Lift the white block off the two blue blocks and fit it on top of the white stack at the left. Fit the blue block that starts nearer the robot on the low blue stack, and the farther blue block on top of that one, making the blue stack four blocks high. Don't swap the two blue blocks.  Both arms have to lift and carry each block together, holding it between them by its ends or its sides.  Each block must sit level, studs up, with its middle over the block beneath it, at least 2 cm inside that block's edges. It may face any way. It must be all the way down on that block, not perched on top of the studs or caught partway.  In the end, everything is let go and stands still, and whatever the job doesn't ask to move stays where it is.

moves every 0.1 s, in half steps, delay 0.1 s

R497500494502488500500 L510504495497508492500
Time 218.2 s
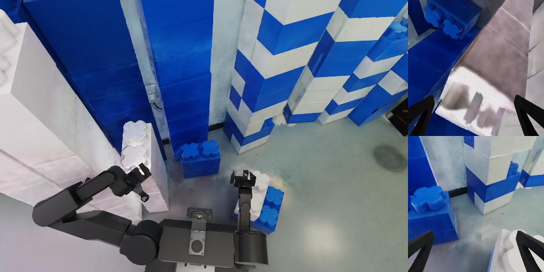C557 R567802385507539592600500492099e570811267 L433731350506582557423540450099e365699299

R501494488506478501500 L521510486494516482500
R514498479506472499500 L527512484494518474500
R520502474506470499500 L528512479493518470500
R524504474506470497500 L532514479493520468500
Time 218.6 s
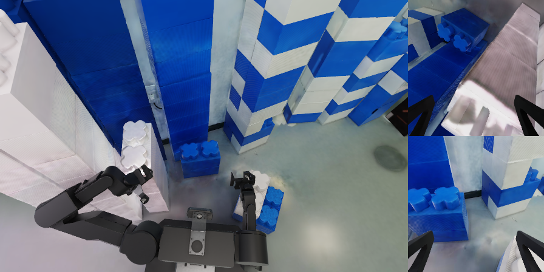C557 R563799382480532593598503520099e582807264 L440734348530582549425552459099e363706298

R522510476504468500500 L536518477491522471500
R526512478502468500500 L538524471487520471500
R528512479502470502500 L540528476490520473500e493516462
R530514479502470502500 L542538472486520475500
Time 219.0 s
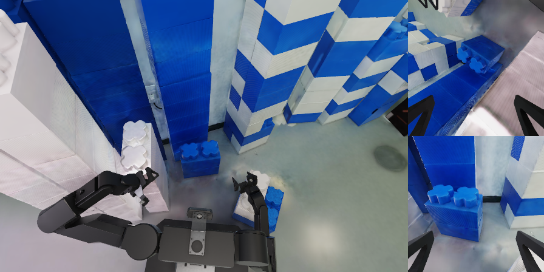C557 R563799377454526585588504546099e597799261 L449737345555575536432566467099e361712295

R530518479500468504500 L542548470480520478500
R535516485498472504500 L544564474476518480500
R535516489498476504500 L542566476474514480500
R528504498500482504500 L528554479481510488500
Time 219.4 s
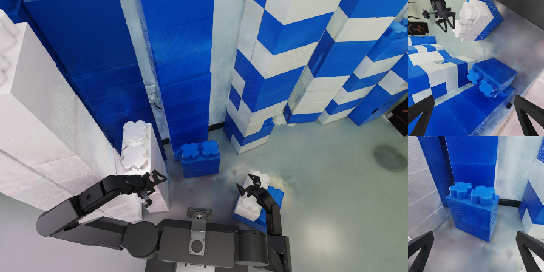C557 R567801372437522574577506563099e608793262 L458746343569569522439572467099e361713294

R526510500496484504500 L526556480483506487480
R524508496497480506500 L533562485484504481481
R532510497496480504500 L532576475476506482491
R548514496493478511494 L524578472482502477489
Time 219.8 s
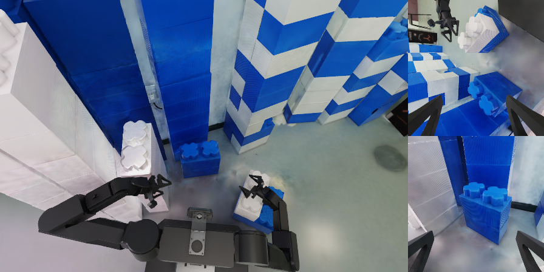C557 R570801369422519560562512577098e616786268 L465758342580558515450578463076e362714297

R558520495487476515494 L518576472487498469488
R555522505487490507500 L503560470486498481494
R563526511483498508488 L492550475491494485491
R562526501479494514488 L497538486502494474491
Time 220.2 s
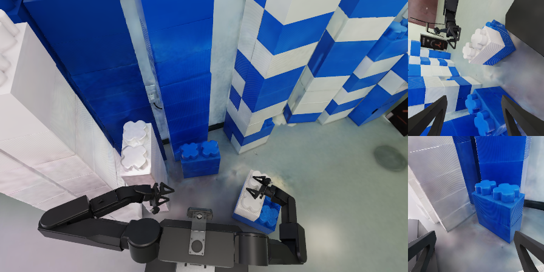C557 R579804367414515548550525583085e622778276 L468767338590541515466587464060e362716299

R571528510479500508494 L486554477490494481495
R577530511475508508489 L483552485494492482492
R573532510471510511489 L485546489502492476492
R563536509474508502495 L485550485494492482500
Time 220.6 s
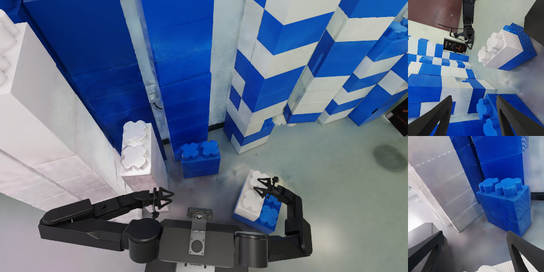C557 R590808369413514548549541577070e626772283 L467773335595525518482592465050e362719301

R567534510474514502492 L487554487498492482493
R569530514470518507491 L495546484510494473493
R555530507476510498495e513462537 L495550484499496484500
R559530509476514498492 L493552489501496484492
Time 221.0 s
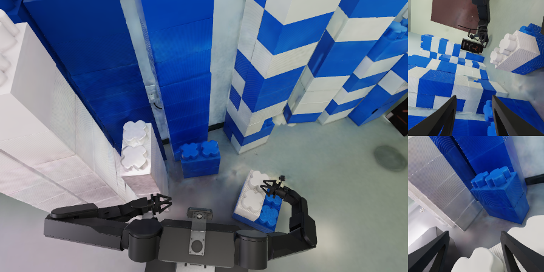C557 R601813371417519552553557563060e629765291 L465780333597507524501595470041e364729306

R565530512472520502492 L495544490512494473492
R549528506480512498495 L499552486501498486500
R552528503478514498491 L497556490505496490492
R561530513472522500491 L494542497518490478492
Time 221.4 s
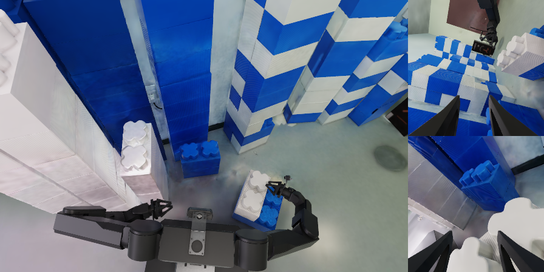C557 R611819373422526558557568547047e629762296 L464785331595488528518596480029e368744310

R569540514468524497487 L507570489516492477488
R573536512470526499492 L510570495522492478492
R569538514471524494486 L511564507527490486488
R564538517471524494490e492514503 L517564515529488489492
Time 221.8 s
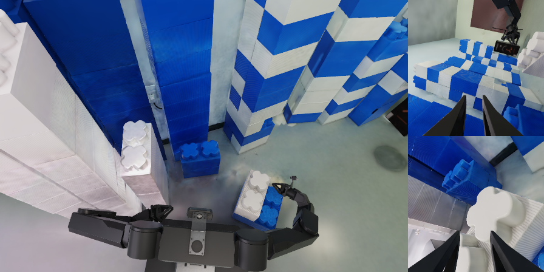C557 R624826374432540562564573523031e629762298 L467794329591470528532595495015e373758312

R537520515484516497495e494518495 L509540513518490494500
R528518522496520500486 L516540517516490499495
R533550509485520493486 L516536519526488498495
R533548507485516491493 L522538522520488498500
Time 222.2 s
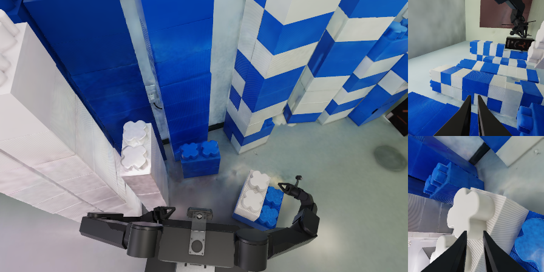C557 R634834375444553564570571503011e627763299 L471802331587461528537592515003e380771309

R527544506496510482489 L528538526522488502496
R524558502501506470488 L530540527533486505500
R510548495496504482500 L523530530518486500500
R497540494502496482500 L529532532518486502500
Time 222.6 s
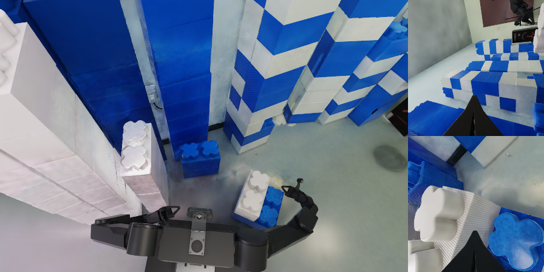C557 R640843374456561566581558501000e625765303 L477808334587457525533588533000e387782305

R495538494514490473500 L531540535529486510500
R493548485512488471500 L545546550527482512500
R485542485514486473500e500504496 L549544550525482516500
R484522495509490485500e503502492 L523526536515486509500
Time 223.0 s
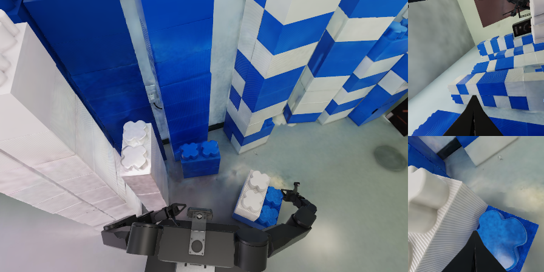C557 R639851370463564567591539513000e624766305 L486816340589461524522582553000e394790302

R476512502513490491500 L521524538513486511500
R480518496518486480500 L536536541518486521500
R481520488509486485500 L530522540511486511500
R476520480509484485500 L531522537509488513500
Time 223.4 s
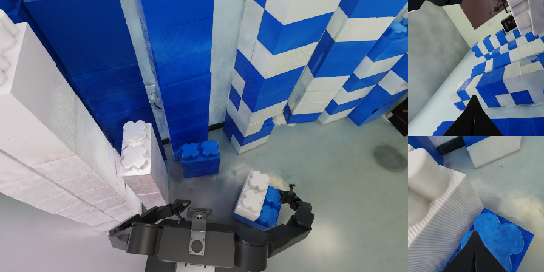C557 R636854371464560571593529523000e624766304 L492821346591467527510578561000e399794300

R483524483514484479500 L534536545510488525500
R474520480507484487500 L528520540507490515500
R474522482509484485500 L532514541506492518500
R479522484518480478500 L535530553505488530500
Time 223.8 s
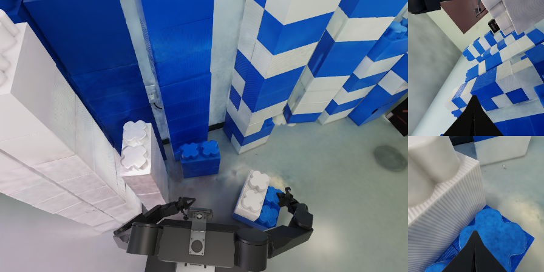C557 R634857370466558574593512534000e624766302 L497830352593483532492576564000e403797301

R480520480509486489500 L527506536505494516500
R476524480507486487500 L533498531501496514500e508498525
R471526486516480481500 L534518543496492528500e507496530
R454536480514474481500 L538518541493496531500
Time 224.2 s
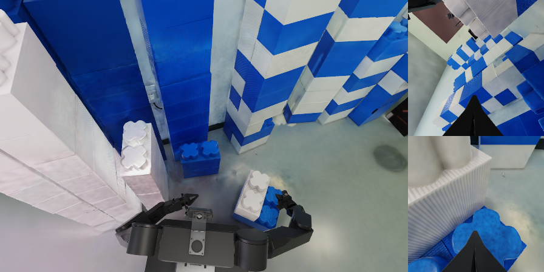C557 R632860367465554576589495545000e624768302 L502837361592504538471572563000e405797304

R456540480514476479500 L536514541490494527500
R447540491515476483500 L539516537488494527500
R437544491513476487500 L543514536488494525500
R446546501509482491500 L543512536488496523500
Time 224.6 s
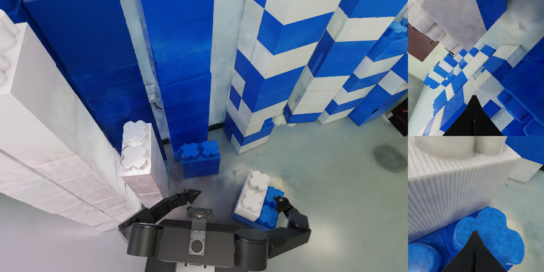C557 R625867365460551576577474558000e620773303 L507846370584533542447567553000e409797311

R460550499505486492500 L541516537486496525500e534500549
R482534502503494492500 L539520537484496527500e541498555
R494516503 L541520533484498525500
L534506519491498511500
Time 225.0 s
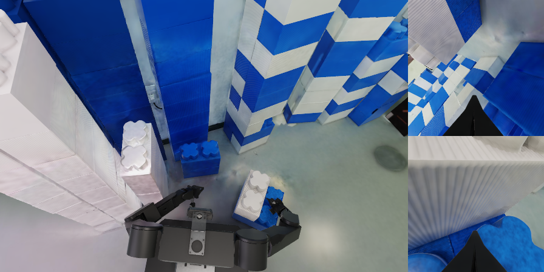C557 R621872364458551575574471561000e615777306 L511851378574553541433560544000e415797317

L531514513491500509500
R496502502 L514532517487498517500
R496502502 L520528522491498515500
R496502502 L519508514496500504500
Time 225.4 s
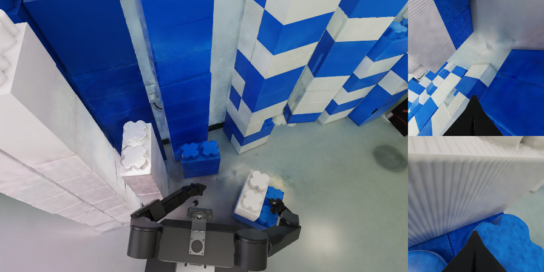C557 R622872364459552575574470561000e615777306 L515855381569561539428557539000e421798322

R494502503 L515514507496500504500
R490502503 L508522505494500505500
R492502503 L513518507496500504500e518494521
R494500501 L513512507e516494521
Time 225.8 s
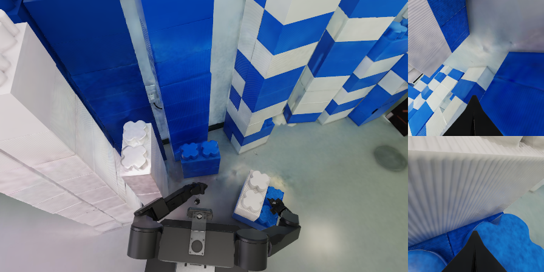C557 R622873364459551575574470561000e615778306 L516858382567564538425554538000e425798324

L512510505
L512512503496500502500
L512512503
L516506505496500500500
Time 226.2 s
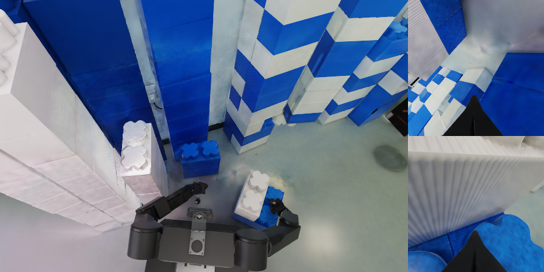C557 R622873364459551575574470561000e615778306 L517860383565566538424553538000e426797326

L508506503
L508502499
L508500499
L508500499
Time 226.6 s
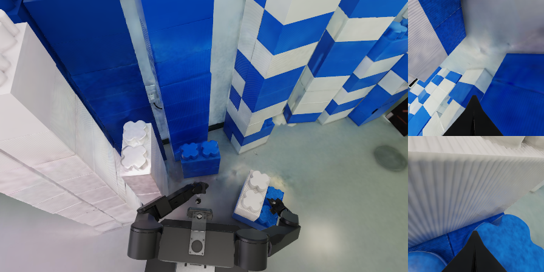C557 R621873364459551575574470561000e615778306 L517861384565566538424553537000e428797327

L508498499
L508496499
L504498500
hold
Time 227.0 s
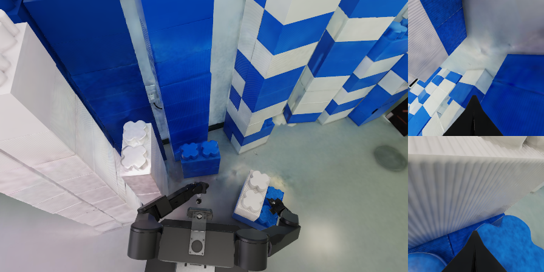C557 R621873365459551575574470561000e615778306 L518861383565566537424554537000e428797327

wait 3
R485502509
R468502519
R456498520500496504500
R453496516502496504500
R463498513502496500500
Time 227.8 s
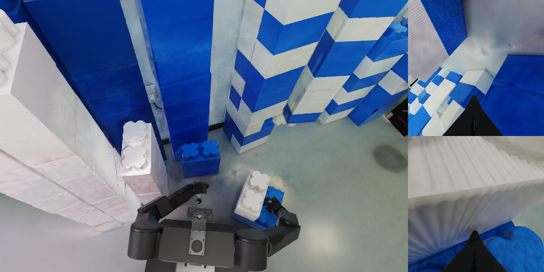C557 R614874368458553574572469562000e615777306 L519861383565566537424554537000e428797327

R453494512500496504500
R445496515500494504500
R435494514503494506500
R437496514503494506500
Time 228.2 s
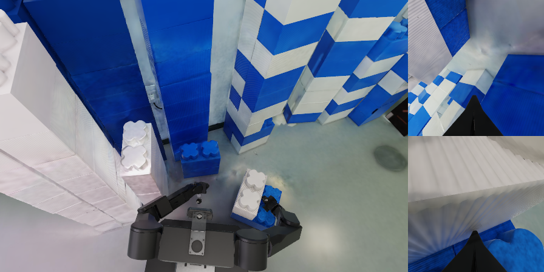C557 R609874370459553574571468563000e616777305 L519861383565566537424554537000e428797327

R432496508501492508500
R434498508500494504500
R432498508500494504500
R428498504501492506500
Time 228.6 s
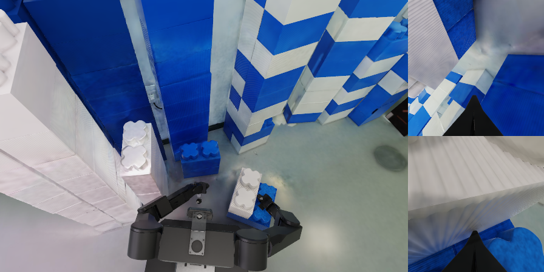C557 R599873372456553573569468565000e616776305 L519861383565566537424554537000e428797327

R430500502501492506500
R430502500499494506500
R424504499499492506500
R415502497501492508500
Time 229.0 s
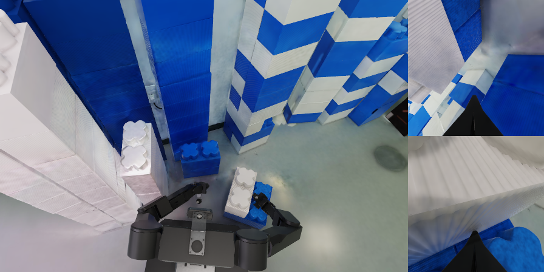C557 R593872374456553572568467566000e616777305 L519861383565566537424554537000e428797327

R414504499501492508500e485522491
R409504498499492508500
R408502500499496510500
R410500500501492510500
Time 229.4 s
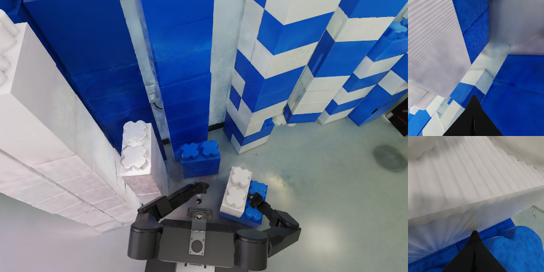C557 R584873374454554571566467567000e615779304 L519861383565566537424554537000e428797327

R409502496501492510500
R413504495499492506500
R415502493499492506500
R415500495501492508500
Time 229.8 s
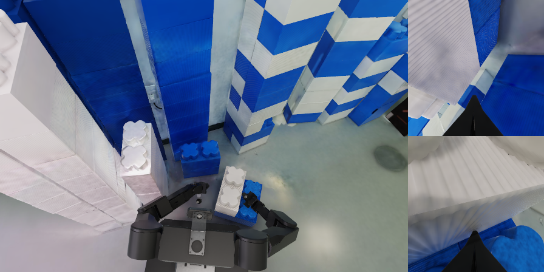C557 R574873375452553570565467569000e612781305 L519861383565566537424554537000e428797327

R415500495501492508500
R421502493499494506500
R425502490499494506500
R466488479499494506500
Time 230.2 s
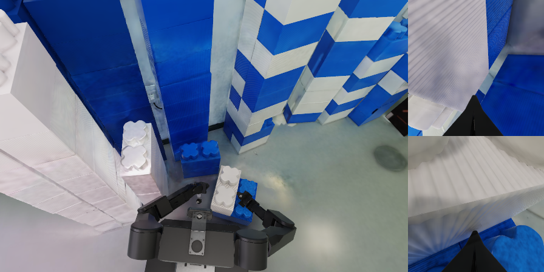C557 R566872375451552570564468570000e612781305 L519861383565566537424554537000e428797327

R500480472499494506500
R521476470499496506500
R544482476
R535488483486508501500
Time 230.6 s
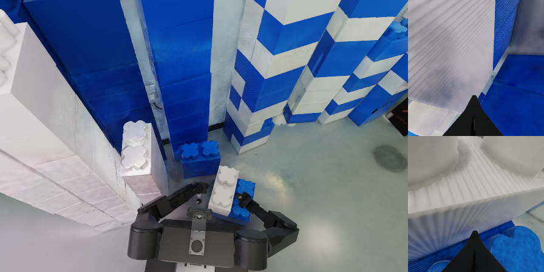C557 R567869372447551568563469572000e614780303 L519861383565566537424554537000e428797327

R517492486474514504500
R505486492475514508500e518488478
R506478501477516508500e518490478
R514480501477520508500
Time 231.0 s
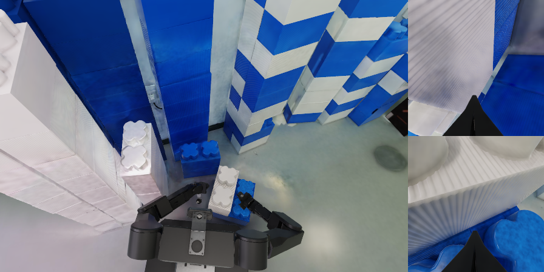C557 R568867369452563561573489568000e618776300 L519861383565566537424554537000e428797327

R516482495476516506500
R516484495474516506500
R514482497474518506500
R514480501476516506500
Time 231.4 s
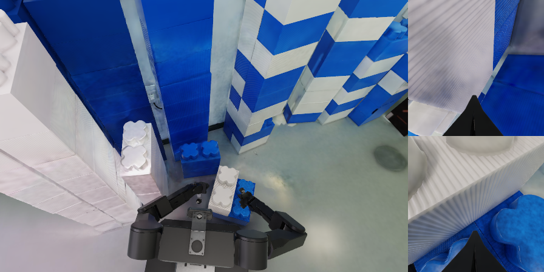C557 R569866367456573552581506559000e620774298 L519861383565566537424554537000e428797327

R512480501477516508500
R516482503476518506500
R517478507478518504500
R513480509490510503500
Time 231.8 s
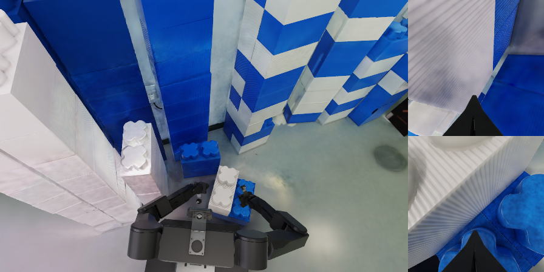C557 R569865365458580542586520548000e621773298 L519861383565566537424554537000e428797327

R511484515
R515490513
R515490513
R515490513
R515490513
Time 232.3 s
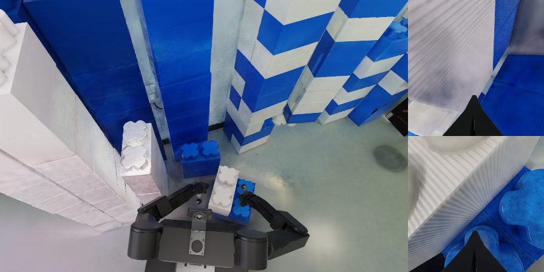C557 R570863366458580543586520547000e622773298 L519861383565566537424554537000e428797327

R513492511
R508496505
R504500502
hold
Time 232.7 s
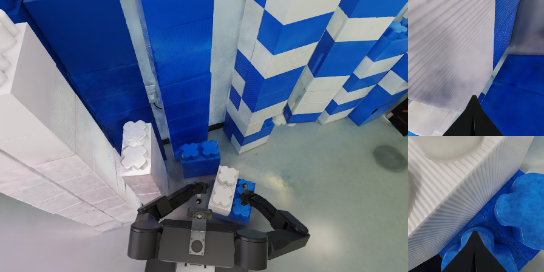C557 R571863367458580544586520547000e622772298 L519861383565566537424554537000e429797327

hold
R487500513 L520500502
R476500522 L534500503
R464500527 L542500502500500502500
R461504517 L526502500
R467506513 L512506505500498502500
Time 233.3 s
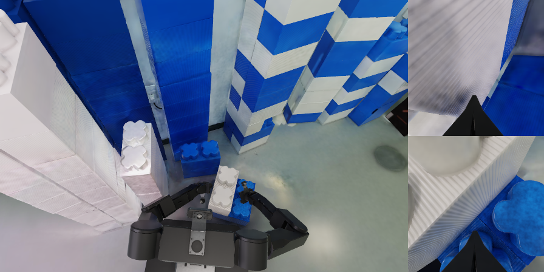C557 R568861371458579544586519547000e621773300 L526860384565566537425555536000e434798329

R477506516 L507508509
R478506520 L511506511
R475506514 L511502509
R474508506 L508504503
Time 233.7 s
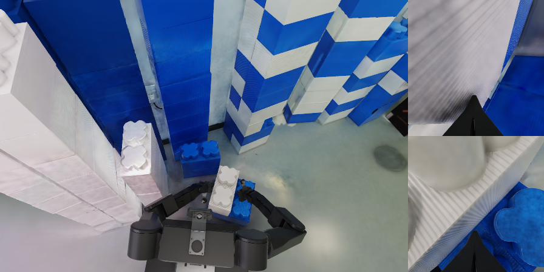C557 R567861374459579544586519547000e620774302 L528861385564567537424554535000e437798329

R474508502 L508504497
R472506502 L510502495
R470506503 L514502495
R468504503 L515502493
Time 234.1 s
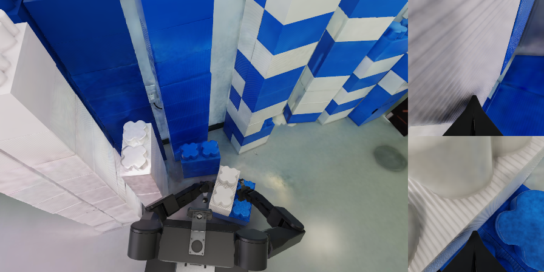C557 R566862374459580544587519546000e619774302 L529861385564567537424554535000e438798330

R470504503 L511502493
R472504500 L507502493e505496508
R472504500 L507502493e503496508
R472504500 L505502494
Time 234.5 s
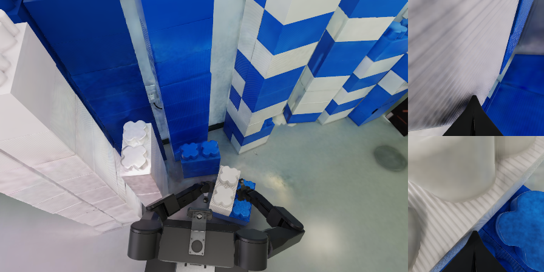C557 R566862374460580545587518545000e619775302 L529861386563567539423553535000e439798330

R472504500 L501504494
R472504500 L501502494
R476502498 L503502492
R476502498 L501504494
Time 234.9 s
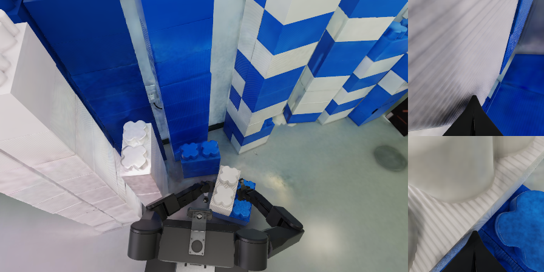C557 R567862375461580544588518545000e618775303 L529861386563567538423552535000e438797331

R478500498 L500504496
R476500498
R478500498
R476500498 L502500496
R476500498
R478500498
R478500498
R478500498
R476500498 L500502496
R476500498
R478500498 L500500498
R478498498 L500498498
R472490502 L496490502
R468482507 L493482507
R476472498500496504500 L502472498
R487464487503496506500 L513466487
R489456493503496506500 L514456495
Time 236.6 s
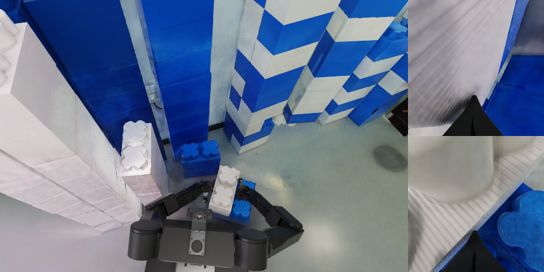C557 R565860374461581543587518545000e619774303 L528859385561570538421551534000e437797331

R486454501 L516450499503502494500
R486444505502496504500 L508440501506500495500
R480428506505494506500 L504430502505498494500e477488510
R485402509509484507500 L507406487507488489500e472494498
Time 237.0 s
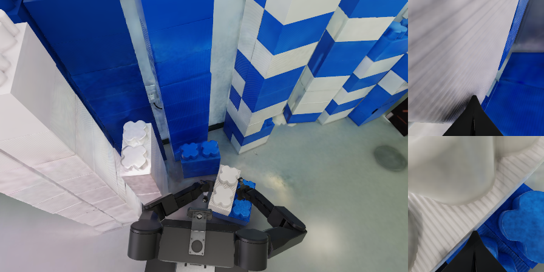C557 R564854373460582541587519546000e622771302 L527853385560570539420551531000e434797330

R487390509509472509500 L508396471507484487500
R491398511509468509500 L514394459510480481500
R489410509507466509500e518462504 L511410447508474479500
R480430502503464512500 L505426445508474481500
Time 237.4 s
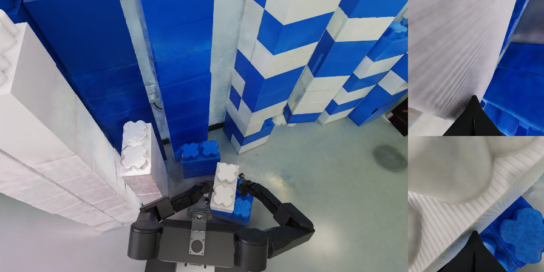C557 R562836374446579530570523567000e626762303 L524840377552566554417553516000e431800324

R480440502503464512500 L508424451510474479500e503528448
R484452501503466508500 L512424453510476477500e510526449
R484460499501468506500 L510428453510476479500
R473470490497466506500 L504440449510474481500
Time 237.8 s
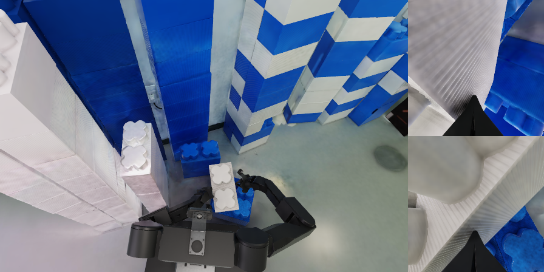C557 R559825374435575516550525583000e626759308 L522831366546558567419559504000e431806310

R463474487495464506500 L496448452510474481500
R453472486495464508500 L486448459510474481500
R450472484495464508500 L479446464510474481500e502516434
R442474477495464506500 L469446465512478481500e485508439
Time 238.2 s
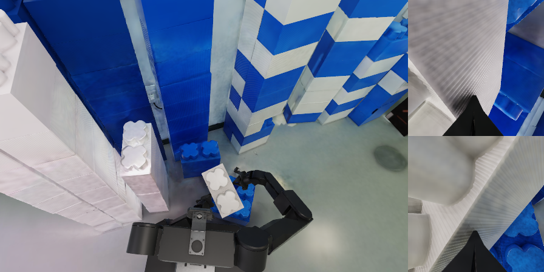C557 R551818372431572497526529592000e622757316 L518826355538550578425566494000e431810295

R433476474492466505500 L461448465513484483500
R445486473492476505500 L464462481509490489500
R447492472494482505500 L457468494507494489500
R455490470494484505500e485512513 L450462506511494489500
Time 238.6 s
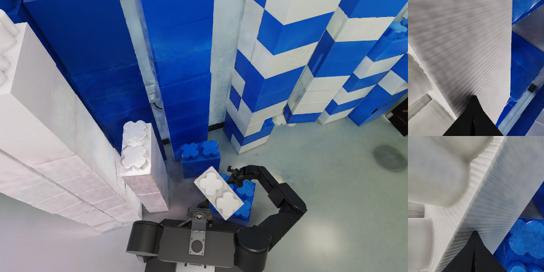C557 R544814371430571487514531594000e618756322 L515823348539546580430571493000e427810286

R445488465494482505500e481514516 L444466503511494491500
R445484471497484506500 L450474502508494495500
R456484474497488506500 L459474508506496495500e458486500
R464490475496492504500 L465472513507498493500e462486505
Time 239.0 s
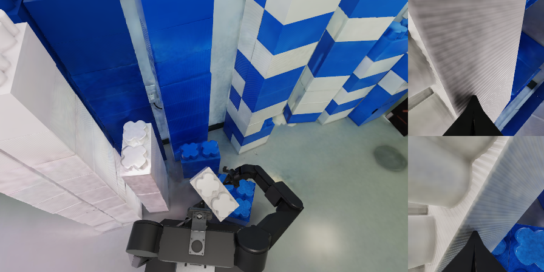C557 R536812368431569481508534594000e616757325 L507820345541542581434575494000e420808281

R468492475496492504500 L465474517510498497500
R472494474496490504500 L469476517508496497500
R474496476498492502500 L473476514506496495500
R474496476496492502500 L473476514506498495500
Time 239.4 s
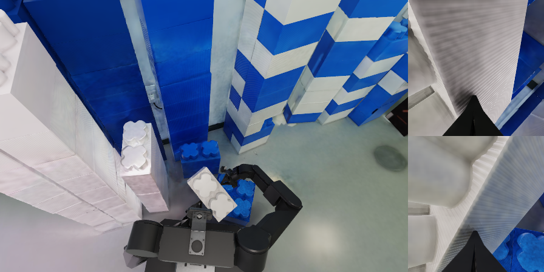C557 R533811368431569479506534594000e615757326 L505819345542541581435576496000e415806281

R474494474496490504500 L471478517508498497500
R472496476496492504500 L471478517508496497500
R478498476498494502500 L477480516506496497500
R482498477498494502500 L483480516506496497500
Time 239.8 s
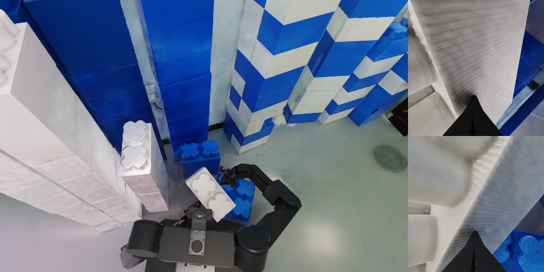C557 R531810367430569479505535594000e615757327 L503818345543540581436576497000e413805280

R486500477498492502500 L485480517506496499500
R488500479498492502500 L485480517506496499500
R488502479498494502500 L487480517506496497500
R488502481498494502500 L488480519506496497500
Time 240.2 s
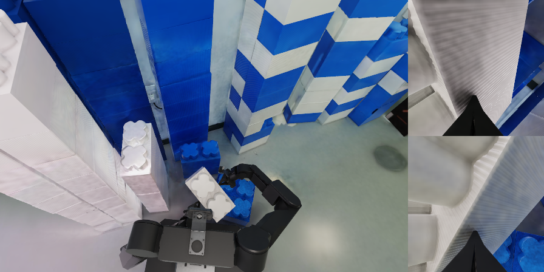C557 R531810367431569478504534594000e614757327 L502818345543540581436576497000e412805280

R488502481498494502500 L489482515506496499500
R488502481498494502500 L491484513
R490502483 L495486510
R491502485 L497486510
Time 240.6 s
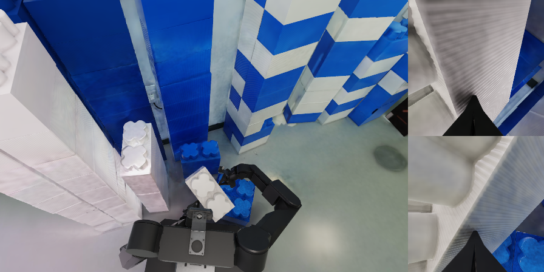C557 R531810367431569478504534594000e614757327 L501818345542540582435576496000e412804280

R491502485 L497486510
R491502485 L497486510
R491502485 L497486510
R491502485 L497486510
R491502485 L497486510
R491502485 L497486510
R491502485 L497486510
R491502485 L497486510
R466490479496496502500 L470476507503504494500
R439480471494494505500 L444466503505510490500
R420466463495490508500 L420458505507512491500
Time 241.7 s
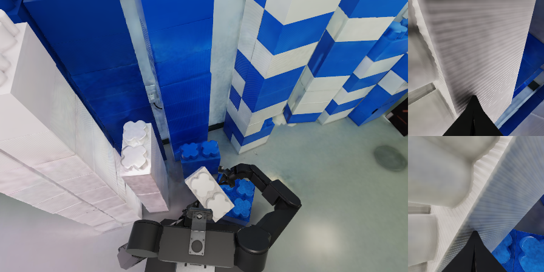C557 R528808366430568478505536593000e613757328 L497815345547537580439579500000e405800280

R419462465495492508500 L422460505505512492500
R427462466495494508500 L430456506505512492500e401418517
R418450463495498510500 L418442509503520490500e386386530
R408438462495502512500 L407426516505528492500
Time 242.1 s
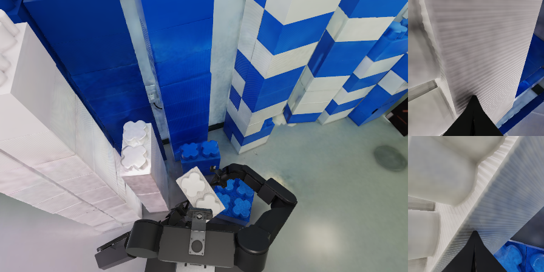C557 R514802364428565477507540591000e610758331 L484809343561534571447585505000e384782281

R410420460497502514500 L398410529510524497500
R412406461497502516500 L414406522506524495500
R425394466500502518500e479512512 L433394518506522495500e434326544
R433388468502504520500e479512512 L441388517506520499500e452316548
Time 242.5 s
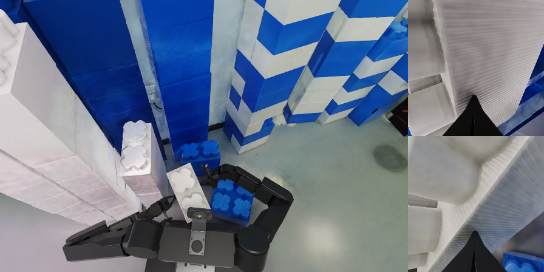C557 R499786360422560481512544589000e606759334 L464791347575530559454588513000e365745288

R445382469500504522500 L459380514506520503500
R459384467500502518500 L471376513508518505500
R470382479503502516500 L487368507508516503500
R474378480503500516500 L494368505508514505500
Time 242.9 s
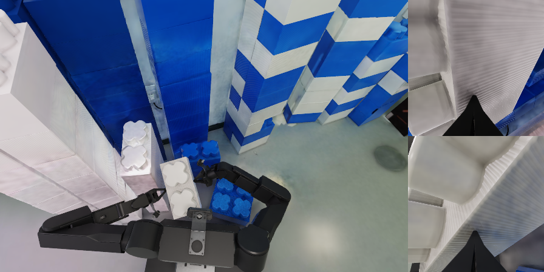C557 R493765358415551486514548587000e605756337 L456769350579532552454587517000e364709295

R481380484503500516500 L502368502507514507500
R485380485505500516500e484484521 L506368499507512507500e550340472
R489384487503500516500e482486520 L512372497507510509500e553364445
R489384489501498516500 L514374497506508505500
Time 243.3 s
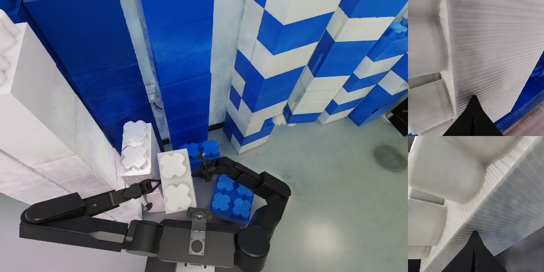C557 R492746358411544488514549586000e604751340 L454748352579535550451585518000e373679293

R492382495503498514500 L518374494507510511500
R494382499505500514500 L520372500507506513500
R496386500503500514500 L522374502507506513500
R494386503503500514500e472470528 L520376504505506516500e589422414
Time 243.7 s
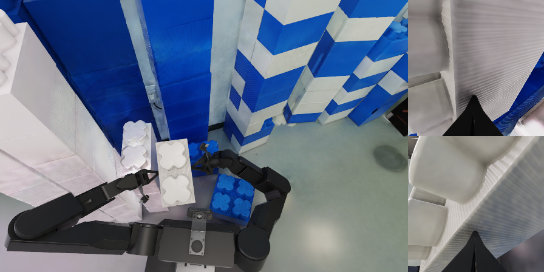C557 R492725359408538490512551585000e602744344 L455725353577542548446582516000e388657279

R493386509501500514500e465476531 L517374511506502518500e591434416
R491386513499498516500 L517370517508500517500
R491388515501500514500 L516372519504498524500
R489388515501500514500 L514372521500496524500
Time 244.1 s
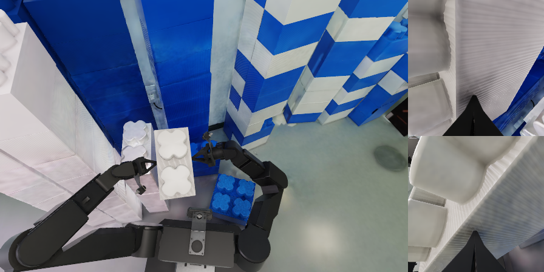C557 R493705362405531491510552585000e597738349 L456702356571552547437577510000e407644266

R485394517501500514500e445472535 L508374527498492528500e611460458
R480400522499500514500e437480536 L503376532495490531500e603468479
R472420525499500514500 L495390539492488529500
R472436528499502510500 L494406543490488529500
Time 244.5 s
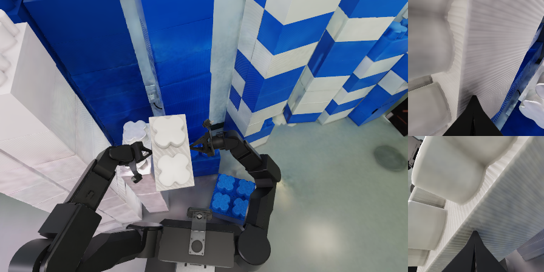C557 R489687366403524492506552585000e588732354 L452681359553571545422562494000e428636262

R469456531499502508500 L488434545484486527500
R465466533499502506500e450490520 L484446548484486527500e545482550
R459476532498504504500e448494521 L478460544484488529500e525488556
R459480532499502506500 L482464546484492525500
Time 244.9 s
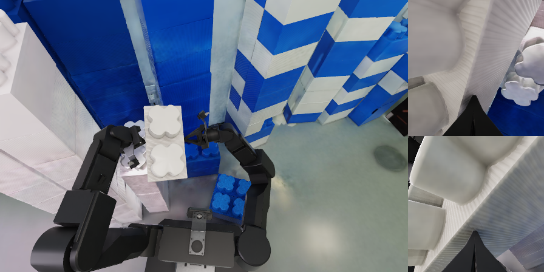C557 R483684371403522493506553585000e581729358 L446675365535586538414545477000e439633268

R457488532 L478474544482492526500
R451492534498504504500 L472482545481490530500e524494572
R440502531 L459492542480490526500e500498568
R444510529500502500500 L465492541485494517500
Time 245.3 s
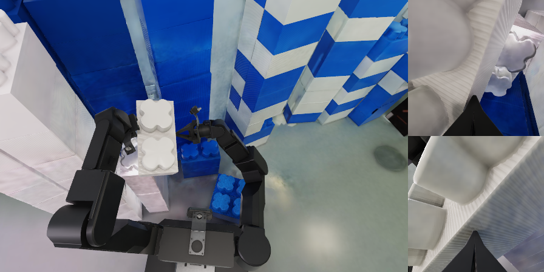C557 R473683377402519495506552585000e573729360 L436674371513597523409520464000e443631281

R464504523 L482494530493498509500
R465504515 L482496522495498506500
R463502513 L479496516493498509500e480504526
R461502511 L478500520495496506500e476504528
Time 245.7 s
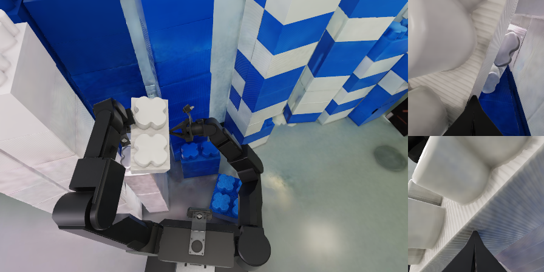C557 R466685379402519495506552585000e568729361 L429674374505598517409511460000e441632287

R471500513 L490500521496502500500
R485496511500504502500 L501498514
R483494508 L499496512
R482494504 L497498508
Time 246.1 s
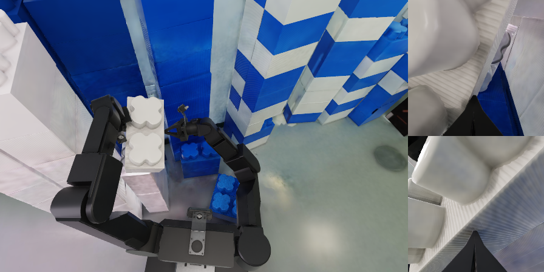C557 R463686381402519496507552585000e565728362 L427674375504599515409510460000e439632290

R478496502e494478503 L493498509498500500500
R478496502e496476502 L493500509e481504510
R482496502 L495500510e481504510
R488492505 L501500510500502498500
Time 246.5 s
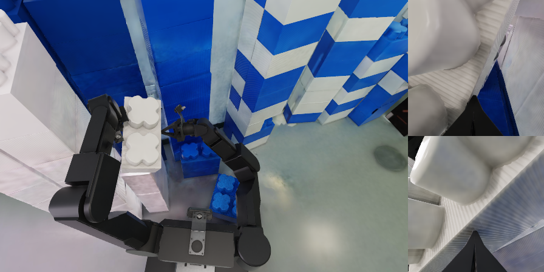C557 R460686381402519496507552585000e564727362 L424674375504599514409509459000e437632290

R488490505 L503498508
R490490505 L505498508
R494490503 L507500507
R494490503 L507500507
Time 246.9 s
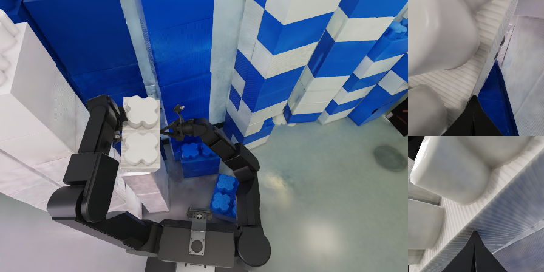C557 R459686381402519496506552585000e563726362 L423674375503599515409509459000e435633291

R494490501 L507498507
R494490501 L507498507
R494490501 L507500507
R494490501 L507500507
R494490501 L507498507
R494490501 L507498507
R494490501 L507500507
R494490501 L507500507
R494490501 L507500507
R494490501 L507498507
R480498506502496500500 L495508508500498500500
R469506509502494498500 L485518509500494498500
R457512512498494498500 L477524508500492496500
R459512512500492498500 L478530506498492496500
R469508513e482476502 L487528507498498496500
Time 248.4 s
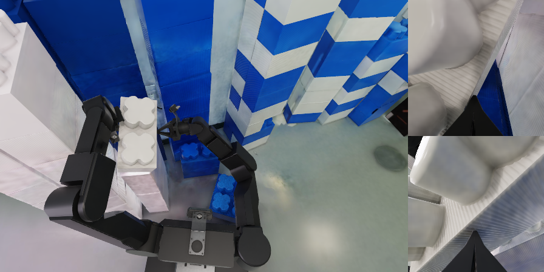C557 R453690383402520490502552585000e560725363 L417677376503598517412511454000e433633291

R475508514500502498500e492474501 L493524513
R481506512 L497524514495504494500
R485500511 L500524518496504496500
R483500512502502500500 L498524518
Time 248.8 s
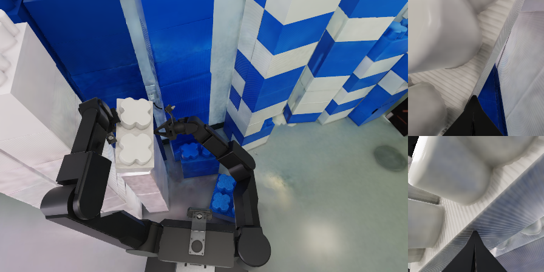C557 R450693386403522492505552585000e558723363 L415681378505599516412512455000e429634293

R479500510e490476501 L494520519500502496500
R476502506502500500500e490472501 L492518519
R478502506502502498500 L492520519500504496500
R485502507502502498500 L498518522500506498500
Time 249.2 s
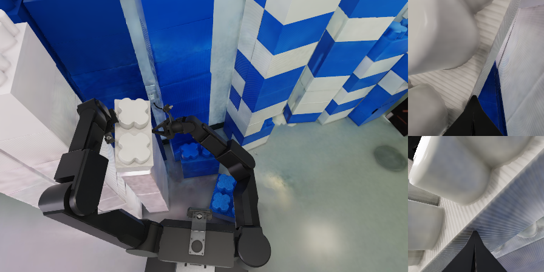C557 R448696388403523493506552585000e557722363 L412684380507598516412513455000e427635296

R485500509 L500516524e504504528
R485502511502502498500 L498518526498504498500e507504532
R483502512e492474501 L498518524
R485502511502504498500e496472498 L502516524500504498500
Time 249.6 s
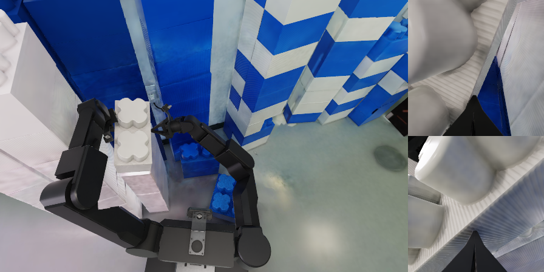C557 R445698391403525495509552585000e556720363 L409688384507598516411514457000e426637300

R489502511504504496500 L504514526502506496500
R491506513 L506518528500506498500
R491510517502504498500 L507520534500506500500e507508536
R490512521500506498500 L505520534500508500500e509508535
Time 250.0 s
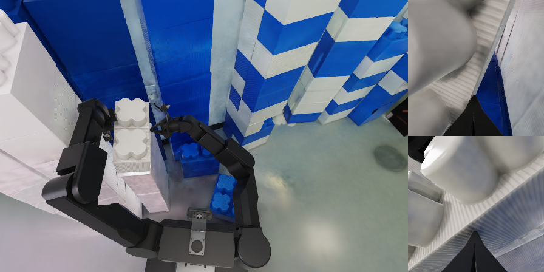C557 R445701394404527497512551585000e555718363 L408692388508598516409514460000e425638304

R487510517500504498500e492484499 L502518528
R489506511e494480499 L504510520
R491500507502500498500 L506508518
R495498506502502498500 L505508516
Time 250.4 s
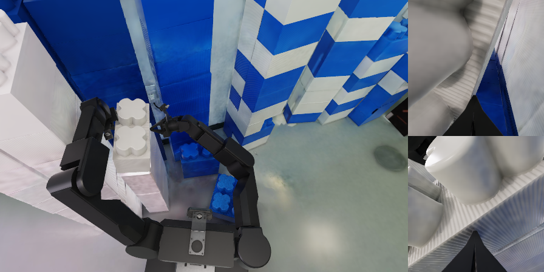C557 R444703396404529499514550585000e555717363 L406694391507599515409513461000e425639308

R493500507 L505512516500504496500
R494496505 L505506512
R492496505502500498500 L505506514
R493496507e496476498 L505506516
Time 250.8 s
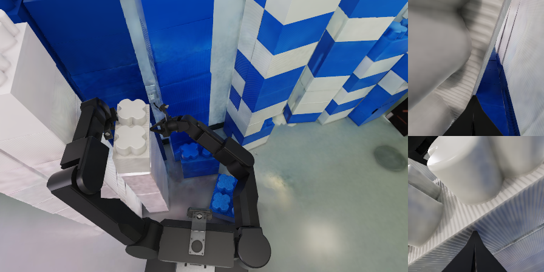C557 R443705397405530499515550585000e554716363 L406696392508599514409513462000e424640309

R493496507e496474498 L503508516
R495498506502502498500 L505508514502504496500
R499498506 L509506511
R498498504 L511502509e515500513
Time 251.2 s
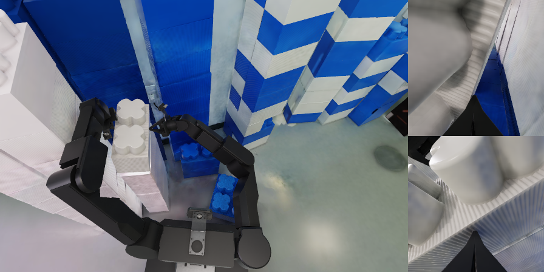C557 R442705397405531500516549586000e554713363 L405697393510598515409516463000e423640310

R498498504 L513502509e517500513
R498498504 L511502507
R500498504 L513500509
R498498504 L513500509
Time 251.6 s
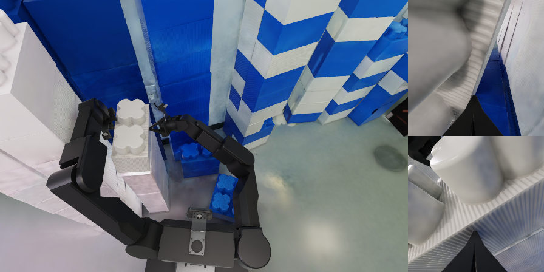C557 R442705397405531500516549586000e554713363 L404698393512598516409517463000e424640311

R500498504 L513500509
L513498507
L513498507
L513498509
L513498509
L513498509
L513498509
L507498507499500506500
R504500500 L501498506499500510500
R510500501 L495486506501502510500
R516500505 L492474505503502508500
R539498505 L490450505511498511500
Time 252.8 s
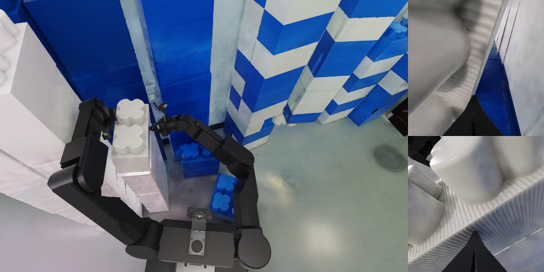C557 R442704397405531499515549586000e555713363 L404697393510598515408514464000e425639309

R555496505 L490434505519498514500
R557496511 L494436503519498512500
R558500523500508500500 L496446500517498511500e526484476
R552500520500506500500 L498458498513498509500e527488482
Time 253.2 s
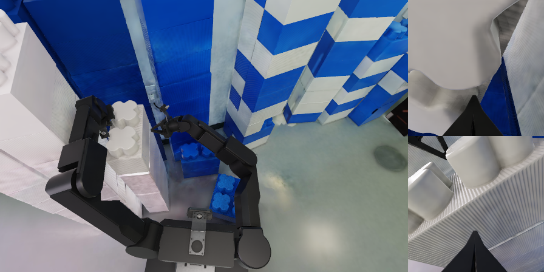C557 R446704395405532498514548586000e558713363 L404689393504597525407513467000e426638305

R549500514 L501460494511496509500
R548500518 L504462496510498505500
R546500518 L504474496506498503500
R542498518 L502480498504498504500
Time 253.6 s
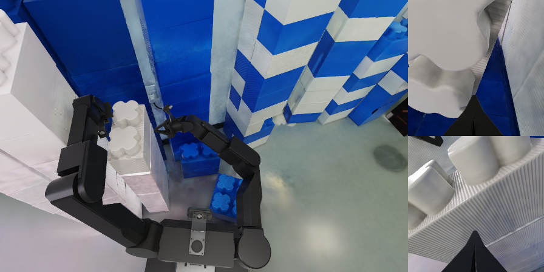C557 R449704394405532498514548587000e561713362 L404683392501595531406512467000e429636302

R540498519 L504480498505498506500
R540498521498506502500 L504478498506498505500
R540498521498506502500 L502478498506498505500
R540498521498506500500 L502478498504498504500
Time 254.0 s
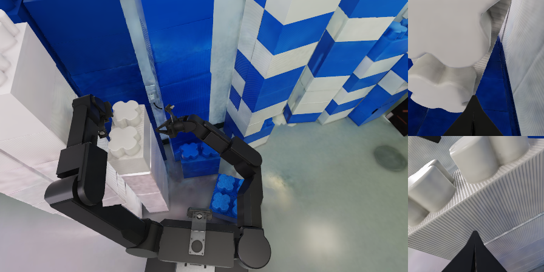C557 R451703394405532498514548587000e562713362 L404680391500594534406512468000e429636300

R536498519 L502484500
R534500519498506502500 L500488500
R532500519498506502500 L500488502
R532500519498506502500 L498488502
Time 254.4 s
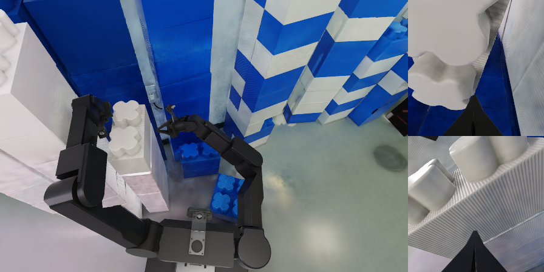C557 R452703394405533497514548587000e564713362 L405680391500594534406512468000e430635300

R532498521500506502500 L500488502
R532500521 L500488502
R524502518 L500492500
R509504507 L498496500
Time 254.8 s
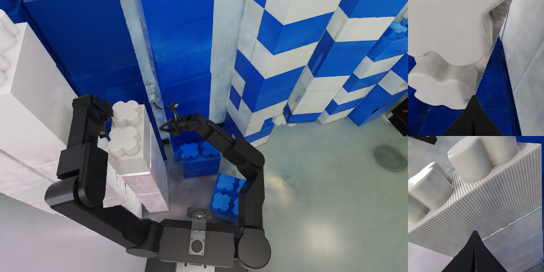C557 R455702396405532500516548586000e566713362 L405679391499594534406511468000e430635300

R502504502 L498496500
R502504502
hold
hold
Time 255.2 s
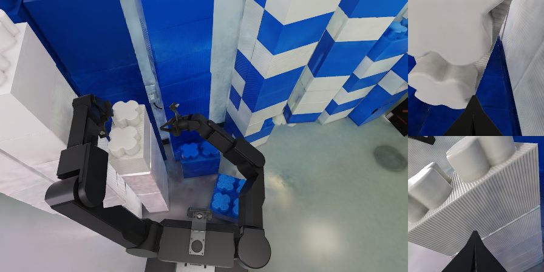C557 R456703396405532499516549586000e566714362 L405679391499594534406511468000e430635299

hold
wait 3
R528508496 L510492473
R558518493500502498500 L521484446
R554516497 L524488452
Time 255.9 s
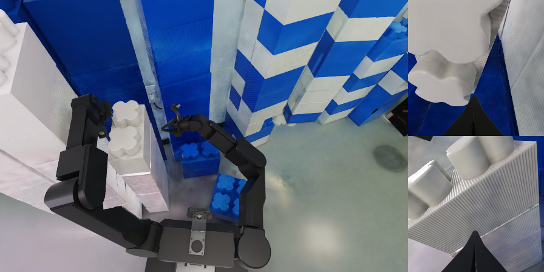C557 R461704396405532500517548586000e570715361 L406675387498593536406511467000e431634295

R543526492498502496500 L526500452498504500500
R539538483497502494500e537536491 L527508443496504498500
R550550480499502492500e549544486 L532500427
R535532491 L522496454
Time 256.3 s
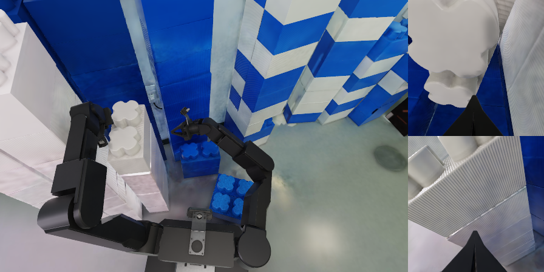C557 R472713395407536503522549585000e580721358 L411672375498593538406511469000e433633282

R529532491500502496514 L522508456496506498500e488504453
R529544485499502494505 L525514444494508499500e481506443
R543564486497506492500 L534506429498512496500
R530546493497504494500 L522506454500508496500
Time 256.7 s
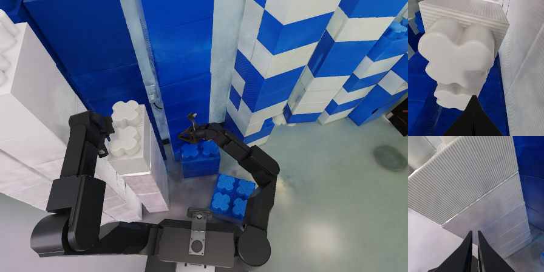C557 R480719394408538507526548584000e587726355 L415671364500593537405512471000e433633271

R523546488497502492507 L520522458498508496500
R523558486497504490508 L528532447494512497500
R537576485497506488506 L530530429496514496500
R525558490497504492500 L520520454498510496500e474518450
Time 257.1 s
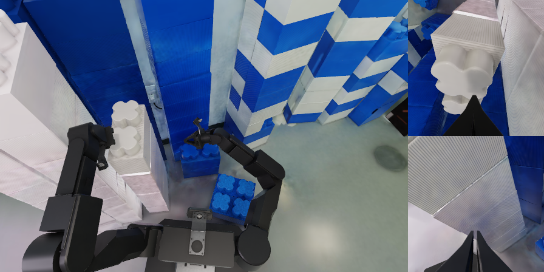C557 R485728393410542510531548582004e593730352 L418673354503593536404512475000e432635261

R521550486497502492506e519530486 L519538462495512494500e465520463
R525556484497504492506e521534482 L523556462493518493500
R535570483495506492500 L525566446493518491500
R527544492497504494500 L517546464495512494500
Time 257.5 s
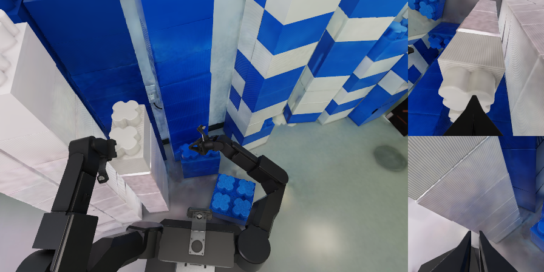C557 R492740391413547513537547580009e599736348 L422680345508593535403515482000e427639252

R521540488497504494505 L516556473493514493500
R525556484497504492505 L514570475491516489500
R536576481495506490500 L513586467489518487500
R525556488495504492500 L510560477493512493500
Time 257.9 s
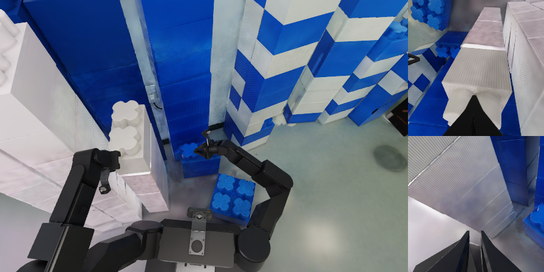C557 R497748389415550516542546578013e604739344 L424690341515594531402519489000e422642247

R523550484495502494505 L510562481491512493500
R527554484497504492505e520528476 L511570483493514491500
R541576482493508491500e527534466 L512586477491516487500
R523550486494504497500 L512562481491512491500
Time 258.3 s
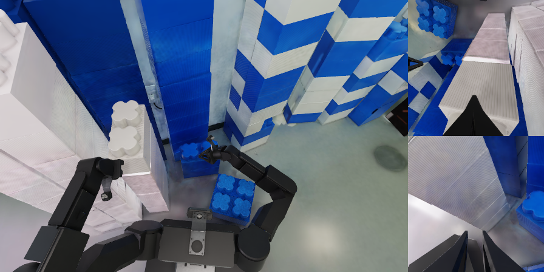C557 R504760387418555518548546574017e609743338 L425702338522594527403524496000e414646247

R525540488497504494505 L513560485491512491500
R533548485499506494505 L511570489495514490500
R544568478495506492500 L515588483491516487500
R529556483493504493500 L515562483491512491500
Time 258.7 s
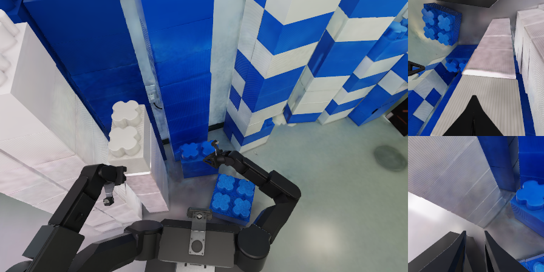C557 R511767385421557522553545572021e614746333 L426713336527593523404528501000e408649249

R525546486495504494505 L515560485491512491500
R530548481497504494505 L513570491495514490500
R548568478493508493500 L519588484491516487500
R531552483494504495500e516518471 L517562484491512491500
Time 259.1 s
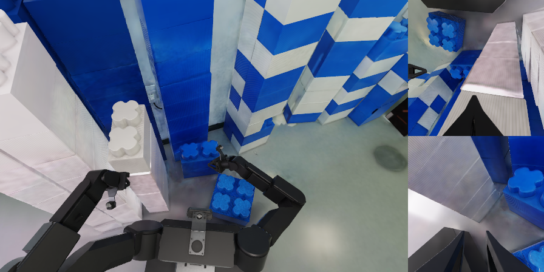C557 R519777383425561525559544568025e618749327 L427725335534592519406533507000e398653253

R527544482494502495505e514518473 L517560486491512491500
R532546481496506496505 L515572491493512491500
R551550484496510496500 L521588484489514485500
R537536489496506496500 L519562484489512491500
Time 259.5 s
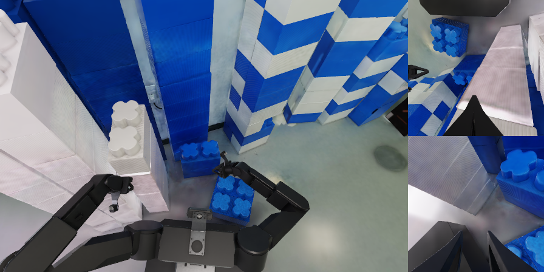C557 R526786380427564526562544565029e622751321 L428736334537591516407536511000e391657259

R533536489498504496505 L519558486491510491500
R539542485498506496505 L517568490495512490500
R559560481493510493500 L527584484489512485500
R537540487496506496500 L523558484491510489500
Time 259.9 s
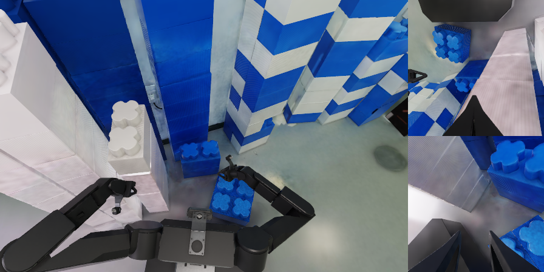C557 R535793377430566530566543561033e626751314 L430749334543590511410541515000e383663268

R533540489496506496505 L523556484491508491500
R543548484496506496505 L519568490495508492500
R562564479492510495500 L529584483489510487500
R547552488492508495500 L527556484491506489500
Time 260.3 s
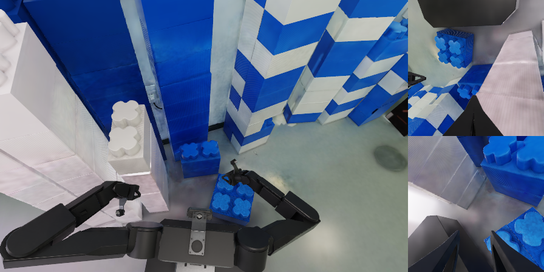C557 R542800374432567531569543558037e629751307 L432760333547588507412545517000e376671277

R543548488494508495504e508508473 L525552488493506493500
R547548486495508494505e509506469 L525564492494506495500
R565560482492512495500 L537578489491506487500
R552536499498510496500 L531548491495506488500
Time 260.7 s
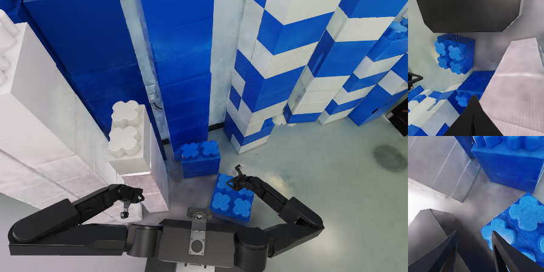C557 R549808370435569531572543555041e632751302 L434772333548588504413547517000e370680284

R548538498498510496500 L530544493495500492500
R549544490496510496500 L528560500495498494500
R567556482494512495500 L548570494493502487500
R551542490495508494500 L536544497495500490500
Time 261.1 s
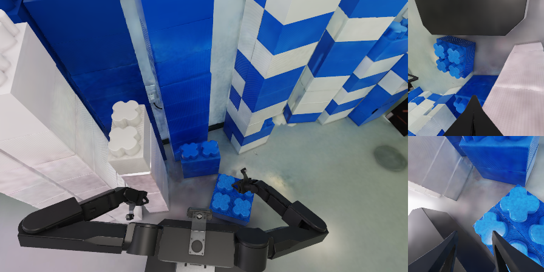C557 R558814368437570534575543550041e634750298 L437783332549587502414549514000e365696291

R549542490494508495508 L538538501497498492500
R551546488496510496508 L537552507498494496500
R571560480494514495505 L560562501493492487500
R555546485494510495500 L544538500495496490500
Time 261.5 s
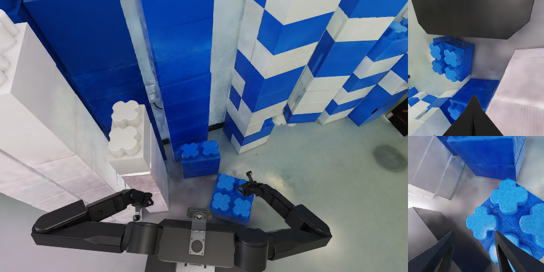C557 R568821366441572537579542544048e635748294 L443795333550586500414550507000e361720294

R551544486494508495505 L543534504497494494500
R551548482496508496505 L541548508496488498500
R568564472491512493500 L570556502491488489500
R554552479491510493500e501508484 L546538500493492493500
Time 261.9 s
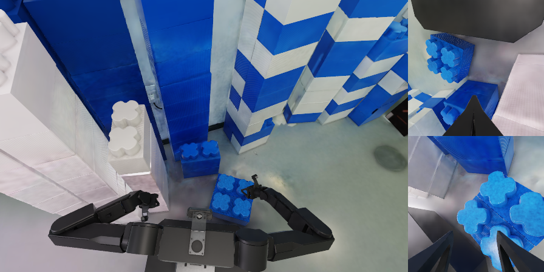C557 R576827363444573539582541540052e636748291 L449803334549587501413549499000e363738296

R549546482494508495500e501510484 L543536508496490496500e522566526
R551544484498510498500 L541548512492482501500e531578533
R565552486498514496500 L565556510490482495500
R553540489495510494500 L551536504491490493500
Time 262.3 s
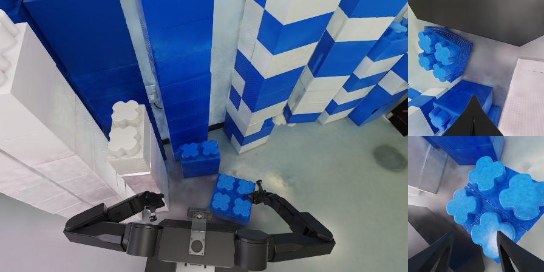C557 R585837358447575540584541534052e636749288 L456813337548588503413547485000e369755301

R553542485494510495500 L545532506494490495500
R555546483496512496500 L539542515492482501500
R568562474494516495500 L565550510490480495500
R549546482495510494500 L551530508493488493500
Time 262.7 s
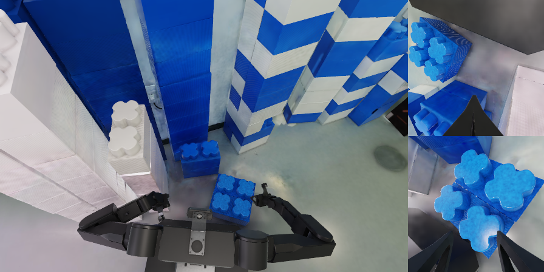C557 R593843356451576543587540529052e636750287 L461820339546589505415545474000e375766304

R543546482496510496500 L541530505492488495500e533544511
R543552482496512498500 L537540511490480499500e541550508
R556570471494514495500 L553548513488480497500
R532554479494510497500 L549528508491488493500
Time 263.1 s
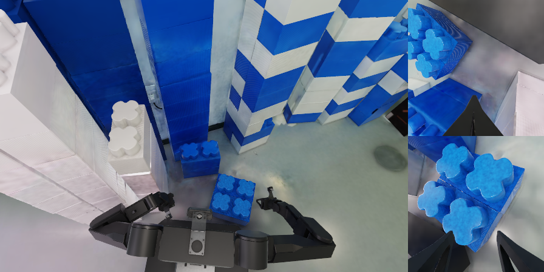C557 R604850354457578546590537522052e636752286 L467828341545589504418543461000e382777305

R516558479494510499500 L537526511494486495500
R516566479496512500500 L533534515492478497500
R525582468494514499500 L551544512487476491500
R518562474494510499500 L544530500489486491500e540540493
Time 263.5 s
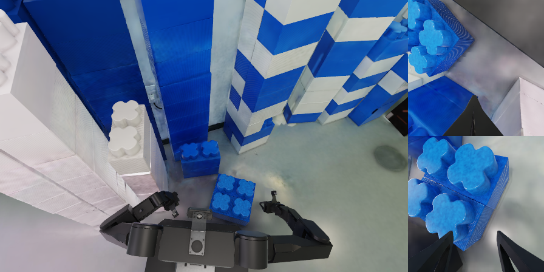C557 R610859350462579549592536514052e634757286 L473835344545589506424542450000e390785305

R510562477494510499500e480544496 L531530507490484495500e532530495
R504572482498514498500e474556496 L528536518492478497500
R502588476498518498500 L544542516487476493500
R499558486498512498500 L538526503489484493500
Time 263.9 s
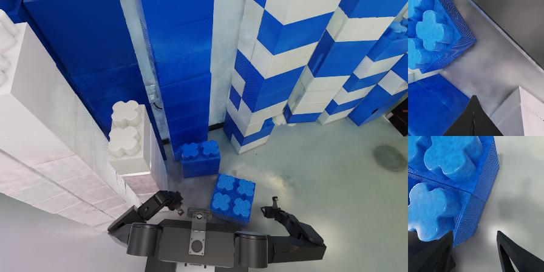C557 R612871345466580550593535507052e630764285 L477841348545589507431539439000e397792304

R497558490498512496500 L530530503489484493500
R491568493500514498500 L529536512489478493500e535528485
R477588486498514498500 L539546511487474491500e547534486
R479562488498508498500 L529530508491484493500
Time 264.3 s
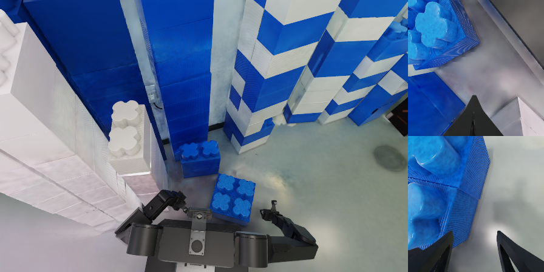C557 R611884343473581553594533498052e624774287 L482849350546588507441536428000e405798302

R481558494498508498500 L527536508489482493500
R482568500500510498500 L533544515489474491500
R476570498498508498500 L539544509487476489500
R469562509 L539550507485474487500
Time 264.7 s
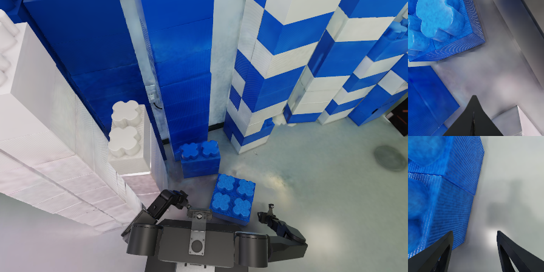C557 R609894342477581553595531493052e617782290 L485856353548587508452534420000e412802300

R482554522500504498500 L532558519485468487500
R500542522499506494500 L529546508487476491500e538518493
R497522508 L532548503485476489500e534514497
R500508502 L527558516487472489500
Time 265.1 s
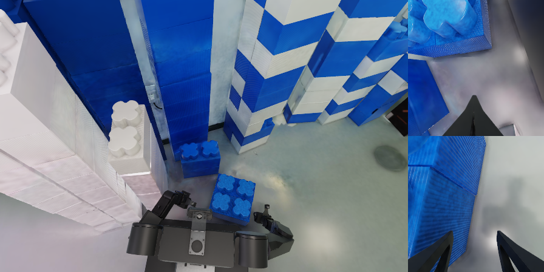C557 R607900344479581555595531491052e609789294 L489867358552585512471531409000e420806298

R497504506 L529550506487478491500
R495502506 L535544511489478489500
R495502506 L532552525489472487500
R493502509 L529546516487476489500
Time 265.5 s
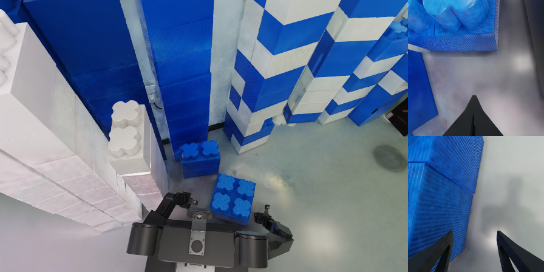C557 R608900344479581554595530491052e608789295 L492876361553583515486527405000e426808299

R493502507 L533548513487478487500
R490502505 L534556521489474485500
R492502501 L531552515487476489500
R492500501 L533548507489480489500e537500529
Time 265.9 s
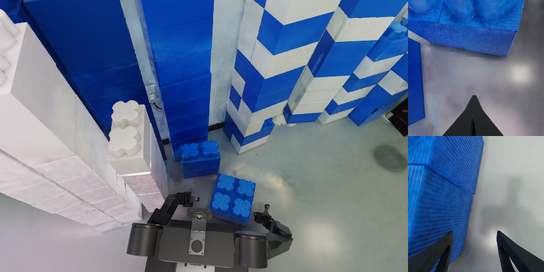C557 R607901344479581554595530491052e608789295 L496886366557580520504521402000e433809303

R494500501 L533546507491482489500e533496533
R496500500 L526548504492490495500
L534536499491492493500
L537528491492496495500
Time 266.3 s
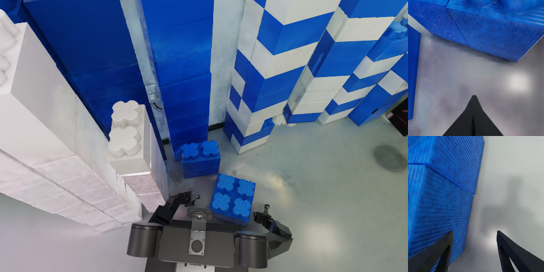C557 R607901344479581554595530491052e608789295 L497894369558578522513517402000e438808309

L532524493496498496500
L530518495
L530514493496498498500
L532510493
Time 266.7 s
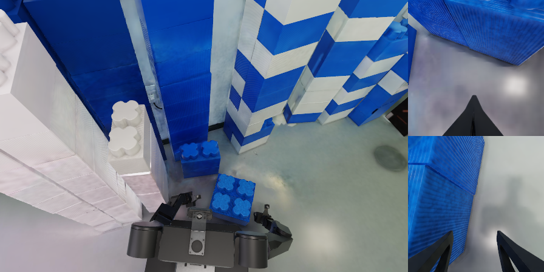C557 R607901344479581554595530491052e608789295 L498898369558578522516516403000e441807313

L534508493
L532508497499500494500
L530510497
L527508492
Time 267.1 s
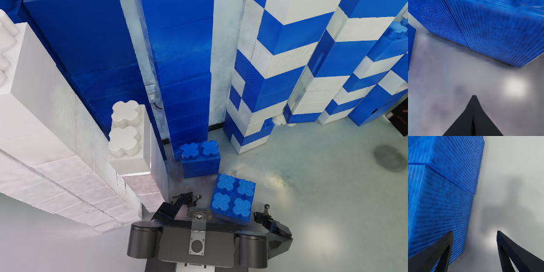C557 R607901344479581554595530491052e608789295 L499900370559577523517516403000e443806315

L527502488
L527498490
L527496492
L527496492
L527496492
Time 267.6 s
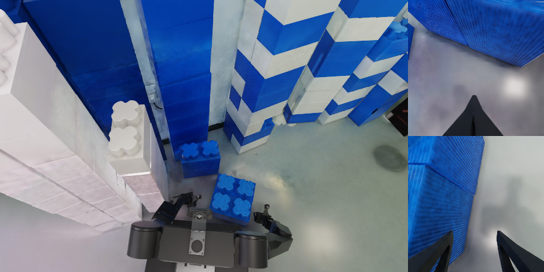C557 R607901344479581554595530491052e608789295 L499900370559578522517515403000e444806316

L524496494
L512498497
hold
hold
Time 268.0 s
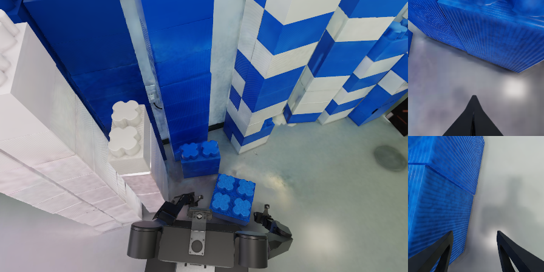C557 R607901344479581554595530491052e608789295 L502900369560577522517515403000e445806316

hold
R482500504
R466500505
R453494508
R464496501
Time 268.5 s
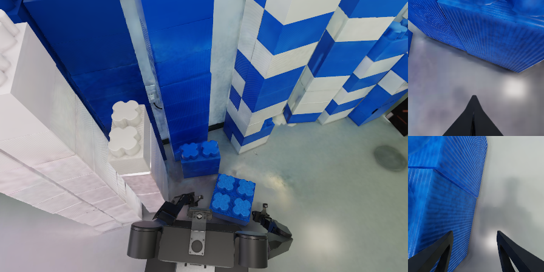C557 R601901347479581555595530492052e608789295 L502900369560577522516515403000e445806316

R470498501
R466496505
R460494505
R464494503
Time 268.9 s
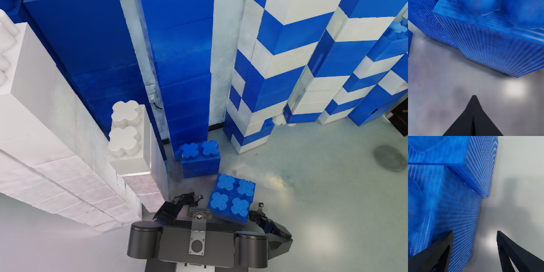C557 R595901348480581554595529492052e608790294 L502900369560577522516515403000e445806316

R470494503
R478496502
R480498500
R480498500
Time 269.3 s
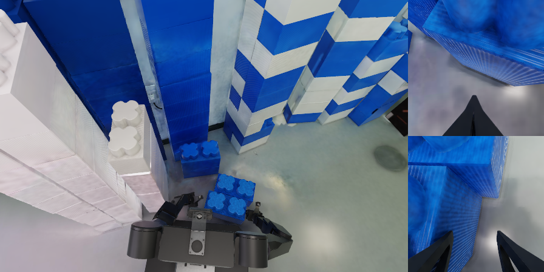C557 R592900349480581555595529492052e608790293 L502900369560577522516515403000e445806316

R476498500
R472498500
R472500502
R476500500
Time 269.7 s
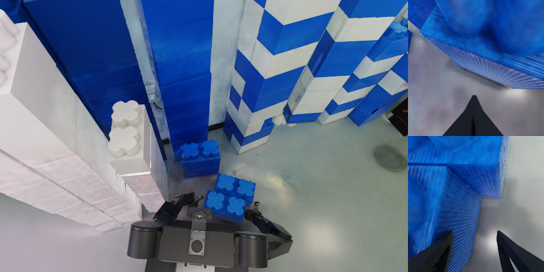C557 R591900349480581555595529492052e608790293 L502900369560577522516515403000e445806316

R482500500
R486500499
R490500499
R490500499
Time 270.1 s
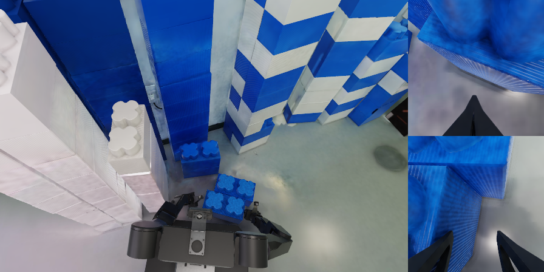C557 R590900349480581555595529492052e607790293 L502900369560577522516515403000e445806316

R490500499
R488500497
R492500497
R496500498
hold
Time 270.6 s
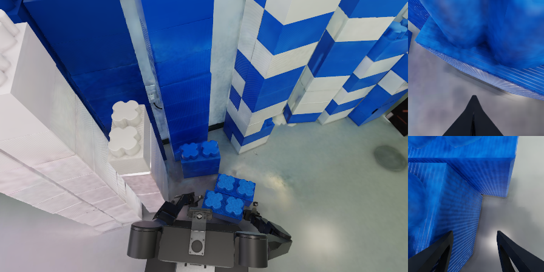C557 R588901349479581554595530492052e607791293 L502900369560577522516515403000e445806316

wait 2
L514500495
R502500498 L525500492
L535498489
L535496491
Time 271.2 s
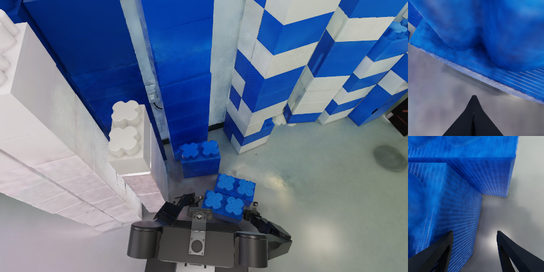C557 R588901349479581554595530492052e607791293 L505900368559578521516514402000e446806316

R500500498 L526496496
R498500498 L518498498
L518498498
R494500501 L516498497
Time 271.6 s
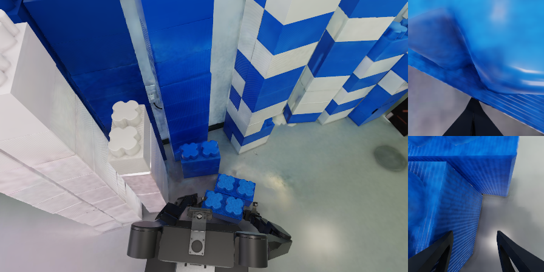C557 R588901348479581554595530492052e607791293 L508900367559577522516515403000e448807315

R490500503 L520498496
R486498505 L524498494
R484498503 L524496494
R484498503 L522496496
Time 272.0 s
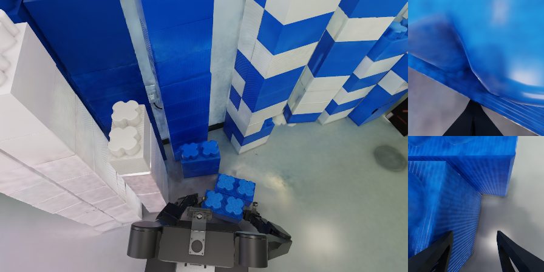C557 R588901348481582554595528491052e607791293 L508900368559578523517516403000e449807315

R486498503 L520496494
R486498503 L522494494
R486498503 L522496496
R486500503 L520498494e505498506
R486500503 L520496494
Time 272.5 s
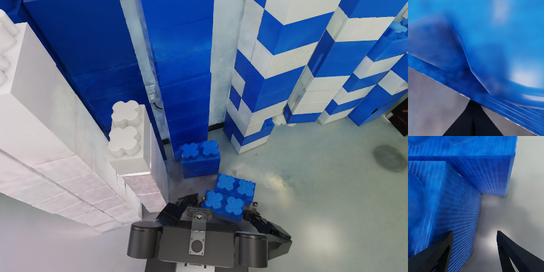C557 R588901348481582554596528491052e607791293 L509900368558578524517517403000e449807315

R486498503 L517496492
R484498503 L516496495
R484498503 L513496493
R484498503 L514496495
R484498503 L513498493
R484498503 L513498491
R484498503 L514496495
R484498503 L513498493
R484498503 L513498493
R484498503 L513496493
R484498503 L514496495
R484498503 L513498493
R484498503 L513496493
R484496503 L513492493
R484474501 L513472491
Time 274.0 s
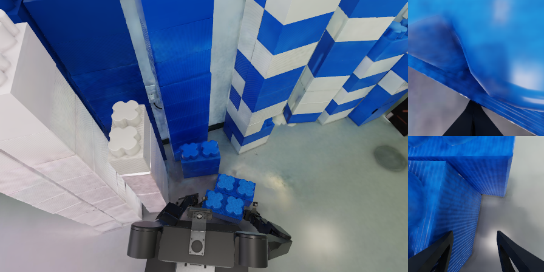C557 R589901348482583554596527490052e609789291 L509900367557579522516515402000e448808312

R484452499 L511450491
R480416500505496508500 L514414501505498490500
R477390512507496509500 L513388515509498487500
R475370512509496509500 L512366525515500483500e448506452
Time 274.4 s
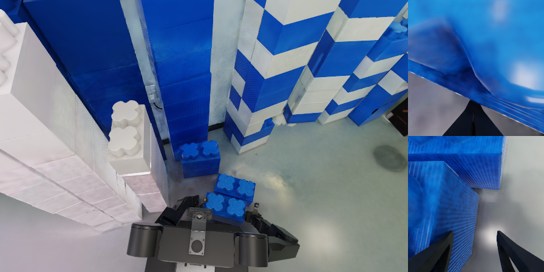C557 R590891344483584551596526489052e616783286 L510891361558579518515511402000e443810304

R474364506509496509500 L512360519514500481500e446502460
R472364496509494509500e558430451 L506368503517508484500
R479368494509494507500e552428451 L513370491514504481500
R480364498511494507500 L513368493517498483500
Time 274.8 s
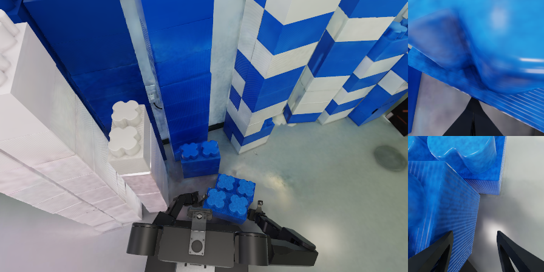C557 R591866341483583553596527489052e629767278 L511865361566572523517515403000e436811292

R480362502511494507500 L514362497519496484500
R481358508512494505500 L514360497521494482500
R487362507512494503500 L520358498522492480500e489500461
R489366515512490503500 L522360500524490478500e491500467
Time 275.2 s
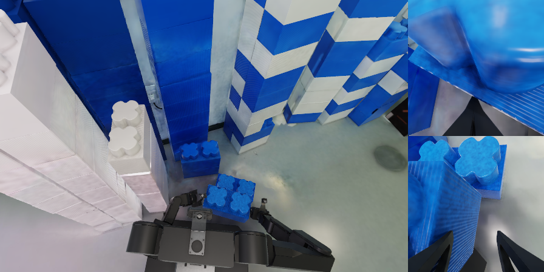C557 R591843341482581556596528491052e636752274 L511842361569562536527524407000e435812283

R488366525514490503500 L518364500526492480500
R482372548516488503500 L509378507524488478500
R480376568516484503500 L506384524526484474500
R483388600520486502500e503488506 L505398540526484474500e502500502
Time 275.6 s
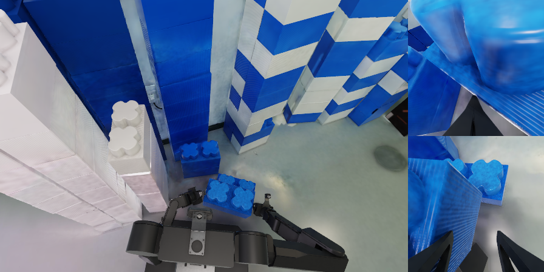C557 R590827345479579558596528497052e640742273 L510823365570548552539534415000e435812278

R480398612522484500500e497512512 L504414548524484476500e501500514
R477426604522488502500 L502444542519490482500
R476446594518490504500 L503456540517494484500
R475458584514488503500 L505462540515494485500
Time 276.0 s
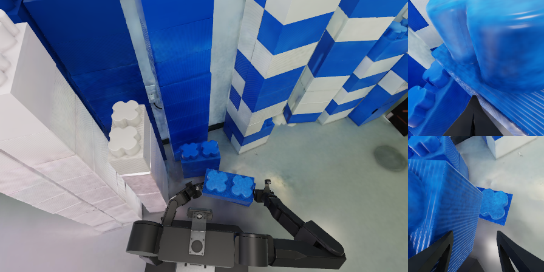C557 R588814365474574563596527508052e639744277 L507811376568529568556539427000e437812279

R479468558512492503500 L512476523507498491500
R481472558510494503500 L514480525505500492500
R476474566510490503500 L509476535509498487500
R472462589516488505500 L502472548513494485500
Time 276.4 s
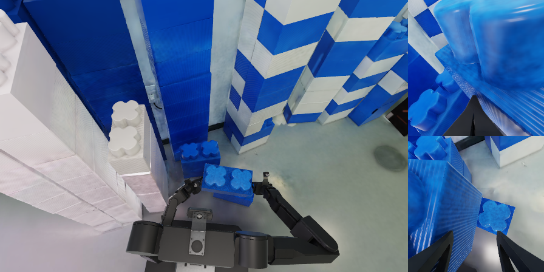C557 R587810375472571565596527512052e637749281 L505808382566523572562539432000e438812281

R479474558510492503500 L510480527507498491500e496498528
R481480556508494501500 L512484527505500492500e497498530
R479482564508492501500 L511482533509500489500
R471476581512490503500e472540553 L504480546509496489500
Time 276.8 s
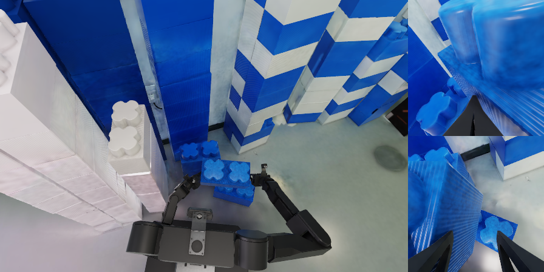C557 R585807387469567567595526518052e634754288 L503806389562514577568539438000e439812284

R474484552508492501500e481530534 L506486528505500494500
R474484552508494503500 L509482529505500492500e497496532
R474476567510490503500 L505478540507498487500e499496538
R471472585512492503500 L504474550509498487500
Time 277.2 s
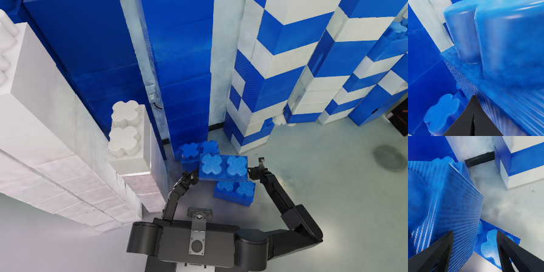C557 R582804400465563569594525524052e630759296 L500804398558507582574537445000e439812289

R476486552506494501500 L509484529503500494500
R470488547506492501500 L503484532501498492500
R467482557508490499500 L501474540503496486500
R461472578512492501500 L495464555505494484500
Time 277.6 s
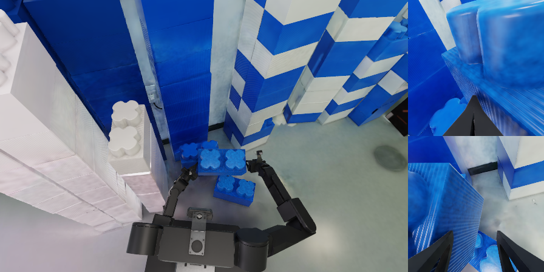C557 R578802410463560570593524529052e626762304 L497802405553503585579534449000e440812294

R470478551508494501500 L503472536503498490500e493492539
R470478543508496501500 L501470532499498488500e491492537
R464472551512494499500e471512541 L497466534497500488500
R448456567516492501500e462512553 L482456550497496486500
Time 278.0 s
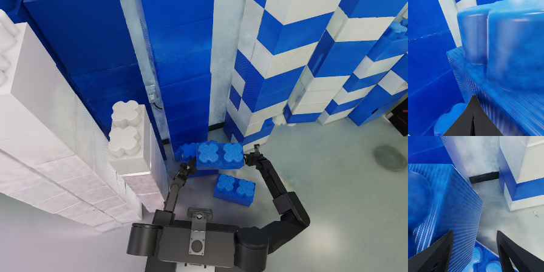C557 R576800418463558573593521531052e622763310 L495799411549500587584526452000e441811299

R454462546512494505500 L487462535501498490500
R447446543518498502500 L481450534499492486500
R434434548524500502500 L465440539492488477500
R410444550526492504500 L443444539498476476500e508496519
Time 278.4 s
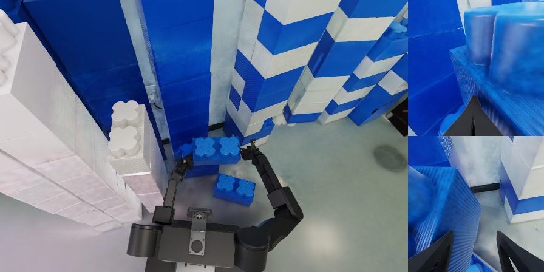C557 R569794427463550578593518532052e617765318 L487794419542502591590513458000e443810303

R407468542524488502500 L440464525504470482500e503498506
R433518538512490499500 L466512507503480490500
R447548537502490498500 L482536506501484494500
R463544537500492498500 L497544508498490496500
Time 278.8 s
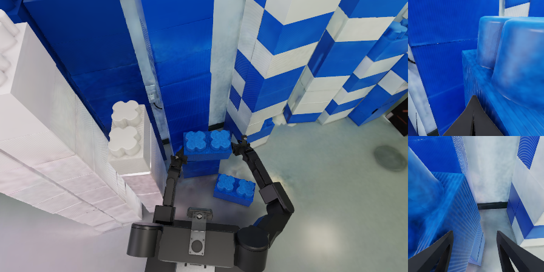C557 R555795435457541581590516540052e608768326 L474793423520495598598505481000e445810303

R469528539 L505534516498496496500e493496513
R471514537 L504522520498498500500e482492522
R475508534502496498500 L506510524
R474502526502494498500 L504500524502502504500
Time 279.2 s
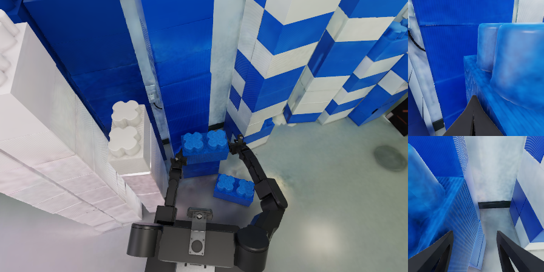C557 R552800440457541580590516541052e603768330 L472799425515496599599504485000e446810303

R476496520 L506496518
R477494518 L510494517
R477492518504494500500 L508492519
R476488520504494500500 L506490520e474490528
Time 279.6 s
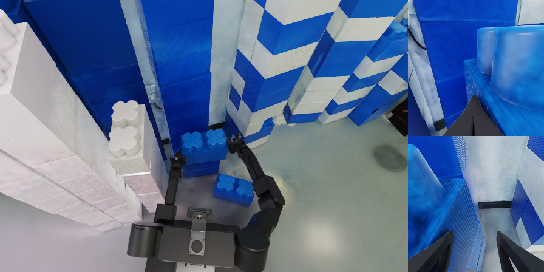C557 R552802443456542580590515541052e600768333 L472801427514497599599504486000e444810305

R473488518 L504488520e470488527
R473488518 L504490518503506506500
R475490518 L506492518
R477488514 L507490515
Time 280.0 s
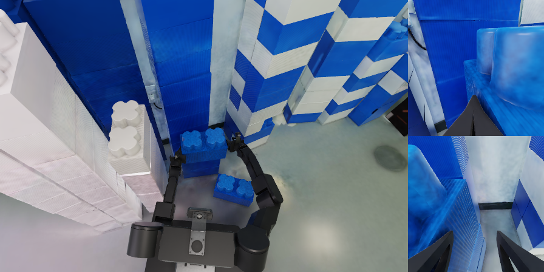C557 R551803445456542580590516541052e598767335 L470802429514496599599505487000e443809307

R479486510 L509488511
R478484506 L509486509
R478484506 L509486507
R478484506 L509486507
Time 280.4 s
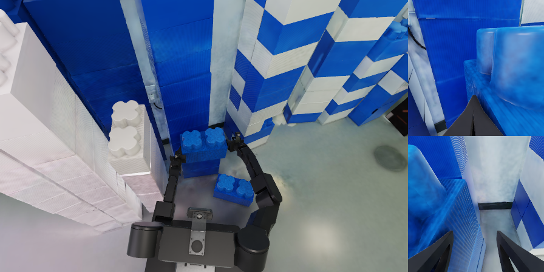C557 R551803445456542580590516541052e598767336 L470802430514497599599505486000e442809308

R478484506 L508488505
R480486504 L510494503
R480490502 L510498501
R480490502 L510496501
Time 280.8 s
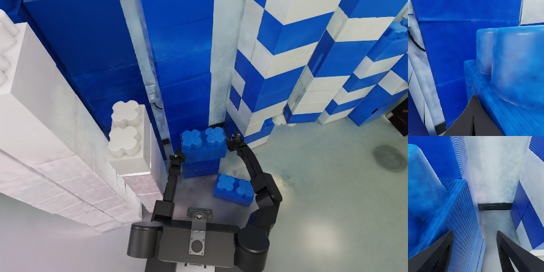C557 R550802446456541580590515542052e597766337 L470801431514496599599506486000e441808309

R480490502 L510494501
R480488502 L510494501
R480488502 L510496501
R480490502 L510496501
R480488504 L510496501
R480490502 L510494501
R480490502 L510494501
R480488502 L510496501
R472498506510496501500 L502506504510502501500
R465508509518496502500 L495518506518502502500
R458526506514496503500 L487536509514502505500
R456532504514494503500 L485542509512502505500
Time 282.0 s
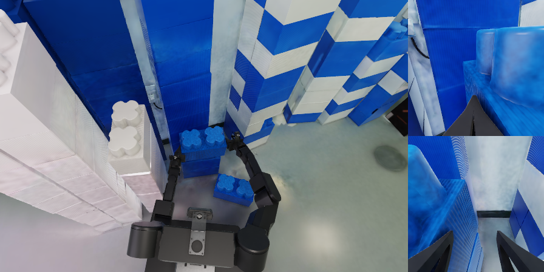C557 R548802449456530585590510543052e594767338 L468803431514482597599507487000e440808310

R464534507506496499500 L491532517504502504500
R473536512 L498522524
R475520518496498498500 L502508528
R476510524 L502506528498502500500
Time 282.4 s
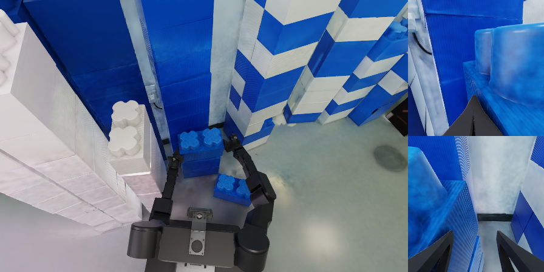C557 R546809451457531584590510542052e589767341 L466809435515483597599509487000e439806314

R474502524496498498500 L502510524492502501500
R475508518490500497500 L504514518486502499500
R473510514488498497500 L503514516484502497500
R473508516488498499500 L502508518486502495500
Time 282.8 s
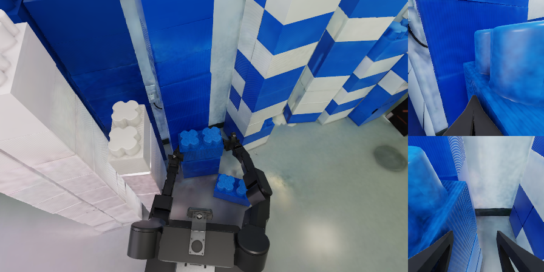C557 R546813453459538583591511540052e585765345 L466813438515493599599508486000e439805317

R473508514492498501500 L503506514492502497500
R475512510 L503510508498500498500
R478510504 L506508503
R480510504498498500500 L508512503496502498500e497496508
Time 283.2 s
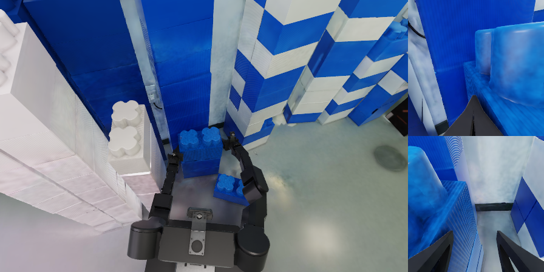C557 R545817455459542581591513539052e580763348 L465816440514497599599506486000e439804318

R480504506 L510508503e497496508
R480508506500498498500 L510510503498502500500
R480502504 L510506501
R482498504 L512504503
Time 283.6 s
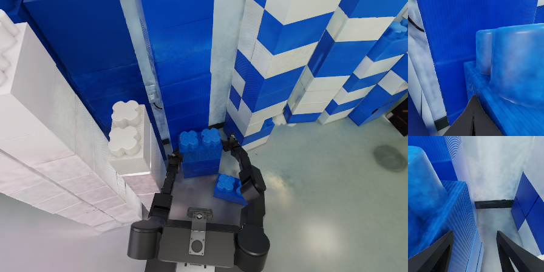C557 R545819455460543581591513539052e578763349 L465818440514499599599505486000e438804319

R482502504500498500500 L512506503498502500500
R482508504 L512506503
R482510504 L512508503
R482512502498498498500 L514508501498502498500
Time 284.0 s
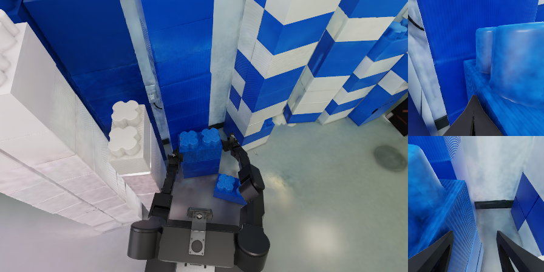C557 R545820455460543581591513539052e575762350 L464819440514499599599505486000e438804319

R484506499 L514504501
R484502497 L514500501
R482498500 L514500501
R482496500 L514500501
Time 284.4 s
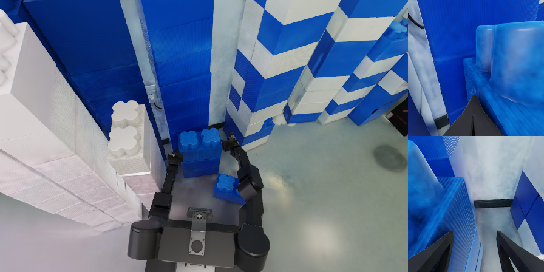C557 R545821456461543581592512538052e574761351 L464820440514499599599505486000e438804319

R482498500 L514500501
R482498500 L514500501
R482498500 L514500501
R482500500 L514500501
R482500500 L514500501
R484502497 L514500501
R482502498 L514500501
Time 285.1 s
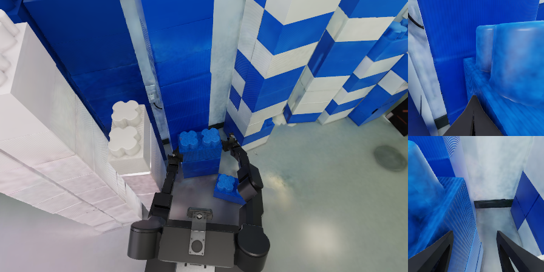C557 R545821456460543581592512538052e574761351 L464820440514499599599505486000e438804319

R482500500 L514498501
R482496500 L514500501
R482500500 L514498501
R482496500 L514500499
R482498500 L514498499
R482498500 L514500499
R482498500 L514502499
R482500498 L514502499
R492498499 L506502495
R500492498 L497502492
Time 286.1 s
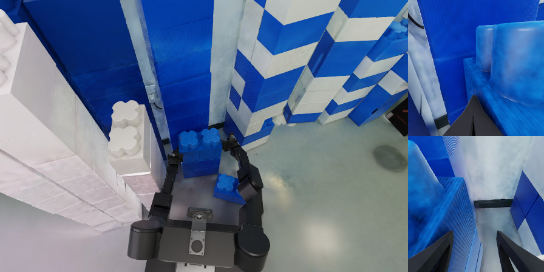C557 R545821456460544581591513538052e576762350 L464820440514499599599505486000e438804319

R513490489 L493504487498498500500
R527480484 L490500483500494500500
R545476468 L494500458500492500500
R557474461 L501500446500492498500
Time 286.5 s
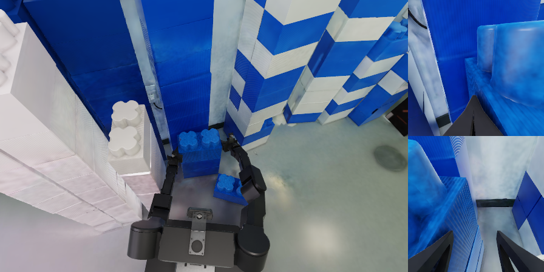C557 R544819452458545579590512542052e581764347 L463820437512500599599505488000e438805316

R558472469 L504498451
R554478477502506502500 L501498460
R552488479500508500500 L495496464500494502500
R558494477500508498500 L499498464500492500500
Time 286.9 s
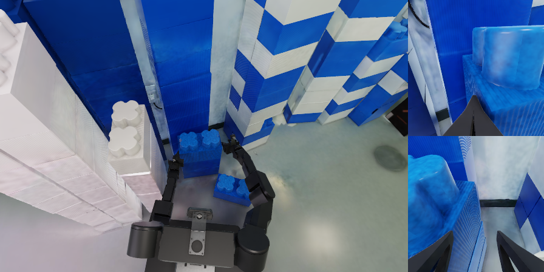C557 R545814446455542578589513544052e591768339 L465819428510499599599504490000e440809307

R561498481498508498500 L501502470
R559498487498508498500 L498500476e494506478
R559500491500510498500 L494502478e490504483
R559504491500510498500 L494502480
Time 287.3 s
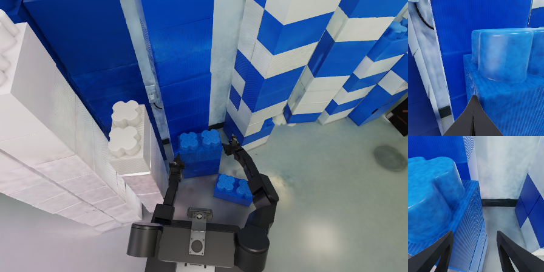C557 R546811443454542578588513545052e595769336 L468818425509499600600503491000e440810304

R561508489498510496500 L484504481498494502500
R563506490496510496500 L482504481498494502500
R564502492498510498500 L486506481
R560504497500510498500 L485506487
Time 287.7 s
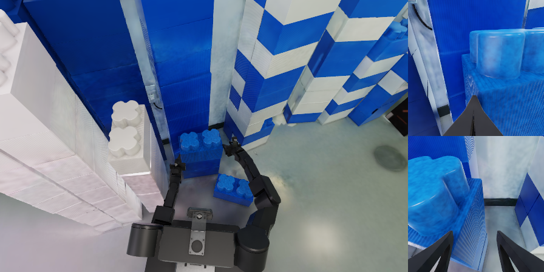C557 R547811441454542578588513545052e597770335 L468818422509499600600503491000e440810302

R558510499498510496500 L485506491
R558514499498510496500 L484504495
R558510501498510496500 L484506495
R558512501498510496500 L484506495
R558512501498510496500 L484506495
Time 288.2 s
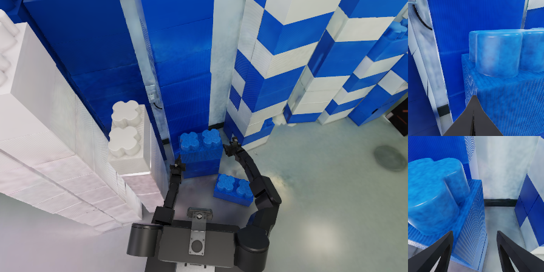C557 R548811441454542578589513545052e598770334 L468818422509499600600503491000e440810301

R546512500498508498500 L486506495
R524508500 L488504497
R512506501 L490500499
R510504501 L492498501
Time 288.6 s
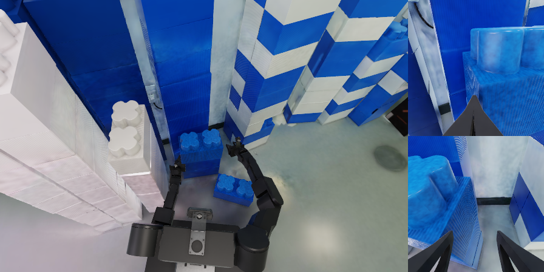C557 R553812441457543579590513542052e599769333 L468818421508500600600503492000e440811300

R506502501 L494500501
R506500501 L494502501
R504500502 L494502501
L496502500
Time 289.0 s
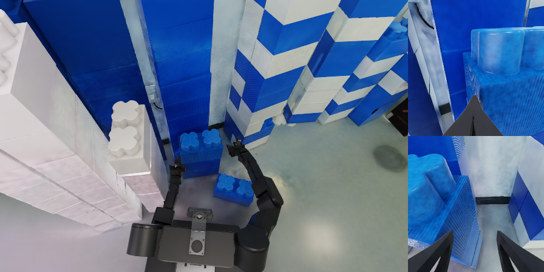C557 R554812441458543580590513541052e600769333 L467818421508500600600503492000e440811300

hold
hold
R516504477498500502500 L506502471502498504500
R532510451495498506500 L513504441503498508500
R526512452496498504500 L521506446
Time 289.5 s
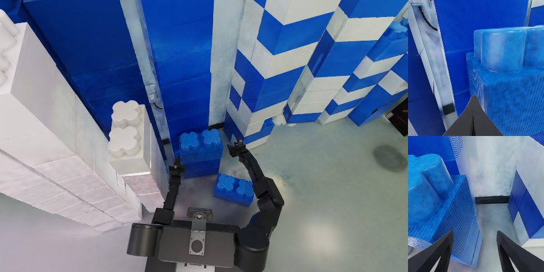C557 R560814436458544579591516539052e603771329 L465820415505500600600508495000e440811295

R514514453493498511495 L528502447507500507500
R497510446490494521495 L531492445514498517500
R503514444492494519500 L539498438509500513500e498504458
R519530442486500519490 L536518433506498518500e494502458
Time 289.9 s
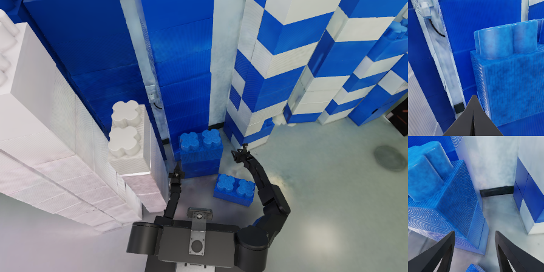C557 R563817427452544576588528539048e608773321 L466821405501495600598518500000e440812287

R511532439480502524490 L531512437510498527500
R496520458487500515495 L517508460506500518500
R495522460487502513492 L517518462504500520500
R494524458480506520492 L518514456509498529500
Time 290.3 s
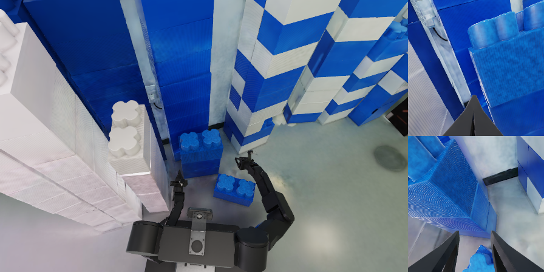C557 R566823418448546572584545531034e612776313 L468821396499487599593536505000e439813279

R498536452475510518486 L524532450503498532500
R500544454473514512491e497530460 L526548450497498534500e492498481
R491534463475516510487e491530467 L531548459495498533500e491498493
R479526472477518510492 L535544465495502537500
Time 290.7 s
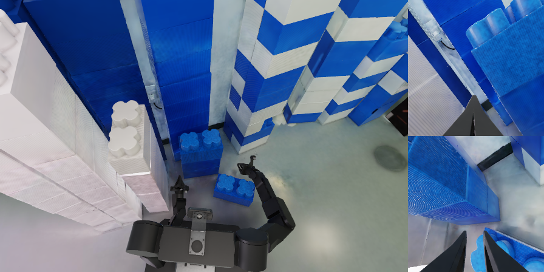C557 R571833409454557568582557508016e612779307 L472826387499484599580558511000e439812275

R472528474476516504491 L525548470491502535500
R466528477478516500495 L526556472487502535500
R458534478478514496492 L530554477485502535500
R452538476477512494500 L533556483481502532500
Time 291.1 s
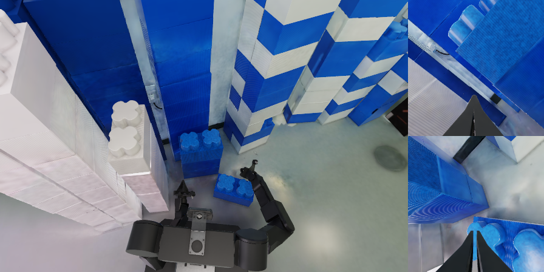C557 R574842404470572562583552479000e610783305 L476835382501491600559581507000e439812275

R454542474479508486500 L539554485479502530500
R457550468478504480500 L543554486476504528500e495500514
R453556464482498475500 L545556490474504524500e494500521
R455552468486494473500 L550552494476510526500
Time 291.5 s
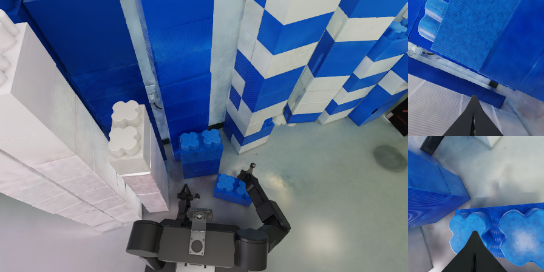C557 R574851398487584553587535466000e607785307 L482845378501508600543590492000e439812275

R459552467488492473500 L538550503474508522500
R465556467487490471500 L539548507472508521500
R467556471490488473500 L541544505471510515500
R472554476490488475500e459522516 L543544504469510509500
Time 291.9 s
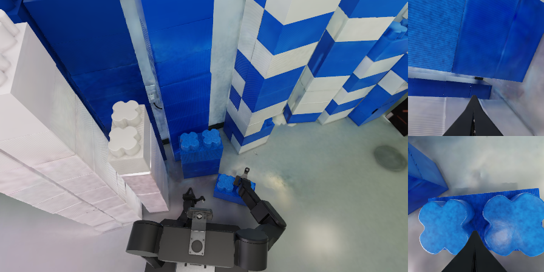C557 R572862390504589545594512467000e602787309 L488858378503531595527591470000e440813279

R479550490494490480500e459522516 L538542503468508501500e495500541
R475556492495492486500 L538538503467508495500e494498543
R479540492493494491500 L528534504471514494500
R478516498 L508536499469510489500
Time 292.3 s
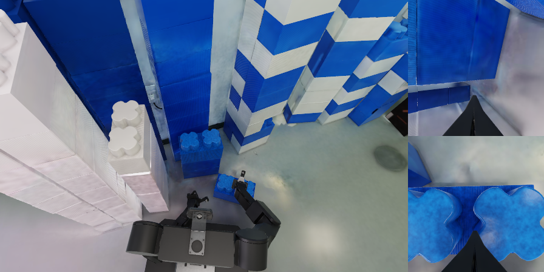C557 R574871388514590541595499470000e598790311 L494869376509555583525580445000e439813284

R474500506 L500532498471508486500
R474498506 L494524505474506482500
R474498506 L491522507474506480500
R472498506 L486524503474506482500
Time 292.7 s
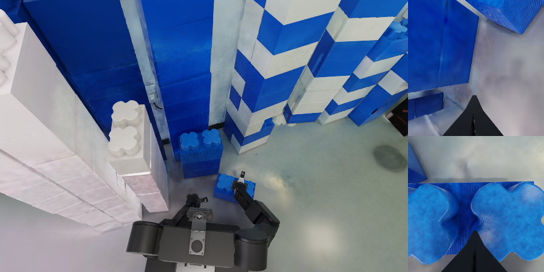C557 R573872388514590541595499470000e596790312 L496877372523571567530560426000e437812287

R476498506 L484528501474506482500
R487496507 L484532499472504480500e473490538
R497496506 L480536498472504480500e472490543
R498498502 L478538498474508482500
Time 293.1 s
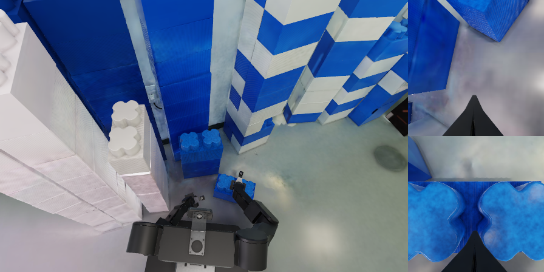C557 R571871389513590542596499471000e595791312 L495883370540578548534536413000e433811294

L483542493472506480500
L483544493472506480500
L482546500475504484500
L478544502479502490500
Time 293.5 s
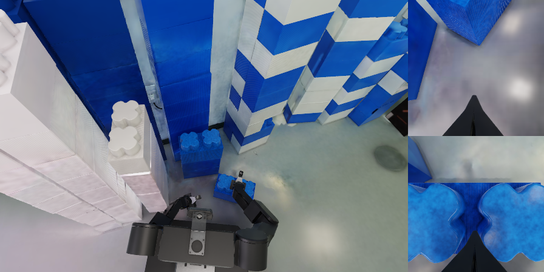C557 R571871389513590542596499471000e595790313 L495891367554578532533515407000e432809301

L484534501483500493500
L494528499490500497500
L504522502494500497500
L510520499494502497500
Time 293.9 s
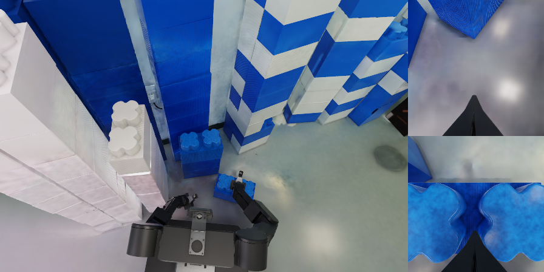C557 R570871389513590542596499471000e595790313 L491897367556578527534508406000e433807308

L518514500496502496500
L524510500
L526510498496504496500
L524510498496504496500
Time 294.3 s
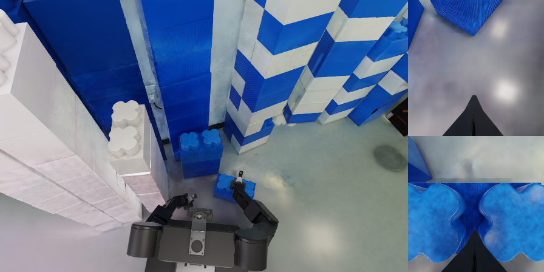C557 R570871389513590542596499471000e595790313 L492899367558577526535505406000e434807311

L520508502
L518504500
L518500498
L520496500
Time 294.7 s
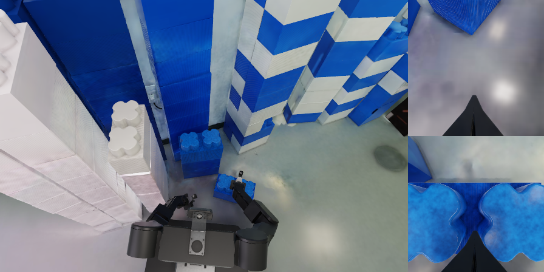C557 R570871389513590542596499471000e595790313 L492901367558578525535504406000e436806313

L520494502
L520494502
L516494505
L510496503
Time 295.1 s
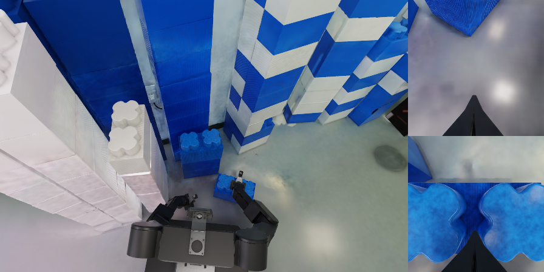C557 R570871389513590542596499471000e595790313 L494900367559577524534504406000e436806313

hold
hold
hold
R505526512
R506554524
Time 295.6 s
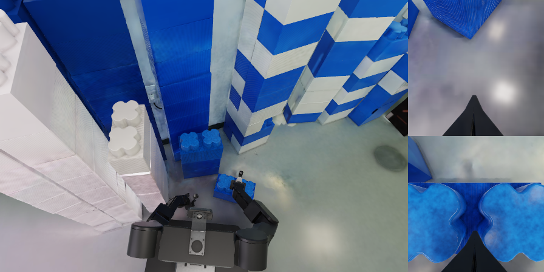C557 R569873390512590543596500473000e594791314 L495900367559577524533504406000e436806314

R516554519
R525538516498506498500
R530530518
R526534518498506498500
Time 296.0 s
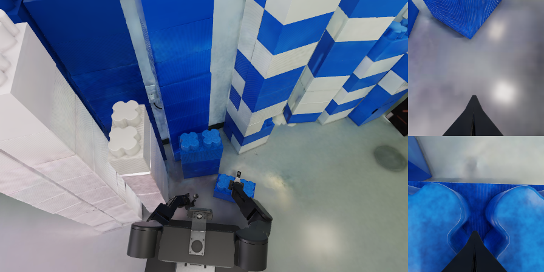C557 R570883393512590543597499475000e587792318 L495900367559577524533504406000e436806314

R518534519498506500500
R515518513498506500540
R520506502498506498540
R516500501500504500540
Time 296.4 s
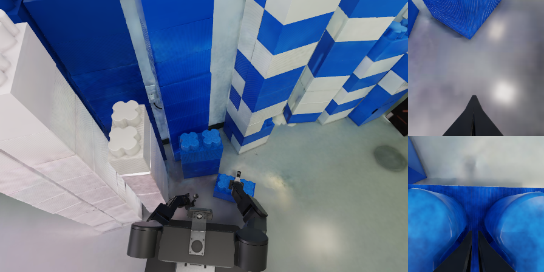C557 R570886395512590542597499474007e583792321 L495900367559577524533504406000e436806314

R516500501500504500540
R514500501500504500540
R514500499500504500540
R512500497500504500540
R507500493500502500540
R497500490500502500540
R489496487500500500540
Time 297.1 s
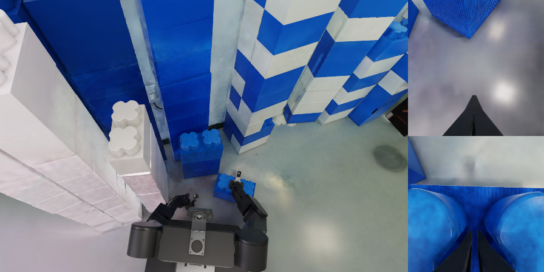C557 R571886395513590542596499473007e583792321 L495900367559577524533504406000e436806314

R480498480500498502540
R474498474500496502540
R475496470500496502540
R473496468502496500540
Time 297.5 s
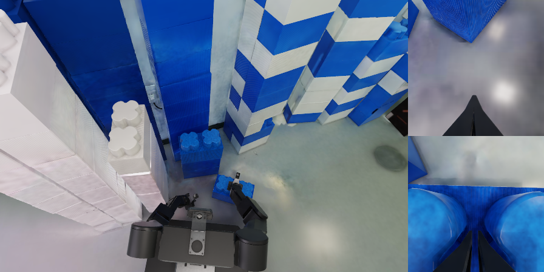C557 R567886391512590541596500472007e583794318 L495900367559577524533504406000e436806314

R471496468502496500540
R467496469502494502540
R469494469502496502540
R471494466500496500540
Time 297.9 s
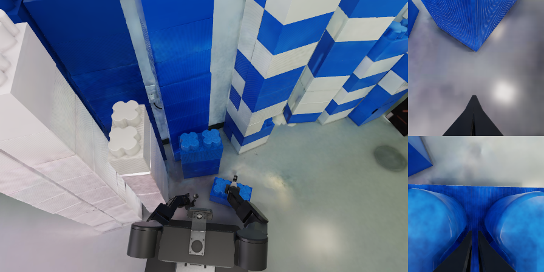C557 R561886385512590541596500472007e584796313 L495900367559577524533504406000e436806314

R471494468502494500540
R469494471502494500540e501516468
R471494468502496500540e501516466
R467498463500498504540
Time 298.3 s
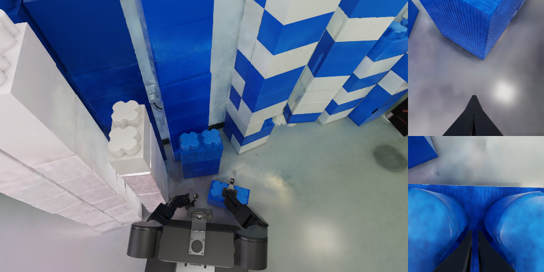C557 R557886379513590542597498474007e584799309 L495900367559577524533504406000e436806314

R463498465500496504540
R461494467502496502540
R461494467502496502540
R459494467502496502540
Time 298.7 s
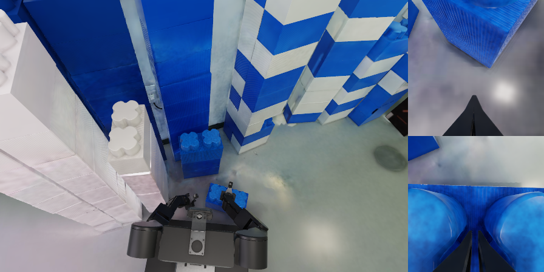C557 R553886373513590541596499473007e583801304 L495900367559577524533504406000e436806314

R461492471502496502540
R464494479502494504540
R462494481502494504540
R464492483502496502540
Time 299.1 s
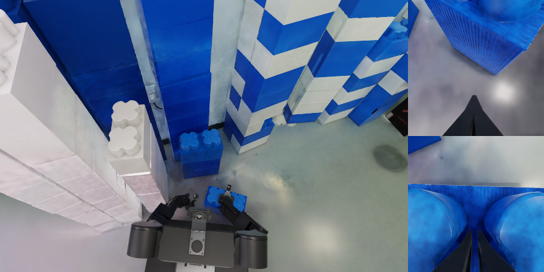C557 R550886369513590541596498473007e583802301 L495900367559577524533504406000e436806314

R462492483502496502540
R463494485502494504540
R463494485502494504540
R467492487502496504540
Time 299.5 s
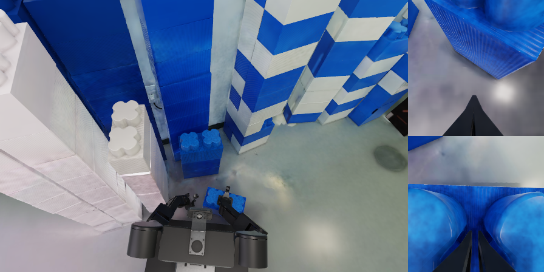C557 R548886366513590541596498474007e582803300 L495900367559577524533504406000e436806314

R465492487502496504540
R463492489502496504540
R465492493502494504492
R472492496502494504491
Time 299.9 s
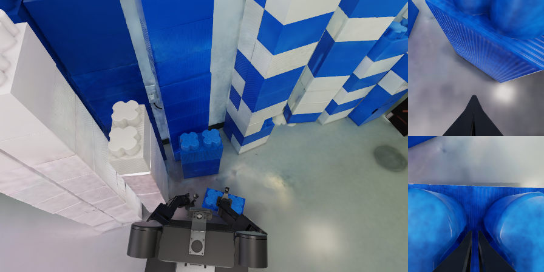C557 R546886365513590541597498474003e582803299 L495900367559577524533504406000e436806314

R476492496502496502494
R480494496
R480496496
R500500500500500500500
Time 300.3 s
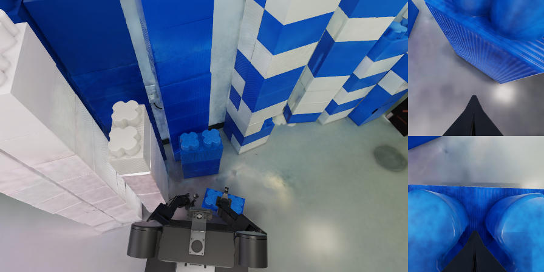C557 R545886365513590542597498474000e582803299 L495900367559577524533504406000e436806314

R500500500
hold
hold
R497472488
R494446474
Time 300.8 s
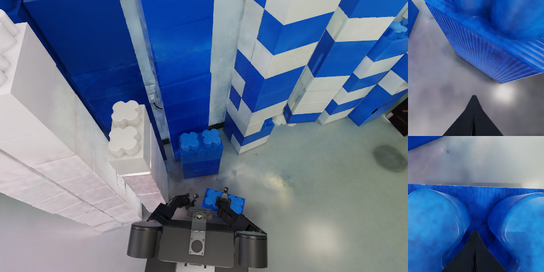C557 R546884364515590540596496472000e582803299 L495900367559577524533504406000e436806314

R484446479504494504500
R520456472502494504500
R547454464
R561450459502498500500
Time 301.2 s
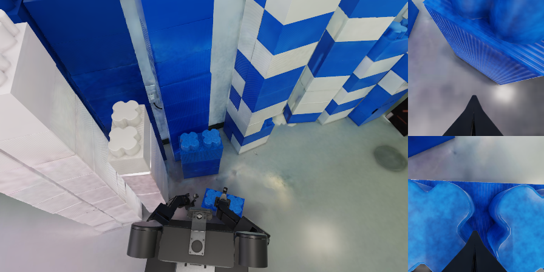C557 R546874359511590541597500474000e588802295 L495900367559577524533504406000e436806314

R561466467504496504514
R568480472503496508511
R588492472501500506509
R577490487e549476458
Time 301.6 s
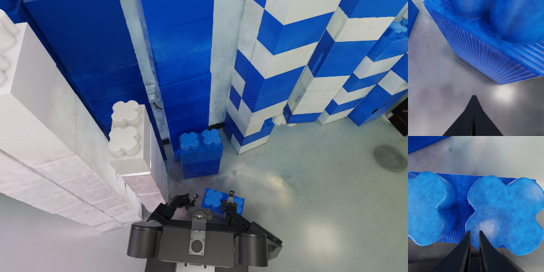C557 R555870353504590543598505479010e600797287 L495900367559577524533504406000e436806314

R573494488502502502514e543476458
R571496486503498508514
R598498477500500504508
R589498486
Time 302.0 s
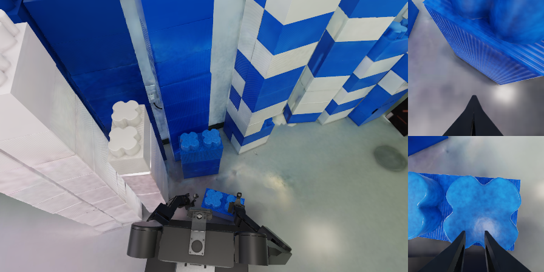C557 R566870350498590544597512481023e608792280 L495900367559577524533504406000e437806314

R577502489502502500515 L506502499
R575508487503500506515 L512500499500502500500
R608514477500502500508 L518502496
R603512481497504494500 L512500501
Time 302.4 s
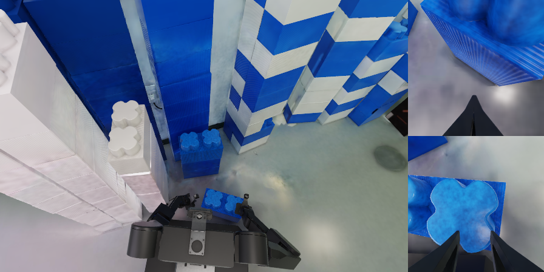C557 R578870348493588547597517483037e615786275 L497900367559577524533503406000e438806314

R587522486498502500518 L510500503500504500500
R574532492501498508518 L508500503
R605544485498502502510e515484487 L512500505
R597532486498506496500e513486487 L510502501
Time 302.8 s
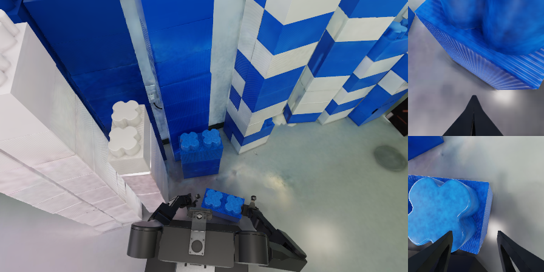C557 R585875348483586548596526488054e618783274 L499900367560577523532503405000e439806315

R574544496498506496500 L510502501
R547558504500500502500 L508502501500504502500
R555574511500504502500 L512500503
R535552509 L510498505
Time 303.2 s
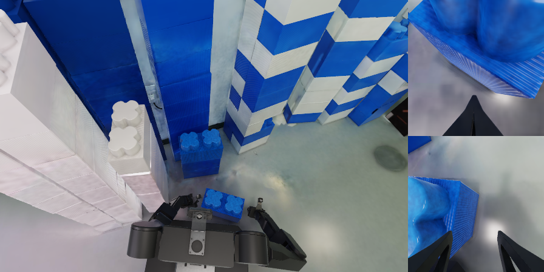C557 R595885349481585550595528488054e616785276 L501900366560577522531503405000e441806316

R520552504496504498500 L512500503
R509548511 L510502501
R508550519498502498500 L510502501500504502500
R509542513 L510500503
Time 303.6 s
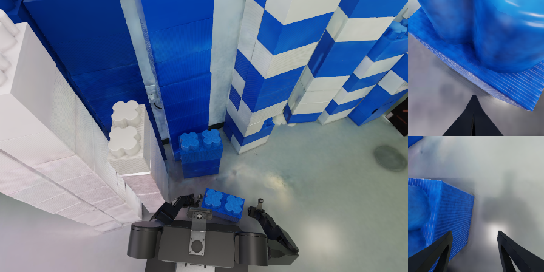C557 R594893351480584550595530488054e612789282 L503900366560577521530503405000e442806316

R516526505 L504498504
R514520503498502498500
R507518507
R503520512
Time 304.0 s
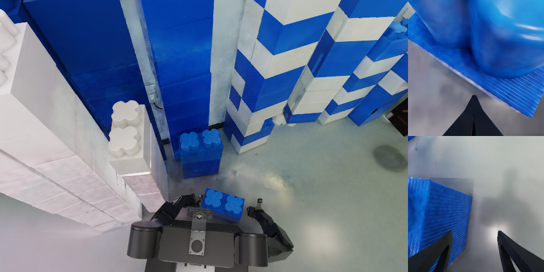C557 R595897352480585549595530487054e608791286 L504900366560577521529503404000e443805317

R501516510
R505514508
R507512507
R507512509
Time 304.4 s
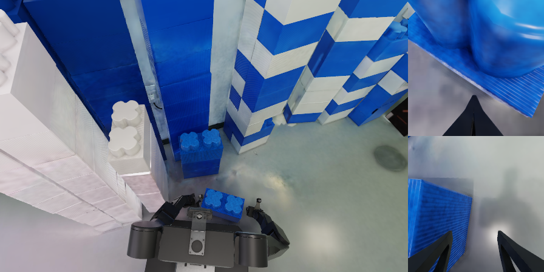C557 R595900353480585549595530486054e605793290 L504900366560577521529503404000e443805317

R503512510
R505508508
R506504503
R506500501
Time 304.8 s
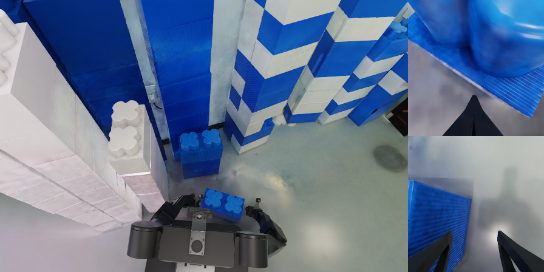C557 R594902353480585549594530486054e603794292 L504900366560577521529503404000e443805317

R506500503
R505498506
R505498506
R503498506
hold
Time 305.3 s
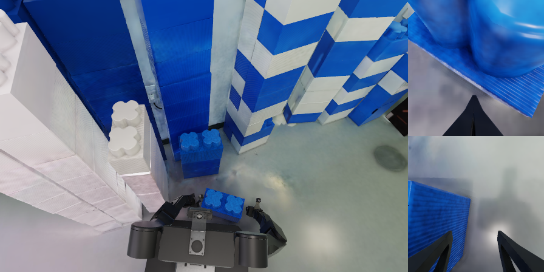C557 R595902354481585549595529486054e603794292 L504900366560577521529503404000e443805317

hold
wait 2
R488500503 L508500497
R478500506 L516500497
R468498507 L522498496
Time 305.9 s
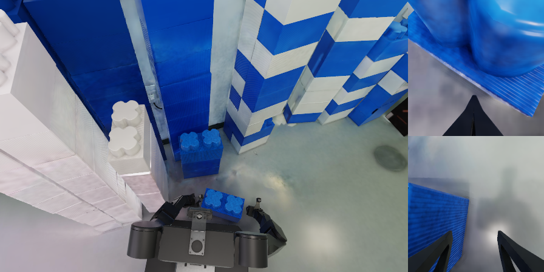C557 R596902354483586549595527485054e603794292 L504900367559578521529504404000e443805317

R460498507 L526498494
R464498505 L530496493
R472500500 L526496496
R476500498 L524498496
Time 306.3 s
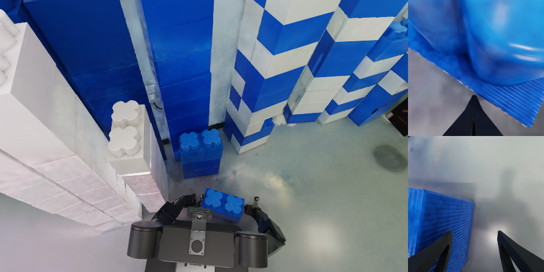C557 R591901357482585550595528486054e602794293 L506900366559578522529504404000e445806317

R476502496 L524498496
R471502494 L524498494
R473502492 L523500492
R477502490 L523498492
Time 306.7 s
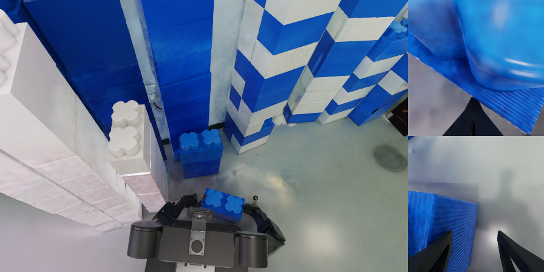C557 R590901358483585550595527485054e602795293 L507900367559578522530505405000e445806317

R479504490 L521498492
R481504490 L522496494
R481504490 L522496494
R481504488 L522496494
R481504490 L522496496
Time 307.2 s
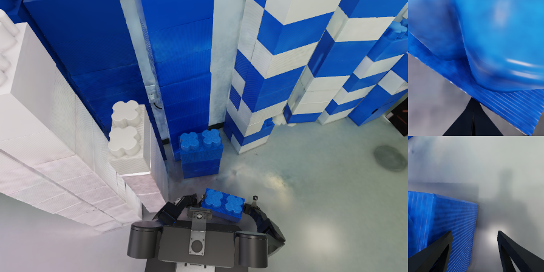C557 R590901357484585550595527485054e602795293 L507900367558578523530505405000e446806317

R481504490 L522496494
R483502491 L520496494
R483502491 L520496494
R483502493 L520496494
R483502493 L520496494
R483502493 L522496494
R483502493 L520496494
R483502493 L522496494
R483502493 L522494494
R483502493 L520496494
R483502493 L520494496
R485502493 L520492496
R487500493 L518490494
R485478493 L516468497
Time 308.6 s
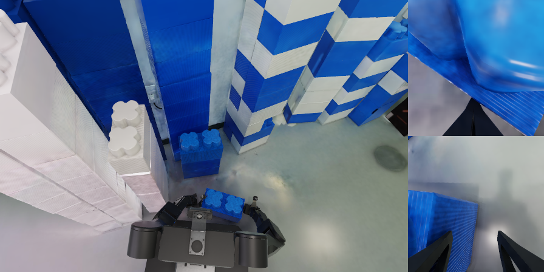C557 R590901356484586549595526485054e604794290 L507900366557580521529505404000e444807314

R486454495 L516446497
R481414512505494506500 L509410511505496490500
R470382545511492509500 L499384534511494491500
R462362576517490511500 L493366555517492488500
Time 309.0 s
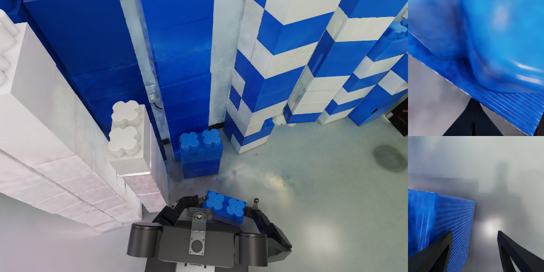C557 R591890353484589544596524486054e611789284 L508888363556581519529502404000e439809306

R461358586515488509500 L493360557519490486500e449500466
R455366588515484509500 L487370553521484484500e453500466
R455368602519482508500e520476518 L479382540521486488500
R460370612523482508500e513480529 L482392526517478486500
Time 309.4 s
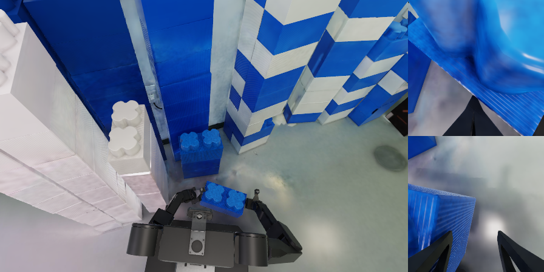C557 R588873363480588544596526493054e617784284 L505869372558575532539508408000e433810298

R455370610525480508500 L486388525521476484500
R463364602525478506500 L492380521523474482500
R464364589524476504500 L497374514525474484500
R468366575524476504500 L505368506525474482500e503504444
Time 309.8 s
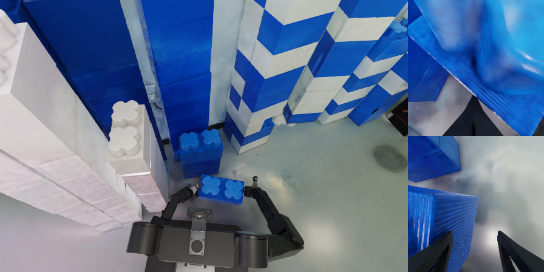C557 R583852379472582550596528508054e620779289 L499851376553567552558516420000e432811287

R472364571524478504500 L510362501524476480500e508502451
R469360563522480504500 L510364495525480482500
R469358561525480506500e512478519 L510362495524480480500
R463354555525480506500e508482517 L504362500524480480500
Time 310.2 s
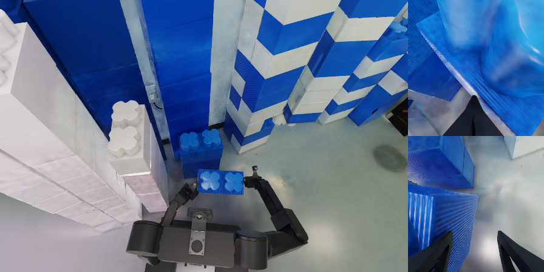C557 R580829391464575555593527524054e623773294 L498827375547553571575518437000e436812276

R456358552525482506500 L500362504525480482500
R450356550525482506500 L493364511525482484500e512502499
R450356549525482506500 L493364511525486482500e503502514
R452356546525486506500 L493370513523492484500
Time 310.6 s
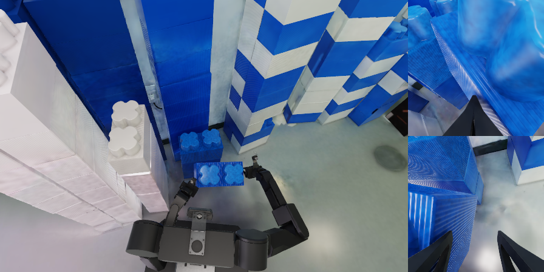C557 R574807400458568560590524535054e623770299 L494805378539539583586518452000e441812274

R452358546523488508500 L492368519523494484500
R446360547523488508500 L484366529525492482500
R438362550525490508500 L475368534525490482500e496500565
R432364550525490508500e471500559 L467374539523490484500e488498575
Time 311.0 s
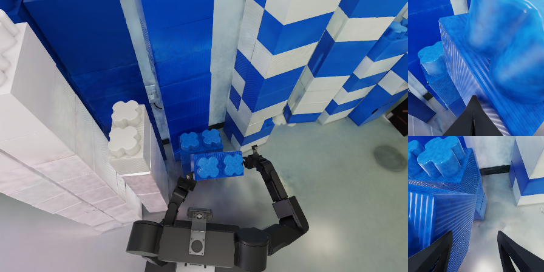C557 R569785409456561566589521540054e621767307 L490782384535524591592512462000e442813282

R436366550523492506500e465500563 L471380541523492488500
R431370558525492510500 L464390551521490486500
R431374562527492508500 L463398559521488482500e497488587
R441406565523496506500 L473424563519488482500e499488576
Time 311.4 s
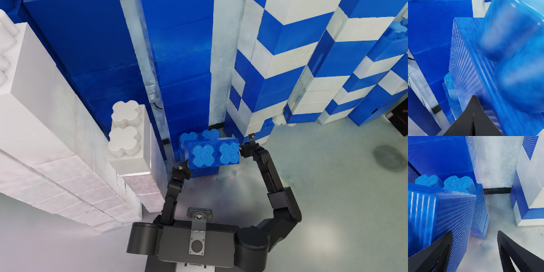C557 R560764421453550573588518544054e616766318 L482761394526507596596505473000e444812295

R449438565518496504500 L481454564517490484500
R451464562512496505500 L482482568509490487500
R463478539506496503500 L492494543503496492500
R466486543506496501500 L496502545503496492500e487490533
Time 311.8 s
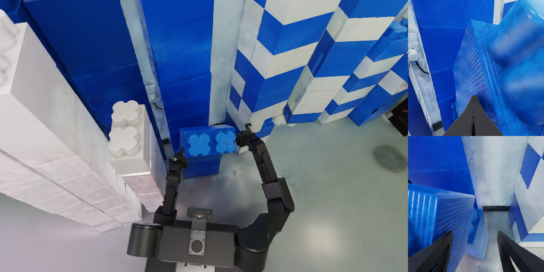C557 R557760431454544577588517544054e610764327 L478756403519498598598499481000e446810304

R463496555508494501500 L493514559503494490500e483488536
R464502565506496503500 L496520567502496498500
R464502553 L497522558500498500500
R461500541 L492520547
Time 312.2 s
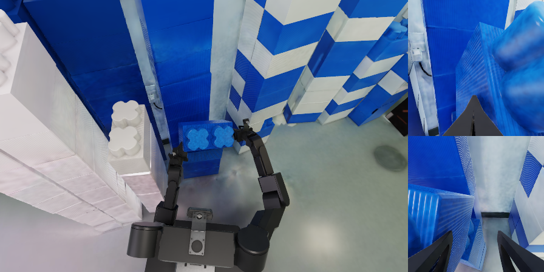C557 R555762441454542578588515544054e605762333 L476759414513494599599493487000e446809309

R459494534504494502500 L491514539e471486531
R460488528504494502500 L493506533500500502500e468486529
R463492517 L496504522501500506500
R469494515 L502502518500504504500
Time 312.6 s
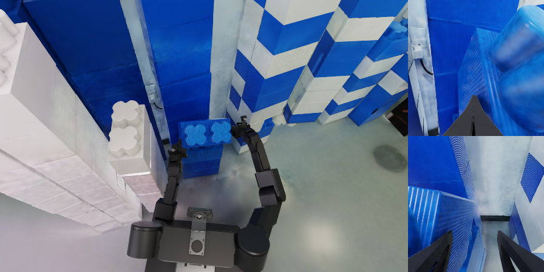C557 R552763447453540579588515544054e601760338 L473761419511496599599491489000e444807313

R469496513 L501498516500504504500
R467498513 L498498518501504506500
R465496511 L496498518
R465498509500494498500 L494500519
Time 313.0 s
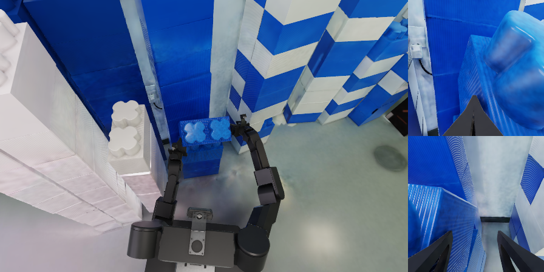C557 R552763450454540579588515544054e600759340 L473762422511495599599492488000e443806314

R467498511 L493500517
R466498507500494500500 L495500514
R468500503500494500500e481504512 L497498510
R468496501502494500500 L499498506
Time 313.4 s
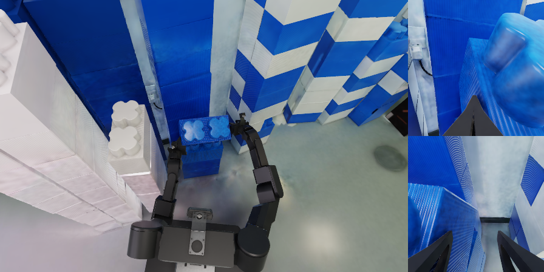C557 R551763451454540579589514544054e598758341 L473762423511496599599492488000e442806315

R470494501500494504500 L499498506
R472496498500494504500 L500496504e479494510
R472496498500494504500 L500496504
R472496498500494504500 L502496504
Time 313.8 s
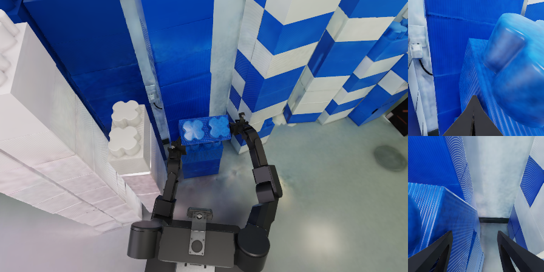C557 R551763452454540579589514544054e598758341 L472762424511496599599492488000e441806316

R474496498500494504500 L502494504
R474496498500494504500 L502494502
R474494496 L502496500
R474494496
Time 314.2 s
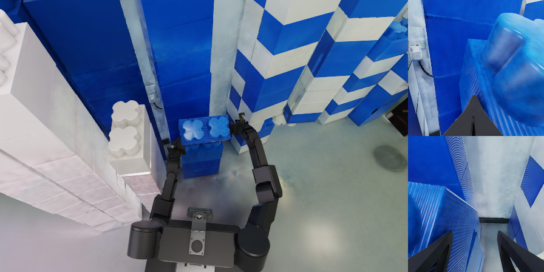C557 R551763452454540579588514545054e598758341 L472762424512496599599493487000e440805317

R474494496
R474494496
R474494496
R474494496
R474494496
R474494496
R468488499496496500500 L498494500500500498500
R464480499490496499500 L494492499498498498500
R458470498490494497500 L488490499498498498500
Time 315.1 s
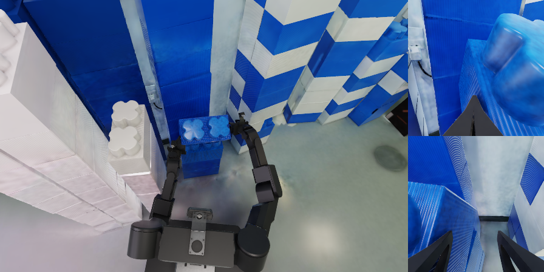C557 R551763452456545578589515543054e597757342 L472762425512497599599493488000e440805317

R456468500492492497500 L488490499498498498500
R456468500498492498500 L488488497
R456474502494492501500 L488486497500498496500
R456484500488492501500 L488488497494498497500
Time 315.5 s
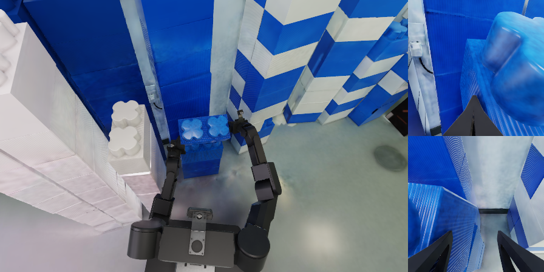C557 R550763451457553573590515541054e596755344 L471763424512501599599492488000e440805318

R454484504486494501500 L486486499494498499500
R456484502484494501500 L488482499496500498500
R456484502484492501500 L488486499494500499500
R456484504484494501500 L488486499494498497500
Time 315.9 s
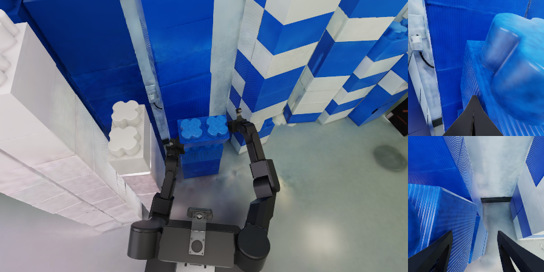C557 R549765451458564565590520538054e593752347 L470763425512509599599491489000e439804319

R458482504492494503500 L492484499
R460476503502494504500 L492484499
R464476501504492504500 L496488496
R464478499504492504500 L498490498
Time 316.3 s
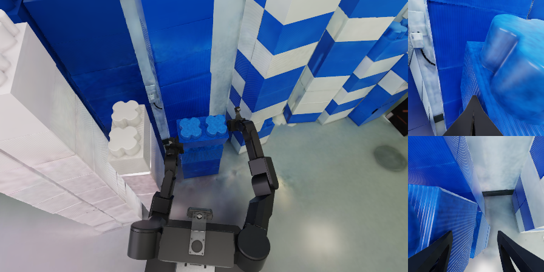C557 R548766451459567562590522537054e592750349 L469763425511510599599490490000e439804320

R466478501504494504500 L498490498
R466476501504494504500 L498490498
R466476499504494504500 L498490498
R466476499504492504500 L498490498
R466476499504492504500 L496490496
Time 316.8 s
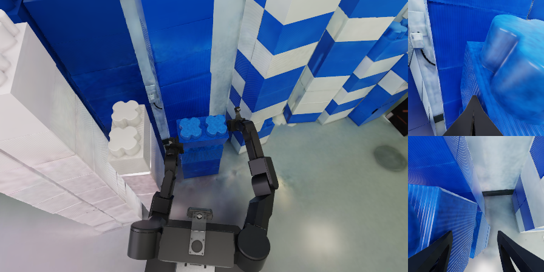C557 R548766451458567562590522537054e591750349 L469762425511510599599490490000e439804320

R468478501504494502500 L500492498
R468478501504494502500 L500492498
R468478501504494502500 L500494498
R468478501504494504500 L500494498
R468478501504494504500 L500494498
R470478501504494502500 L500494498
R470478499504494502500 L500494498
R470478499504494502500 L500494498
R470478501504494502500 L500494498
R470478501504494502500 L500494498
R470478501504494502500 L502494498
R470488497502496502500 L501504488
R471498494 L500516476498498496500
R472502496504496502500 L500524482494498497500
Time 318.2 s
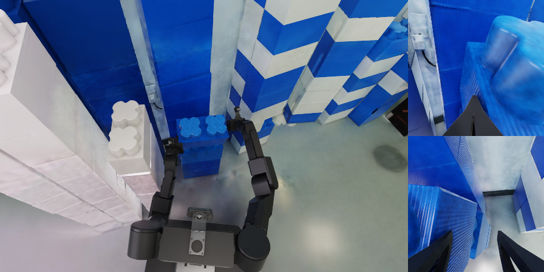C557 R546765452458566562590522537054e591750349 L468763423511510599599489490000e439804319

R474508502 L501526494494498497500
R480516504 L502522504496500498500
R480516506 L503522506496500496500
R481518512 L501522512494500497500
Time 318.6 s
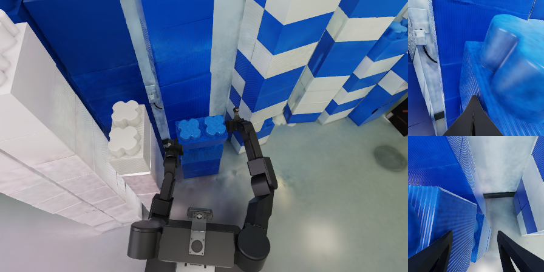C557 R546768453458565563590522538054e590750349 L468765423511512599599489491000e439805318

R477518518 L498520518494498497500
R479508512 L499512514
R479498512 L501506514
R477488516504496502500 L501506514
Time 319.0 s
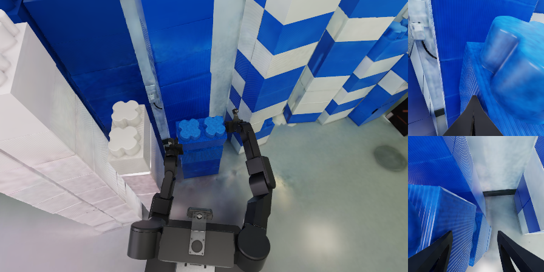C557 R545773455458566562590523537054e588750350 L468768426510513599599489492000e439804319

R477492516 L499506516e497494510
R479490510 L501506510e497496506
R479488510 L501506508
R477488512504496500500 L501508508
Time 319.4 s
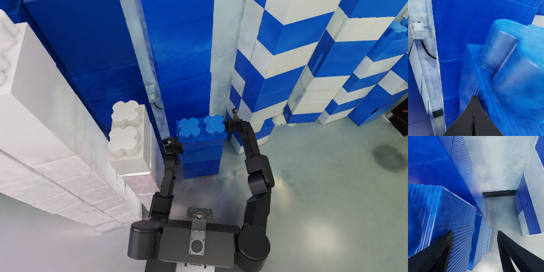C557 R545774457458566562590523537053e586749352 L467768428510513599599487492000e439804320

R477490514 L501508512
R477490514 L499508512
R479488510 L501506508
R478484506 L500504504
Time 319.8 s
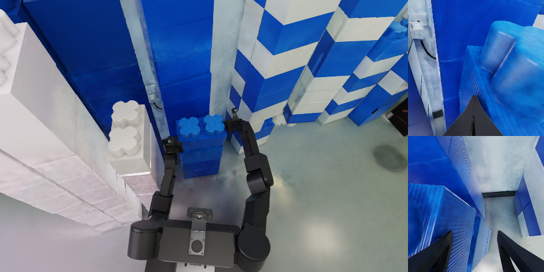C557 R545775458458566562590522537053e585748353 L467769429510514599599487492000e438803321

R478482504504496502500
R478482504504496502500
R478482504504496502500
R478482504
R478482504
R478482504
R478482504
R478482504
R478482504
R478482504
R478482504
R477484510 L501508506
R475488518506498499500 L499514512500502500500
R474490522506500497500 L495522516502504502500
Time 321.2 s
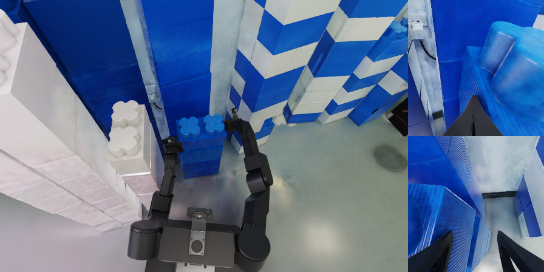C557 R545776459459566563590521537053e584747353 L467770431510513599599487491000e438803321

R472492521506500497500 L495522516
R473498514 L497524510
R477506508 L501522506502500500500
R479510508504498502500 L502520502
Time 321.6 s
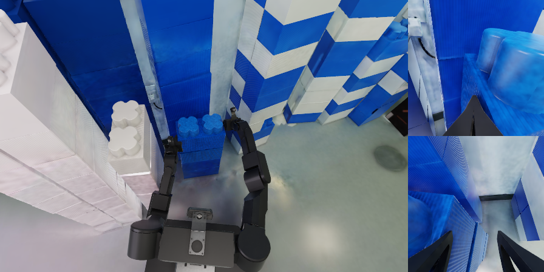C557 R544778462460565565591519536053e581745355 L466774433511511599599489490000e437803321

R476512506 L502530500
R478514504502496500500 L502530500500502498500
R478512504 L504528500
R478512502502496502500 L502526498
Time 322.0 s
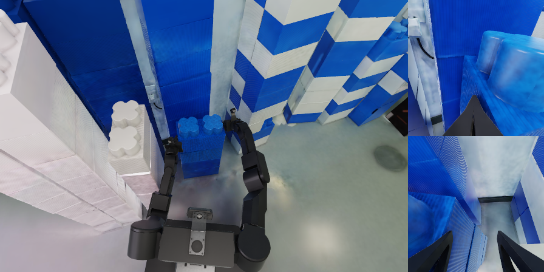C557 R544780463460563567591519537053e580745355 L466777434511509599599489490000e436803320

R478510500 L502520496
R478512500 L502520496498500500500
R480516500 L502522498
R480522498 L502524498
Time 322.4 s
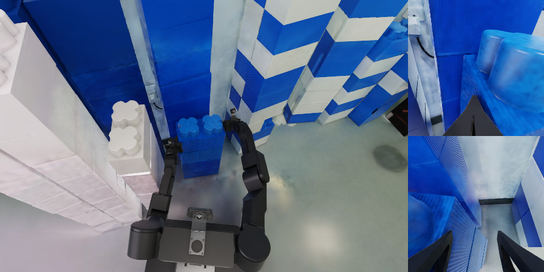C557 R544780464459561568591519538053e580745355 L466778434511509599599489490000e436803319

R482526498 L504522498500500500500
R482524498 L506520497
R482522496 L506518495
R481522494 L508514495
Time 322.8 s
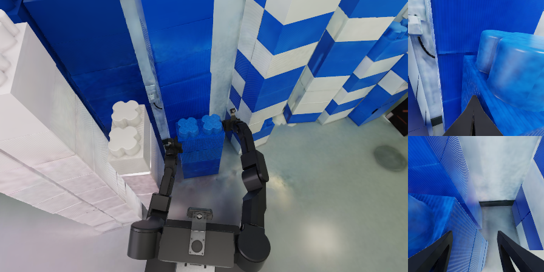C557 R543780465459560569591519538053e579744356 L466779435510507599599489491000e436804319

R481522494 L508512495
R483524493 L508512495
R485524493 L508512495
R485524493 L508512495
R485524493 L508512495
R485524493 L508512495
R485524493 L508512495
R485524493 L508512495
R485524493 L508512495
R485524493 L508512495
R494516495 L499508494
R504506498 L494506495
R517498492 L487506487
R529492487 L482504481496496500500
R548480474 L484498459500490500500
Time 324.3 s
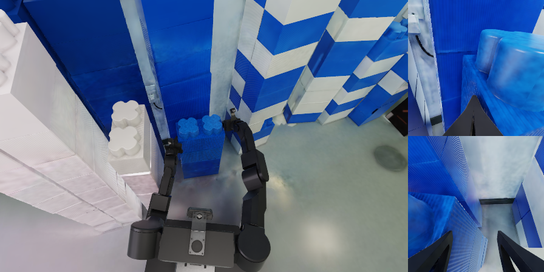C557 R544780463458563566590519540053e581745355 L466779434512509599599489489000e436804317

R569472466 L491496443502488500500
R585466459506506499516 L510500427500490500500
R594466454504510502516 L515502422498490498500
R578474455504506502509 L514500433500492496500
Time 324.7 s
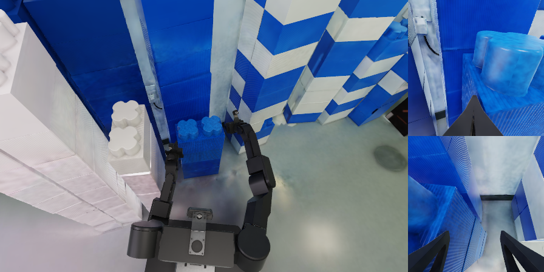C557 R551776453457563565589518542068e592752347 L468778420506508599599489495000e439808309

R570476456504506500522 L519500436500494498540
R568474448502506502521 L518500434498494500540e506514453
R572474448504506502511 L518500434500496498530e504512455
R564484468502508500500 L506500457500496500510
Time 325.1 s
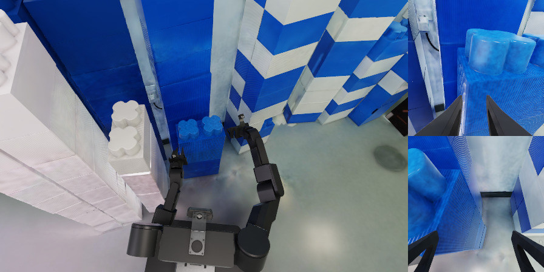C557 R557773443456562565589518542089e601756340 L475776409506508599599489494037e442810303

R554486475502508500511 L495504466498494500540
R550488474500506500511 L501502466498494498540
R560492469500508500506 L503506464498496498527
R562492477500510500500e529514467 L499506470498496498508e494504480
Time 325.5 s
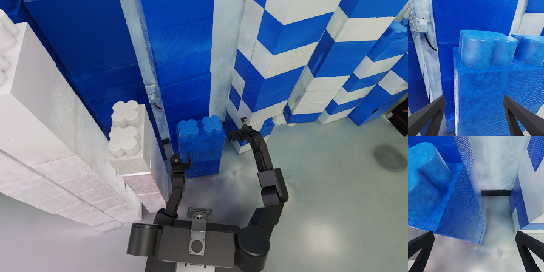C557 R559771438456562565589518543098e605759335 L478775404506508599599488495078e443811299

R553492481500508500500e524512472 L492506475498494500500e487502487
R547492490502508500500 L490506481
R547494490500508498500 L481510484498492504521
R553496489500510498500 L479510486498492504521
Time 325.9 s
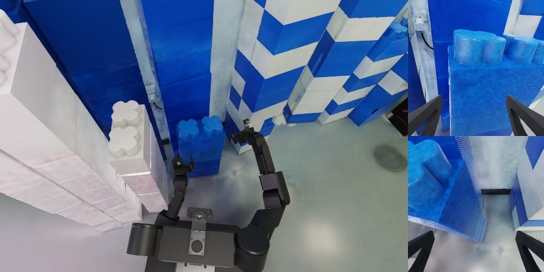C557 R560770435456562565588518543098e607761333 L480775401506508600599488495092e443811298

R551496492500510500500 L484510483498494502511e483500489
R551496490500508500500 L484508483498494502500e483500489
R551496490500508500500 L484508483
R550496494500510498500 L477510490498494502500
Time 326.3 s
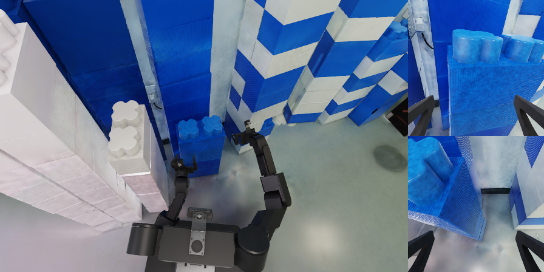C557 R561770433456561565588518543098e608761331 L482774399507507599599488494098e443811298

R546498498498510500500 L477512494498494502500
R542498500500508500500 L476512496498494502500
R542498500500508500500 L476512496496494502500
R544498500498510500500 L476512496496494502500
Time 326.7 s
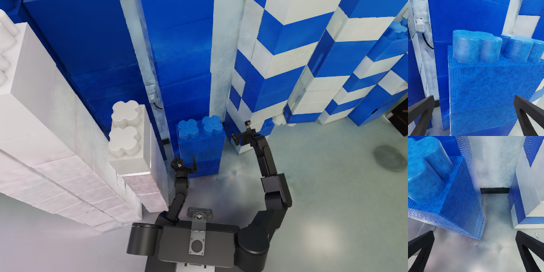C557 R562770433456562565589518543098e609761330 L481774399507508599599488494098e443812297

R544498502498510500500 L476510496498494502500
R534498501500506500500 L480508498498494502500
R518502500 L486506499
R510502501 L490502501
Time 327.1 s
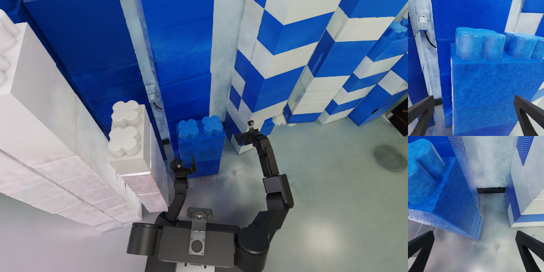C557 R566769433458562567590518540098e610761329 L480775398505509599599488496098e442812296

R506502499 L490502501
R506502501 L494500501
R504502502
hold
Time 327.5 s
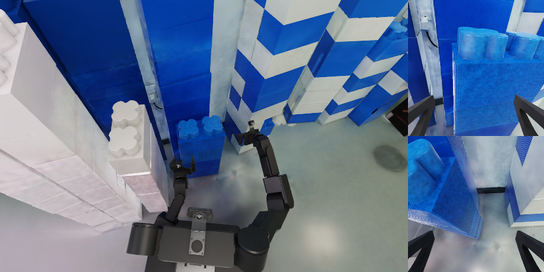C557 R566769433458562567590518540098e610761329 L479776398504509599599489497098e442812296

hold
hold
hold
hold
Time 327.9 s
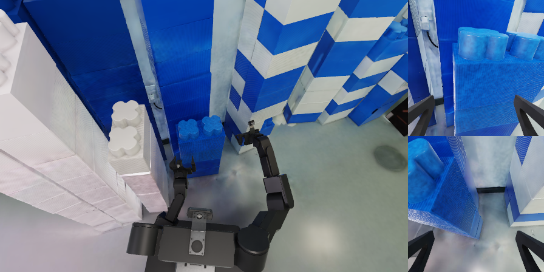C557 R566769433458562567590518540098e610761329 L479776398504509599599489497098e442812296

hold
hold
hold
hold
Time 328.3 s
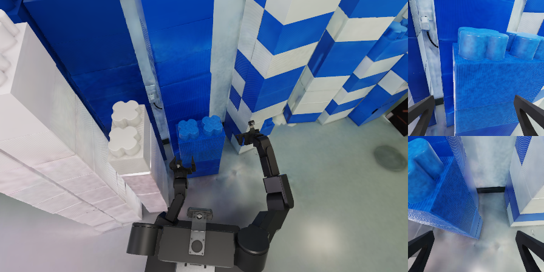C557 R567769433458562567590518540098e610761329 L479776398504509599599489497098e442812296

hold
hold
hold
hold
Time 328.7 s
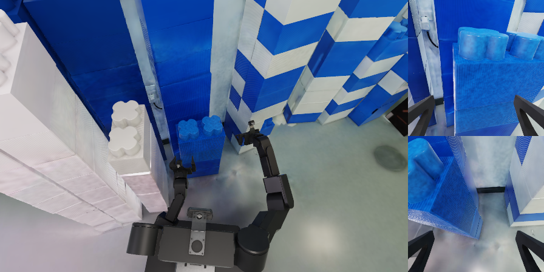C557 R567769433458562567590518540098e610761329 L479776398504509600599489497098e442812296

done
